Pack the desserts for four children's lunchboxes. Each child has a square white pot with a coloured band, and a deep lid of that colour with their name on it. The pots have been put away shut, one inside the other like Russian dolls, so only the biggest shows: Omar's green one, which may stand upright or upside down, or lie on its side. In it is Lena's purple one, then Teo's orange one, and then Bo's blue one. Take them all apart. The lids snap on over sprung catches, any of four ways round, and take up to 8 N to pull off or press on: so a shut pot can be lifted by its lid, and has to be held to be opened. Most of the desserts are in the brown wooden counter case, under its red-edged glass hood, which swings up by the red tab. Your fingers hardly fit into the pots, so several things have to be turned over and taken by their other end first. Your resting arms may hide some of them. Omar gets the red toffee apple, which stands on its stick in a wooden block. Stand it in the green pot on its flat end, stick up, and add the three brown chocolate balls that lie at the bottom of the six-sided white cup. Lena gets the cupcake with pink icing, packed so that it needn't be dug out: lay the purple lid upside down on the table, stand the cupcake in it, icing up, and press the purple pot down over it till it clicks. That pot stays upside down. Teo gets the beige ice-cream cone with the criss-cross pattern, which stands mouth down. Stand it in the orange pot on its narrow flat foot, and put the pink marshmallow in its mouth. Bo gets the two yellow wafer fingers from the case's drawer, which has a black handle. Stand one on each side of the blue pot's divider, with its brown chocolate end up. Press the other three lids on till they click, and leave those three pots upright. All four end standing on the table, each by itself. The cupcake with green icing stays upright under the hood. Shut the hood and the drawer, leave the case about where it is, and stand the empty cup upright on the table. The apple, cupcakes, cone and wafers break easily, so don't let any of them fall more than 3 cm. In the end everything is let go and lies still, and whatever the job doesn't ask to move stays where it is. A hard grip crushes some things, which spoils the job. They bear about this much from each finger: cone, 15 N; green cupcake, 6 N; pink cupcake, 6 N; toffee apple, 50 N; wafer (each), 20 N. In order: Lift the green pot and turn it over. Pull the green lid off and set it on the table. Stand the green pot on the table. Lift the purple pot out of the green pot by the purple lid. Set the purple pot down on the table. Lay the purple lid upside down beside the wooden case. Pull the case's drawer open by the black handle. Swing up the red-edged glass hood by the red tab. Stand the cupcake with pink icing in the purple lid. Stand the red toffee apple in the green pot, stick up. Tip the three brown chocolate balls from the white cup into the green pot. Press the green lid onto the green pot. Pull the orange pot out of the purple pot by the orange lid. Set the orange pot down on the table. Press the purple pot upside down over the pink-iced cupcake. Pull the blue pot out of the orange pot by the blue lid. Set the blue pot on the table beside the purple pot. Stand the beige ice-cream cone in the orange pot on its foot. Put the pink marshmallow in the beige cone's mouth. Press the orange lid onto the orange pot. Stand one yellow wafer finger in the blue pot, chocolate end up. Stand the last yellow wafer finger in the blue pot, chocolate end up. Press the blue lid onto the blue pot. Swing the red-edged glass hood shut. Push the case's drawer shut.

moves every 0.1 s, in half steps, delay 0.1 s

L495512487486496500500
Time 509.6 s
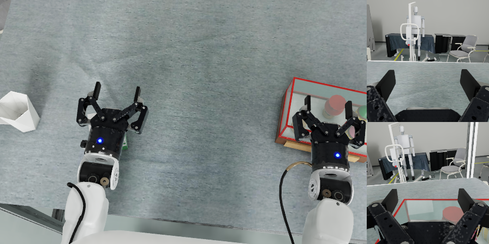C568 R579705346510501599599509490089e555693229 L463703353516498599401504516089e444699235

L487522471472490501500
L479536450458484501500
L475544438448480502500e488504465
Re500500500 L484526460468486499500e468504485
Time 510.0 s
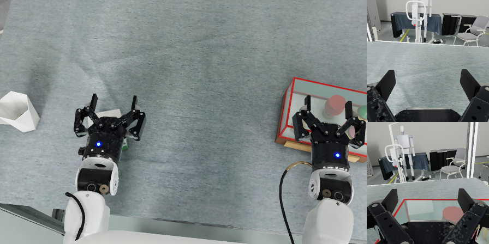C568 R579705346510501599599509490089e555693229 L460709346507522597400506506089e446699230

L488524461468490501500
L478542446450482503500
L479540440448480502500e496500504
L482536444452480501500e484502516
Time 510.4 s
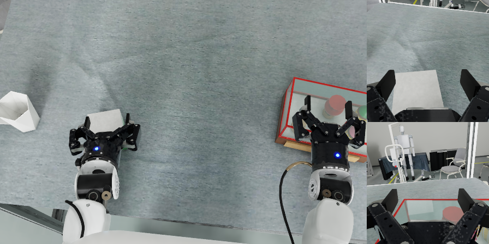C568 R579705346510501599599509490089e555693229 L456717336496552585400504492089e444700228

L484522462466486504500
L491512477478492500500
L497506488490496499500e485500514
Le483500510
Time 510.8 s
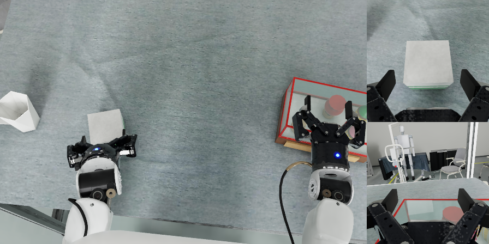C568 R579705346510501599599509490089e555693229 L453722328488571570402501483089e443700230

hold
hold
hold
L498516520
L496534539
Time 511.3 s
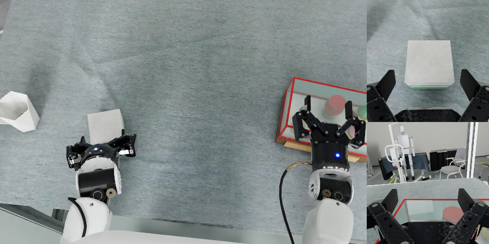C568 R579705346510501599599509490089e555693229 L453723328488571570402501482089e440700232

L491544545
Re523498493 L491542543e465494548
Re529498493 L491530531e456494543
L488518523
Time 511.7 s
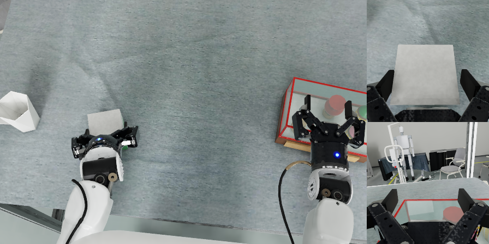C568 R579705346511501599599510489089e556693229 L452731336488571570402502482089e438699238

L495510511500500502460
L498504502498498502460
L498500500500498500460
L498502500500500500460e490500503
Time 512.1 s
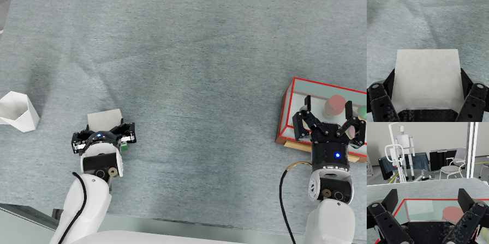C568 R579705346510501599599509490089e558693229 L452732338487571570402500482079e436699242

L498502500500500500460e490500503
R473496491496492515500 L498478500
R446494482493484527500 L498454498
R412492467488476541500 L506438503507500493490
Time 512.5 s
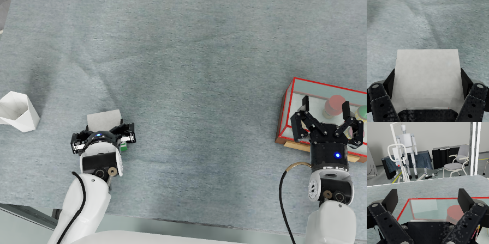C568 R576704345506504600598516493089e558693227 L451730338487572568402500482079e435699242

R391490461485472552500e491504455 L515440504512502485490e471498507
R385486458484470556500e499502456 L532454499520502464490e474502483
R385490456483466552500 L542462497531502450490
R387488456483468552500 L549472489528504441490
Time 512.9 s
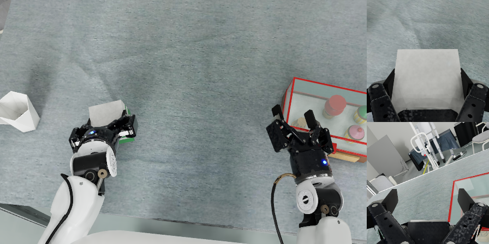C568 R554701337482512598585551509089e555694219 L457719339501564577403521484079e432699241

R431494475491482531500e506498483 L529488489512502464490e506506463
R431492475491482533500e517498486 L525484491514502464490
R406490464485472546500 L544470493521508448490
R433492475491480529500e507498491 L527484491510504465490e511502473
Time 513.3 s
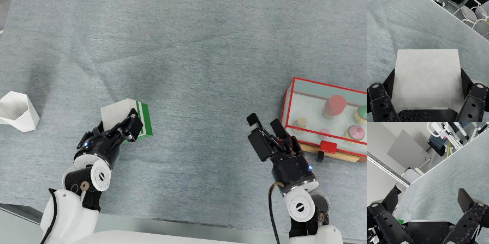C568 R536699331462511592563576517089e555694215 L465715337523548584416553493079e434700232

R431490475491482531500e507500493 L527482493510504465490
R412490467487474544500 L546470493514512444490
R435494477491482529500e504500498 L529484493508510463490e510500485
R439494478491484529500 L523484493506508465490
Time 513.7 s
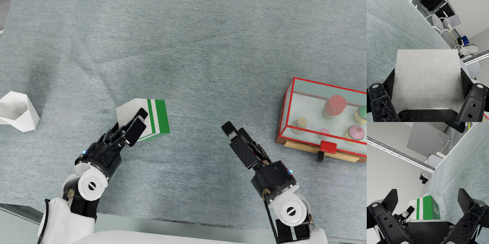C568 R521697325446506584539590519089e554694214 L472710336541531586436577503079e436700227

R441494478491482527500 L544472493508516447490
R444494480493484525500 L551470490507522437490e479500510
R471498489495492513500e521498506 L549470491506526439490e464500524
R488502497e533498507 L549468493506530445490
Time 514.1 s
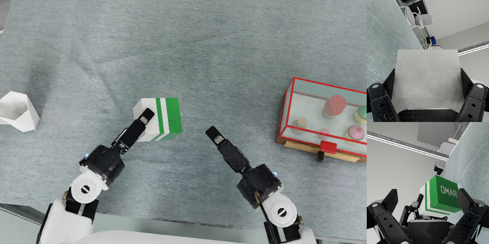C568 R510695321438499578520597517089e553694214 L481705334559507580471595513079e436700227

L549468493504532447490
L548466495502532447490e487496550
L536474498502524462490e479494547
Re523498506 L526482499502518478490
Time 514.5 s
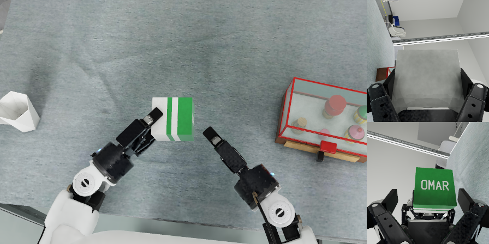C568 R510695321437500578520597516089e557694215 L491699332573480566512598517079e434700234

Re523498506 L512490499501510488490
L504492502
L502496500
L502496500
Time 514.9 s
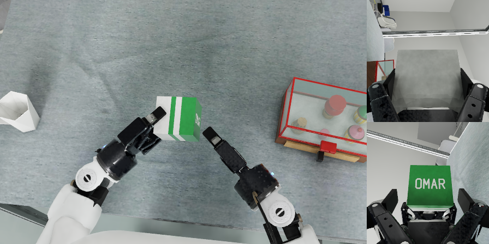C568 R510695321437500577520597516089e559694215 L493698332575475561519597516079e433699238

L502496500
L502496500
L500496500
hold
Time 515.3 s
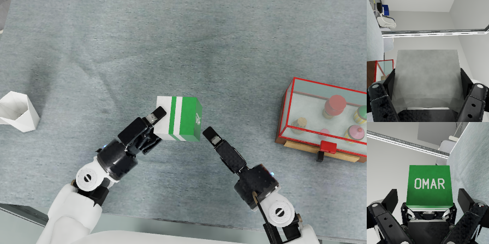C568 R510695321437500578520597516089e559694216 L493698332575474561520597516079e433699238

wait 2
R486502516
R471506531500502502500
R464500540
R464496540e493500547
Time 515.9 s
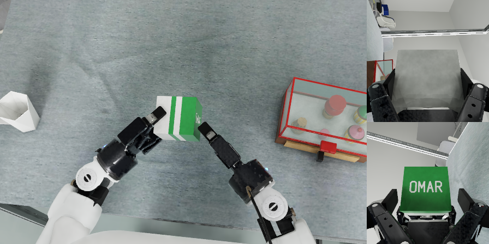C568 R506697325438500578520597516089e558694219 L493698332575474561520597516079e433699238

R473494531e506498540
R482496520
R493498509500500498460
R496498502500500500460
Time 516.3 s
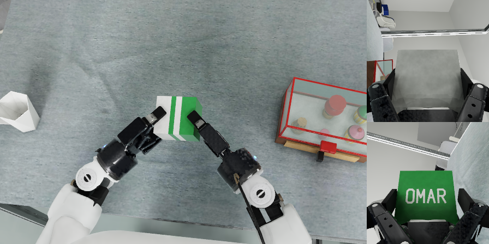C568 R502696330438499578519597516084e557694226 L493698332575474561520597516079e433699238

R498500500500500500460
R498502500498500500460
R498502500498500500460
hold
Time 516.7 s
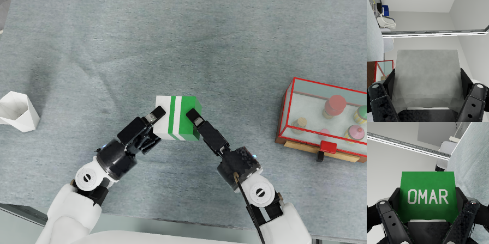C568 R502696330438499578519597516079e557694226 L493698332575474561520597516079e433699238

hold
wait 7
L502498500500500500514
L502498500500500500511
L502498500500500500510
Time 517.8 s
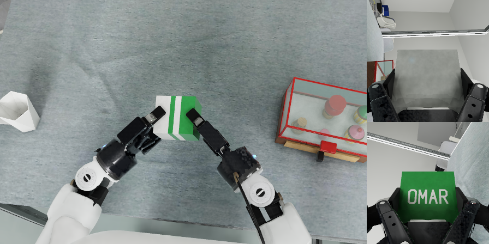C568 R502696330438500578519597516079e557694226 L493698332575474561520597516083e433699238

hold
L500504500
L500504500
hold
R510496503 L478512480
R519492508 L454520463
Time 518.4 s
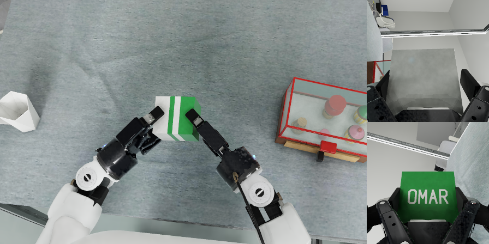C568 R502696330437500578519597515079e557694226 L493697331575474561520596517089e432699237

R523500504504496485490 L428528445
R515506494509494471490e547492509 L417532439
R493516491511488455490 L414536433503494510500e436490430
R473518493514482442490 L416534431506492517500e442486426
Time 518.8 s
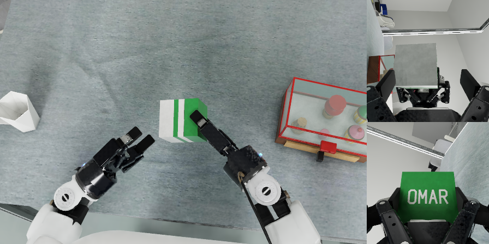C568 R504699330436508576533593518079e562693228 L480701321575473561520596518089e424699227

R467518495516478440490 L426528431516486536500
R467518495518476442490 L437522434526480552500
R470518497518474444490 L460524450530480555500
R468518497516470444490 L480534464528482557500
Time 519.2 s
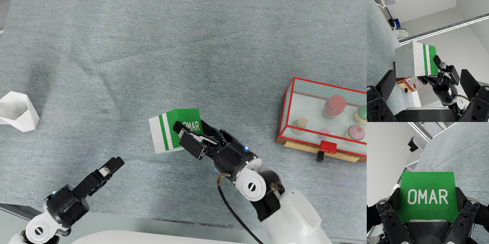C568 R498705328433530568564568534078e568690236 L467706308574485565490594534089e417696212

R470520499516468446490 L506544481528484557500
R470520501516466446490 L519554490528486557500
R470522499516464446490 L530554501528488557500e525502491
R470518501517462450490e493472563 L533556509526488558500e510502501
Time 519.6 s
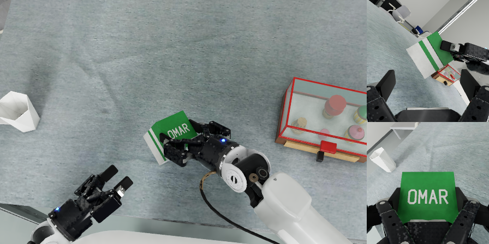C568 R491711327434551556575535557078e571685248 L469715305570502572448570549089e424696205

R472518501515462454490 L538548514527496560500
R470516501514462458490 L539536526527496560500
R476510501509470469490 L536516538524498558500
R482504504506480479490 L535504543522500556500e489510543
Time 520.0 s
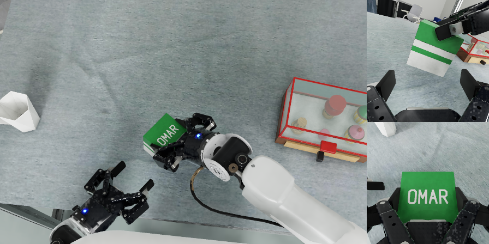C568 R486716326440567544563507577079e569680259 L476725309562518576423529557089e427697207

R490500503505490489490 L524494536519500542500e476506543
R496498502 L518498522513504531500
L507500511505502513500
L501500506
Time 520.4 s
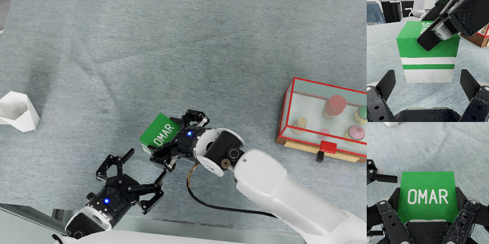C568 R485717326442570541558501581079e567678263 L481724315557525578419501559089e426698213

L496502500
L496504500
L496504500
L496502500
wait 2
L512510515498500500500
L527520529496500498500
L534516539
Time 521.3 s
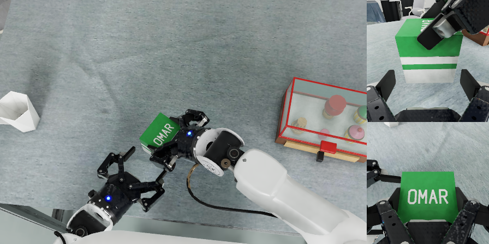C568 R484717326442570542558500581079e567678263 L482726317557527578419501559089e427699216

L532510539e510506551
L525504529e497502543
L516502520
L509502509502500500460
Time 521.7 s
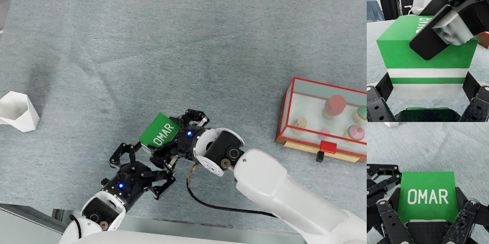C568 R484717326442570542558500581079e567678263 L488729323557527578419502559089e429700223

L504500504500500498460
L504500500500500498460
L502498500500500500460
L502498500500500500460
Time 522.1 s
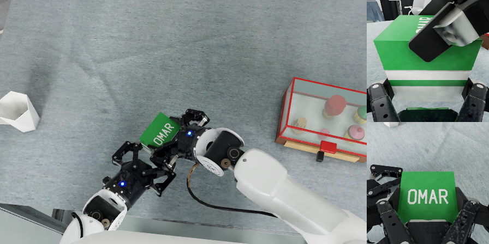C568 R484716326442570542558500581079e567677263 L488729324557526578419503558079e429700225

R500494500
R500488500
R498484500 Le485498510
R496482500 Le481498512
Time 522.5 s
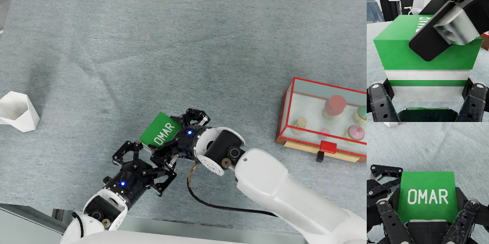C568 R485715326442570542558500581079e568677263 L488729324557526578419503558079e429700225

R498476500
R502468502
R502460504
R504460504
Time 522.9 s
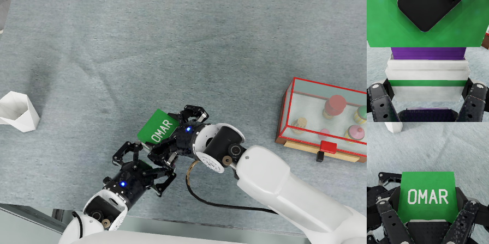C568 R484709326441570541558500582079e568676264 L488729324557526578419502559079e427700226

R502476504 Le485498510
R504494504 Le487498509
R504504502
R504504502
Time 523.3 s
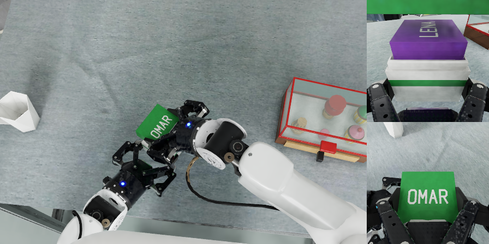C568 R484705326441569542558500582079e568675265 L488729324557526578419502558079e426699227

R504504502
R504504502
R504504500
R502502500
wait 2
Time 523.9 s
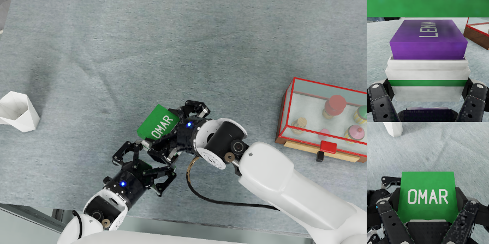C568 R484705326442570542558500581079e568675265 L488729324557526578419503558079e425699227

hold
L469506513500492500490
L438510525500486502490
L398520539498478504490
L378524545498472502490
R491524487500496502490 L368526548498470504490
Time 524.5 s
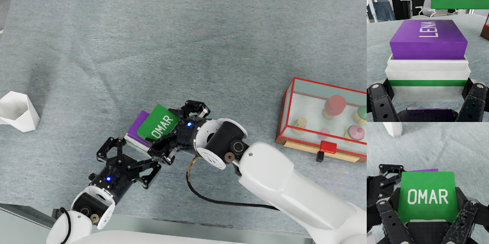C568 R484705326442570542558500581079e568675265 L474730330548526584413502549079e422699227

R479548472500492502490 L372524548498470504490
R467582451498488500490 L388524544498474502490
R455596440500484502490 L404524539500478502490
R455604434500482502490 L442534522500488502490
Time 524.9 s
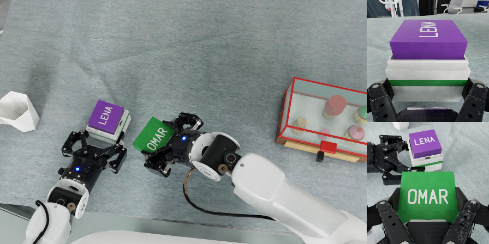C568 R480716321438568539553500585079e566678262 L451735339530527591405501531079e419698230

R455602434498484502490 L473542511498494502490
R464586450498488500490 L494534503
R472570461500490500490 L502522500
R484552480 L502512500
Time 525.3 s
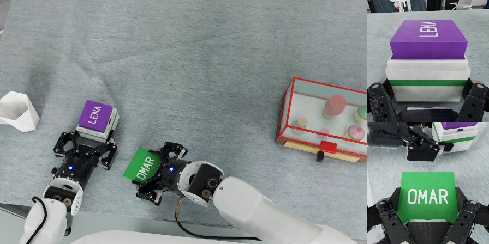C568 R473735311434568533545500589079e561683257 L445742341526528593404500527079e419698233

R493544489 L502506498
R496528496 L502502500500500500514
R496518496 L502502498500500500511
R496508496 L502504498500500500510
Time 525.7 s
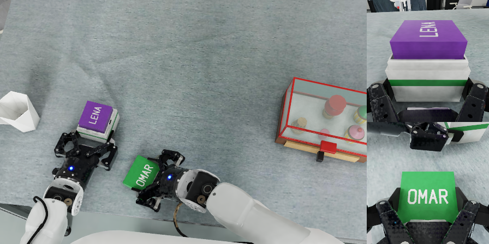C568 R472743309434568532544500590079e558684256 L445742341526527593404500527083e419698234

R496504496 L500506498
R496502496498498500514 L500506498
R498502496498498500511 L500504498
R498500496500500500510
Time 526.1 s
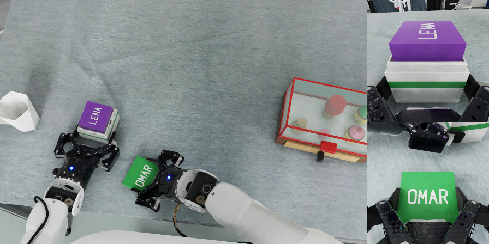C568 R471743309434568532543500590082e557684256 L445742341526527593404500527088e420698234

hold
R498500496
hold
hold
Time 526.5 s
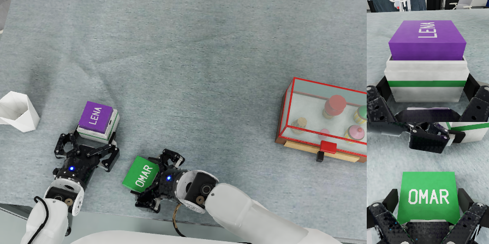C568 R471743309434568532544500590088e558684256 L445742341526527593404500527088e419698233

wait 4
R508482497 L493492475
R515464492 L486486449
R520462496 L480470442496500500500
R518466498 L481452450492500503500
R512482501 L490418481485500506500
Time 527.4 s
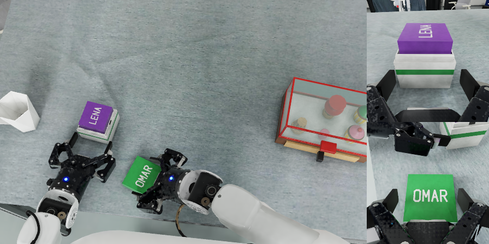C568 R473737307434568532543500590088e562684255 L444738333526529592404501527088e416697225

R508494503 L499398508475500507500
R504500502 L505422524477500507500
R504500502 L505462526479502508500
R504500502 L504484518488502505500
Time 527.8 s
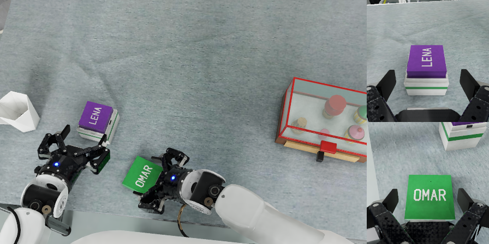C568 R474736307434568532543500590088e563684255 L443725333524548585404501527088e412696224

R504500504 L503486512
L502496502
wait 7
L502512520
L504524538
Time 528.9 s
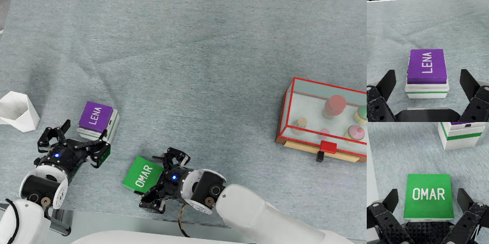C568 R474736307434568532544500590088e563684255 L444723335524550583404500528088e412696228

L511526545
L515524545
L514518533
L510512521
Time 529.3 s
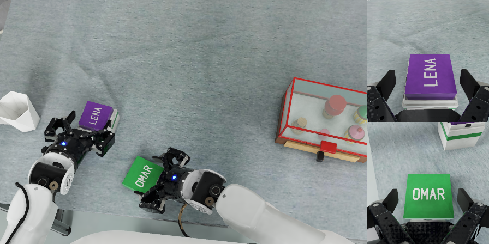C568 R474736307434568532544500590088e563684255 L445728343524550583404500527088e415697235

L505506510500502500460
L504502504500502500460
L502502500500502500460
L500502500500500500460
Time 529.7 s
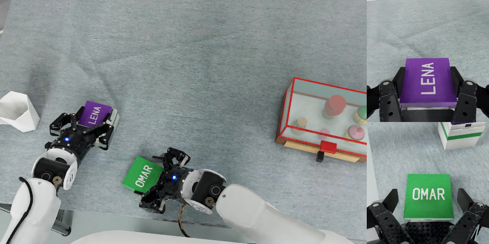C568 R474736307434568532544500590088e563684255 L446729345524550583404500528064e416697238

L500502500500500500460
L500502500498500500460
R515490506507510509500 L500484500
R532482515514520517500 L500464500
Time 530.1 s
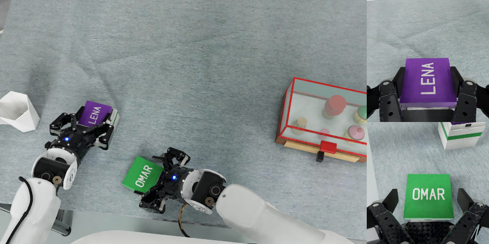C568 R474735308433566534545500589088e564684253 L446729345525551583404500529064e416696238

R556478516521532524500 L498448502
R569470521526540533500 L496444502
R572474516524540534500 L496444502
R568476515524536534500 L496442504
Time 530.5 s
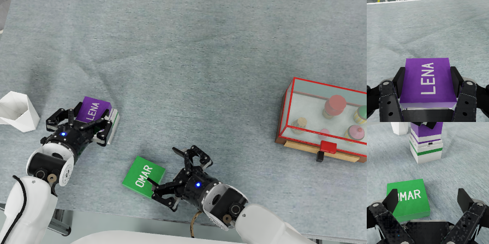C568 R486728313433544560565497576088e571687243 L446720344525552582404500529064e415696238

R547482509517526526500 L510446499504504500490
R535494504510518515500 L522448496504508500490
R516496502505508508500 L564456477502524500490
R506502499 L602458461502540500490
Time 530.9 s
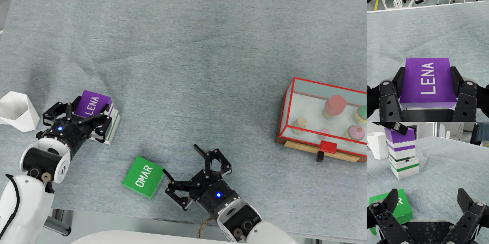C568 R494724316438526575577500564088e574689234 L450711343529551581406500534064e414696239

L623478451502548498490
L627494450502548500490
L623518451502546500490
L618532453502544498490
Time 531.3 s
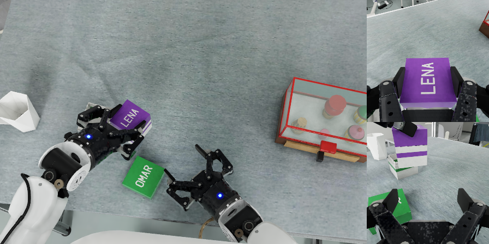C568 R495724316439525575577500563088e574689234 L474709333554551568422500562064e415696241

L587534467500532498490
L560524477500522500490
L529510491502512500490
L510500499
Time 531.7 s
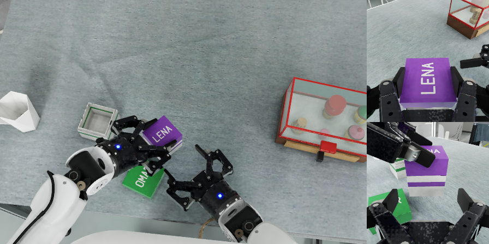C568 R495724316439525575577500563088e574689234 L490715327567551555436500577064e417696244

L500496502
hold
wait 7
R486508516
R473514533
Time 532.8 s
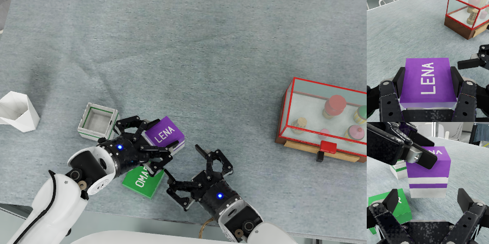C568 R495725316439526575577500563088e573689234 L491715327568550554437500578064e418696244

R464508542
R464506540
R473504529
R480500520
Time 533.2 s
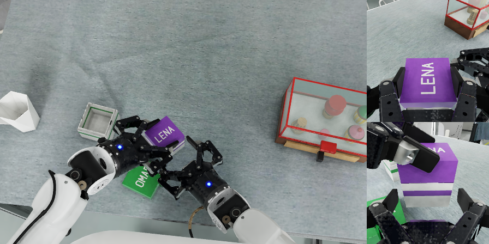C568 R489728323439526575578500563088e566689240 L491715327568550554437500578064e418696244

R489500511500498500460
R492496505500498500460
R498496502500498500460
R498498500500500500460
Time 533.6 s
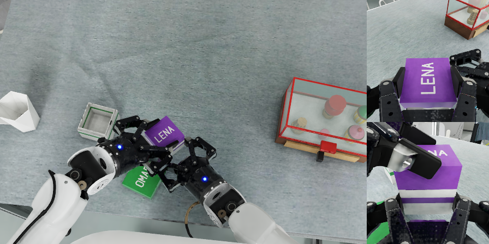C568 R487728325438526574577501564065e564689242 L491715327567550554437500578064e418696244

R498498500502500500460
R498498500502500500460
L502496500
L502490500
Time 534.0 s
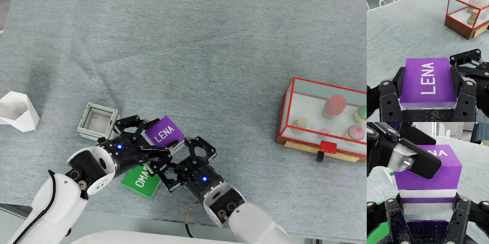C568 R487728325439526574577500564065e564689242 L491715327567550554437500578064e418696244

L502486500
L502482500
L502470500
L500468500
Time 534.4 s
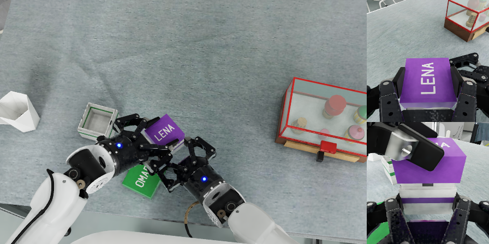C568 R487728325439526575577500564065e564689242 L491712327568550554438500578064e418696245

L498462502
L498460502
L498476502
L498494502
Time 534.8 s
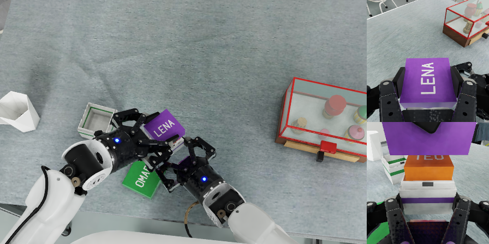C568 R487728325439526575577500564065e564689242 L491704327568550554438500578064e418695246

hold
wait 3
R527508507500498500490
R552516515500496500490
R592528530500496496490
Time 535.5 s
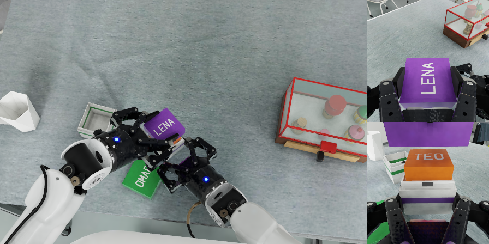C568 R489729325437525573576501565065e565689243 L491704327568549554438500578064e418695247

R609532537500492496490
R600536535500496496490
R578534530502498496490
R538534516
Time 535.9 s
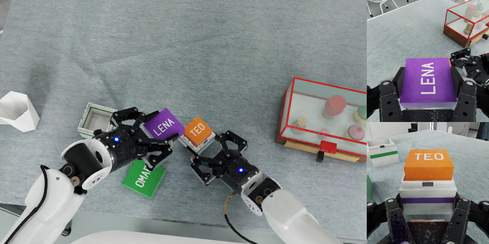C568 R507736331434527570573500569065e572685246 L491704327568550554437500578064e418695247

R515536508
R496526500
R496516502
R498506504
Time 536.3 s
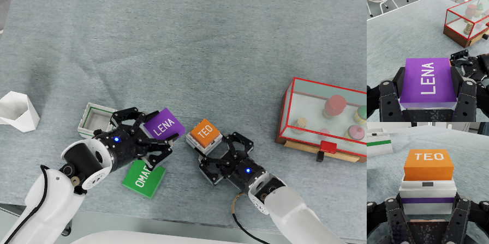C568 R511742332434527570572499569065e569685249 L491704327568550554437500578064e418695247

hold
R498500500498500500514
R500500500498500500514
R500500500500500500512
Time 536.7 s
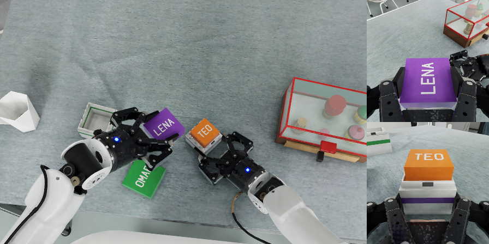C568 R511743332434527570572499569070e568685250 L491704327568550554437500578064e418695247

hold
hold
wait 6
R516494482 L506502501488494485490
R532486464 L510504503479490470490
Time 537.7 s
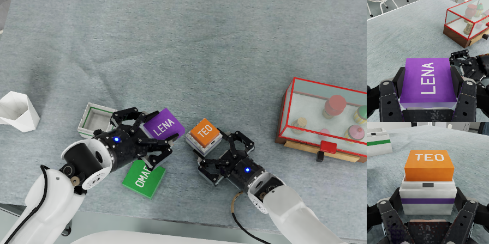C568 R511742332433527570572499569077e570685249 L491704327568549554437502577064e418695246

R543478453503498506500 L519506504469486455490
R541466453507498509500 L521508506462482446490
R513434468521490526500 L523510506458484442490
R486408481533484541500 L523510506456486442490
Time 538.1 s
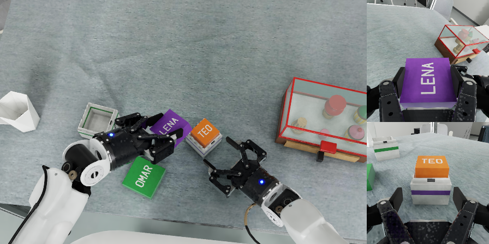C568 R516735324430518569570500571077e579684242 L494705328577537551437541566064e424697243

R475402493533484541508 L521508508454490445490
R473406493532484539508 L523508508454492445490e523500506
R479430496525488529506 L523508510454494447490e515498512
R484454498516492520500 L523508510452498449490
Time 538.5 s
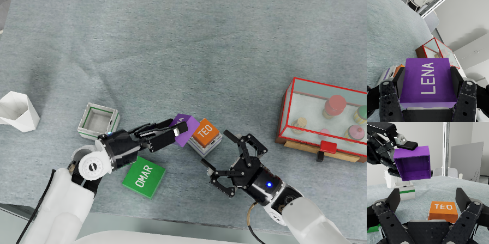C568 R512716321423482561561501579084e578684243 L498708329586520547459582540064e431698242

R492476499507496511500 L523504510452500449490
R496494498 L521502510454502451490
L517502508466502463490e505494524
L513500509477502474490e490494523
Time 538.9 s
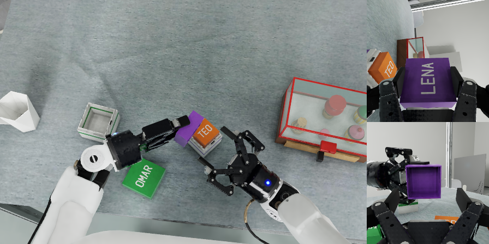C568 R511712321423474557559501581085e576684245 L502709330590503543493599508064e435698245

L506502503489504491490
L504498502
L504496500
L504494500
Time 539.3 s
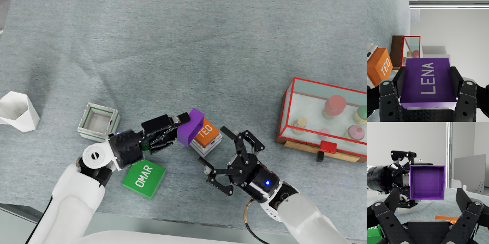C568 R511712321423473557559501581085e576684245 L503710331591500542500600500064e434697247

L504494500
hold
hold
hold
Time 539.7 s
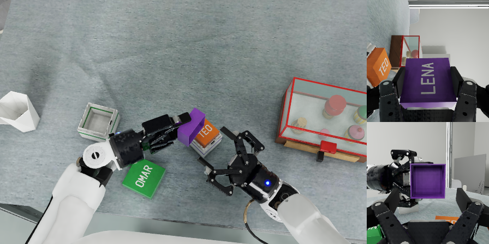C568 R511712321423473557559501581085e576684245 L504709330591500541500600500064e434697248

hold
R481492514500498500500
R465486526
R455480533
R459482533
R471486525
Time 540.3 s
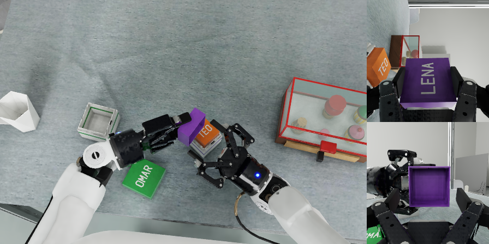C568 R504710325422474557558502581085e572684249 L504709330591500541500600500064e434697248

R480488518
R491496511500500500460
R499496506500500500460
R502498504500500500460
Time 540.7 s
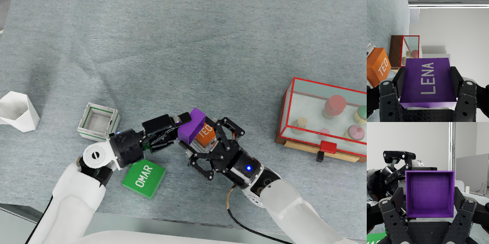C568 R501709328422474557558502581070e569684251 L504709331591500541500600500064e434697248

R498496500502498500460
R498496500502498500460
R496496500500500500460
hold
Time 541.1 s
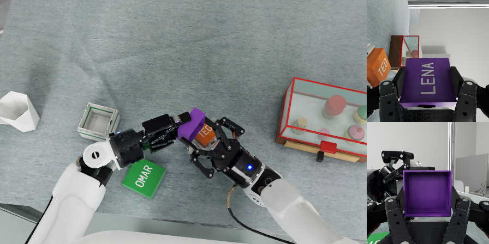C568 R501708329422474557558502581065e569684251 L504709331591500541500600500064e434697248

hold
hold
hold
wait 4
L500502498500500500516
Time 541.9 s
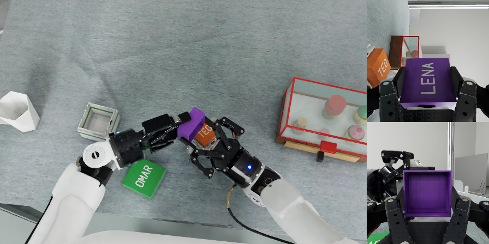C568 R501708329422474557559502581065e569684251 L504709331591500541500600500064e434697248

L500502498500500500516
L500502498500500500514
hold
hold
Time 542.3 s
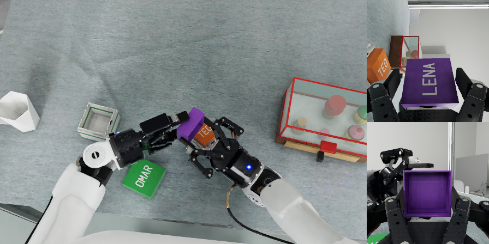C568 R501708328422473557558502581065e569684251 L504709331591500541500600500078e434697247

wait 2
R512502503 L475500489
R523502508 L447500478
R549506505 L425506472507498507500
R568508499 L420506470514496515500
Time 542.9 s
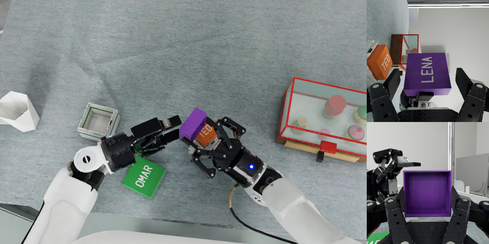C568 R503708329422473556558503582065e571683251 L498709327591499541500600502079e430698244

R569502505486502479490 L442504484529494529500e439496472
R560494512472502465490 L464502498542494540500e450494487
R558480516467504457490 L478498500547498543500
R552486519460504450490 L480498502545500545500
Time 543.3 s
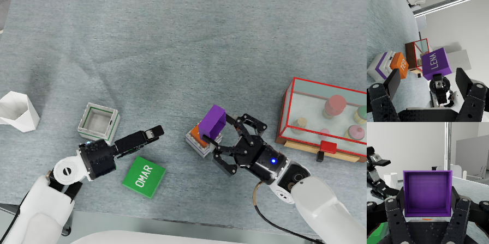C568 R514709330419495559559504581065e584679248 L488709325589509545477594525079e420697239

R549494521460504450490 L480496502545502545500
R547504527462506450490 L480494502545502545500
R543520526460506450490 L480496502545504545500
R543528526460504450490 L480496502543506548500
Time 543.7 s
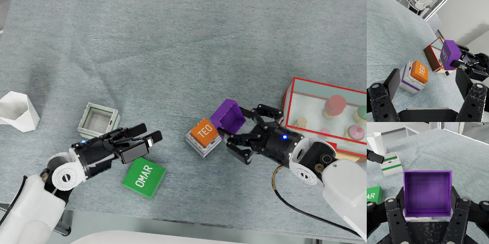C568 R523711334429543555564507577065e594670250 L484709326583523550449568553079e414696239

R541544526460504448490 L478496502541508548500
R539554528462506448490 L480494504541508548500
R535572526462506450490e437494567 L481494506539510546500
R535586526460508450490e415498571 L482492504537512544500
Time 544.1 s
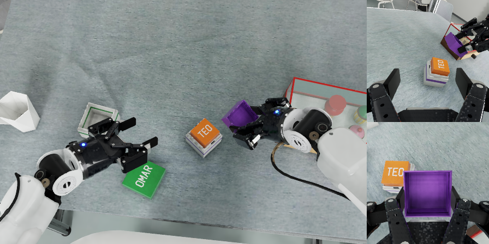C568 R533723337455581538569504573065e590665262 L480709326576536555436528571079e408694239

R522584520467506459490 L486492503528510533500
R514570519476504468490 L492494503518506522500
R509558511486502483490 L494496503509502511500
R501544508495500494490 L498496502
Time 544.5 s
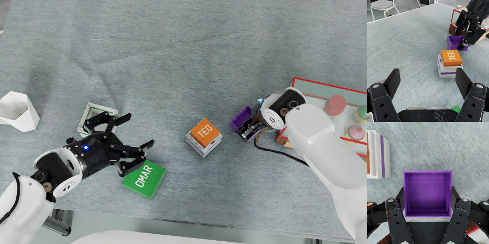C568 R538740341480596520572500570065e574665273 L477709327571542557437501577079e404692241

R502532502 L498498502
R500520500 L498498502
R500510500 L498498504
R502508498 L498498502
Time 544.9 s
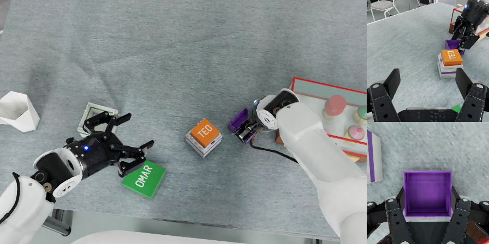C568 R538745342482596519572500570065e568665275 L477708327571542557437500578079e404692241

R502506496498502498514
R503506494498500498514
R503506494498500500512
R504504500
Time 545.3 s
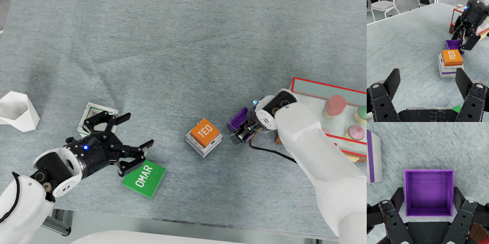C568 R538746341482597519572500570076e567665276 L477708327570542557437500578079e404691241

R504502500
hold
hold
hold
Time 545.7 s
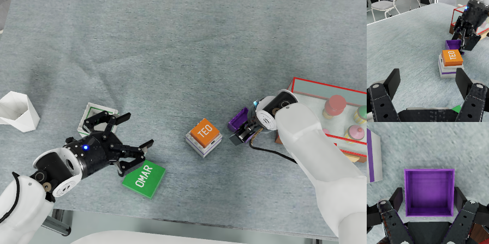C568 R538746341482597519572500570077e568665275 L477708327570542557437500578079e404691241

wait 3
R500474500
R500448500
R503420506510510499500
R503406508516522498500
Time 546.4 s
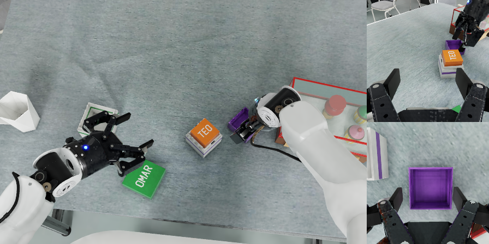C568 R538739341483597519573499568077e573664274 L477708327570542557437500578079e404691241

R512394495526536499462
R521386488534546500462
R556418458532544503473
R584450437529538505492
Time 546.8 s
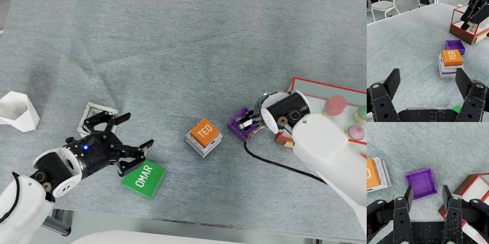C568 R542717340492591542589487544044e586664265 L477708327570542557437500578079e404691241

R606484422525532503500e580518383
R606498420523528504500e571512376
R605512414519528506500
R608510416521528504500
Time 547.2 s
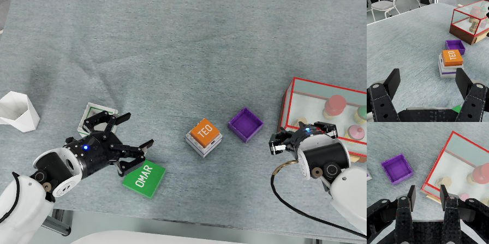C568 R561712326501581559597485519040e601666244 L477708327570542557437500578079e404691241

R600536423527532507500
R589564428533536510500
R553602446530536513500
R521620470530534515500e407592421
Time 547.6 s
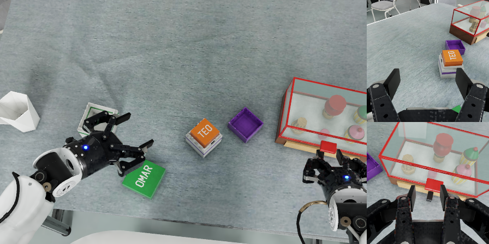C568 R580720314512564576599490493040e605668221 L477708327570542557437500578079e404691241

R497596486524526516500e406582450
R495572487515520512500
R498530498509510505500
R496512498
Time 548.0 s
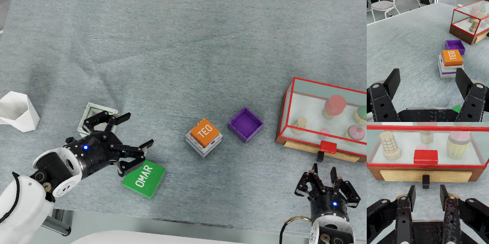C568 R582736311520553582597500477040e592680212 L477708327570542557437500578079e404691241

hold
hold
R504508520
R506518540
R507518546
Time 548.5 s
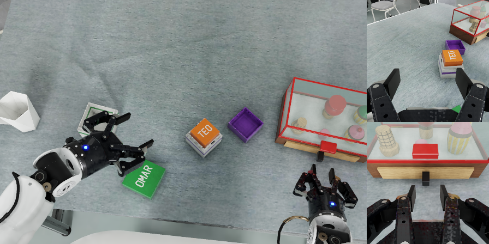C568 R582739313521554582597500476040e590682213 L477708327570542557437500578079e404691241

R505518544
R503514532
R501508524
R499504512502498500460
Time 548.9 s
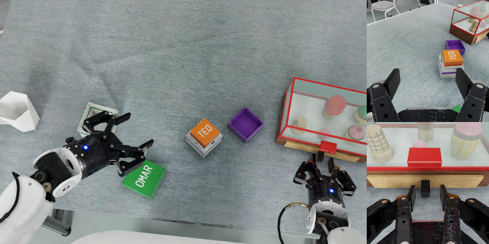C568 R584742320521553582597500475040e587684219 L477708327570542557437500578079e404691241

R496500504502498500460
R496500500502500500472
R498500500500500500485
R498500500500500500485
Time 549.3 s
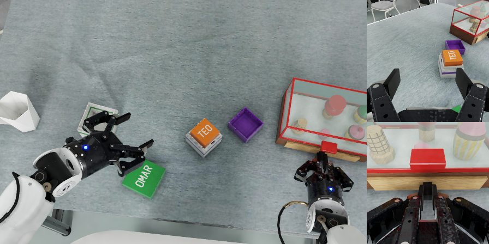C568 R584743321520553583597500476015e587684220 L477708327570542557437500578079e404691241

R500500500500500500485
R497500488
R494500479
R490500461
R487500451
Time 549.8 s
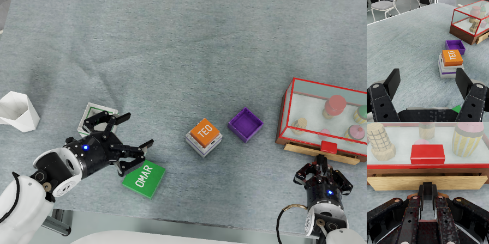C568 R583743318521553582597500476015e587684218 L477708327570542557437500578079e404691241

R486500445
R486500445
R486500443
R486500443
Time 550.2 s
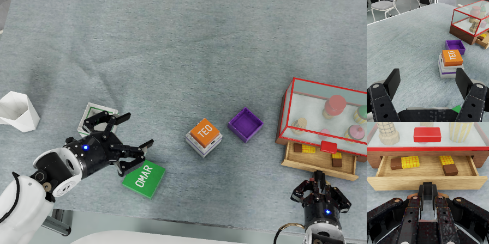C568 R580743307521553582597500476015e588683209 L477708327570542557437500578079e404691241

R486500449
R487500455
R493500475500500500517e491498475
R497500490500500500517e493502487
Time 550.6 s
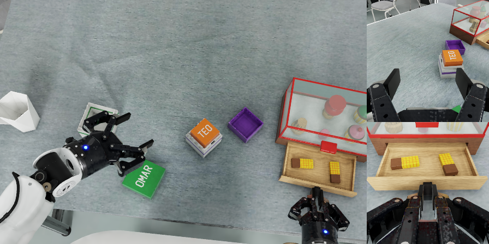C568 R578743298521553582597500476016e588681202 L477708327570542557437500577079e404691241

R498500500500500502515
hold
hold
hold
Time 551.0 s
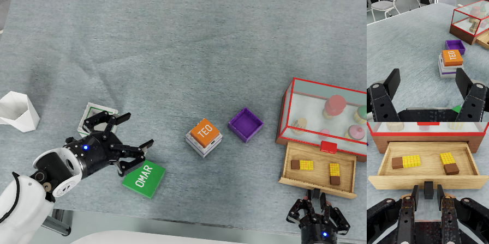C568 R578743298520553582597500476031e587681201 L477708327570542557437500577079e404691241

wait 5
R497476486
R495450474
R504432500513500495500
R512424535525500491500
R522456578541500490469
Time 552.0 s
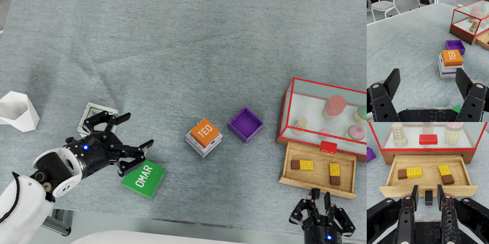C568 R578732297521547586597501476031e589679199 L477708327570542557437500577079e404691241

R529490605551500486469
R521522584537502492480
R512528557524502495500
R507520525510502497500
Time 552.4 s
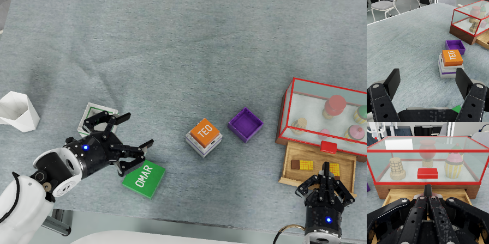C568 R582731314523519595597500477000e583685207 L477708327570542557437500577079e404691241

R501506510
hold
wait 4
R504502520
R508506541
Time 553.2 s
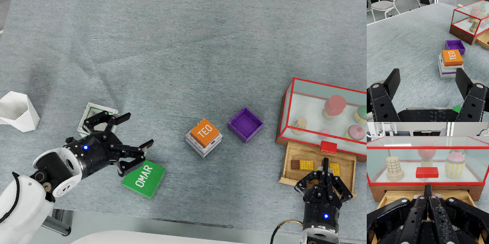C568 R583733316524517596597500476000e580687211 L477708327570542557437500577079e404691241

R506498540
R503490526
R501482514494498503500
R501470510490498503500
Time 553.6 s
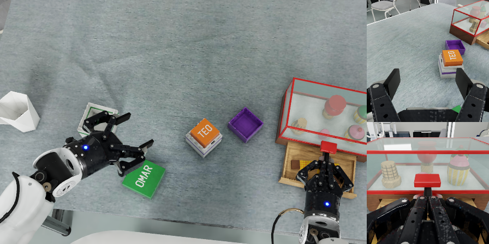C568 R584732322524518595597500476000e580687216 L477708327570542557437500577079e404691241

R505458510490500501500
R505456512488500503500
R506450517488498503500
R507444523486498503500
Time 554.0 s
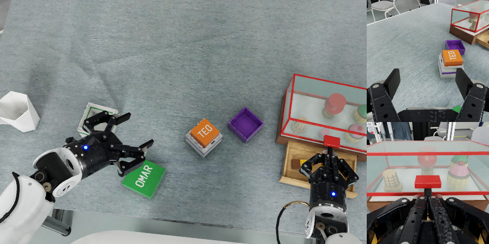C568 R584726324523528593597501476000e586684216 L477708327570542557437500577079e404691241

R507442527486500501500
R507442529486500501500
R508444533486498503500
R510444537486498503500
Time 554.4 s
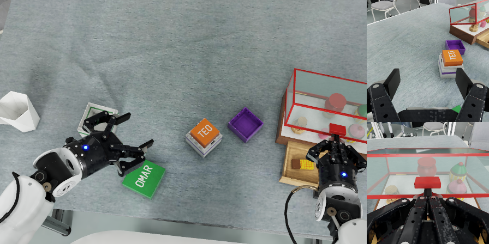C568 R585717328522541588597500475000e592680221 L477708327570542557437500577079e404691241

R510446541486498503500
R511448543488500501500e515482549
R511452545488500501500e510484551
R511454547486500503500
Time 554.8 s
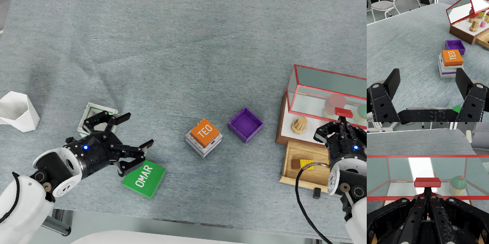C568 R587710335520553582597500476000e597676230 L477708327570542557437500577079e404691241

R514458551486500503500
R516460553488500503500
R513466547488500503500
R513472543488500501500
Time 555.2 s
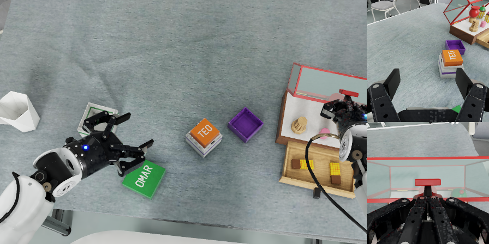C568 R589704344518563575597501476000e598672241 L477708327570542557437500577079e404691241

R510478539490498501500
R508482537492498503500
R502488522
R499492510
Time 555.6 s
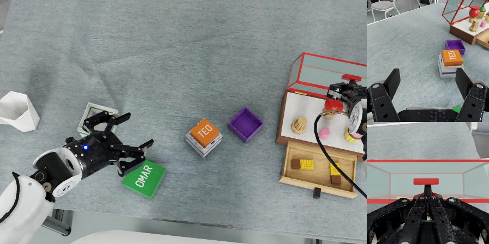C568 R591701350517569571597500476000e598668249 L477708327570542557437500577079e404691241

hold
hold
hold
R497504472
R496508444502496500500
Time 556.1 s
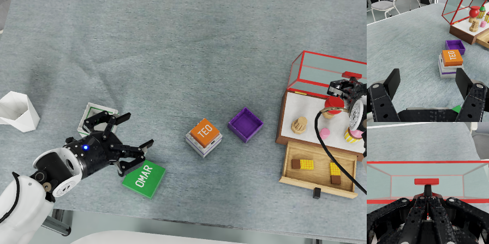C568 R591700351517568571597501476000e598667248 L477708327570542557437500577079e404691241

R527526411508484497500
R551538392514472497500
R562574389512474497540
R554600400510478497540
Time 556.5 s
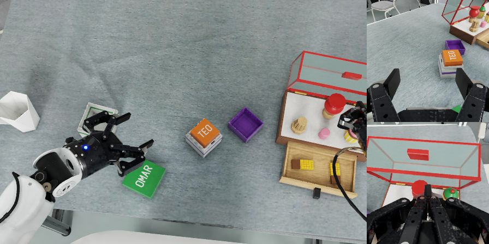C568 R595704335506561579600501491004e605667230 L477708327570542557437500577079e404691241

R538594423504486498540
R528570447500492498532
R516532476502496498519
R509512489500498498509
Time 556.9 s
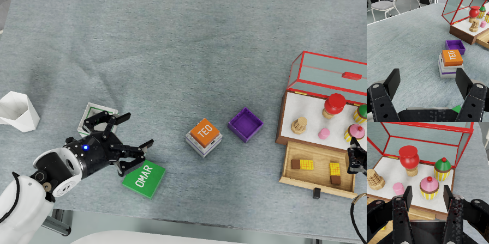C568 R601719323499557582600500501054e607666217 L477708327570542557437500577079e404691241

hold
R504502498
hold
hold
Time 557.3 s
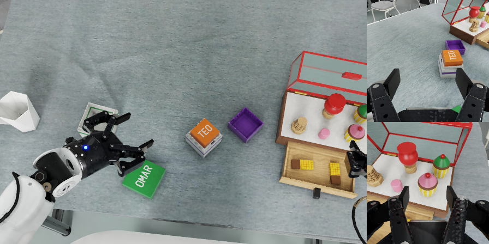C568 R602720322498557582600500502059e607667217 L477708327570542557437500577079e404691241

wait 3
R500514520
R500528538
R495528551
R495526551
R494518541
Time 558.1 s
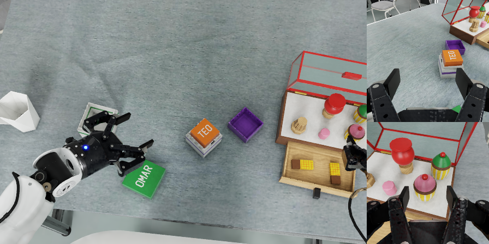C568 R603726328499557582600499502059e604670223 L477708327570542557437500577079e404691241

R493510529
R496504515500502502480
R495500507500502502480
R496500502500500502486
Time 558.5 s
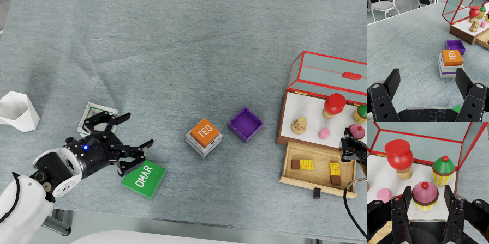C568 R602728333499557582600500502048e602672228 L477708327570542557437500577079e404691241

R496498502
R498498502
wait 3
R498482500
R498466498
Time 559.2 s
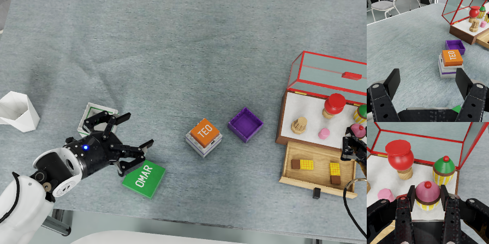C568 R602727333498557582600501502041e602671227 L477708327570542557437500577079e404691241

R487456477500498498500
R473454457500496498500
R432474447500486500500
R400494450500480500500
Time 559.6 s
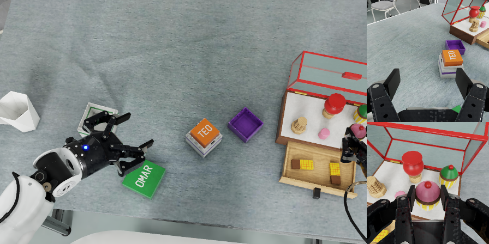C568 R596718328496556583600501505041e605669222 L477708327570542557437500577079e404691241

R380506465498476498500
R371504482498474500500
R368502508500472502500e464536524
R372500526500472500500e456542541
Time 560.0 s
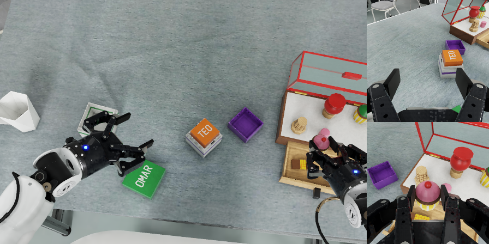C568 R573719323482557580598500522041e603671220 L477708327570542557437500577079e404691241

R378508547500474502500
R384516561502474502500
R401524573502478500500
R412528578502480500500
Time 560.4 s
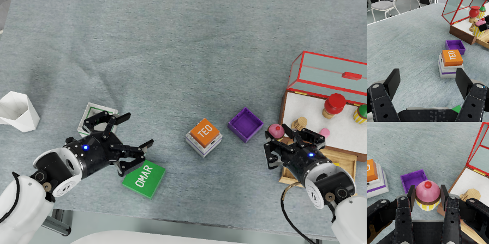C568 R549722332468558575592500539041e593678232 L477708327570542557437500577079e404691241

R437520565502486502500
R455512547502490502500
R480506522
R491500507
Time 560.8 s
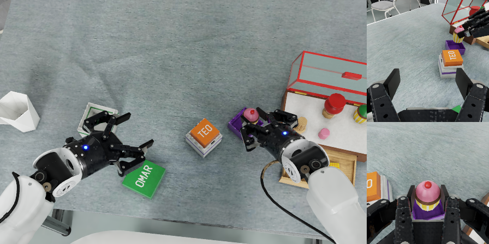C568 R538727343461557572588501548041e584680244 L477708327570542557437500577079e404691241

hold
hold
R500516500504500500500
R502532500508500499500
R500546496
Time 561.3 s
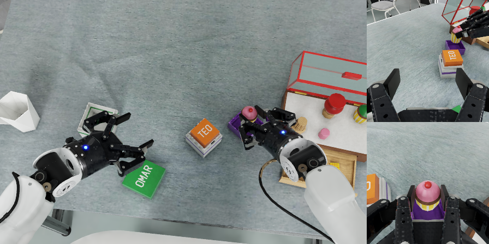C568 R538728344461555574588499548041e583681245 L477708327570542557437500577079e404691241

R498552496
R498538498
R498522500
R498508500
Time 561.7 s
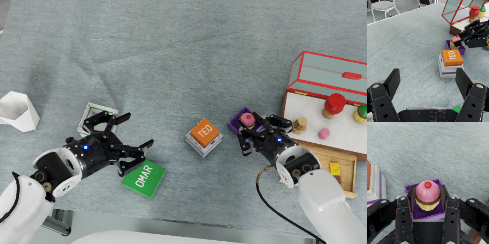C568 R538736343461554574588499548041e580682246 L477708327570542557437500577079e404691241

R498504498
R500502500500500500514
R500502500500500500514
R498500498500498500510
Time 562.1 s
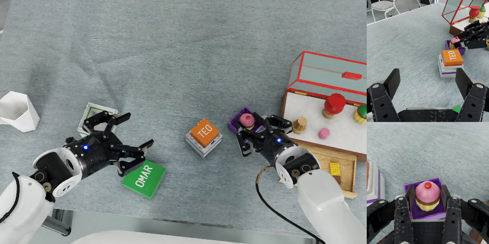C568 R538737344461554574588499548049e579682246 L477708327570542557437500577079e404691241

hold
hold
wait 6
R509476491
R516452480500502500500
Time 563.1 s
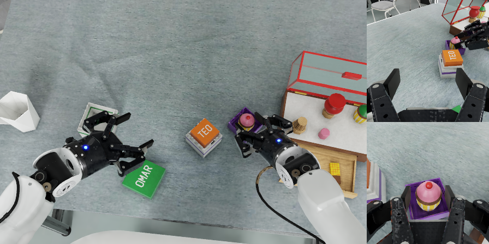C568 R537736343460554574587499549054e580682245 L477708327570542557437500577079e404691241

R548430481500512502500
R571418486500518502500
R598418492502524500509
R610426492504528502509
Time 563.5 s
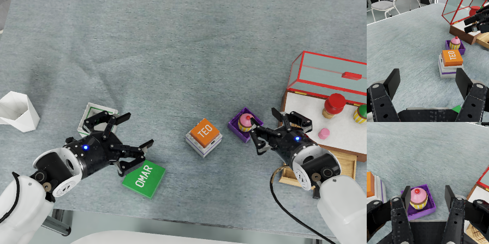C568 R547721341466553577591499541056e589679239 L477708327570542557437500577079e404691241

R628460490502534502506
R636490491502536502500
R632518490502534502500e508502463
R628536490502534502500e497508470
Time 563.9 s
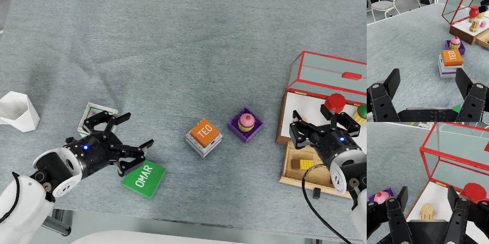C568 R573713340484550585598500519063e597676231 L477708327570542557437500577079e404691241

R591538490500526502500
R561530491498518502500
R530514497500510502500
R510508499
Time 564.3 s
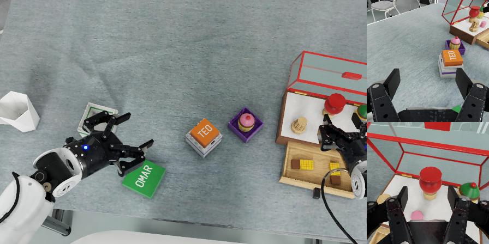C568 R589719338497549587600500503063e596677228 L477708327570542557437500577079e404691241

R500504498
hold
hold
hold
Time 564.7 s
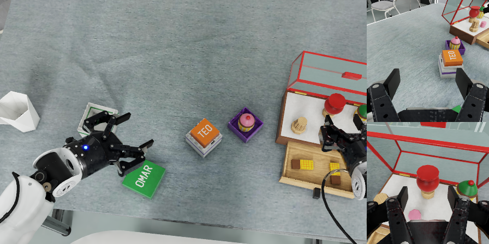C568 R590719338498549587600500502063e596677228 L477708327570542557437500577079e404691241

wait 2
R500514522
R499524542
R496526553
R496524553
R496518541
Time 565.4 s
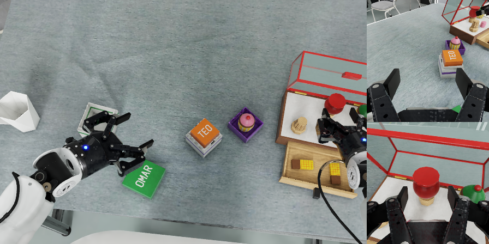C568 R590724345498550587600501501063e593678235 L477708327570542557437500577079e404691241

R495510529
R497504512500500500460
R498500504500500500460
R500500500498500500460
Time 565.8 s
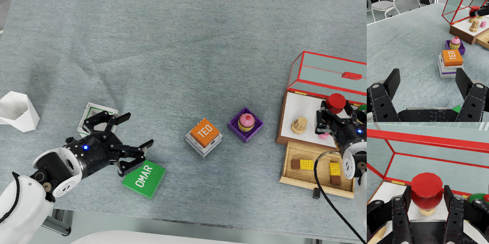C568 R590726350498549587600501501049e590678241 L477708327570542557437500577079e404691241

R498502500498498500460
R498500500500498500460
R500500500500500500460
R500486500 L508494497505502487460
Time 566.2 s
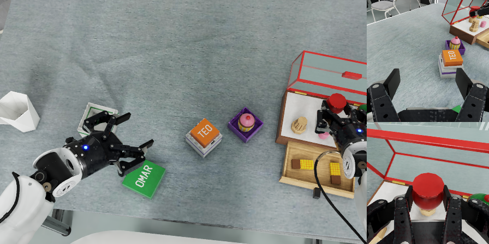C568 R590726350498550587600501502046e590678241 L477708327570542557437500577079e404692241

R500472500 L515490492509504473460
R500462500 L522492484511506457467
R500460500 L528490479514508446486
R496462478 L530492479514510444495
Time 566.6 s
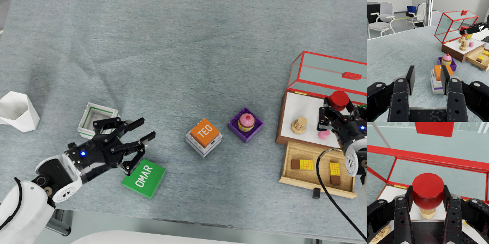C568 R590721350498550587600501501046e592677239 L481704325580518557441508580038e405693238

R489466455 L530490479516512442500e516504514
R484476429 L530490481514514446500e514500533
R479476418498500502490 L528492483513516454500
R446478431496496523490 L523492489510512465500
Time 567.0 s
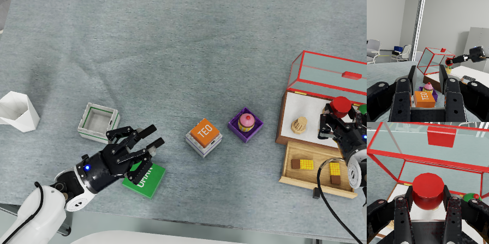C568 R586714341498549587600501502046e595677230 L487702321584477549455520587035e409694240

R414476453496494541490 L519494492507508475500
R387474478496494555490e458534480 L512496497503504488500e495490531
R374476489493492563490e441542496 L508498499e479486528
R369472496489490566490
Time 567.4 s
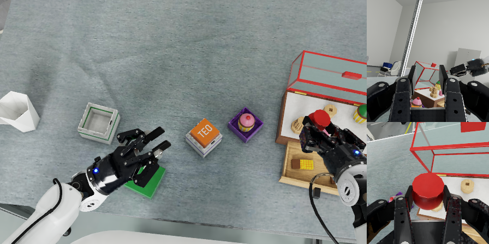C568 R568709332479549584594532505046e592680222 L490701319581462544462523589035e413694245

R371470498487490562490
R371466502484490560490
R369468500481490562490 Le482486522
R369466500478490561490 Le481484526
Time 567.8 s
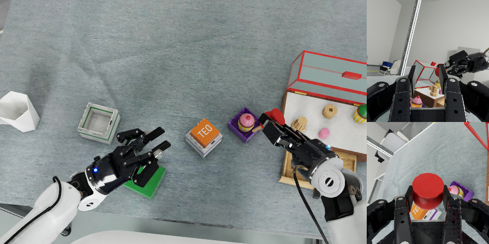C568 R541704331451543576570572504046e580687226 L490701319581462544462523590035e411693247

R371468500474488559490
R375468499474486555490
R379470501473486551490
R407478500478488539490 Le486488520
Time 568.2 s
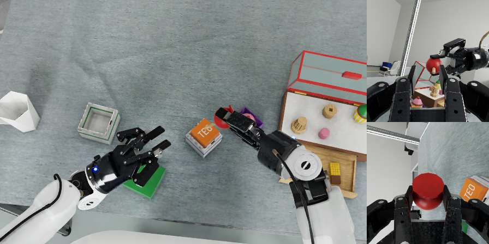C568 R516699330430532563535593492046e566691232 L490700319582462544462522590035e409691249

R434482501485490526490 Le484486522
R468490501493496513490
R488494501
hold
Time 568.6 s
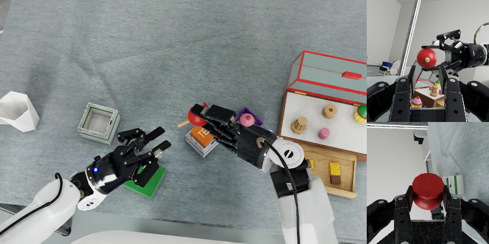C568 R504696330422526557521597485046e558692236 L490700319582463544463523590035e407690251

hold
hold
hold
hold
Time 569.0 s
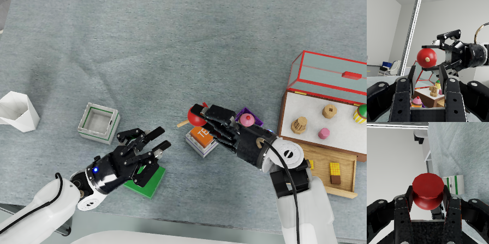C568 R504696330422526557521597485046e558692236 L490700319582462544462523590035e407690252

hold
L517494512502502498500
L537488524504502496500
L547482525504502496500
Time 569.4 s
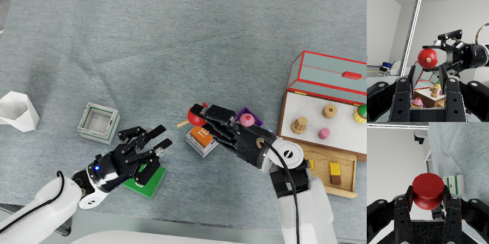C568 R504696330422526557521597485046e558692236 L491700321581462543463522590035e408690253

L545480521
L534486514e517492526
L523490512e509492523
L511496505500502500465
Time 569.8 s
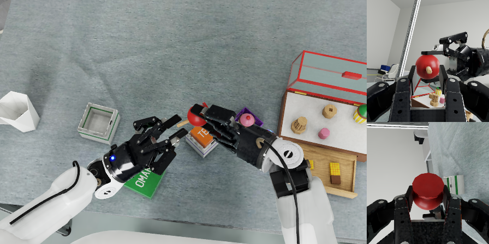C568 R504696330422526557521597485046e558692236 L499697325581460542464522590035e414690258

L502500502500500500465
L502502500498500500478
L500502500498500500493
L500502500500500500493
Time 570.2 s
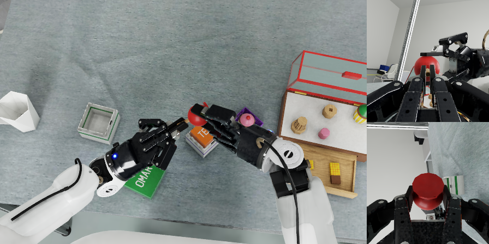C568 R504696330422526557521597485046e558692236 L500696325581460542464522591008e414689259

L500502500500500500493
hold
hold
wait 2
R500500500500500500516
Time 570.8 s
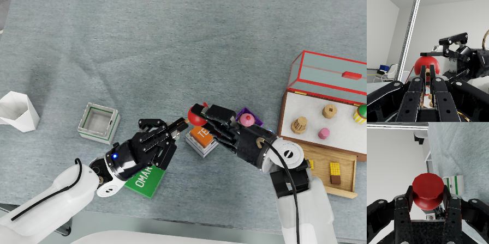C568 R504696330422526557521597485046e558692236 L500696325581459542464522591008e415689259

R500500500500500500516
R500500500500500500514
hold
hold
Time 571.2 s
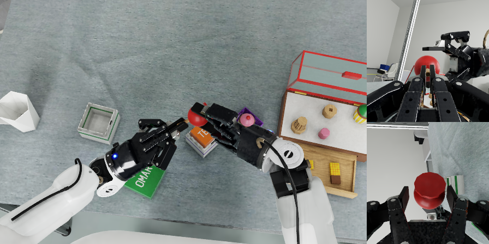C568 R504696330422526557520597485060e558692235 L500697325581460542464522591008e415689260

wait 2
R526492481 L490502505
R550484464 L479506510
R570492460509500489500 L455518511
R568498460520498478500 L437524509500500504493
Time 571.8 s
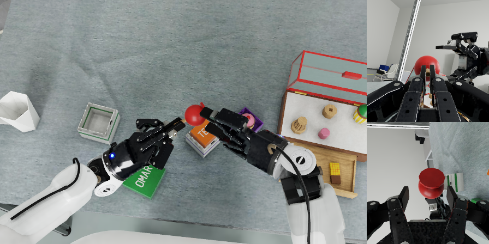C568 R510693326422525557521597487060e562692232 L497697326581459542465523591008e413688259

R552514476534494462500 L433528513484496522493
R535528492543492453500 L436528519468492536493
R524532497545490449500 L434520519460490542493e400450487
R524534497545488447500 L436518519455488549493e407440496
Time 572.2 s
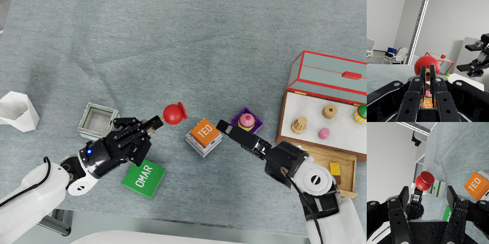C568 R519695322427530561547587514060e572690226 L485703329584481550457531585008e402684257

R524532497543486447500 L438516519455488551493
R526534499543488447500 L436510521457486549493
R526532501543486447500 L436508525457484549493
R524532499540484445500 L439506527457482549493
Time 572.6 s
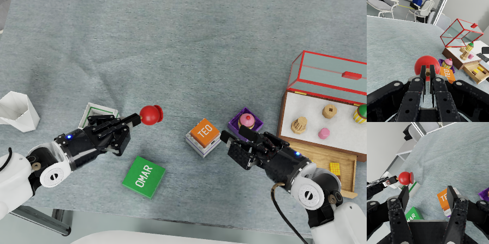C568 R523701322434536566572554544060e580687225 L472708333577531556436539566008e388673258

R524528499539486448500 L440504527459480549493
R522526500535486450500 L442502526461480548493
R518522500526488461500 L442504526461478548493
R514516500517492472500 L445504528461478548493
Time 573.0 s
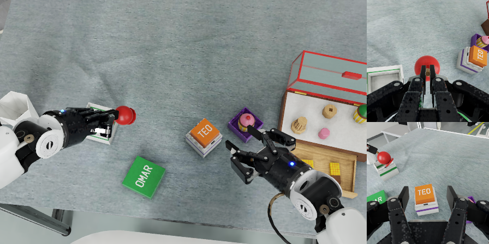C568 R527707322440540569579511561060e586684224 L459712336549572549415529543008e386665266

R508508501508496485500 L449504528465478548493
R504502500 L451502529469476548493
L464500522476482535493
L476496519484488524493
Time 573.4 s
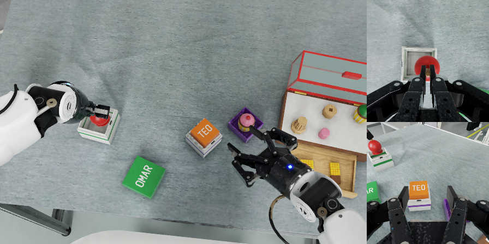C568 R528708322442542570577501563060e588683224 L448714340514594531403507523008e394659279

L485498512493494513493
L497496506
L498498502
Le504508498
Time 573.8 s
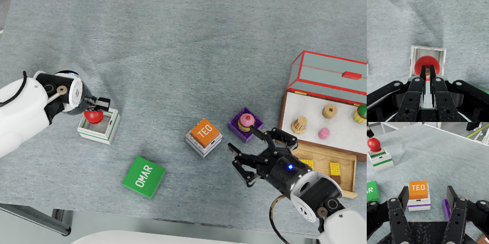C568 R528708322442542570577500563060e588683224 L446714342506596527402501519008e398656283

hold
hold
hold
hold
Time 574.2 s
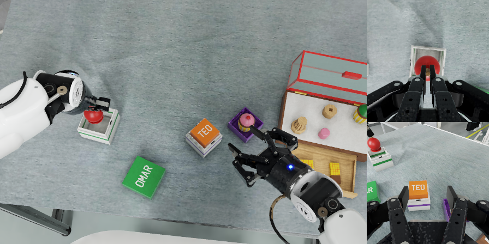C568 R529708322442542570577500563060e588683224 L446714342506596527402501519008e398657283

hold
hold
hold
hold
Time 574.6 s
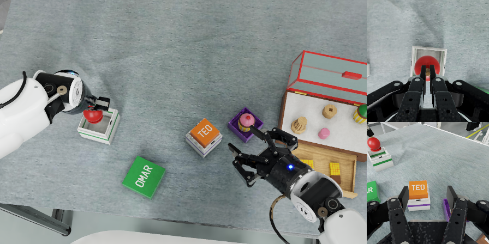C568 R529708322442542570577500563060e588683224 L445714342505596527402500519008e398657283

hold
L500510500504500498493
L498520502508500495493
L498536498
L498546498
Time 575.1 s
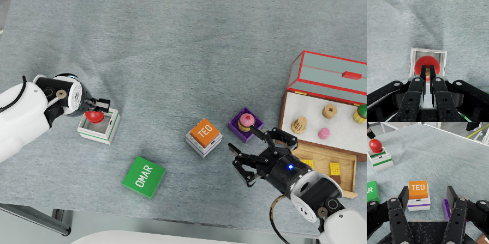C568 R529708322442542570577500563060e588683224 L446717342507595530402502519008e398659282

L500552498
L502554496
L502550496
L502548496
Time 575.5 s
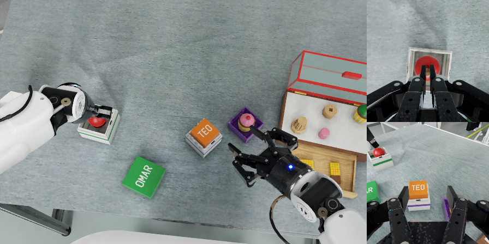C568 R529708322442542570577500563060e588683224 L445726343508595530402502519008e399663280

L500534496
L500524496
L500512500
L500506498
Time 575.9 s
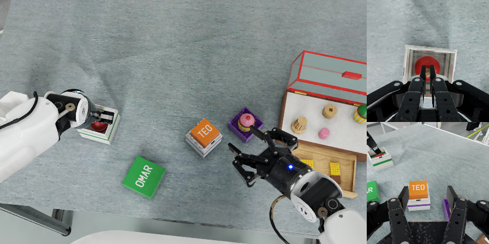C568 R529708322442542570577500563060e588683224 L445732342507595530402502519008e401666279

L500504498500500500514
L500504498500500500514
L500502496500500500511
L502500498
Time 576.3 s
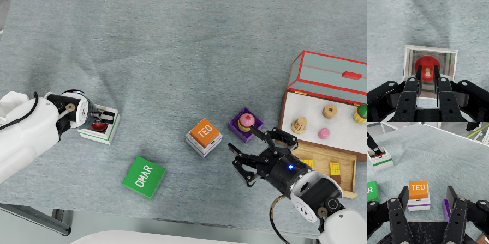C568 R529708322442542570577500563060e588683224 L445732342508595530402502519019e401666279

hold
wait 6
L498476496
L497452492
L481436496510496501500
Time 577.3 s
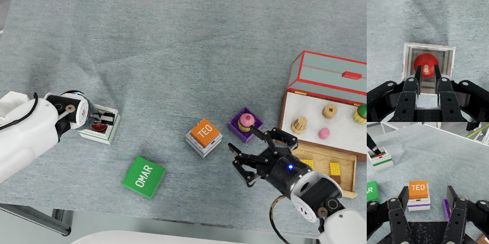C568 R529708322442542570577500563060e588683224 L445730341507595530402502519020e399665278

L466434498521490504500
L433454493537482506500
L412472489551476507500
L399496481553472506540
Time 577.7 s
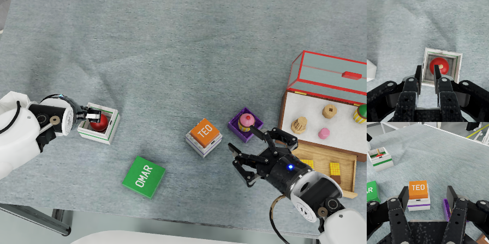C568 R529708322442542570577500563060e588683224 L437718341501586550400496509020e390663272

L401508478555474506540e462550391
L403522474553474504540e481564379
L402538468550474501538
L408550472550478501527
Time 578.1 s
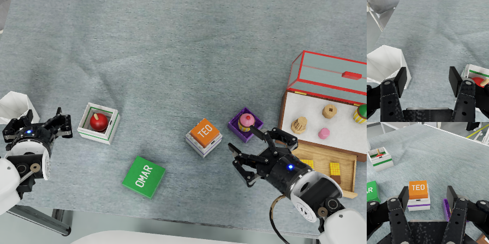C568 R529708322442542570577500563060e588683224 L417717340486556581401494488069e383672252

L413560473546480501514
L435554477534484498500
L456540481522490498500e537540452
L479520492510496499500e523524473
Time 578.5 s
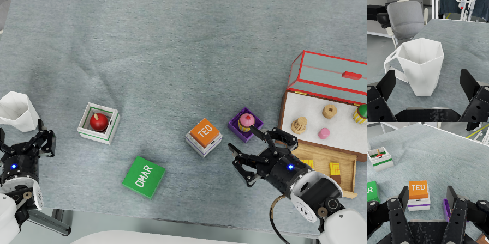C568 R529708322442542570577500563060e588683224 L402725336476528593403499475088e387682236

L491514493
hold
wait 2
L493508525
L489516547500498500500
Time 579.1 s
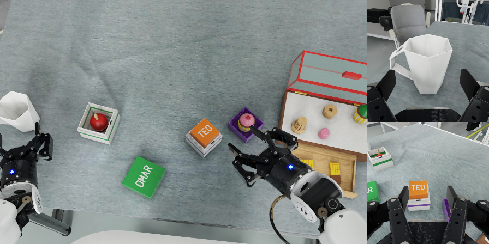C568 R529708322442542570577500563060e588683224 L400728336475526593403500474088e390684234

L487512562
L488512560
L491506545
L497502532
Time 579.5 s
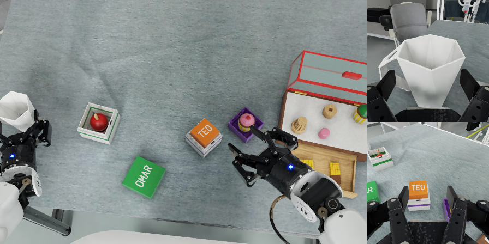C568 R529708322442542570577500563060e588683224 L396731346474526593404500473088e394686241

L500500516500500498460
L501498508500500498460
L502500502500500500460
L502498502500500500460
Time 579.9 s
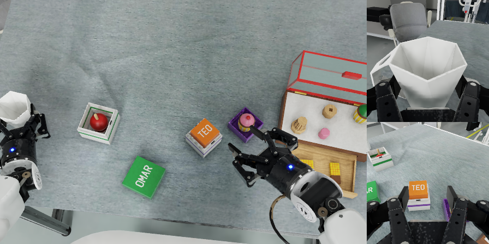C568 R529708322442542570577500563060e588683224 L396731349474527593404500473070e395686244

L502498502500500500460
L500498502500500500460
L500476502
L500454502
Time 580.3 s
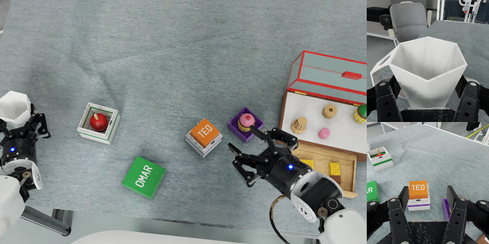C568 R529708322442542570577500563060e588683224 L396731349474527593404500473070e395685244

L510454501499514510490
L520468502498528518490
L532482501494540523490
L537486504493544527490
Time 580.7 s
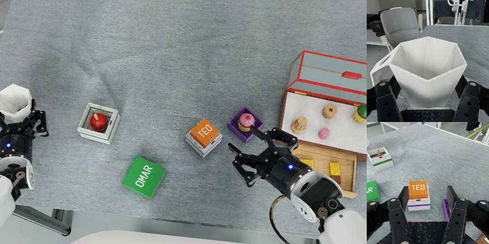C568 R529708322442542570577500563060e588683224 L400724349485527595401492486070e389681244

L539486506493546529490
L539486506493548529490
L537484506495548529490
L537484506495546529490e478466518
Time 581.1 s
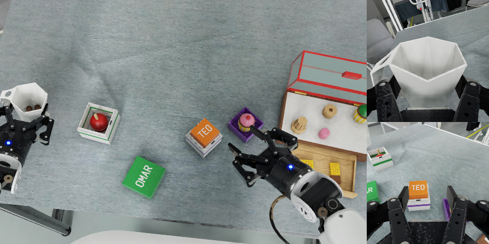C568 R529708322442542570577500563060e588683224 L409722350512532594406473521070e382673247

L537486506493546529490e484468520
L537488506493546529490
L533486507495544529490
L533484507495544527490
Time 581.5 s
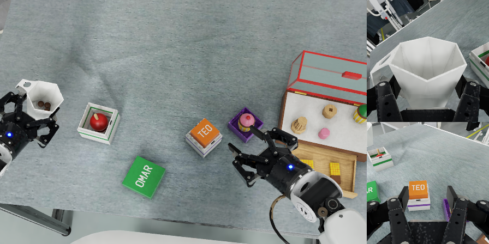C568 R529708322442542570577500563060e588683224 L418720350536541584426458552070e378666251

L523486508496532521490
L515486510500522514490
L509494505499512508490
L500496504
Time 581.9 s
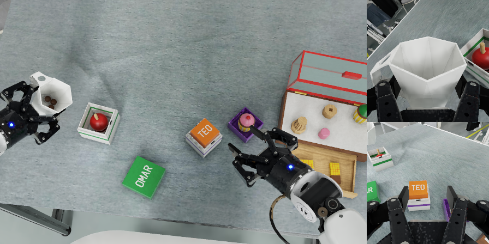C568 R529708322442542570577500563060e588683224 L423718351547549574445451568070e378662256

hold
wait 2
L500504498506500515490
L504510498511500531490
L513510495516500538490
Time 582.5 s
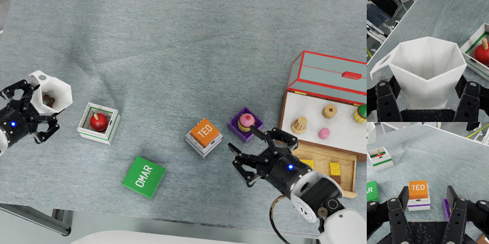C568 R529708322442542570577500563060e588683224 L423719351543551575450444566070e378662257

L517512494517500542490
L523512491515502543490
L525508493513502543490
L528502495513502543490
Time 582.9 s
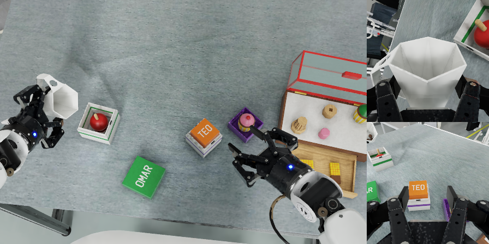C568 R529708322442542570577500563060e588683224 L425721350525554581472424559070e379663258

L530500495515502543490
L526498497512502535490
L524498497509502525490
L516494498507502523490
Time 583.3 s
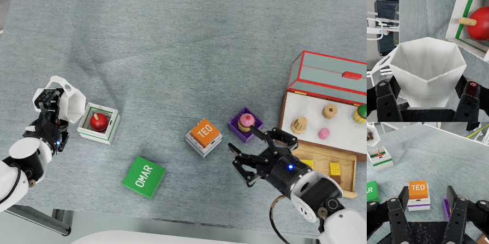C568 R529708322442542570577500563060e588683224 L428722349510552585496415552070e383666261

L516496496506502521490
L514494499506500521490
L516496496506500521490
L516494498506502519490
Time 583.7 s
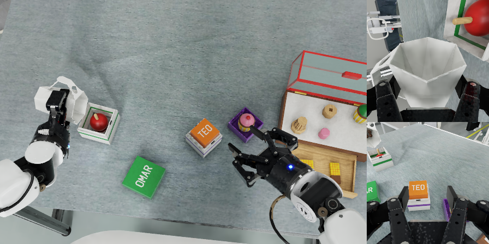C568 R529708322442542570577500563060e588683224 L430721349501548587512413548070e385667263

L516496498506502519490
L514494499506502521490
L516494496506502521490
L516492496506500521490e516516502
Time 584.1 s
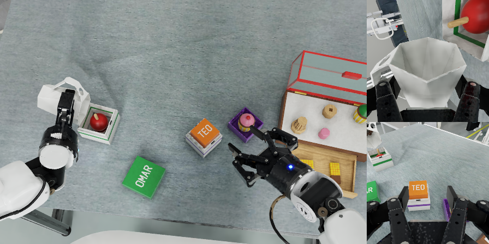C568 R529708322442542570577500563060e588683224 L432720348494544590526414544070e388669264

L516492496506502521490e518516502
L516496496506500519490
L513498495506500521490
L516498496506502521490
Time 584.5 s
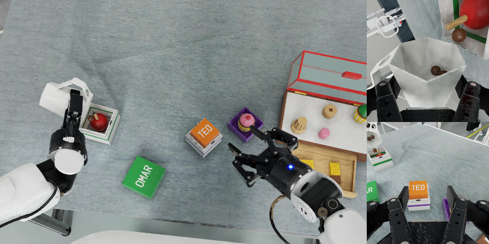C568 R529708322442542570577500563060e588683224 L434718348487538592540417540070e391671265

L512496499506502521490
L512496499506500519490
L514496499506500519490
L510498499503500510490
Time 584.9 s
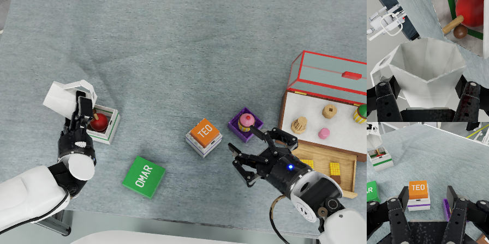C568 R529708322442542570577500563060e588683224 L436717347482531593553423536070e394673267

L506500499
hold
hold
L496498502496500484490
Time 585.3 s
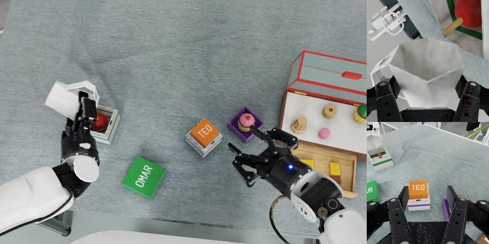C568 R529708322442542570577500563060e588683224 L437717347482530594555424535070e395673267

L488496503491500469490
L476492505487500453490
L470492505484498443490
L464490502491502439490
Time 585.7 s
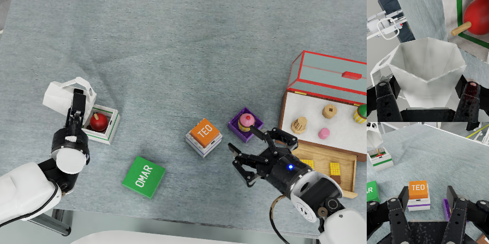C568 R529708322442542570577500563060e588683224 L435717348492541591533415542070e390670265

L464488498501504437490
L458492486510506441490
L458492484516508442490
L454498481518508442490
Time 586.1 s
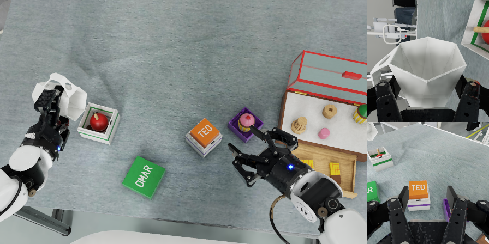C568 R529708322442542570577500563060e588683224 L430714348517536592493408538070e381666257

L456496481518506442490
L458498480518506442490
L460498482518508442490e510534459
L462498484516506444490
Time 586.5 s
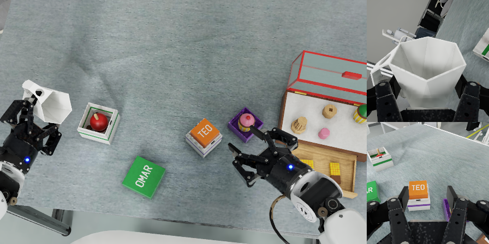C568 R529708322442542570577500563060e588683224 L422711345534511593455415527070e379668248

L464498482516506446490
L474500487514504460490
L481504492507502473490
L491502495502502486490
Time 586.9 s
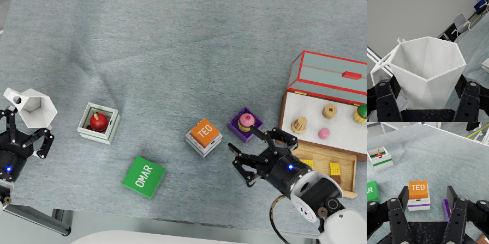C568 R529708322442542570577500563060e588683224 L416710342539489591430432521070e382675244

L496502498
hold
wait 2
L488508503491490489490
L479516506480480478490
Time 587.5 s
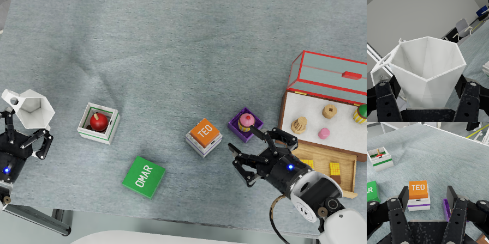C568 R529708322442542570577500563060e588683224 L415711342537487592426436521070e383676243

L473524509472470467490
L465528512467464459490
L465530512469460457490
L463528514471458457490
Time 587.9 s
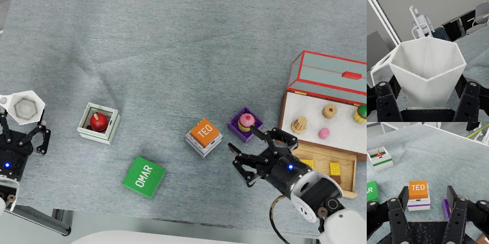C568 R529708322442542570577500563060e588683224 L407716345513501599409460512070e385678241

L463528514475456456490
L461526514479454456490
L469528513484458462490
L475526513488462467490
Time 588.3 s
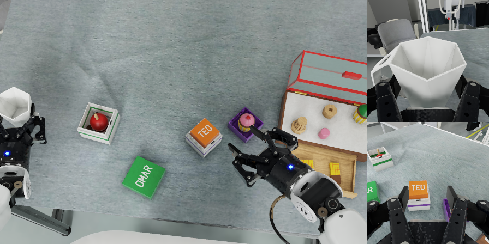C568 R529708322442542570577500563060e588683224 L399723347484521596402490485070e389682241

L485532510494476481490
L495538507499490492490
L500532502
L502520502
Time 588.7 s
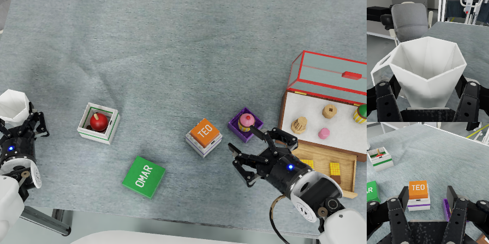C568 R529708322442542570577500563060e588683224 L396730349473527592404501471070e396686243

L502506504
L502502502
L502502500500502500514
L502502500500502500514
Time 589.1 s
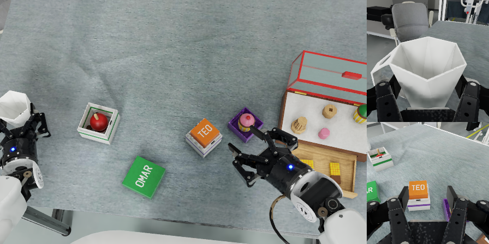C568 R529708322442542570577500563060e588683224 L396731349473526592404502471070e397687244

L500502500498500500512
hold
hold
hold
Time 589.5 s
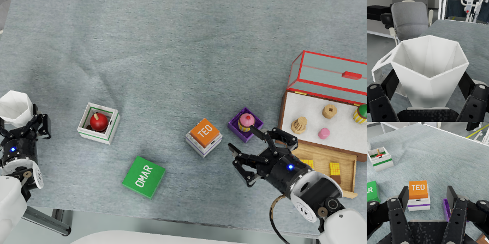C568 R529708322442542570577500563060e588683224 L396732349473527592404501471082e397687243

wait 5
L507492473
L516484446
L533486434492504501500
L547482437486510501500
L586494438472520505500
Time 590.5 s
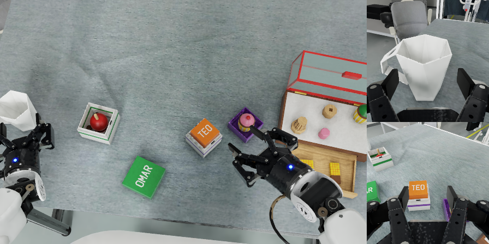C568 R529708322442542570577500563060e588683224 L402728340474530592404500473082e393686237

L612512438460526506500
L627512442460532504507e497496508
L625508446464534504507e507504513
L629512442464534502505
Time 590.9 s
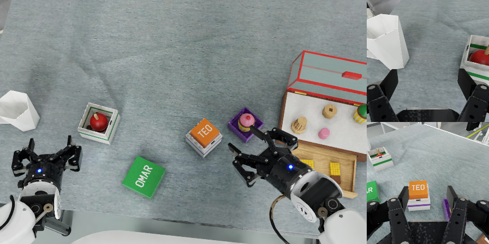C568 R529708322442542570577500563060e588683224 L424730327489553584401491493085e390683237

L629510444464534502500
L629506446466534500500
L631504448466536498500e549526527
L627506450468538497500e558532520
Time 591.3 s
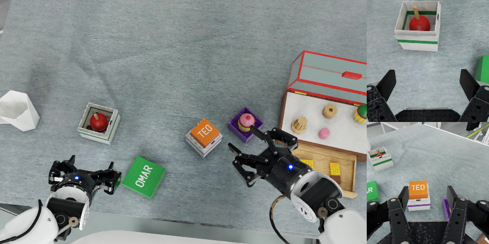C568 R529708322442542570577500563060e588683224 L449733314507575566402491520088e394685244

L623506449469534495500
L594504462479526496500
L570502474486520498500
L533502486492510499500
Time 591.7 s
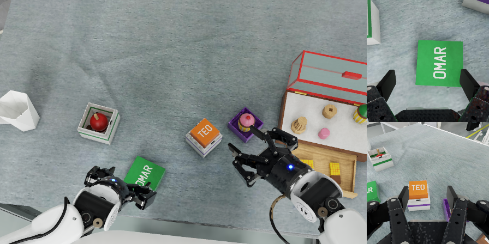C568 R529708322442542570577500563060e588683224 L470734305521586547409499542088e403689248

L514498499
hold
hold
L507520511
L514538523500504500500
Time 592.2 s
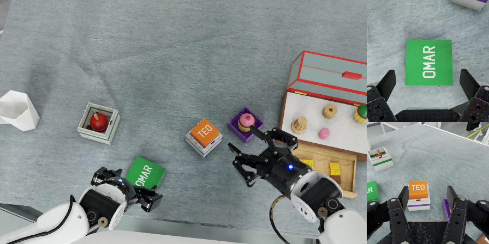C568 R529708322442542570577500563060e588683224 L473735304522586545410500544088e405690250

L513544525
L511542525
L510532517
L507520511
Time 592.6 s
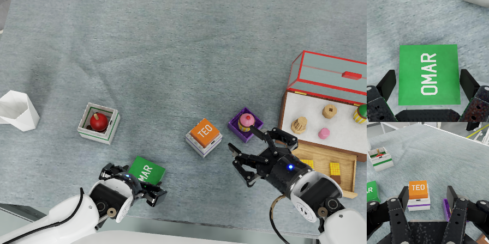C568 R529708322442542570577500563060e588683224 L475744308523587544411500546088e409691251

L505508508500500500460
L500502504500500500460
L500500502500500500460
L500500500500500500460
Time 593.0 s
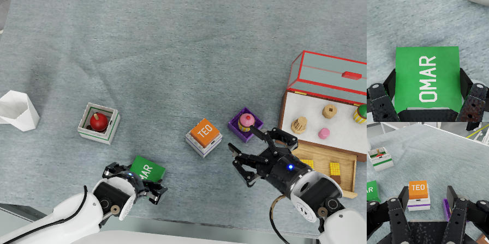C568 R529708322442542570577500563060e588683224 L476745309523587544411500546079e410691251

L500500500500500500460
L500478502
L498456502
L479438528502496500490
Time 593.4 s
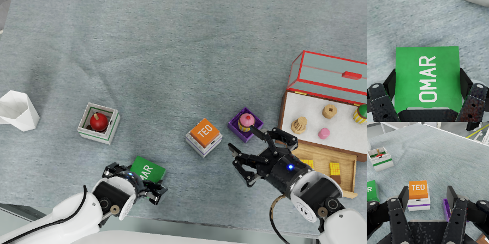C568 R529708322442542570577500563060e588683224 L476743309523587544411500546079e410691252

L461434548502492500490
L443430570504488500490
L434432580502488500490
L425442589502486500490
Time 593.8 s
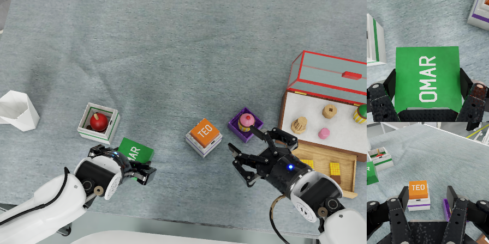C568 R529708322442542570577500563060e588683224 L468730318521587545409501541079e405686257

L420450593504486500490
L421472589502486502490
L423486589502486502490e496482523
L443496567502490500490e502490516
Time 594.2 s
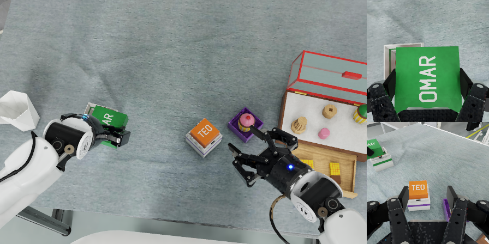C568 R529708322442542570577500563060e588683224 L453723336516587547405500533079e401680264

L463500544500492500490
L482500522
L495498509
hold
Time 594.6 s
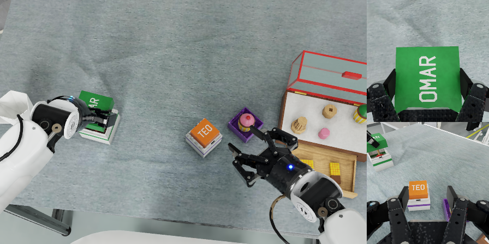C568 R529708322442542570577500563060e588683224 L446723344514587548404500528079e401679266

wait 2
L502506500496500496490
L502512500489500493490
L500512502487500493490
L500512504489500495490
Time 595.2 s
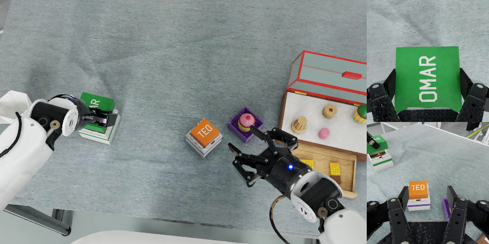C568 R529708322442542570577500563060e588683224 L446724344517589543404504528079e402678267

L499512506491500495490
L497514506489500495490
L497510506494498497490
L499506506
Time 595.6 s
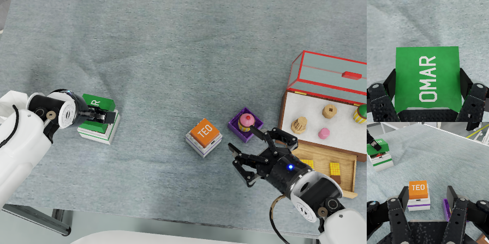C568 R529708322442542570577500563060e588683224 L446727344520591537404509528079e403678268

L500510504
L500514502
L503510494
L506506485
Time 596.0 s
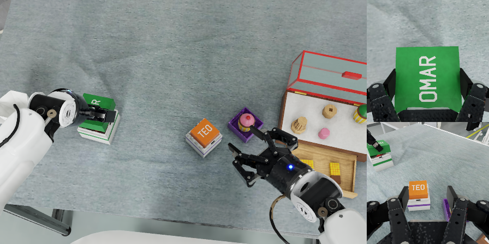C568 R529708322442542570577500563060e588683224 L446729345520591537404510527079e404678269

L507504487504502502490
L501504492507502505490
L499506494507500505490
L500504496507500505490
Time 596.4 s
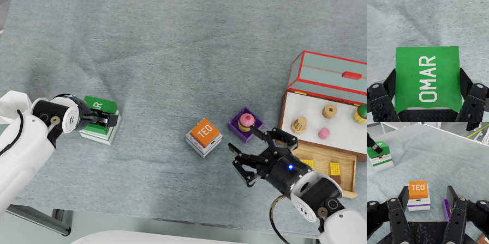C568 R529708322442542570577500563060e588683224 L447729344519590540404507528079e403679267

L499506494507500505490
L499504494509500505490
L499506494509500505490
L500506496507500505490
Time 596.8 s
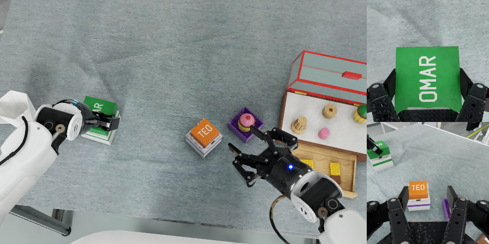C568 R529708322442542570577500563060e588683224 L447730343516588546404503528079e403680265

L498512498
L496518498
L498520496
L497522492494500501490
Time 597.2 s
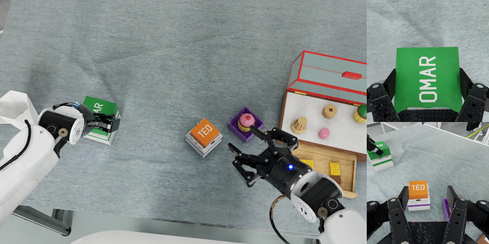C568 R529708322442542570577500563060e588683224 L447730344515586549404500529079e403681265

L495524488492498503490
L500500500500500500490
L500500500
hold
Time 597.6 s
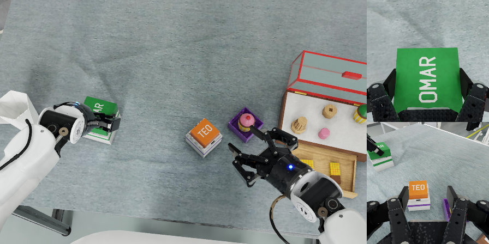C568 R529708322442542570577500563060e588683224 L447731345515586548404501528079e404681265

hold
hold
L498500496
L498498496
L499498494
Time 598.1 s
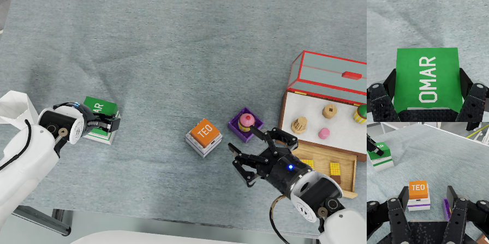C568 R529708322442542570577500563060e588683224 L447731344515586548404501529079e403681265

L499498494
L497500494
L498502496
L498502498502498500490
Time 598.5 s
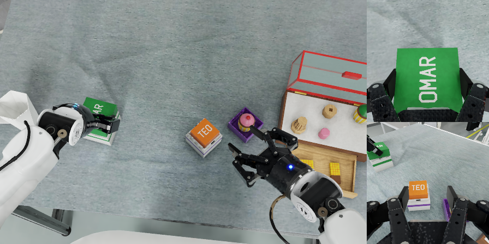C568 R529708322442542570577500563060e588683224 L447730344515586548404501529079e403681264

L498500498508500499490
L498500498510500497490
L498502498510500497490
L498502498510500499490
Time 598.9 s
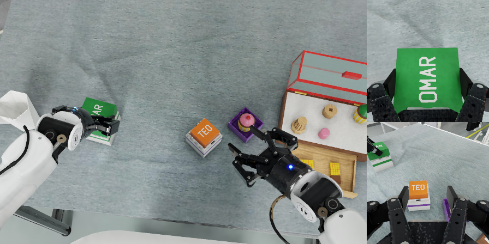C568 R529708322442542570577500563060e588683224 L447730344516583553404500529079e402682262

L498502496510500499490
L498502498508500499490
hold
hold
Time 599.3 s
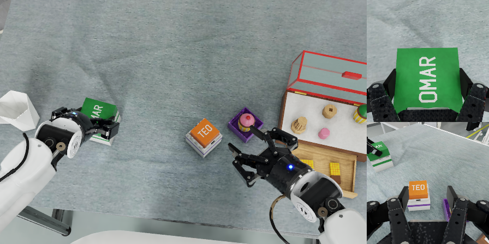C568 R529708322442542570577500563060e588683224 L447730344517580558404499529079e401683260

hold
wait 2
L500506498
L500510496498500500490
L500514496
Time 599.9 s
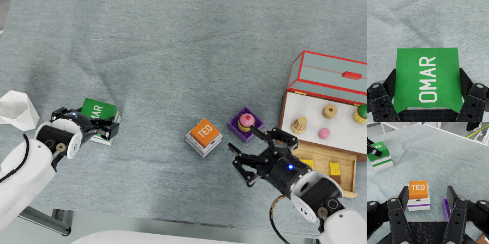C568 R529708322442542570577500563060e588683224 L447731343517580558404499529079e401683259

L500514496496500500490
L501516494494500501490
L500500500500500500490
hold
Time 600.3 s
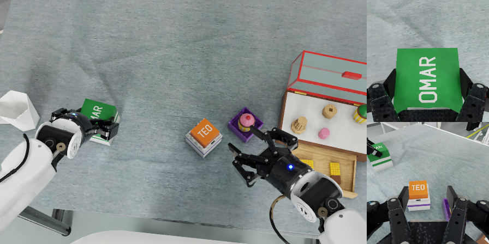C568 R529708322442542570577500563060e588683224 L446732344517580558404500529079e401683259

hold
hold
hold
R535494492500512500500 L500502500500500500514
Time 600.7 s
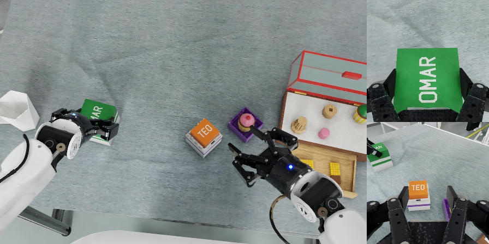C568 R529708322442542570577500563060e588683224 L446732343517580558404500529079e401683259

R571490482500524500500 L500502500500500500511
R578492478498526500500 L497476492498500500510
R566494477498522500500 L497450486
R537498486500510500500 L525438485506506495500
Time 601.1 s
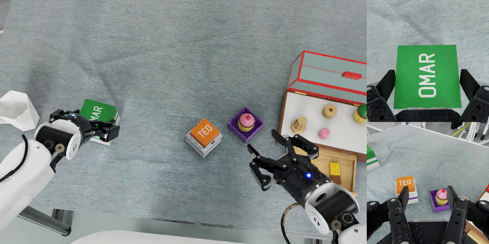C568 R541706319453542578586500551060e591681217 L446729342517581556404500529088e400683259

R511502493 L554442482511514493500
L590454476515524490484
L614468472517528488484
L632482470516532484488
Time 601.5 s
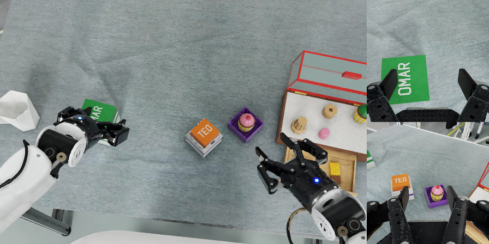C568 R544706318455542579587500549060e592680214 L458719338527575560408501540080e400683258

L634492470518532484500
L630502470521530486500
L629514468519530486500
L621524469519526488500e561530487
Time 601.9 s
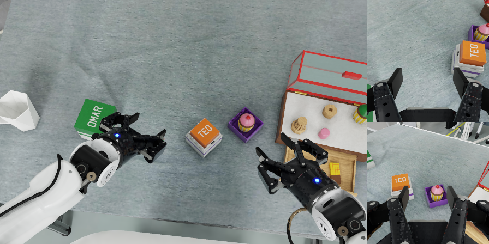C568 R544706318455542579587500549060e592680214 L484718332548562562419503559073e409688258

L612532472519524488500e563528485
L586530475511518491500
L559520484507512493500
L532506495504506496500
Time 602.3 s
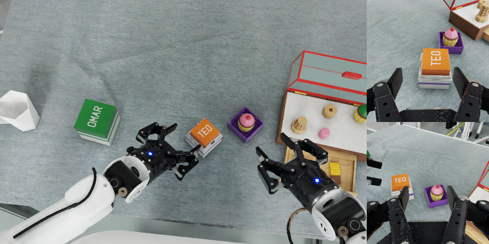C568 R544706318455542579587500549060e592680214 L503724327561552561429501570073e418692256

L512500499
L504496502
L504496502
L504496502
L502496502
L502496502
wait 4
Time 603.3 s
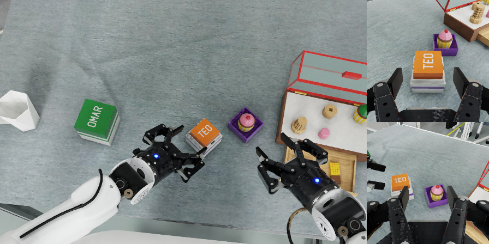C568 R544706318455542579587500549060e592680214 L506725327562550560430501572073e421692256

L516510514502502500500
L529520527
L535524530
L533522531
L524516522
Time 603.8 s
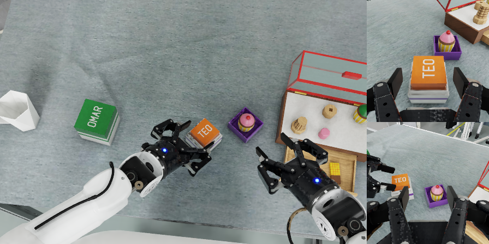C568 R544706318455542579587500549060e592680214 L511729332563550560431500572073e426692259

L518510514
L509506505502502502460
L504502502502502502460
L500502500500500500460
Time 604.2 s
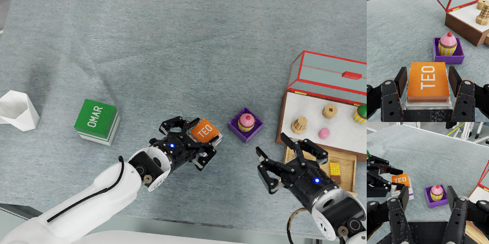C568 R544706318455542579587500549060e592680214 L514730334563550560431500573056e430691262

L500502500500500500460
L500502500500500500460
L498502500500500500460
L498486500
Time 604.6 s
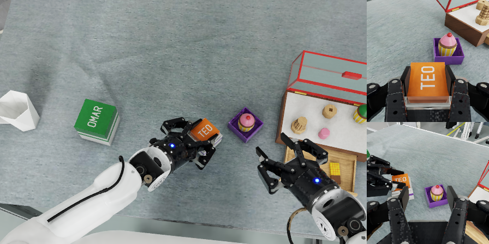C568 R544706318455542579587500549060e592680214 L514730334563549560431500573050e430691262

L498468498
L498454502
L498452504
L499450506
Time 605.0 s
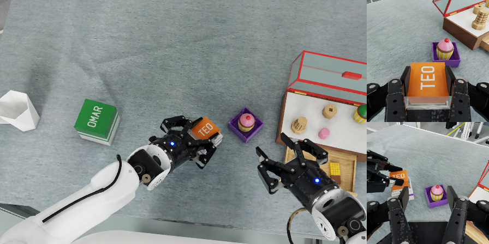C568 R544706318455542579587500549060e592680214 L514725333563550559432500573050e429691262

L498450504
R470510499500498502511 L492450503
R441522498502494502511 L486450501
R401534497504490504508 L451454489500504500490
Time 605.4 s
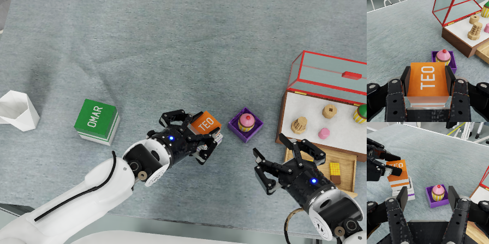C568 R541707318455542579587500550067e590682215 L514716333563550559432500573050e426690263

R381542497504488504500 L419456479502508500490
R369544494505488506500 L399496475502506502490
R369542496505488506500 L400530472500506500490
R373540496505488506500 L427542478
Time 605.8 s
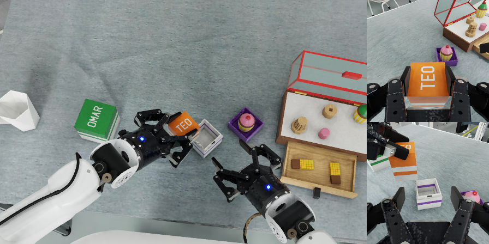C568 R518717317448538576583500556071e578688218 L499711329567549556436500577050e412688260

R379536497505488506500 L450538487500502502490
R409526496503490506500 L479520492
R434516499502492504500 L488508497
R468508501e472506503
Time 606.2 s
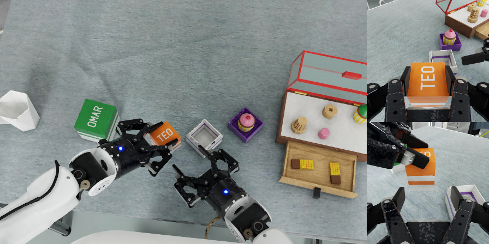C568 R498724316441535573578501562071e566692222 L491716327567550555437499578050e404687256

R484500500e484504498
hold
hold
R496498500
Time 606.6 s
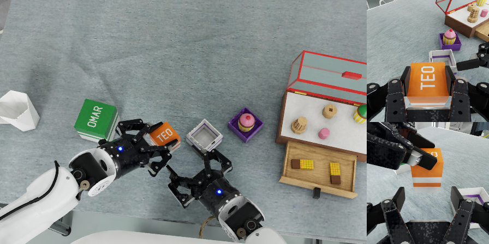C568 R495724316440534573577501563071e563693223 L491716326567550555437499578050e404687255

R496498500
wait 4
R486508516
R473516531
R468512540
R470512537
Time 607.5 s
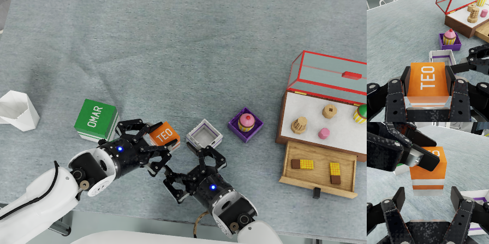C568 R492727319441535573578501563071e560693227 L491716326567550555437499578050e404687255

R477508529
R482504520
R491500509502500500460
R496498502502500500460e505498510
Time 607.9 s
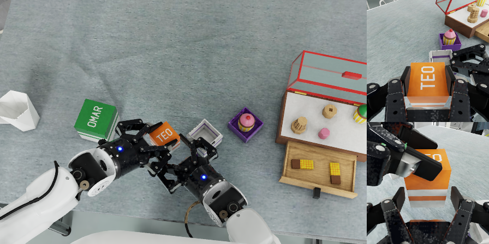C568 R488729324441534573578501563066e556693232 L491716326567550555437499578050e404687255

R500500500500500500460e509498507
R502500500500498500460
R502500500500500500460
R502500500500500500460
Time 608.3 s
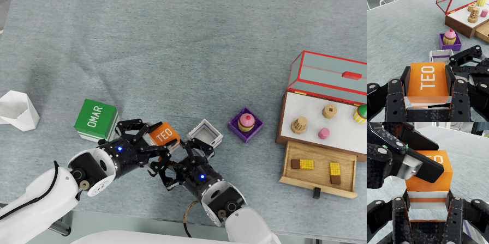C568 R487728325440534573577500563051e556693233 L490716326567550555437499578050e404687255

L500496500
L500490500
L500486500
L502482502
R502504500 L502470502
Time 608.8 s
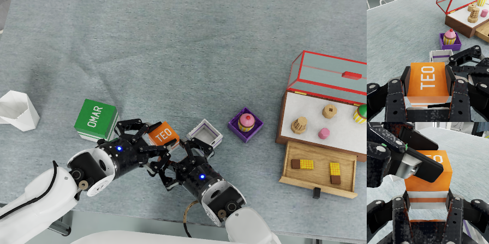C568 R487728325440533573577500564051e556693233 L490715326567550555437499578050e404686256

R504506500e511496509 L502460502
R500502500e513496511 L498458502
L498456502
L498472504
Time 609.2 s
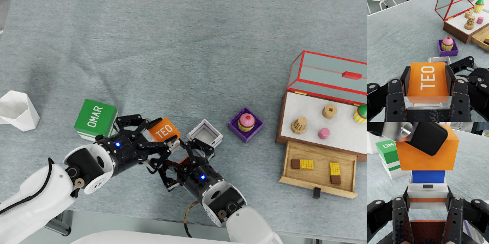C568 R488729324441534573577500563051e558692234 L491708326567550555437500578050e403686257

L498490504
hold
hold
hold
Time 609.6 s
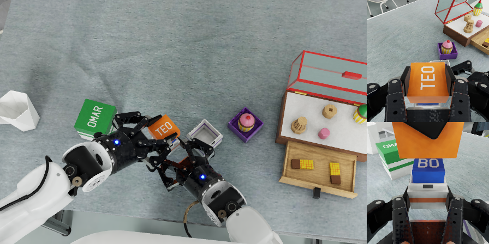C568 R488729325440534573578500563051e558692234 L491705326568549555437499578050e403685258

hold
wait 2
R487512487498492498490
R471524473498486496490
R475544477498488496490 L473522489
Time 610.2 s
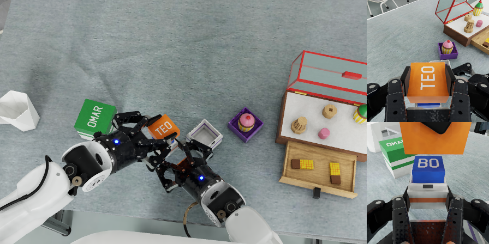C568 R486730323438535570575500566051e557692235 L491705326567549555437499578050e402685257

R485558488498494498490 L447542478500498500490
R492552497 L416572463498494502490
R492540499 L401584454498494500490
R494524501 L388594450496494502490
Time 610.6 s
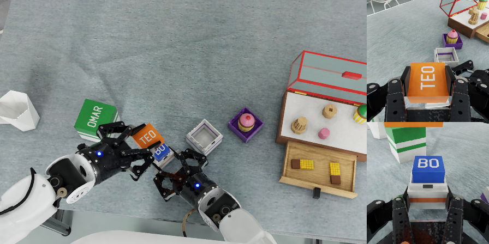C568 R484741320436537568573500568051e555692237 L479713322567548557435499576050e394683249

R494514499 L386596450496492502490
R494506499e503496514 L403588454496494502490
R496504496e507496513 L417580459496496502490
R502504498500498498514 L451566473
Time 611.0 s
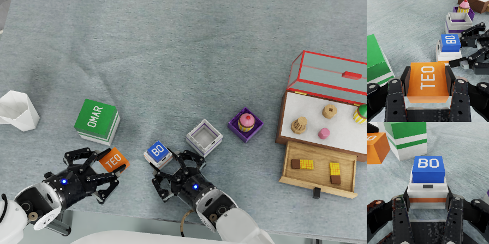C568 R483743321436536568573500568051e553692239 L459730314564548560432499573050e385679238

R504504500500498498514 L476560484
R502504498500500498512 L499542490
L503526494
L506512495
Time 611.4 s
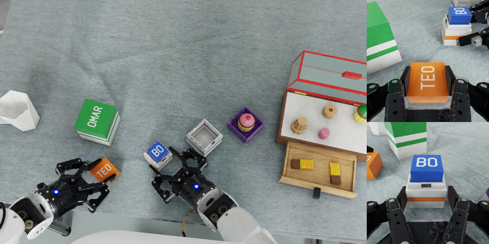C568 R483743321436537568573500569063e554691240 L453740312563549560431499572050e385680235

L506504495e507508493
L506502495498500500514
L502504496498500500514
L504502496500500500512
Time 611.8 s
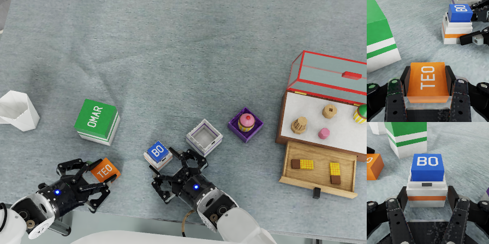C568 R483744320436537568573499569063e554691240 L453741312563549560431499572055e386681235

L504502496
L504502496
hold
hold
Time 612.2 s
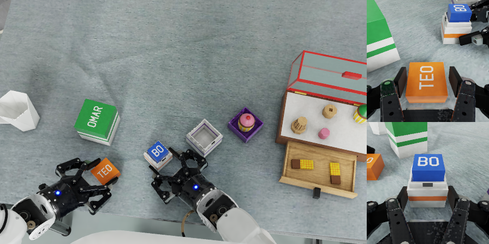C568 R483744320436537568573500569063e555691239 L454741312563549560431499572062e386680234

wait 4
R520488482 L491478491
R538478462 L482456484
R567478449 L508444497496500504500
R579472449498504500500 L543442511495500507500
R606462452496510498500 L586440531494500505524
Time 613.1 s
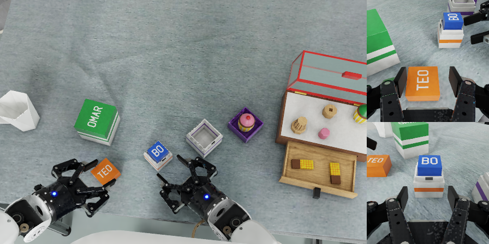C568 R490738313436536568572500569063e565691231 L455733310561553559431500572062e384678234

R624454452496512496500 L605448541493500507524
R633446464498514496500 L622460545493502507516
R632442476498514496500 L624472547495502507500
R629434498496516496500 L624490547493502507500
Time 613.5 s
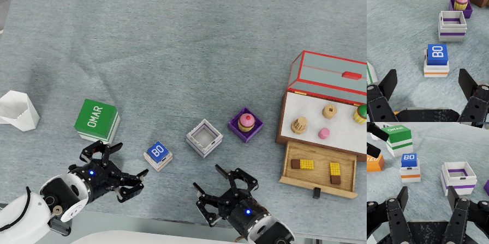C568 R513727305442538572578501563063e583686218 L475726316557561555431500572085e396685244

R626430517496516496500 L624500545491502507500
R609426545500516496500 L615510544493502507500
R595426564500516496500e534474514 L609518541495502507500e616510550
R565438561500512498500e516488522 L580516530495500507500e590504533
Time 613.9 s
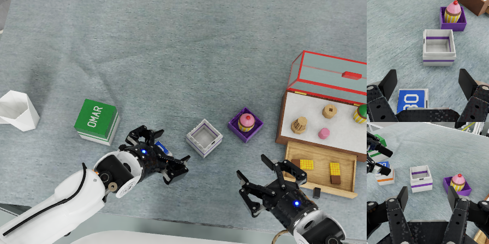C568 R536713310451542577585502553063e597677214 L498729325553568550431500573086e417691257

R542454550502508498500 L560510518
R521478526 L528504513
R509488513 L511500505
R504498504 L498498504
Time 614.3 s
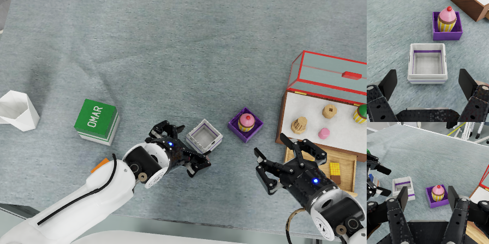C568 R543706318455542579587501549063e599675218 L508731327552570549431500573086e429691261

R504498504
R504498502
R504498502
R504498502
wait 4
L511516511
L524534520498500502500
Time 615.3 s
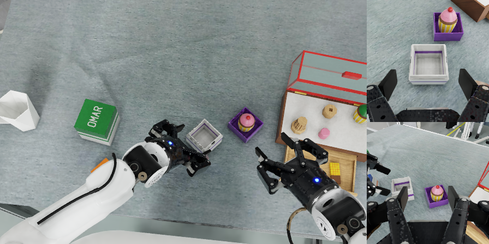C568 R544706318455542579587500549063e599675218 L507731328552570549431500573086e429691262

L532536521
L532530521
L524522516
L519514510
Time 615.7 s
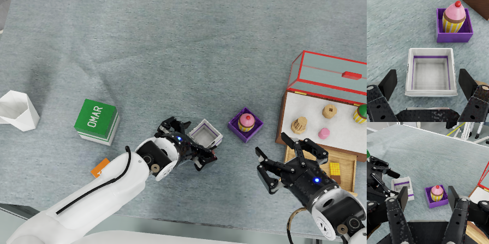C568 R544706318455542579587500549063e599675218 L512738333551571549431500572086e436690265

L510506503500502500460
L508502499500502500460e499494508
L506500497500502500460
L500500500500502500460
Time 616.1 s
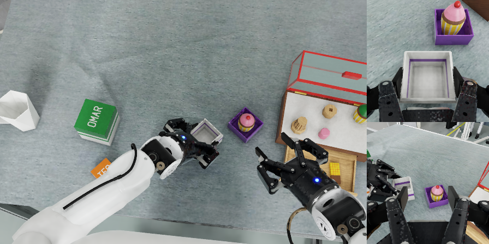C568 R544706318455542579587500549063e599675218 L514740334551571548431500573065e438689266

L500500500500500500460
L500500498500500500460
L500476498
L502450498
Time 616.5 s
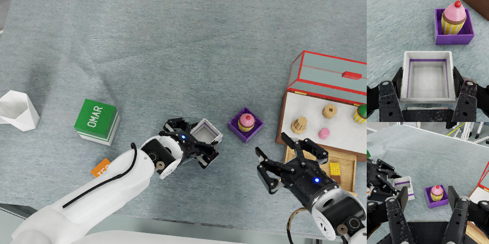C568 R544706318455542579587500549063e599675218 L514739334551571548432500573065e437689267

L498442500492494481490
L494444501482486462490
R482496502507496511523 L484454498471482451490
R464492502516492522523 L485454494466480445490
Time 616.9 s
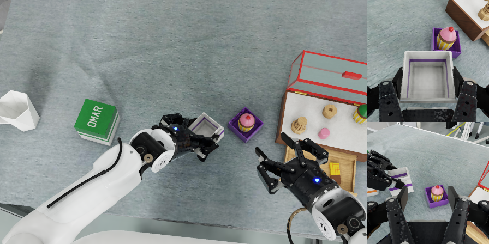C568 R543705318454540579587501550067e598676218 L514728333561566545429520568065e433689265

R440492500524486536515 L483454496464482444490
R423490498529480543500 L485454494462484444490
R420488501531478545500 L481454496458486446490
R420486503531478545500 L485452494456490448490e489504489
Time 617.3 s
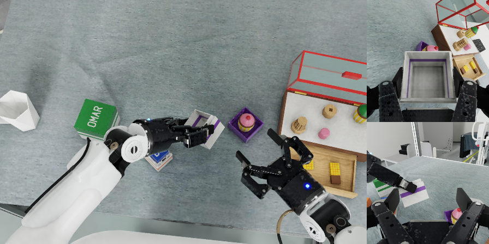C568 R531701319438510578578512561085e592680219 L511718332579548537439564547065e430692260

R422486504529478543500 L487450495454494449490e491502495
R426486504526478539500 L481454496452494451490
R444490504521482528500 L482454498450496451490
R458494504514488519500 L487454495448500451490
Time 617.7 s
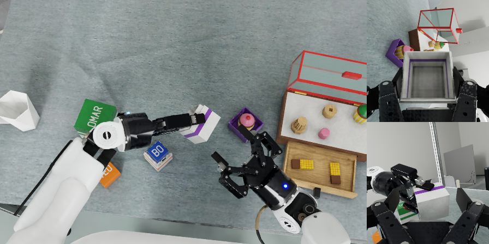C568 R517698319429475566563519575085e582686227 L508708331592527527468593517065e430693258

R478498502507494509500 L488454497449504457490
R488500499 L487456495451508459490
R496502498e513492511 L490462499464506468490e497494512
R494502499e515490512 L494474503476504478490e491494511
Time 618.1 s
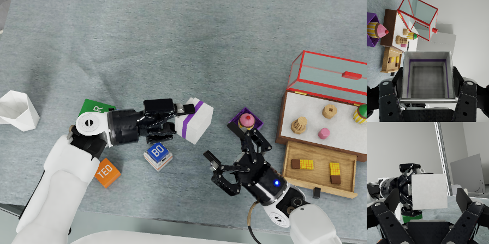C568 R514697319429467562559519578085e578687232 L505699329598505518498598483065e432693258

L496490500489502491490
hold
hold
hold
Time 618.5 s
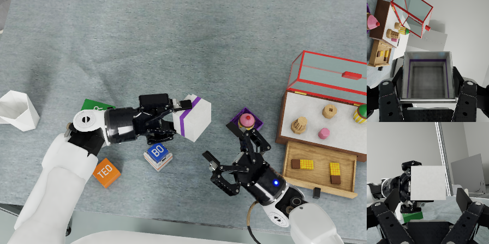C568 R513697319428467561559518579085e579686233 L505696329599500517504597475065e431692259

hold
hold
hold
hold
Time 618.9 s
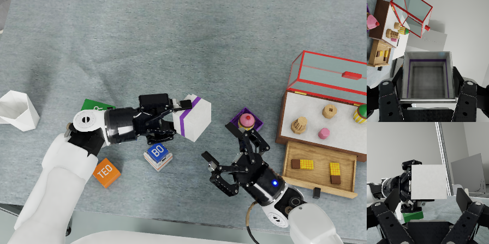C568 R513697319428467561559519579085e579686234 L505696329599499517505597475065e431692259

R486494516498498500500
R469488531
R458480537
R457480533502498502500
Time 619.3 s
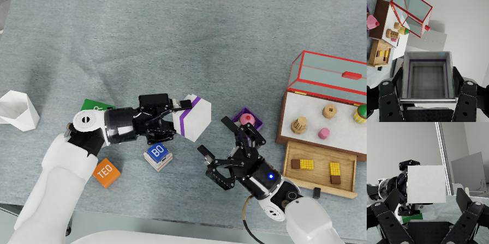C568 R510696323428468561559519579085e577686237 L505696329599499517505597475065e431692259

R466484524e485496532
R476490517e493494525
R489494507500498500460
R494496503500498500460
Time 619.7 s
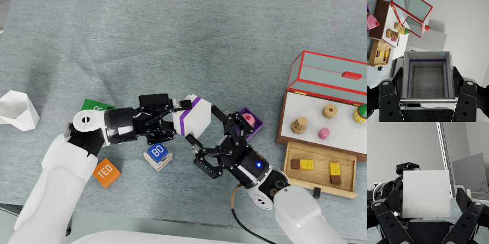C568 R504694327428467561558519579080e574686242 L505696329599499517505597475065e431692259

R496498498500498500460
R498498502500500500460
R498498502500500500460
R498498502500500500460
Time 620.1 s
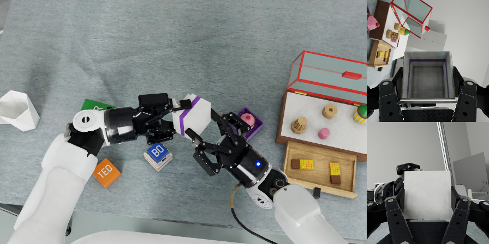C568 R504694327427467560557519580065e574686243 L505696330599500517505597475065e431692259

hold
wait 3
L502500500500502500516
L502500500500502500516
L502500500500500500514
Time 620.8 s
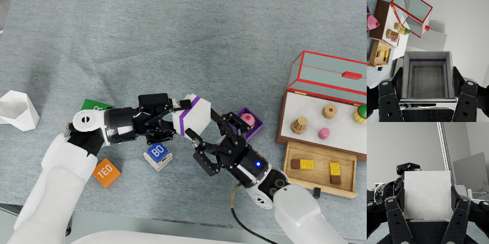C568 R504694327427467560557519580065e574686243 L505696329599500516505597475071e431692259

hold
hold
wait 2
R514500500 L467500495
R526502501 L434502489
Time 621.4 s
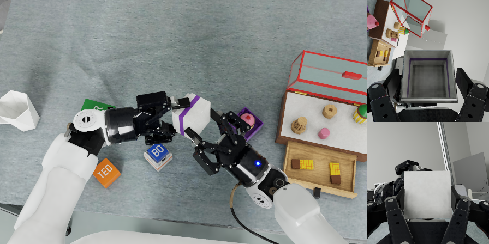C568 R504693328427467560557519580065e575686243 L504696329599499516505597475079e430692259

R551510492 L416514485511496511500
R569514483500502496490 L420522482522494522500
R568530497483504476490 L446530482538492536479
R556538514471504459490 L470538483549490545479
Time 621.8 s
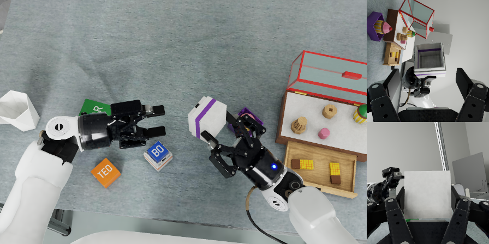C568 R513696326427472562558519579065e580684241 L490699327598508520495599487076e420693254

R549536527466502447490e569456505 L484538478553496547485
R544538532462502442490e560454520 L484540478552500549500
R542534532461500440490 L482540478548502551500
R542534532462500442490 L484538478546506551500
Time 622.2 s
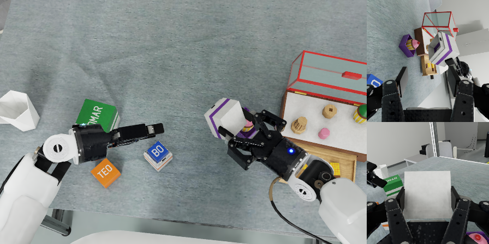C568 R523706332426519565567516572065e592676242 L486707324590532531460589524059e412693248

R542530536464500442490 L484538478546510553500
R540530536464498442490 L484538480546510555500
R538528536464498444490 L484536478542514556500
R534528539464498446490 L484538478538516556500
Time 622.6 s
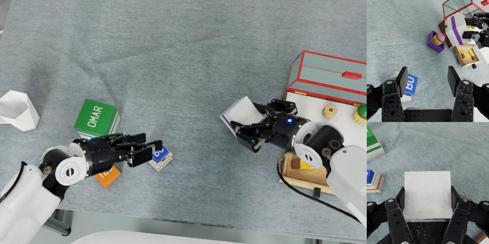C568 R532715338445566551572507569065e594668253 L482714320575553541434554552059e405691245

R522516532474498461490 L484536482534518557500
R513508525483498474490 L486532481532520555500
R507506509491498487490 L489520489523516542500
L491516491515510531500
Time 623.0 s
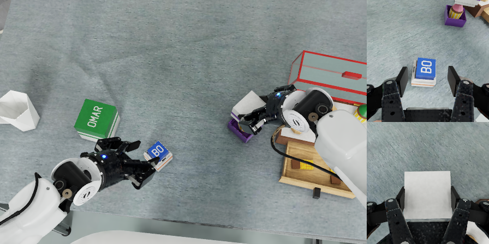C568 R537719343464586537573501569065e588663265 L479722316556568547428511569059e402689247

L496506498510504515500e504502500
hold
hold
hold
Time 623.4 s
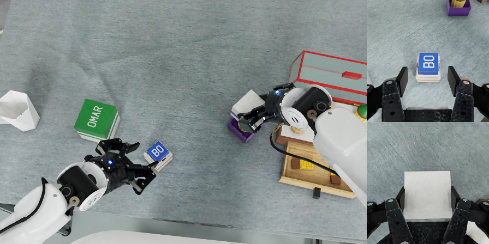C568 R537719343464586536573501569065e588663266 L478723316551571550430500571059e402689247

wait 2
R502508502498502500490
R502516504496502500490
R498520502496502500490
R496518502496502500490
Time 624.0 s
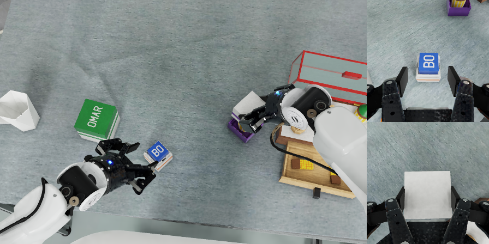C568 R538721343465587535573502568065e587663267 L478723316551571550430500571059e402689247

R496518502496502500490
R496518504496502500490
R496516504490502501490
R496514504486500501490
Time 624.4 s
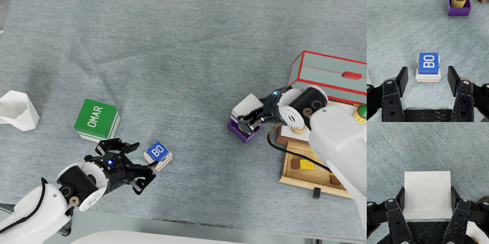C568 R538725343466588532574505567065e584664268 L478723316551571550430500571059e402689247

R496512504486500501490
R498514502488500501490
R498512500494500501490
R498510498
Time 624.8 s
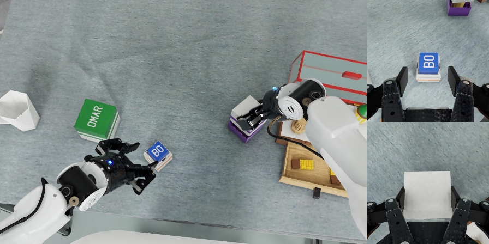C568 R538728344465591524574511566065e580663272 L478723316551571550430500571059e402689247

R498512498
R498514498
R497510506
R497504512
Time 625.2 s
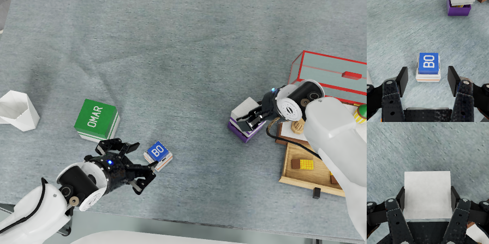C568 R538730344465591523574511566065e579663272 L478723316551571550430500571059e402689247

R499500510506500499490
R498500502512500499490
R499504494514500499490
R503504494512500501490
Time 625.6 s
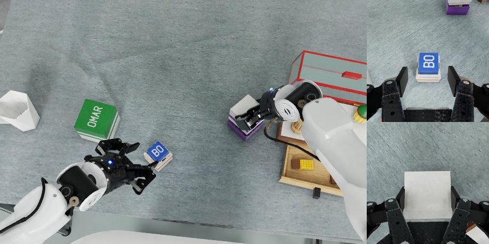C568 R537730345466590528574507566065e579664272 L478723316551571550430500571059e402689247

R503504494510500501490
R504504496508500499490
R502502496506500499490
R502502498506500499490
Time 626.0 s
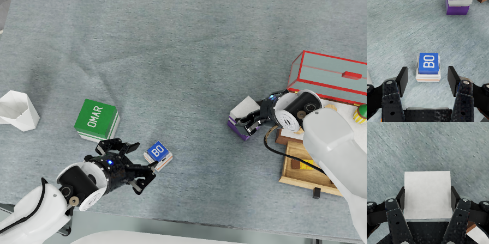C568 R537731345466587534574503567065e581665269 L478723316551571550430500571059e402689247

R502502498506500499490
R502502498
R502508496
R501514494
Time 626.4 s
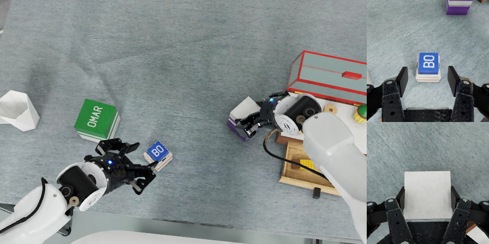C568 R537731344466586537574501567065e582666267 L478723316551571550430500571059e402689247

R503516492
R505520491
R505520491498502498490
R505520489496502496490
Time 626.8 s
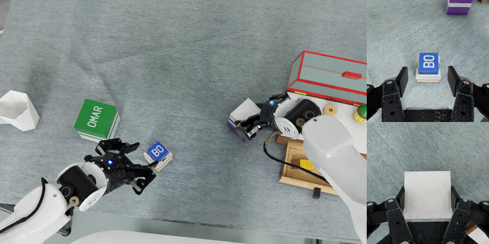C568 R537733344465586538574500567065e582667267 L478723316551571550430500571059e402689247

R500500500500500500490
hold
hold
hold
R502502500500500500514 L511516509500504500500
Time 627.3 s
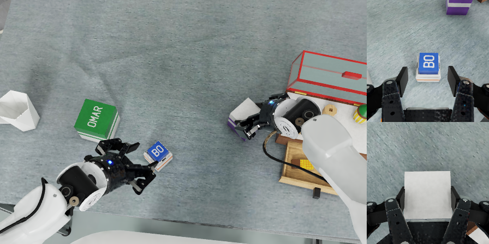C568 R537733344466586538574500567065e582667267 L478723316551571550430500571059e402689247

R500502500500500500514 L524532520500508500500
R506480495500500500512 L529536525
R509456491 L527532527
R511450493 L520524520
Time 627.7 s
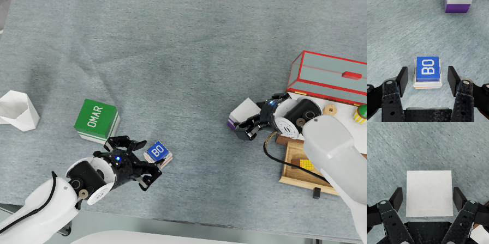C568 R537730343465586537574501567077e583666266 L482729319552571548432500574059e406690250

R510456495 L515516512
R506474499 L507508505500500500460
R504490504 L502502502500500500460
L500500502500500500460
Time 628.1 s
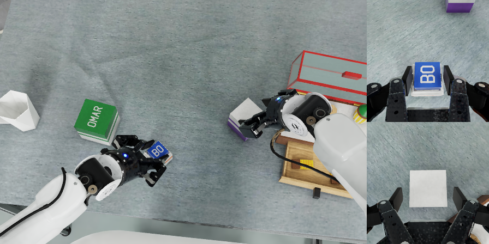C568 R539724342465586537574500567077e588664265 L485732321552571548432500574041e409691252

L500500502500500500465
L500500502500500500465
L500500502500500500465
R490486479503488512480 L500480502
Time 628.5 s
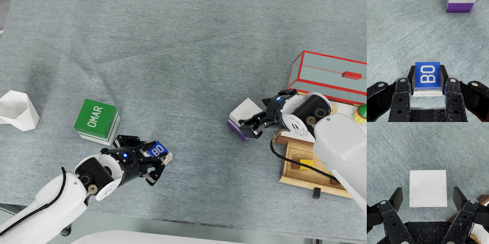C568 R539724342466586538574500567077e588664264 L485732321552571548432500574036e409690252

R479474458509474525480 L500460500
R477478432514460537487 L498448504
R473482416517452542500 L498448504
R474498410519454544500 L500446504502502500490
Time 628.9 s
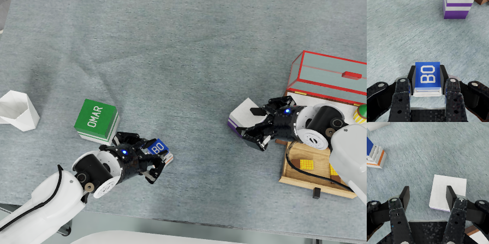C568 R533718332440572533555508583058e594664259 L485725321552571547433501574036e408690253

R470508411521456548500 L502446502
R470530411521458548500 L527448491502526500490
R472542412523460546500e489492525 L552450476500550500490
R478538426520466538500 L565464473502562500490
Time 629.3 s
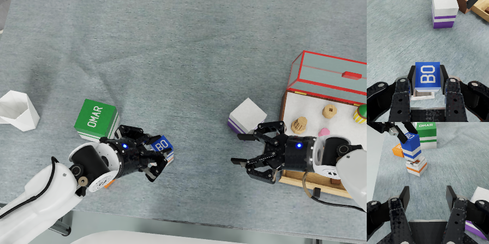C568 R526720317413544521527506596058e597665254 L490715318559571539444501583036e408687258

R479536434518470534500e465516526 L571480470502568500490
R483526458508482519500e475506525 L573506468502568500490
R493512487500492502500 L573522472504566500490
R498498504 L556528476502550502490
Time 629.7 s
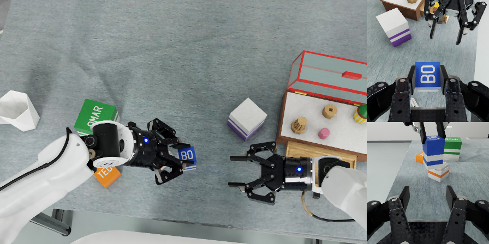C568 R524725307404526510511500599058e593666258 L504714311571570507490501599036e412682270

L541522486500534500490
Re501488512 L519512494500516500490e513476531
R496500498e501488510 L508502499e498480520
L497500506
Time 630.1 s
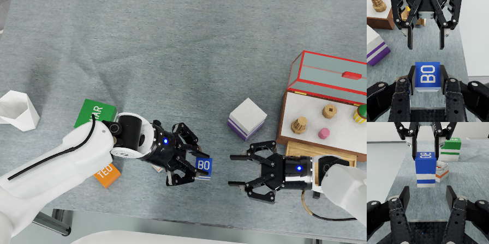C568 R524725307404526510511501599058e593665259 L511718308571570492511501599036e419678277

hold
hold
hold
hold
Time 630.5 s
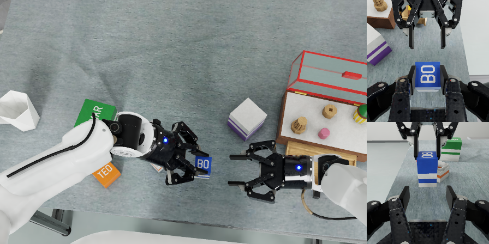C568 R523725307404526510510501599058e593664260 L511718308570571492511500599036e419677278

hold
R480504502
R458510504502502502500
R450514503
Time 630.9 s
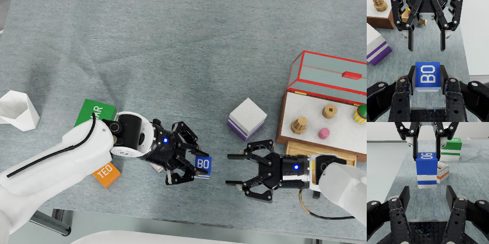C568 R521725308404525510510500599058e592665261 L511718308570571492511500599036e418677278

R456514503e472506519 Le486472524
R468510503e478498522 Le485464528
R478508502 L494498505
R492504503500500498460
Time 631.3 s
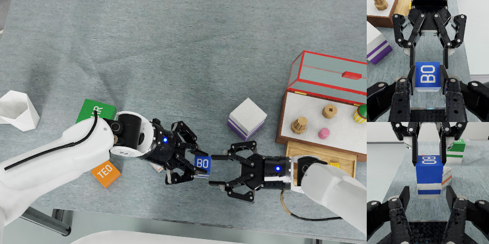C568 R512727308404524511511500599058e587666263 L511718309570571493511500599036e417674280

R498502502500500498460 L503500494
R502500502500500500460 L502500496
R502500500500500500465
R502502502500500500465
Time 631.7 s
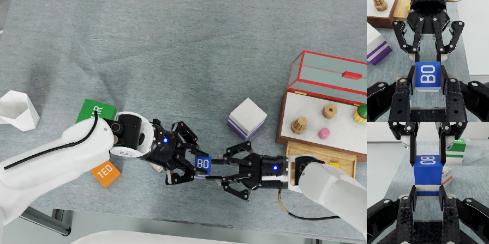C568 R512728308404525510511500599036e586666264 L511718308570571492511500599036e417673281

R502502502500500500465
L500496500
L500490500
L500486500e490470521
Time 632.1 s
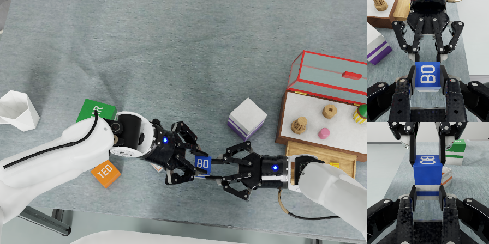C568 R512728308404524510511500599036e586666264 L511717308570571492511500599036e416672282

Re499488512 L500482500e489464525
Re500486514 L498472502
R498496500 L498466504
R498498498 L498460504
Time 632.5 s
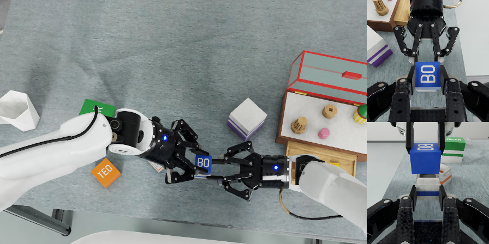C568 R512728309404525510511500599036e586665265 L511713308570571492511501599036e415667285

L501456506e490466519
L499472506e494472515
L496492504
hold
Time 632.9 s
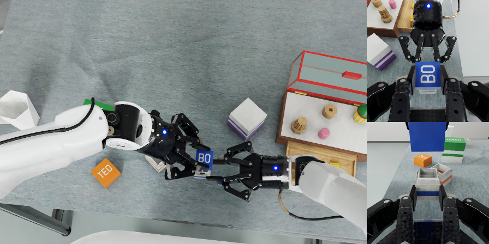C568 R512728308404525510511500599036e586665265 L511706308571570492511500599036e413663287

hold
hold
R505506513500520500490 L492522497500484500490
R511514527500540500490 L485542494500470500490
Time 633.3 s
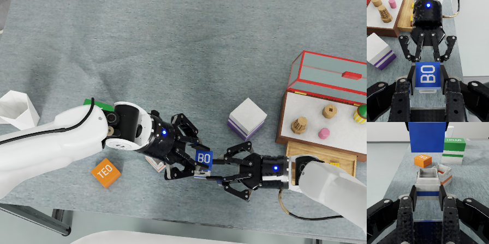C568 R512728309404525513513500599036e586666265 L511707308571571494509500600036e413664286

R524528534498558498490 L474570481496454500490
R527532541496570500490 L469584477496442500490
R526534535496568500490 L467592469496440500490
R523536530496560500490 L468592467496442500490
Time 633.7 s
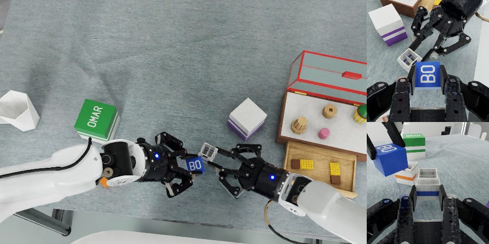C568 R516732319419525552554499584036e589671256 L506720307568571520473499596036e408674276

R512542517498538502490 L474582469494456501490
R500550504498518502490 L485570471494468499490
R500542502498506500490 L493556487498482500490
R498524500 L499548488
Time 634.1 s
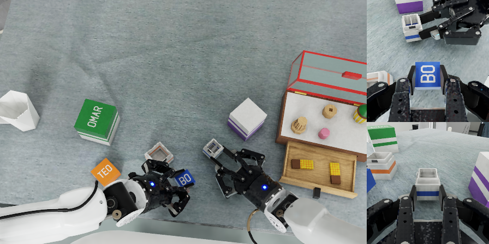C568 R519740322433525570572500569036e584677251 L501735303559571538446500584036e408684264

R500512500 L502530496
R500506498 L502520496
R500504498500500498514 L502510498
R500502498500500498514 L500506498
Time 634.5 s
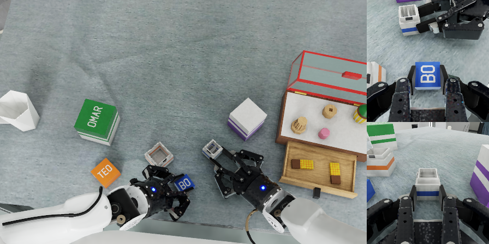C568 R518742323433525570573500569036e582679251 L501740303558571539444500583036e410686262

R500502498500500500513 L502502498
R502502498 L502502498
R502504498 L502502498
hold
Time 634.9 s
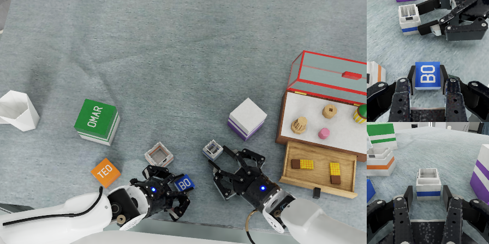C568 R518743322433525570573500569049e582679251 L501740303559571539445500583036e410686262

hold
L500502498498500500514
L500502498500500500514
L500500500500500500512
hold
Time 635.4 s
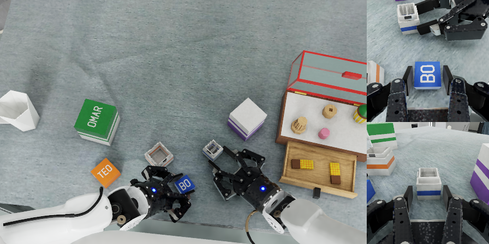C568 R518743322433525570573500569049e582679251 L501741302559571538445500583047e410686262

hold
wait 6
R518490484 L494482497
R539482466498500498500 L487464491
R574462482489504491500 L483458496
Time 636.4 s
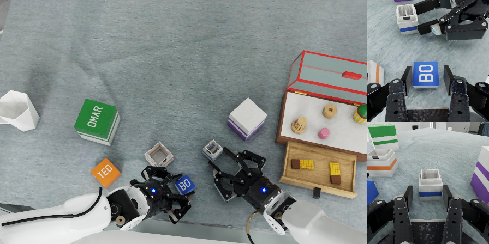C568 R520741320433525570572501569049e585677250 L500739301559572538445501584048e409685262

R593440504482508486500 L485464496
R612422528482512482495 L492480499
R618424534478512480495 L496492502
R623432539476512478500 L496498502
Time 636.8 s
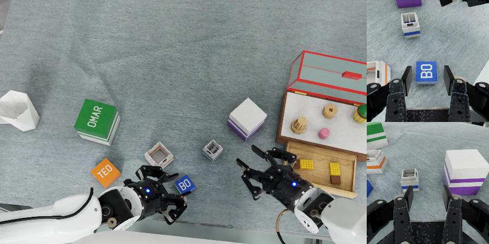C568 R538731320440542569576503565046e602665246 L498733300559572538445501584048e406684262

R627438541477512476500e555426486
R625454539477512476500e539442488
R622470535476514478500
R596482530482512484500
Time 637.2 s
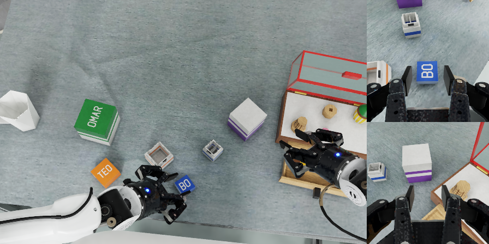C568 R562722327454563562581502558044e612651245 L498733301559572538445501583048e406684262

R569486525491508489500
R533496510495504494500
R515496506
R504498502
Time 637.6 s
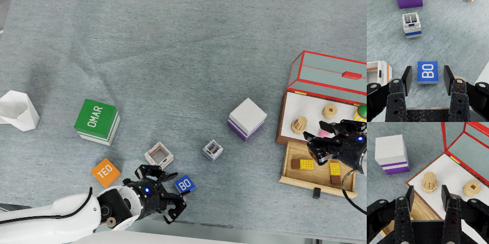C568 R573720330461570560584500554044e613647246 L498733301559571538445501583048e405684262

R504498502
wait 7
R492514515
R485530530
R471536533
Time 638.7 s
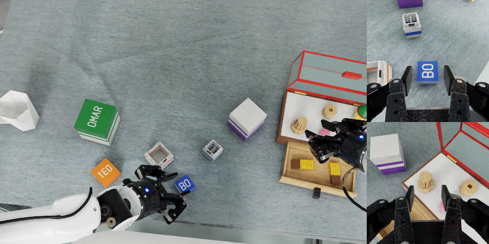C568 R574722332462570560585500553044e612648247 L498733301559571538445501583048e405684262

R473536529
R478528520
R481520514
R489510507500498500478
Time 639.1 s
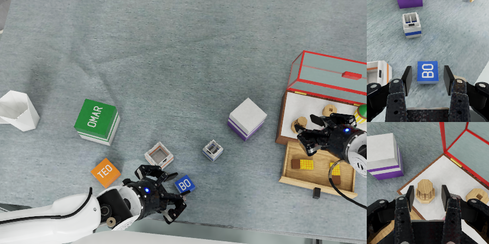C568 R570728338462570560585500553044e607653253 L498733301559571538445501583048e405684262

R492504501500498500478
R496502500500500500485
R496502498
R494502499
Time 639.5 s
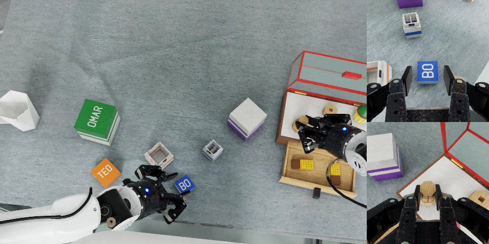C568 R570729338462570560585500553025e606654254 L498733301559571538445501583048e405684262

R494502499
R496502498 L497484510506500483506
L494468519512500466506
R497482494 L481458526519500454500
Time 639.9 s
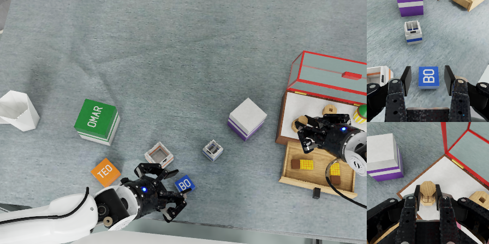C568 R570729338462570560585500553025e606653254 L498730302565564541445502584051e403683261

R497464492 L477450533524498443500
R484444482497504510500 L472452535522498441500
R465436470494506521500 L475452533522500439500
R431444473486510540500 L476448535524502439500
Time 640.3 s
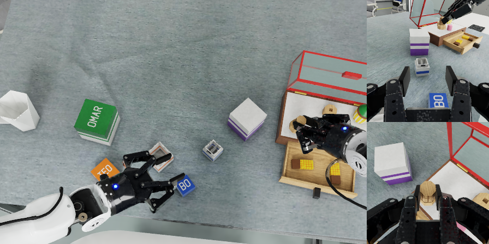C568 R565721335459570559585506552025e609651251 L495717309584523549448511585053e396682255

R410454486478516555500 L478448535524504439500
R393456493472516559500 L482448536522504441500
R391458494470514558500e474542505 L486448536522504443500
R391458494468510558500e468546505 L491460529518504458500
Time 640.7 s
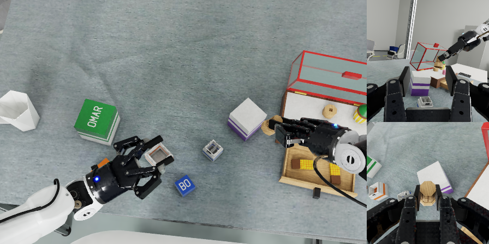C568 R547711332440560553580546538025e608653250 L490706316585475546457517589053e400685255

R388460490466510560500 L496472523511504471500
R390458492464508556500 L501486512504502485500
R390458492462506554500 L505496506e512506497
R395458495461502552500
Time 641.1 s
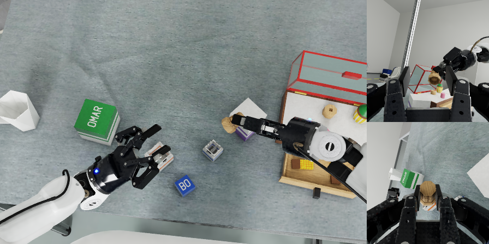C568 R524703330421543544554583516025e601661253 L489701319580457542462518591053e407687258

R401462495461500548500
R425470496472500535500
R447478498480500524500e462530504
R476490501489500511500e478520498
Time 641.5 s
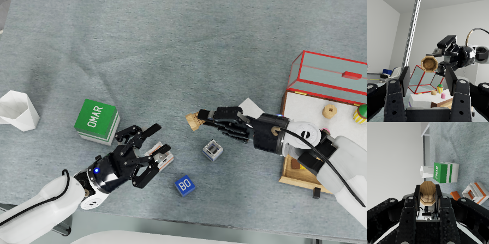C568 R507696328411528535527596494025e593667257 L489701320580457542462518591053e407687257

R492496501496502504500
R502500504
hold
R502498504
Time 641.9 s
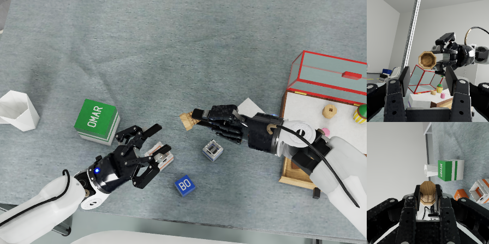C568 R504695328410526535524597490025e590670256 L489701319580457542462519591053e408687258

R502498504
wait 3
L517488510500500502500
L534478520
L543466526
L543470526
L530476519
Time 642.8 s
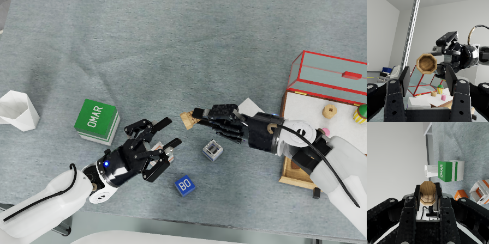C568 R504695328410526535524597490025e590670256 L496698323581459542462519591053e410687260

L520484514
L509492509502498502479
L503494506502498500479
L498494502502498500485
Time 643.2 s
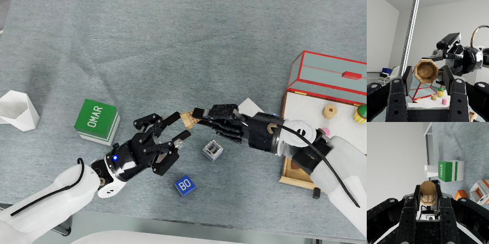C568 R504695328410526535524597490025e590670256 L500696325581459542462518591041e413687262

L500494500
L500494500
L500496498
L500496498
L500496500
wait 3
L502498500500500500504
hold
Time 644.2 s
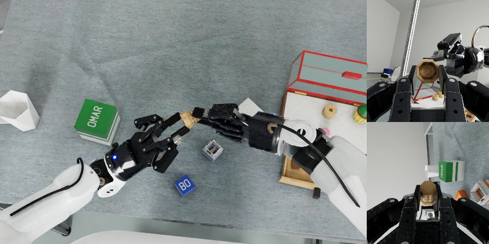C568 R504695329410525535524597491025e590670256 L499695325580458543461517590034e413687262

hold
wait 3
L500502502
L503500506
L502500504
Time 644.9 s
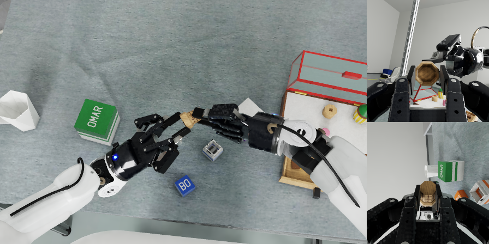C568 R505695329410526535524597490025e590670256 L500695325580458542461517590037e413687262

hold
L498500500500500500494
L498500500500500500494
L498502500
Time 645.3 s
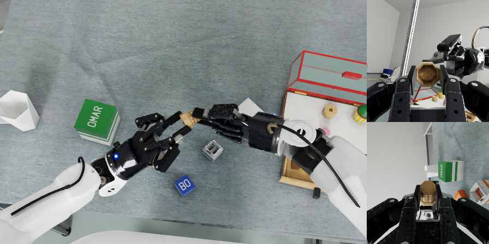C568 R505695329410526535524597490025e590670256 L500695326580458543461517590035e414687262

L500502500
L500500500
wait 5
R500500500500500500516
R500500500500498500516
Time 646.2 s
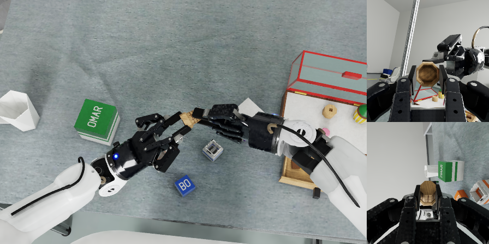C568 R505695329410526535524597490027e590670256 L500695325580458542461517590034e414687262

R500500500500498500512
hold
hold
hold
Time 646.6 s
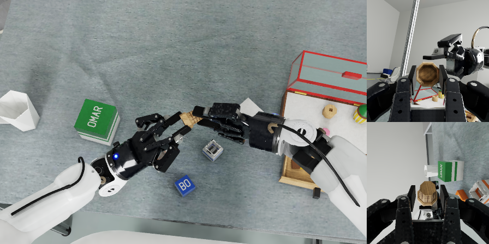C568 R505695329410526535524597490040e591669256 L500695325580458542461517591034e413687262

hold
R529492487 L488504503
R558484478 L477508507
R592492476507506493500 L456518505
R606502477517508486500 L441524498
R619532485531514469500 L451534495488500519500
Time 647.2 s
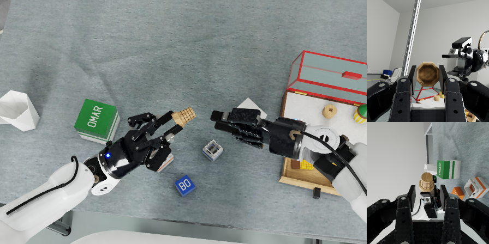C568 R517693324411526537526596495040e599666250 L494696326580457542461517591034e410686262

R622552495543518455500 L467540491478498537500
R622562493543516449500 L477532490475496549500
R622564491539514448500e530486438 L487532491470496556500
R622562493538514446500e524488445 L491528493470496558500
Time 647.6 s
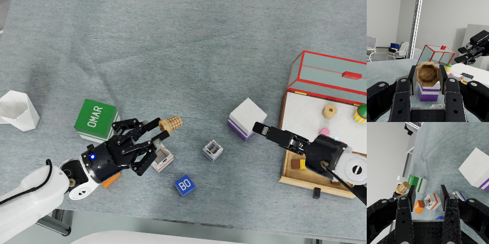C568 R541702324426539556556581518040e609660239 L489704325587490548454520587034e399682259

R622564493536514444500 L493526493470496558500
R622564491532512440500 L493522493470498558500
R622562493530512440500 L497522492470498558500
R618560493526510441500 L498520496472498557500
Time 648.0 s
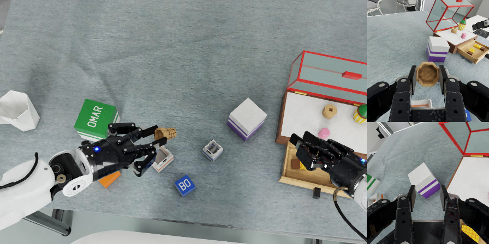C568 R565714324451547573585543530040e612658230 L486712323579539548443517580034e393675262

R614558492520510440500 L501518494472498555500
R586544493513508454500 L504516496472498555500e553490559
R560530494509504469500e495512488 L506516495470500556500e567490563
R530514497504502485500e495510490 L506516497471500551500
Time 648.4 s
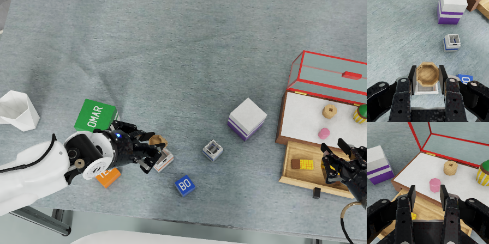C568 R585724323473550582596505528040e613658227 L484718321551578535435509576034e400672273

R508506497 L506516499473500551500
L506512501480500538500
L508506501487500526500
L502504502493500513500
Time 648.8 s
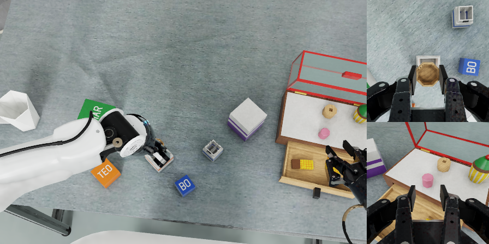C568 R587726322475550583596501528040e612659226 L484722321523595519433501574034e413668283

L504500502
hold
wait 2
L502514500
L502528500
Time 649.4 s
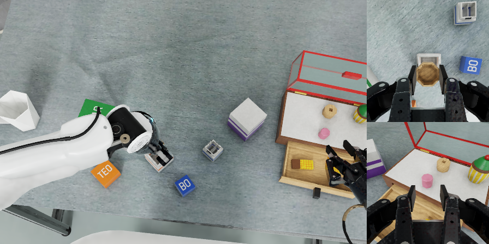C568 R587726322476550583596501527040e612659226 L484722321520596518433500574034e415668285

L502538498
L500542496
L500540496
L500536496
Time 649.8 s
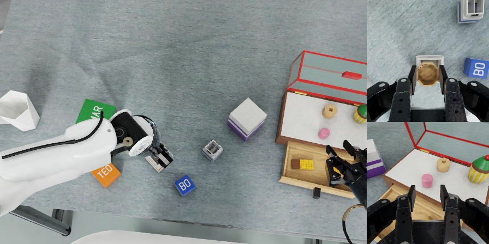C568 R587726322476550583596501527040e612659226 L484729321520596518433500574034e416670284

L502526496
L502520496
L502510498
L500504498
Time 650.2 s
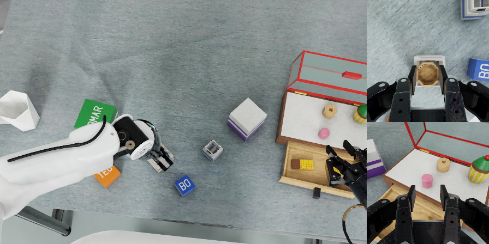C568 R587726322476550583596501527040e612659226 L484733321520596518433500574034e417671283

L500502498500500500510
L500502498500500500510
L500502498500500500508
hold
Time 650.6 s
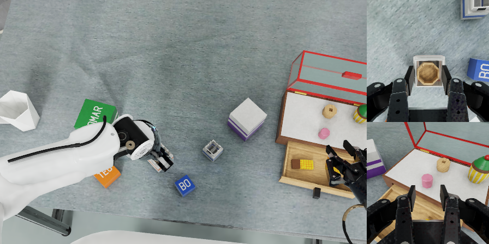C568 R587726322476550583596501527040e612659226 L484733321519596518433500574043e417672282

hold
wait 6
R494510519 L496476500506500495500
R488522539 L494450501511500489500
R483526548 L485440510525502471500
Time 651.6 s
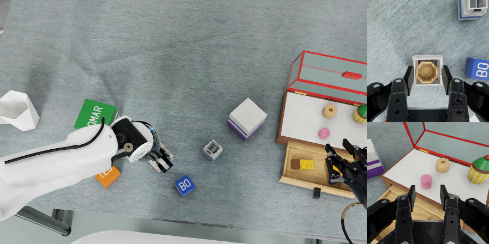C568 R587727325476550583596501527040e611660228 L484730321522595520433500575044e414671281

R485524544 L480444516537504456500
R487518532 L467450514541502451500
R490512523 L467450514541502451500
R497506510500498498478 L467452510539504452500
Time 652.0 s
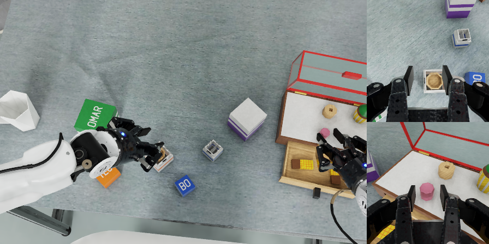C568 R584731332476550583596501527040e606665234 L482717324551574543436500576044e398671272

R498502504500498498478 L465452510539502452500
R500502500500500500485 L436504481518498478500
R500502500500500500495 L408556450496494504500
L403576436486494516528e451482437
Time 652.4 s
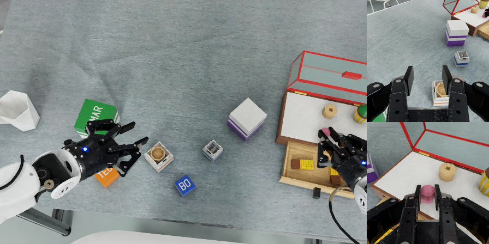C568 R584731333476549583596501527023e605666236 L473712324567549556436500577044e385670259

L404582434480494520528e460482444
R500502498500500500506 L409578437480492522519
L413574441482492522500
R499476490 L437556453486496516500
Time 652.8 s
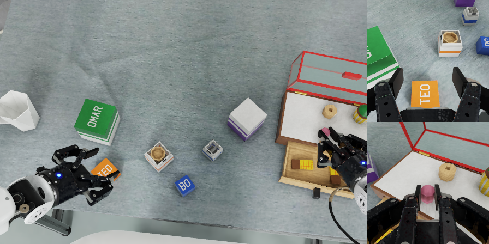C568 R584731333476549584596501527023e606666235 L454728311557564552432500574071e377666249

R496450480 L452542467489496511500
R463450474500492498500 L476520484495498507500
R422464468500482498500 L489508495
R383484474500472500500
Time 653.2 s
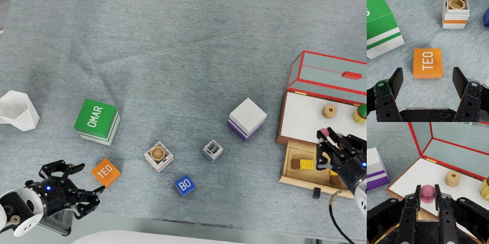C568 R578724330473550582595500531023e609663232 L447734306551571549431500572072e374664245

R370494484500470500500
R356496491500468502500e466538520
R356494491500468502500e460540524
R356496491500468504500
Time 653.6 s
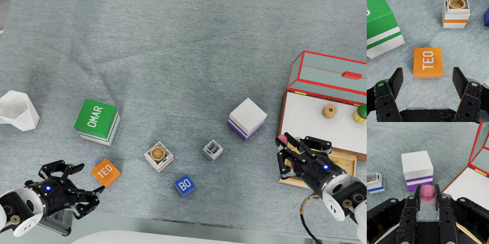C568 R552723326456551574586500551023e605666235 L447734306551571549431500572072e374664245

R354494492502468502500
R356494493502468502500
R354496492500468502500
R356502493500468502500
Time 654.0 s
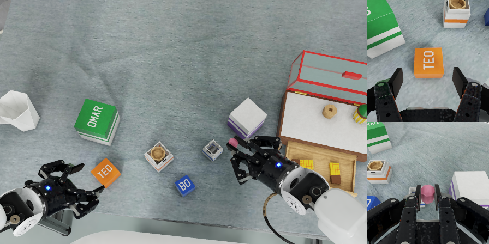C568 R523723323440550562572501569023e595673243 L446734306551571549431500572072e374663245

R354504494502468502500
R362508493502468502500e414530545
R364510492500470502500e410526544
R397508497500480502500
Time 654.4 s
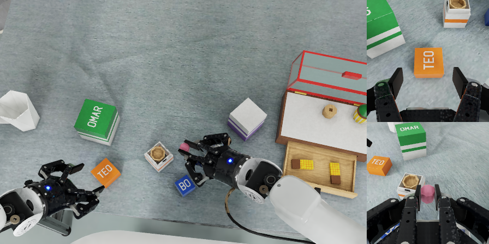C568 R495726321427550547554501584023e581678252 L446734306551571549431500572072e374663245

R425504498502484500500
R466502500500492500500
R486496501
hold
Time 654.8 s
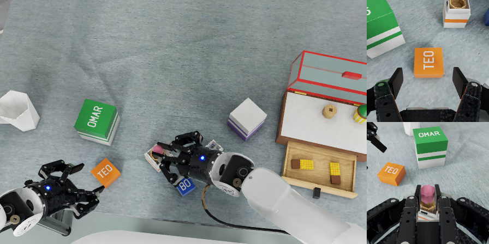C568 R483727320423550540546501589023e571680257 L446734306551571549431500572072e374663245

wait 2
R500512502
R500526504502500504500
R500528502
R500524496
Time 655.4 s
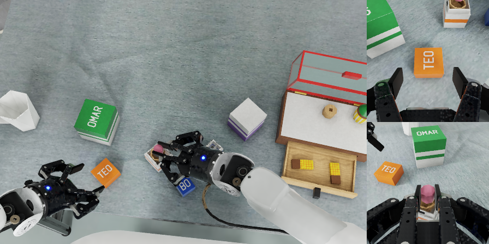C568 R483730321422548540546501589023e570680258 L446734306551571549431500572072e374663245

R498510496
R500504496
R500502498500500500514
R500502498500500500510
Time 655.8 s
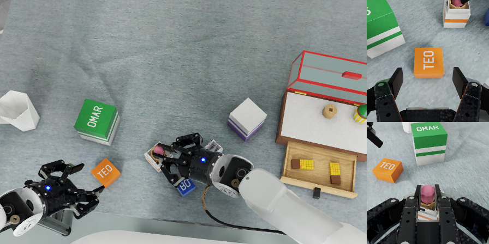C568 R483732321422548540546501589024e569681257 L446734306551571549431500572072e374663245

R500502498500500500507
hold
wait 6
R510482497 L513516509500498498500
R517466492 L526532519500496498500
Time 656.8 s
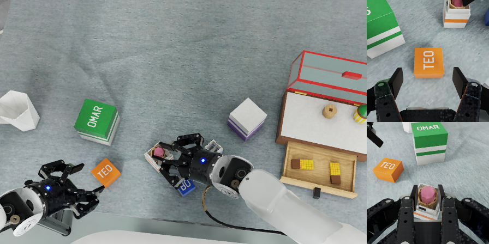C568 R483731320422548540546501589033e570681257 L446735306550571549431500572072e375664246

R525462493 L535536524
R523468493 L533534527
R514482499 L524524520
R508494501 L519514512
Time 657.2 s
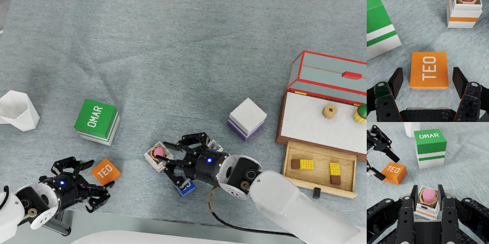C568 R486725319422548540546501589033e575679256 L451742310550571550429500571072e380671248

R504498502 L509506507500500500460
R504498502 L506500503500500500460
L504500502502500500460
L504500500502500498460
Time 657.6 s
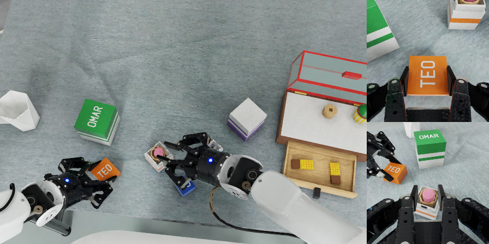C568 R486725319422548540546501589033e575679255 L453743312550571550429500571051e382672250

L502500500500500498460
L502500498498500500460
R530504499497498486505 L502478500
R560506498495494472505 L502454502
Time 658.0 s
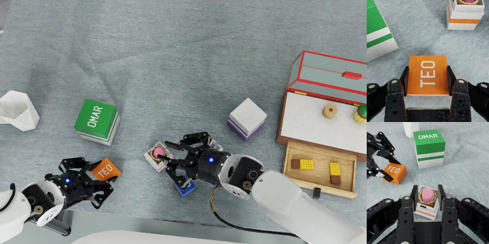C568 R487725318423550540546501589034e577678256 L453743311550571549430501571051e382672250

R599506501495490456500 L526432513
R621508499492488447500 L551424521
R631506502492486443500 L584424531504504498490
R631506502490484445500 L603428537504504498490
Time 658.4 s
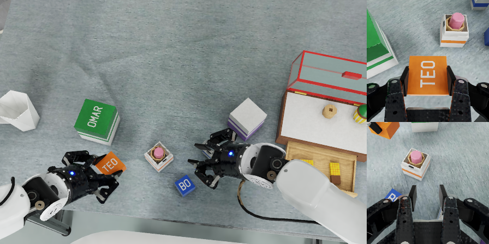C568 R508728317441575531538493592037e587671258 L459731313549572549430500571051e383671253

R629504502488484445500e534454518 L613448538504504496490
R631504502488484445500e526456519 L616470536504506496490e586542549
R627504502486482447500 L587494527e572536532
R633506504484482445500 L564500519
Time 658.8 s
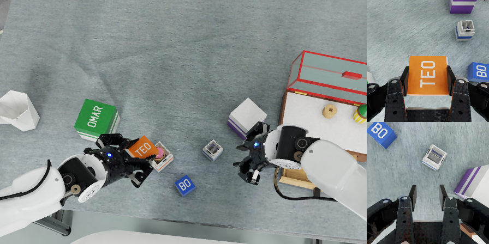C568 R534730316472595516522490597037e593661263 L480724320551571548431500573051e395677262

R625504505483484450500 L529502511
R619504503481484454500 L512498503
R587502503486488465500e497458532
R557502504491492477500e497460528
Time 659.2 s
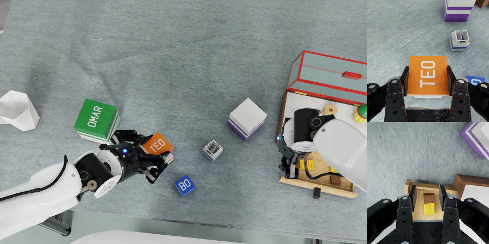C568 R559731315505600501508498600037e594654268 L485724321552571548432500573051e401680265

R529498507497494488500
R507498505
hold
hold
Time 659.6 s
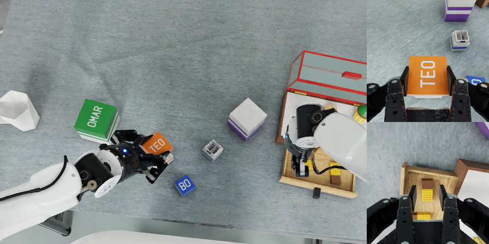C568 R564731316513599499505500600037e594649271 L485724321552571548432500573051e401680265

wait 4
L500504500494502499490
L500510500488502499490
L498514504484500502490
L501514506484500500490
L501512510486500500490
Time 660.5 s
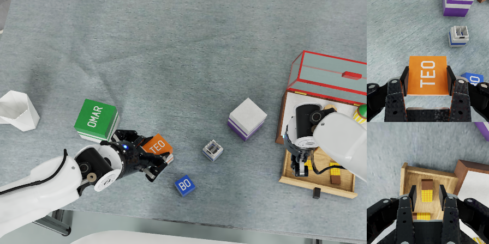C568 R564731316513599499505500600037e594649271 L485727321552575541432507573051e402679266

L499512512486500501490
L501512510492500501490
L501510508
L500512502
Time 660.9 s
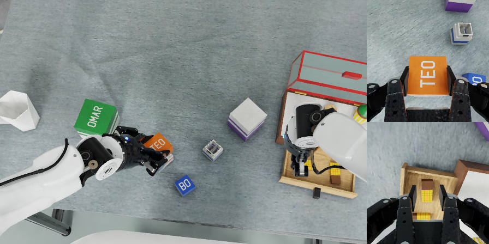C568 R564731316513599499505500600037e594649271 L485729323551578536432512573051e404679268

L500512500
L501510490
L500506482
L500504484506500499490
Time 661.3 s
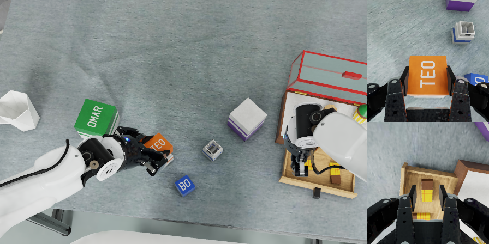C568 R564731316513599499505500600037e594649271 L485731323552578536432511573051e404679268

L497506490512500499490
L497508490512500499490
L497506492510500499490
L497506494510500499490
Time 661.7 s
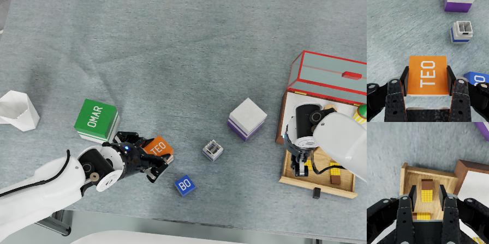C568 R564731316513599499505500600037e594649271 L486731321552574542432506574051e403680265

L497506494508500501490
L497506492506500501490
L499502494
L498504496504500500490
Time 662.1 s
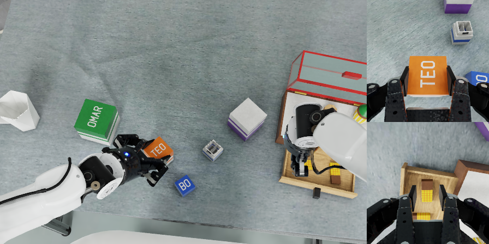C568 R564731316513599499505500600037e594649271 L486731321552571547433501574051e402681264

L498504496
L498514496
L498518500
L498518500
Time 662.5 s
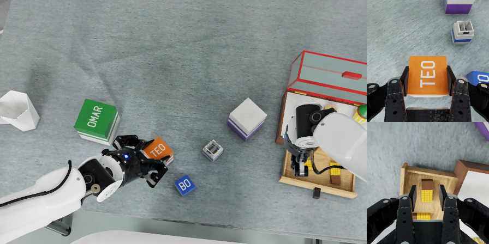C568 R564731316513599499505500600037e594649271 L485732321553570548432500574051e402682263

L498518496498500502490
L495520492496500504490
L495520492494500505490
L493524491492498505490
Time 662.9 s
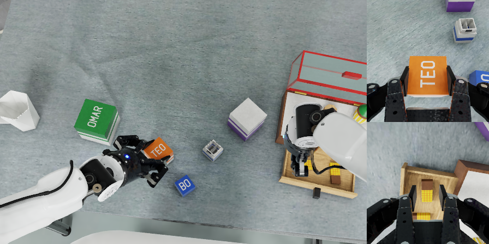C568 R564731316513599499505500600037e594649271 L485733322552570548432499574051e403682263

L500500500500500500490
L500500500
hold
hold
R504520500 L500502498498500500514
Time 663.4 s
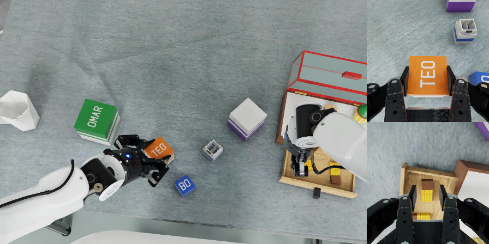C568 R564731316513599499505500600037e594650271 L486733322552570548432500574051e403682263

R506540499 L500502498498500500514
R505550493 L493482493500500500512
R505546493e481502514 L487460489
R504534496e486490518 L483454490
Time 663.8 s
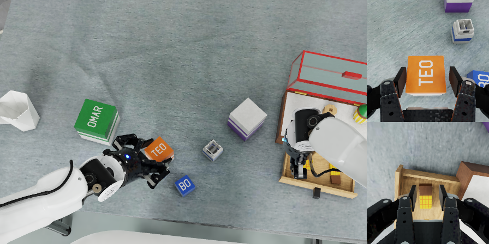C568 R565739316512599499505500600037e592652271 L485731321552571548433500574063e402681263

R506518503 L485458492
R500508504500500498481 L492476497
R502504500500502498481 L496490502
R500502498500500500487
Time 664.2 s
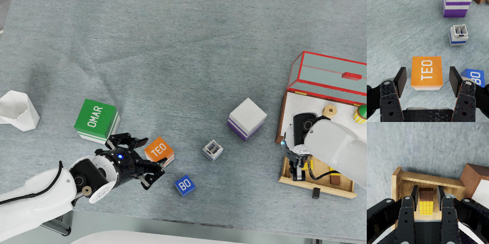C568 R566742316513599499505500600027e590651273 L483725319552570548433500574063e399679263

hold
hold
hold
R502500498500500500507
hold
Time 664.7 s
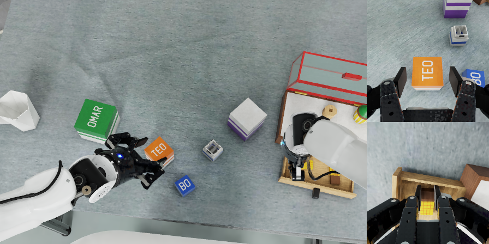C568 R566742316513599499505500600022e590651273 L483725319552570548432500574063e399679263

R502476500
R500452500
R485440510507506513500e530450503
R471444513513510525500e536450494
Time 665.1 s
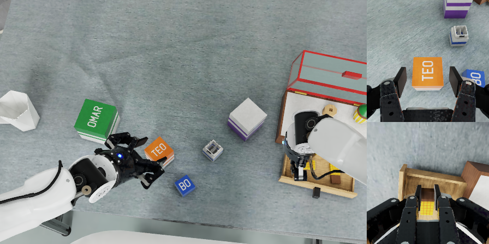C568 R565737315511599499506500600022e593648272 L483725319552570548432500574063e399679263

R458446517520516538500
R437452517524522554500
R433460513524524558500
R435468511524524558500
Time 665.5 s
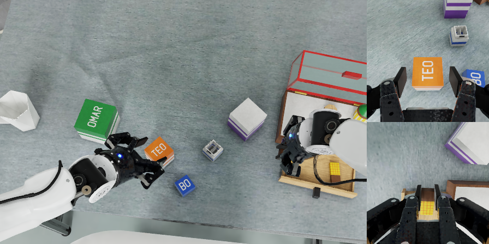C568 R553727319480597514520490597022e601643267 L483725319552570548432500574063e399679263

R435474509524524558500
R434480507524524558500
R432486507524522558500
R432492507524522556500
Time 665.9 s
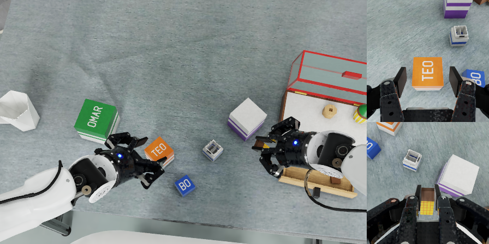C568 R539721322446575538542485589022e605649258 L483725319552570548432500574063e399679263

R432498507522524556500
R428504506522522558500
R430512506522522556500
R432516505520520554500
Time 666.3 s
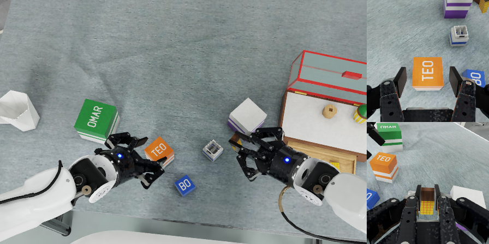C568 R525719325430540560561491578022e601662252 L483725319552570548432500574063e399679263

R446516502514514541500
R462512502509512527500e448554481
R480504504505506513500e470530487
R492502499
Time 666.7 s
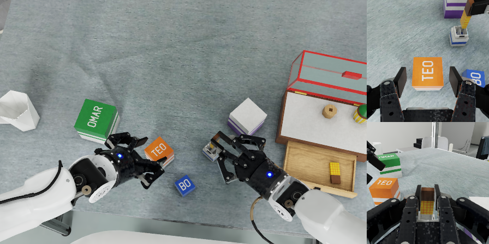C568 R516721325429515569570500571022e591674249 L483725319552570548432500574063e399679263

R500498504
R500498504
R500498504
R498496502
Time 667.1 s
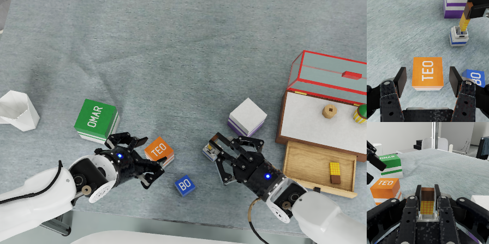C568 R516721325429514569570501571022e590675248 L483725319552570548432500574063e399679263

R498496502
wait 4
R501502506488500501500
R501504512474500503500
R504498516472500503500
R506498515472500503500
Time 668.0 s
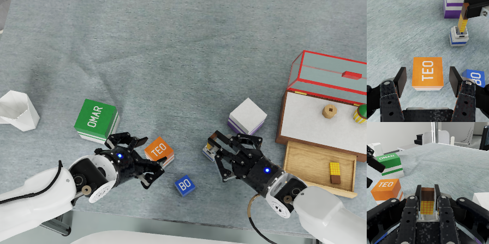C568 R515722327429521567570510571022e590674249 L483725319552570548432500574063e399679263

R505500512482500502500
R505500512482500502500
R505504512472500503500
R507500513480500502500
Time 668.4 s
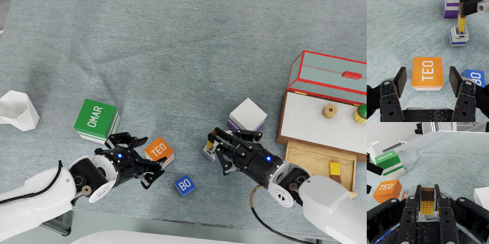C568 R515722329428531562569524568022e591672252 L483725319552570548432500574063e399679263

R507502507490500501500
R506512501490500499500
R504514500492500499500
R502514498
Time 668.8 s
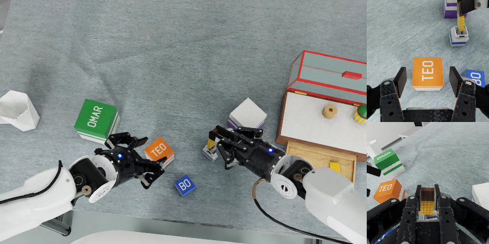C568 R516723330428536559569531566022e591671253 L483725319552570548432500574063e399679263

R502514496
R500512500
R501508506
R500506502508500499500
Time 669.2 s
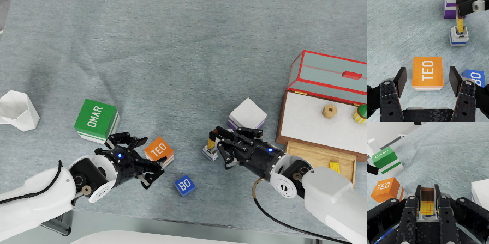C568 R516725330428536559569531565022e590672254 L483725319552570548432500574063e399679263

R500504496518500498500
R499508486522500498500
R498510484524500497500
R500512484524500495500
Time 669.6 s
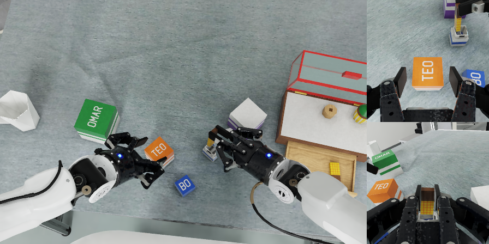C568 R516724330428528563569521569022e589673253 L483725319552570548432500574063e399679263

R500514482524500495500
R500516482524500495500e486522477
R500516482524500495500e484524478
R500500500500500500500
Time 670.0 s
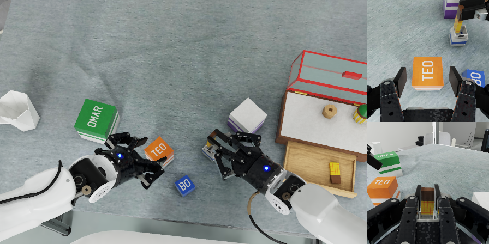C568 R515724328428516568569505572022e587676250 L483725319552570548432500574063e399679263

R500500500500500500500
R504500500506500499500
R501508494
R500504496
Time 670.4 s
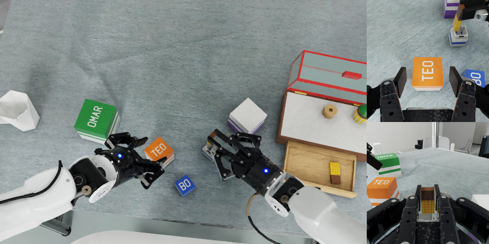C568 R515724328428514568569503572022e586677249 L483725319552570548432500574063e399679263

R500504496
R502504496
R502494498496500498500
R502484500492500499500
R505486506482500500500
R507494509474500503500
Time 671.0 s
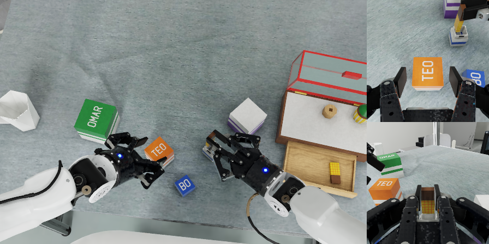C568 R514723327428518567569507572022e588676249 L483725319552570548432500574063e399679263

R507496509474500503500
R507496509474500501500
R505494510472500501500
R505494512474500501500
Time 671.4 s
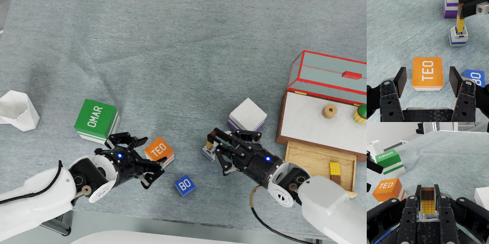C568 R515723329428531562569523569022e590674251 L483725319552570548432500574063e399679263

R505500510484500500500
R505504508490500501500
R504506504
hold
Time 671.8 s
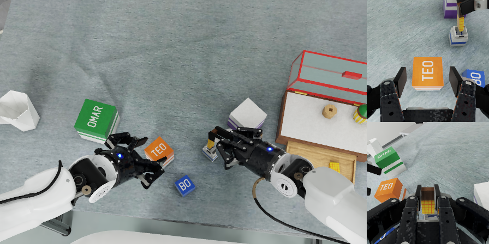C568 R515723330427537557568532566022e590672252 L483725319552570548432500574063e399679263

hold
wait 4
R500506500
R500512500
R500510498502502500500
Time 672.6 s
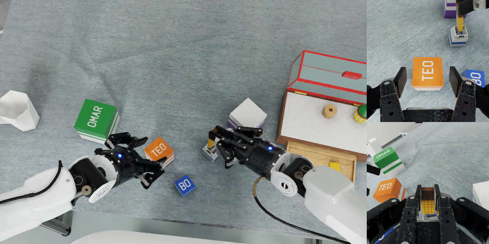C568 R516724330427537558568532566022e590672253 L483725319552570548432500574063e399679263

R500508498
R498508500
R498506502504500500500
R498504502506500499500
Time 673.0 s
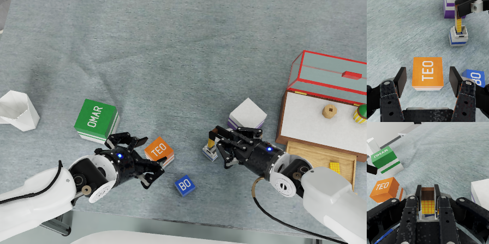C568 R516725331428537559569531565022e589673253 L483725319552570548432500574063e399679263

R498504496510498499500
R497504492514498499500
R499506488516500496500
R499506488516500496500
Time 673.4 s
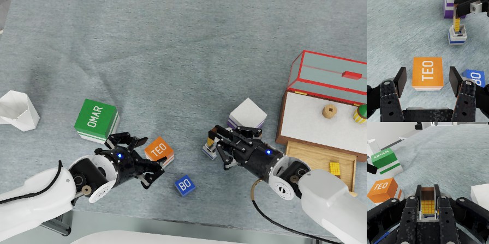C568 R516725331428532562569524568022e588674252 L483725319552570548432500574063e399679263

R497506486514500499500
R499506488514500499500
R499508488514500499500
R499508490514500499500
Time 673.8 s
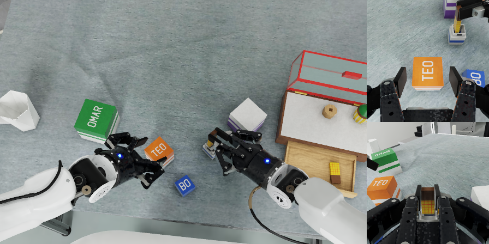C568 R516725329429526565570515570022e588675250 L483725319552570548432500574063e399679263

R497506488516498498500
R497506488516498498500
R499508490514500499500
R499508490514500499500
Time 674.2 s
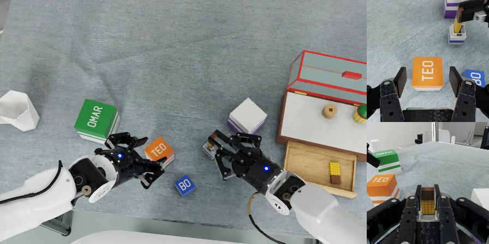C568 R515726328429519567569506572022e586677249 L483725319552570548432500574063e399679263

R497512490510500497500
R497516490506500497500
R497510492
R499512494
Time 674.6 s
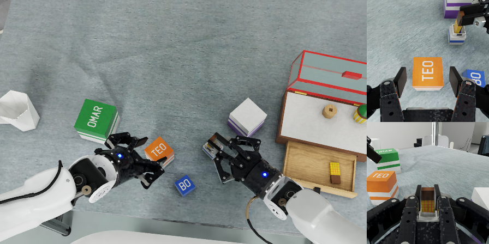C568 R515727327429515569570501572022e585678249 L483725319552570548432500574063e399679263

R500514496
R497518494
R497514494
R497514494
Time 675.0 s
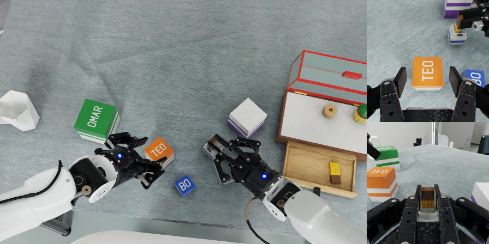C568 R515730327429515569570500572022e583679249 L483725319552570548432500574063e399679263

R498516496
R497518494
R497514494
R498508496
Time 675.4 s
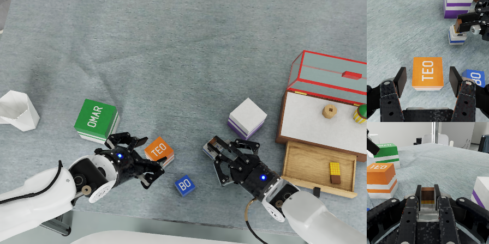C568 R515732327429515569570500572022e581680249 L483725319552570548432500574063e399679263

R498504496
R498502496
R500502496
R500502496
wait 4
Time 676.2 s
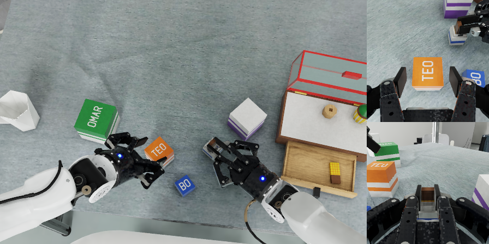C568 R515733327429515569570500572022e581680249 L483725319552570548432500574063e399679263

hold
R500500500500500500514
R500500500500500500510
R500500500500500500506
hold
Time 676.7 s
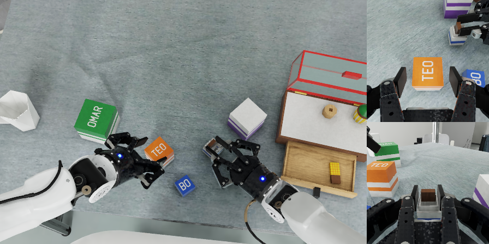C568 R515733326429515569570500572032e581680249 L483725319552570548432500574063e399679263

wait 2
R513480489
R527460475
R565468471479508494500
R591486470459514488500
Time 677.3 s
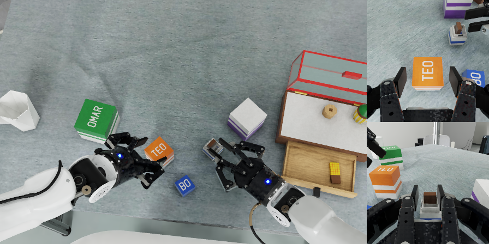C568 R518729323429518568570502572032e588677246 L483725319552570548432500574063e399679263

R611494470448518483506
R618500471442522480506
R620500471441526478500
R618496473445528478500e549446473
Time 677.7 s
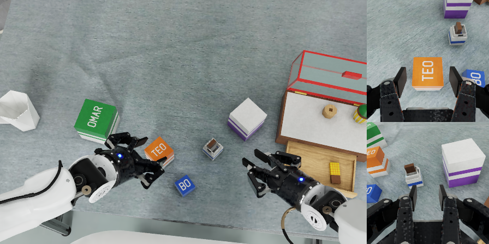C568 R540730316443553563580520556037e604666239 L483725319552570548432500574063e399679263

R616496473447530478500e538454478
R614500472447534478500
R614498472449536475500
R614494476453536473500
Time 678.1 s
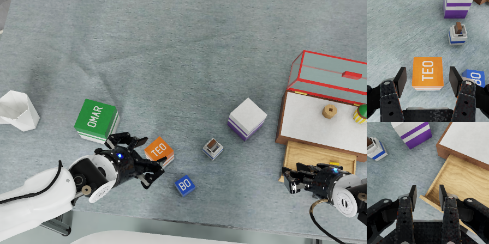C568 R564731309468584545594522526037e612656236 L483725319552570548432500574063e399679263

R610494476457536470500
R606496479461538470500
R577496484472528479500
R551496490480518486500
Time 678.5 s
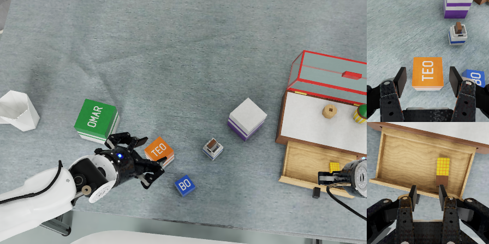C568 R586732303495598521600506496037e614651239 L483725319552570548432500574063e399679263

R526498495491510493500
R506498503
R498498502
R496498502
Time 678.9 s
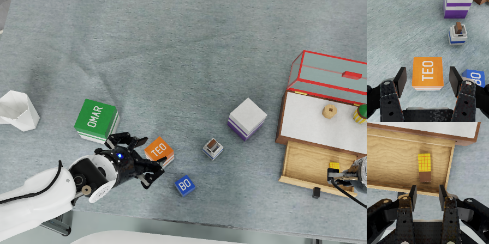C568 R591731302501599515599500490037e614650240 L483725319552570548432500574063e399679263

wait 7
R498520504498502500500
R499542506498504500500
R499550506
R500548500
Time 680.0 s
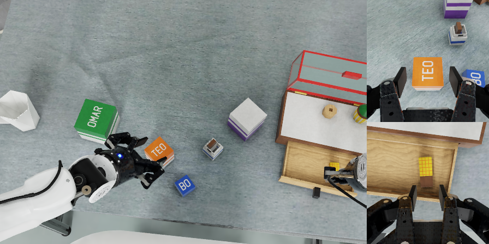C568 R591736303501599514599501488037e612653242 L483725319552570548432500574063e399679263

R500536500
R500526498
R502514500500500500481
R502506498500500500481
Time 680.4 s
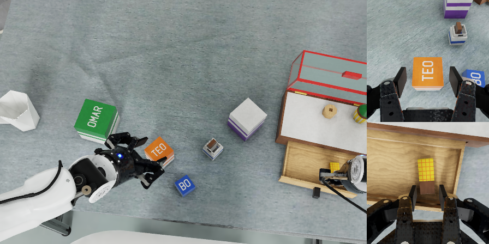C568 R590742304501599514599501488034e609656243 L483725319552570548432500574063e399679263

R502504498500500498487
R502504498
R502502496
R502502496
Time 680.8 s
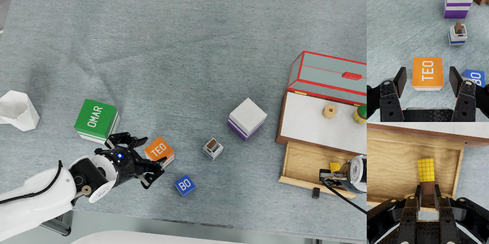C568 R590742304501599514599500488022e609657243 L483725319552570548432500574063e398679263

R502502498500500500507 L510482481500504500495
L520466462500508500495
R502476498 L535478432500516500500
R502452498 L547496410498520500500
R489444507495510511500 L541542417496518500500
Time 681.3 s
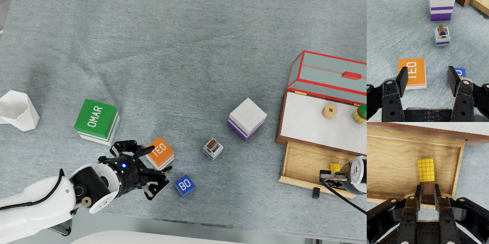C568 R590740303501599514599500488022e610656243 L488720310555570545438499578059e398680262

R475446513490520521500 L534576438498514500500
R456450521486532534500 L518576458498508500500
R444456524480542542500 L513556470
R437464529479546545500 L504530485
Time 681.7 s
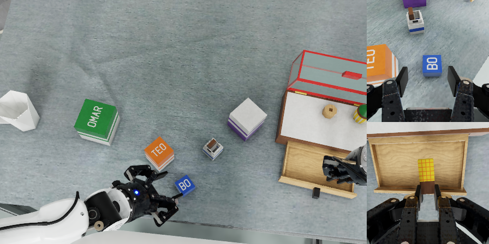C568 R584730304484599505594516469022e611653244 L493732300559570540444499583059e401684258

R435468527477544547500 L503512490
R434474525477544547500 L502502496
R437480527479544547500 L502502496
R434486523477544547500e463544510 L502502496
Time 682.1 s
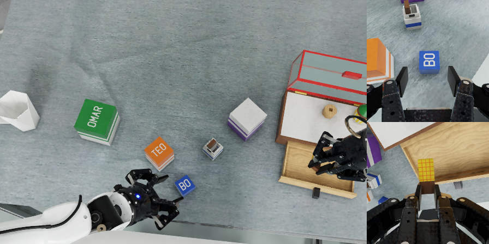C568 R571724309453588499569536437022e606658249 L494734299559571539445500583059e402685257

R434488521475544547500 L502502496
R430490520475546549500
R434490521477546547500
R436490521477544547500
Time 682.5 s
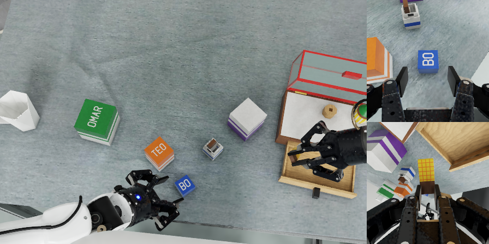C568 R558721313427568505531539413022e599666250 L494734298559571539445500583059e402685257

R436488519475544549500
R436490519475546549500
R442494518473544545500
R437496515473542545500
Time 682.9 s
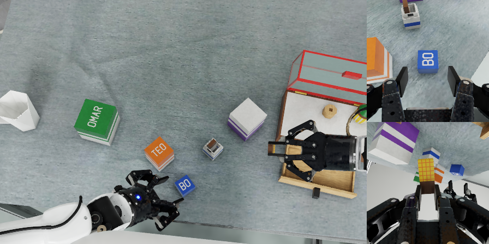C568 R545718318412541523488526404022e592674247 L494734298559571539445500583059e402685257

R438496519475544545500
R437502517475544547500
R435506515475544549500
R437510517477544547500e441540460
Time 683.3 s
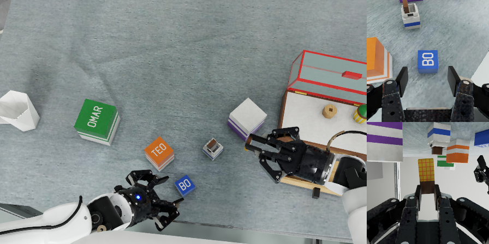C568 R533717323413519546453499412022e582683240 L494734298559571539445500583059e402685257

R439514515479542547500e446530466
R454516507483528532500
R464512504486520524500
R487504505493512511500
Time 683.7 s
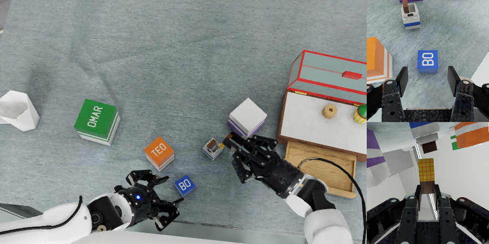C568 R523720326425503566436473428022e571689233 L494734298559571539445500583059e402685257

R494500501
R502496504
R502498502
R502498502
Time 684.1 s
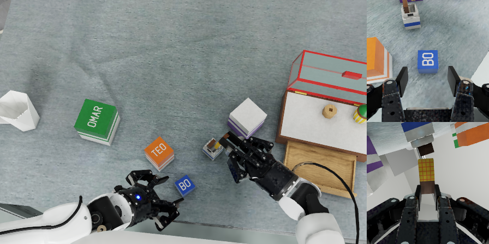C568 R522720326427503568435469431022e569690232 L494734298559571539445500583059e402685257

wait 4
R496504500
R494510501500498500500
R492514501
R492512503498496500500
R494508501e513494513
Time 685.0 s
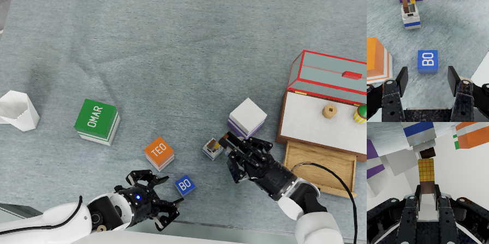C568 R521722326426503568435469431022e569690233 L494734298559571539445500583059e402685257

R494506501e515494512
R498514498
R498512500
R498512500
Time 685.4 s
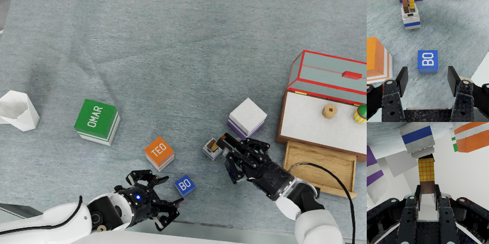C568 R521724326426503567436468430022e570689236 L494734298559571539445500583059e402685257

R496512498
R500510500
R504504502
R500502500503500494500
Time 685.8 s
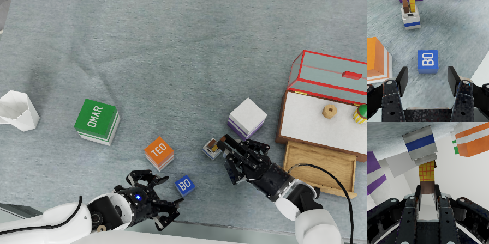C568 R521726326426503567436468430022e570689237 L494734298559571539445500583059e402685257

R498502498507500487500e518496496
R495504494506500485500e519496494
R495504494506498485500
R493504495506498485500
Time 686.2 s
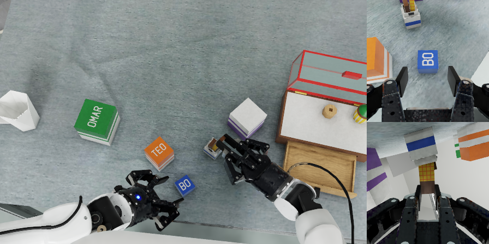C568 R520726326427506568433476430022e571689236 L494734298559571539445500583059e402685257

R495504494506498483500
R495504494506500483500
R495506494506500485500
R495506492506498485500
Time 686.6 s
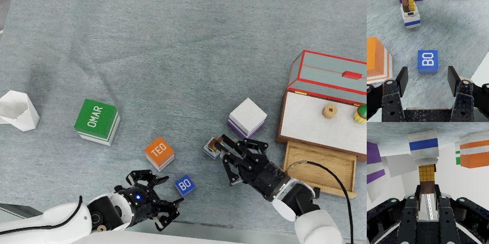C568 R519727326428510568431487429022e572689235 L494734298559571539445500583059e402685257

R495506494506498485500
R496508496504500485500
R495510494505500487500
R497512494503498494500
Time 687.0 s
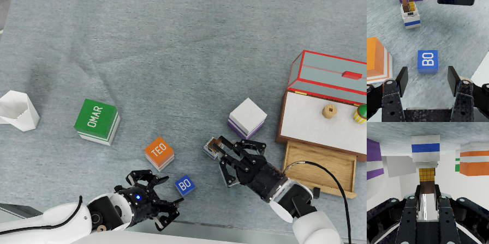C568 R518728325429515569430497428022e573689233 L494734298559571539445500583059e402685257

R498514496
R498516500
R496514500
R498514500
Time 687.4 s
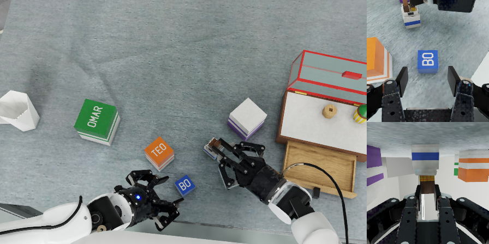C568 R518730325429515568431499428022e572689234 L494734298559571539445500583059e402685257

R498514500
R498512500
R498508500
hold
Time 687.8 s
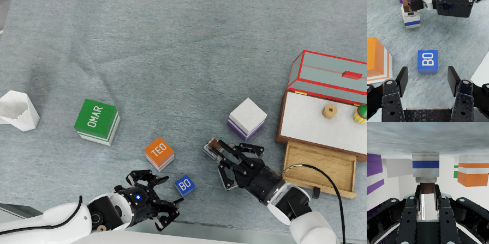C568 R518733325429515568431499428022e571689235 L494734298559571539445500583059e402685257

hold
hold
R498500500500500500514 L513514509500502500500
R498500500500500500510 L528530519498504502500
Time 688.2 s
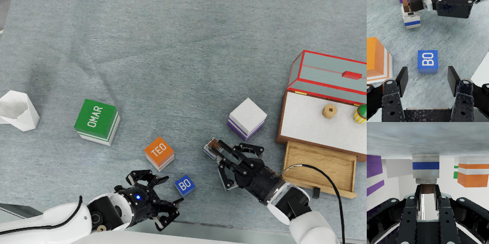C568 R518733325428515568431499428024e571689235 L494735298559571539445500584059e403685257

R511498487500500500506 L535534522
R523494475 L533530523
R531498472 L524522516
R530498477 L517514510
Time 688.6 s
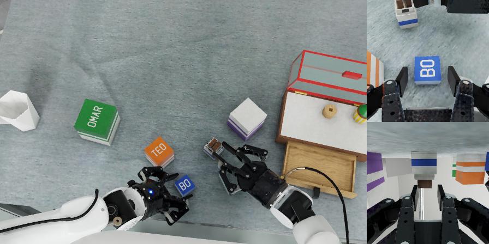C568 R520732322428515568431499428032e573689233 L500742302559572537446500584059e409687259

R519500488 L509506507502500498460
R510502495 L502500504502500498460
L498500502500500500460
L498500500500500502464
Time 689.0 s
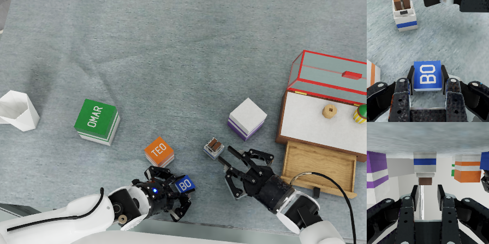C568 R522732320428515568431499428032e575689230 L502743303560571538446500584037e411688260

L498500500500500502464
L498500500500500500464
R504492500506500483468 L498478500
R502488500513500468468 L498456500
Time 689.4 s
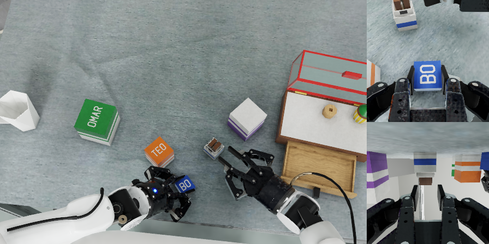C568 R522732320429516568431501428026e576688230 L501743302559571538446500584037e411688260

R504478500519498452479 L506434515502496500490
R506476499522498441500 L511428527502492500490
R523464510524496439500 L538432556502486498490
R538460516523492437500e536482498 L563440582502478498490
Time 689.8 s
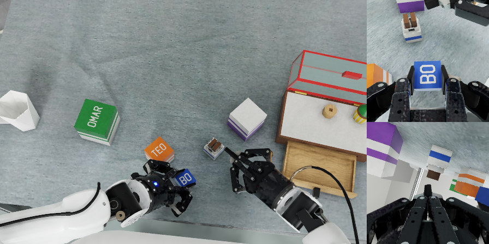C568 R524728321437532571438536430000e581686226 L503732306557572540443500582037e412686263

R566448535523490435500e548470519 L576460592502476498490
R584440549519490438500 L578480590502476496490e608502529
R599434558517486436500 L558492570502482498490e586500517
R603432559517482436500 L543492548502488498490
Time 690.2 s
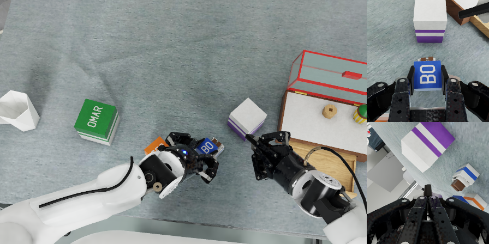C568 R538718327450548572468567433000e591680230 L515727322550572549430500572037e429686270

R607430561515480434500 L521494526502494498490
R605430561511480434500 L509492509
R603428563509478437500e543422562 L500496504
R605430563507476437500 L500496504
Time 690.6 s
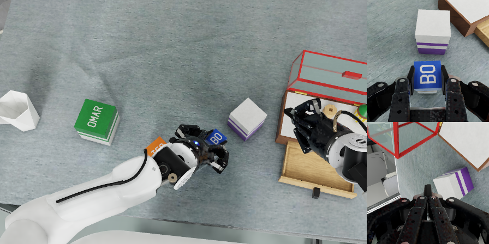C568 R559706338465562570513577438000e603665242 L519726327549571551428500569037e435685271

R605428563505474437500 L500496504
R607426563501472437500 L500496502
R599432558499470438500
R590440553497470438500 Le497492512
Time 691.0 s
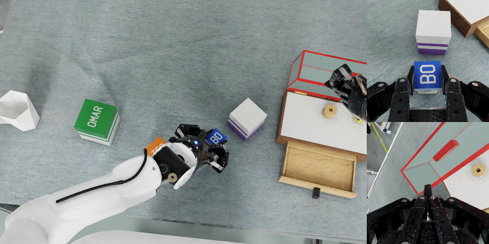C568 R579694349482574565558561446000e609648253 L519726327549571551428500569037e435685271

R565462539494468440500 Le497490512
R545478529492466443500
R518500516488466447500
R505512508486468449500
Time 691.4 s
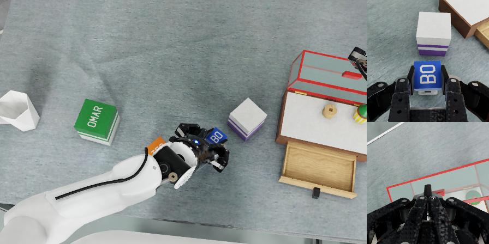C568 R592689356501581558588527462000e608635262 L519725327549571551428500569037e435684272

R496514504488474463500
R496510504491482475500
R498504504497492486500
R496500502
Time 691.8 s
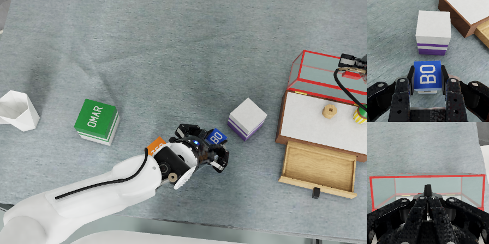C568 R593692356512584553597502475000e605631267 L519726327549571551428500569037e435684272

hold
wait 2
L498506500499500492490
L498510500500500484490
L492518499500500482490
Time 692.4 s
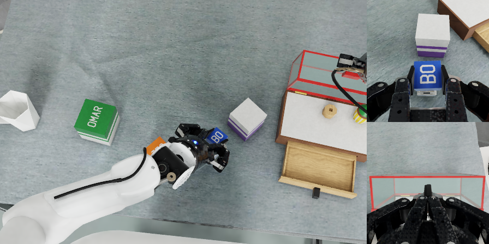C568 R592692356513584553597501476000e605631268 L520725327552568551428503569037e434685272

L492520497498500482490
L490522497498500482490
L490522499498500484490
L492524499497498492490
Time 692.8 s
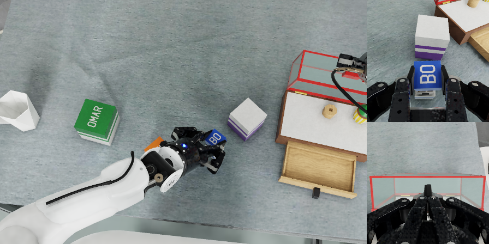C568 R592692356513584553597500476000e605631268 L519728327562560551430513570037e431687268

L494520499
L500516498
L502514498
L506508497
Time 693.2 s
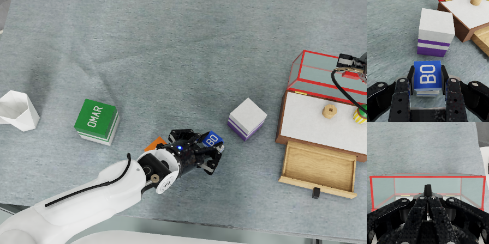C568 R592692356513584553597500476000e605631268 L518731327562559551429514569037e430688267

L510504497
L510504497499502508490
L508506497500502516490
L508502501502500516490
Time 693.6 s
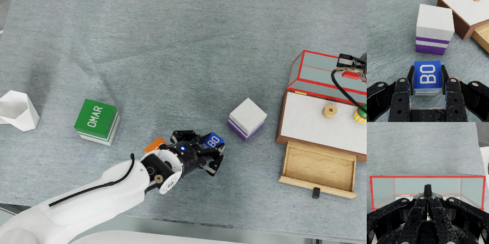C568 R592692356513584553597500476000e605631268 L519733327560562551429512569037e432688267

L508500499500500516490
L506502499500500514490
L506500501501500510490
L504502500501500508490
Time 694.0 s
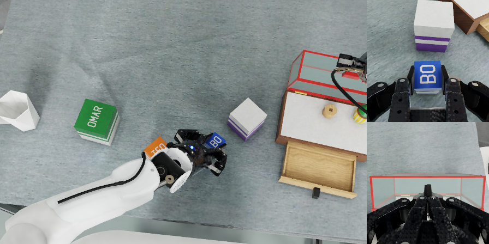C568 R592692356513584553597500476000e605631268 L520733327553568551428504569037e435686270

L504500500499500508490e508488515
L504502500499500508490e506488517
L502500502501502506490
L500508500
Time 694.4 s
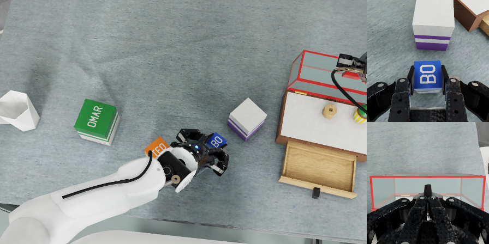C568 R592692356513584553597500476000e605631268 L520733327549571551428501569037e436685272

L496516500
L496516498
L493518493496500504490
L493522493494500505490
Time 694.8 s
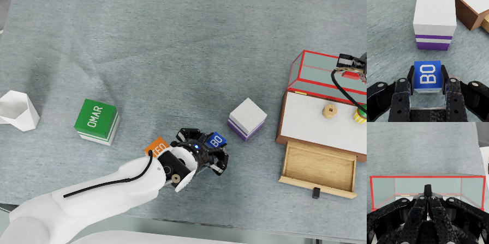C568 R592692356513584553597500476000e605631268 L520735328549571551428500569037e437685272

L495520492494498505490
L493524491494498505490
L500500500500500500490
hold
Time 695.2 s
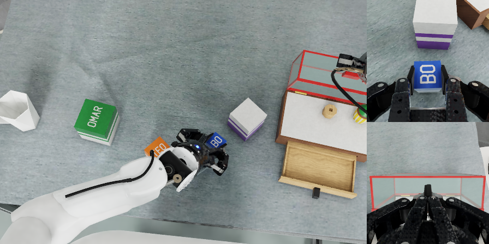C568 R592692356513584553597500476000e604631268 L520735328548571551428500569037e437685272

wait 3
R503518510 L500502498500500500514
R504534522 L500502498500500500514
R501536510 L493480493500500500512
R497526494 L489454487
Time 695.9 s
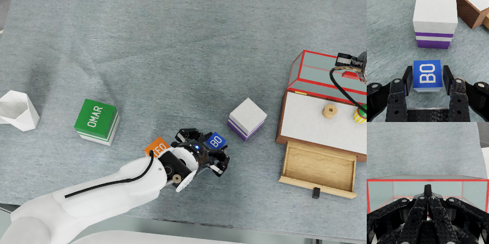C568 R593695359513584553597501476000e603633269 L520735327548571551428500569047e436685272

R497516474506500499500 L470442485
R494510460512500497500 L456440485504500496500
R495514450514502497500 L422448482509500493500
R492520447516500496500 L397458475511500491500
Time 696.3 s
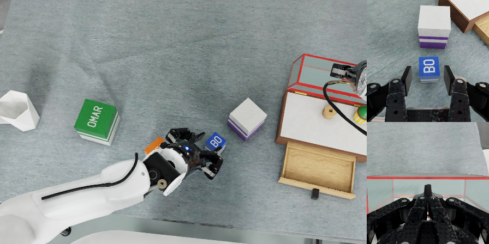C568 R591697355514580559597500476000e606635265 L513723323550569551429500570048e426684272

R492526443514500497500 L380464473511500489500
R494530442514500497500 L380462473511500489500
R494530444514500497500 L380466471509500491500
R494534444514502499500 L382464468511502491500
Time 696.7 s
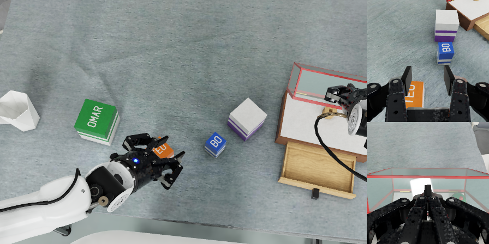C568 R589700345516570569597500477000e610640256 L491714317557560556430500571048e401680263

R494536446514502499500 L386466470511502491500
R492540447514502497500 L393470473509500493500e404442428
R493540451513500495500 L417478481506500495500e433452443
R493542452514500497500 L442486484504500496500
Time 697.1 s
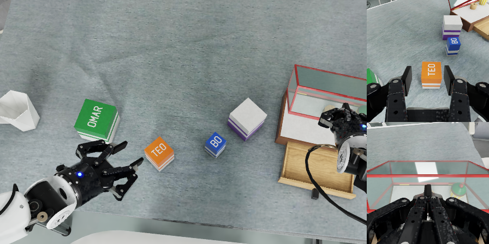C568 R587705337519560578597501476000e612647249 L471707312562552559431500572048e381670251

R495546454514502497500e495548454 L471494493
R495548454514502497500e489552455 L490500497
R491554457512500499500
R494554462512500497500
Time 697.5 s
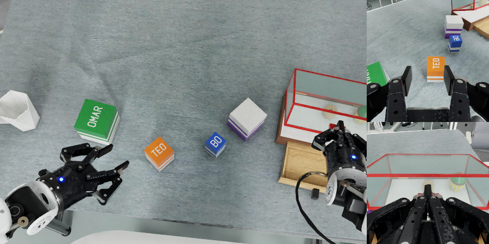C568 R585712329520549585597500476000e611655241 L465706310563550560431500572048e376666247

R495544472510502497500
R496538478508502499500
R499530486508500499500
R500530486506500499500
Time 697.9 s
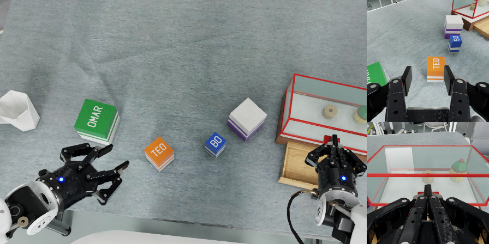C568 R584720325521542588597500476000e608662237 L465706310563550560431500572048e376666247

R501526488506502499500
R499526490506502497500
R499516494
R500508496
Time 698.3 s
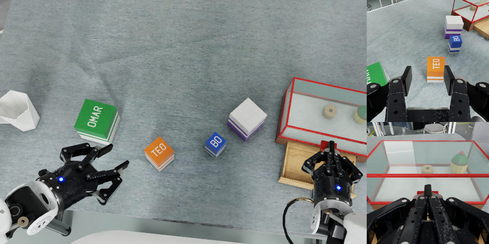C568 R584724323522537590597500476000e606666235 L465706310563550560431500572048e376666247

R502504498
R502504498
R502504498
R502504498
R502504498
R502504498
R498484480
R494464464
R493456452494500503500
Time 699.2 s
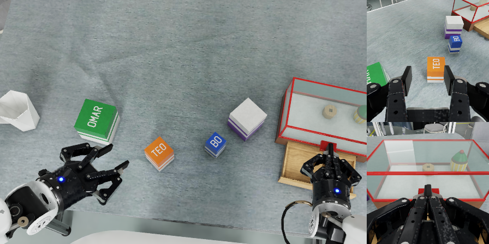C568 R583722320522538590597500476000e606665233 L465706310563550560431500572048e376666247

R492458449490500503500
R488506429490500501536
R483554413492500501536
R478584408488500503528
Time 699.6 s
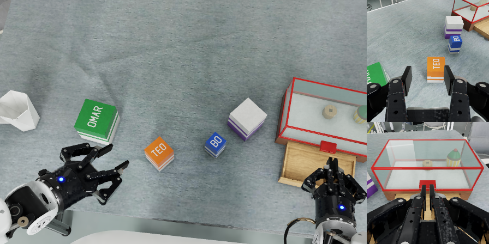C568 R581720308522542588597500476017e610662227 L465706310563550560431500572048e376666247

R479586416488500503509e474538446
R489570451490500503500e476532464
R495560474490500503500
R502524498
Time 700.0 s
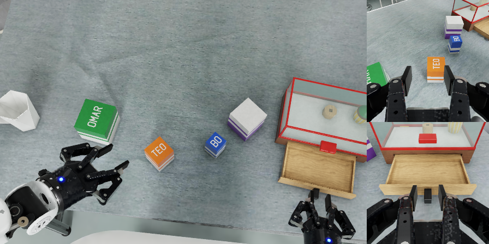C568 R577735295520549585597501476035e606668219 L465706310563550560431500572048e376666247

R500506500
hold
hold
R503518510
R506536517
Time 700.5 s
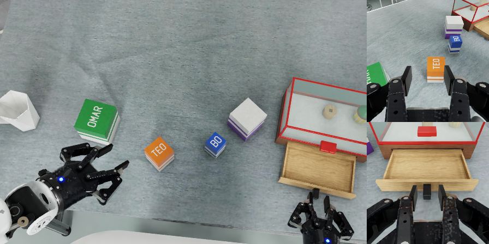C568 R578738295520550584597501476035e605669220 L465706310563550560431500572048e376666247

R505526526
R505510530
R509500545
R512498555
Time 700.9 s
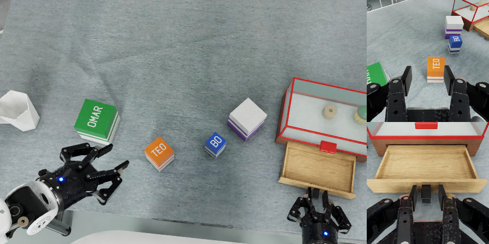C568 R579743300520551584597501476035e603671223 L465706310563550560431500572048e376666247

R515494565
R515496565
R515496565e487508528
R513494565e485508528
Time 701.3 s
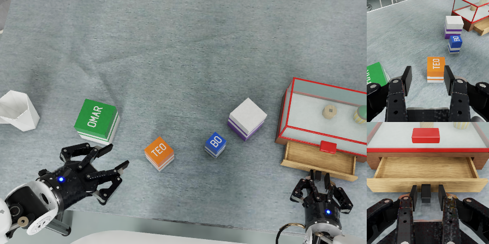C568 R582743311520551584597500477035e601672229 L465706310563550560431500572048e376666247

R512494551
R508492539
R507494529
R507494525
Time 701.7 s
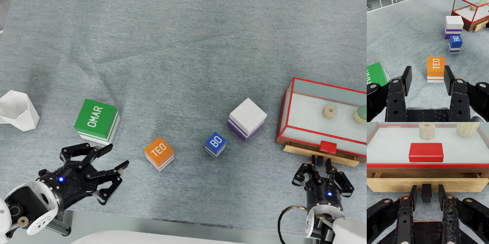C568 R584743320520551584597501476035e599673234 L465706310563550560431500572048e376666247

R504496516
R501496508
R500498504
R500498502
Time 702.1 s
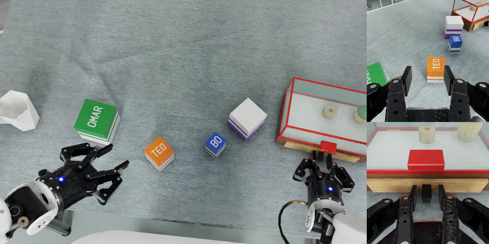C568 R584743322520550584597501476035e599673235 L465706310563550560431500572048e376666247

R500498502
R500496502
R500496502
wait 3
R496486480
R492474459
R492476449
R493480452
R497490472
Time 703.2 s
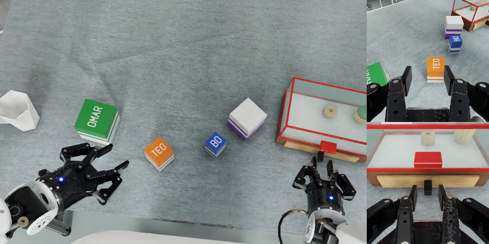C568 R582737316520550584597501476035e602671231 L465706310563550560431500572048e376666247

R501500488
hold
hold
hold
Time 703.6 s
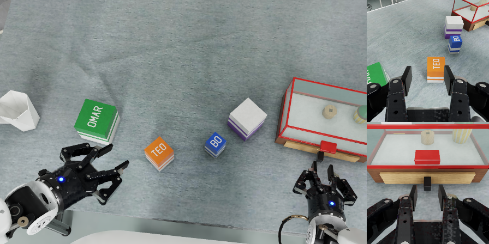C568 R582737313520550584597501476035e603670229 L465706310563550560431500572048e376666247

hold
hold
hold
hold
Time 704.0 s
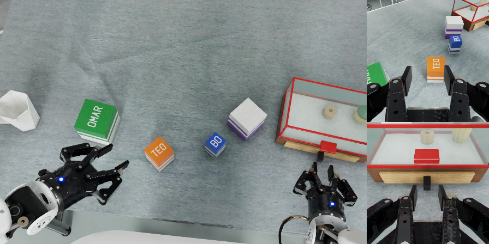C568 R582737313520550584597501476035e603670229 L465706310563550560431500572049e376666247

hold
hold
hold
hold
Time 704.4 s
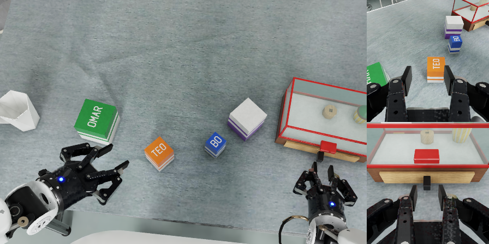C568 R582737313520550584597501476035e603670229 L465706310563550560431500572049e376666247

hold
hold
hold
hold
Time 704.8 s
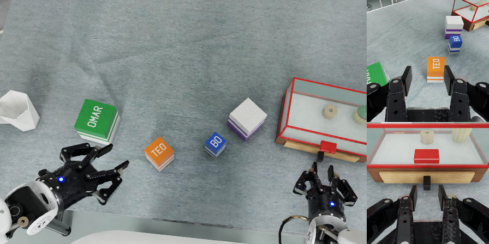C568 R582737313520550584597501476035e603670229 L465706310563550560431500572049e376666247

done
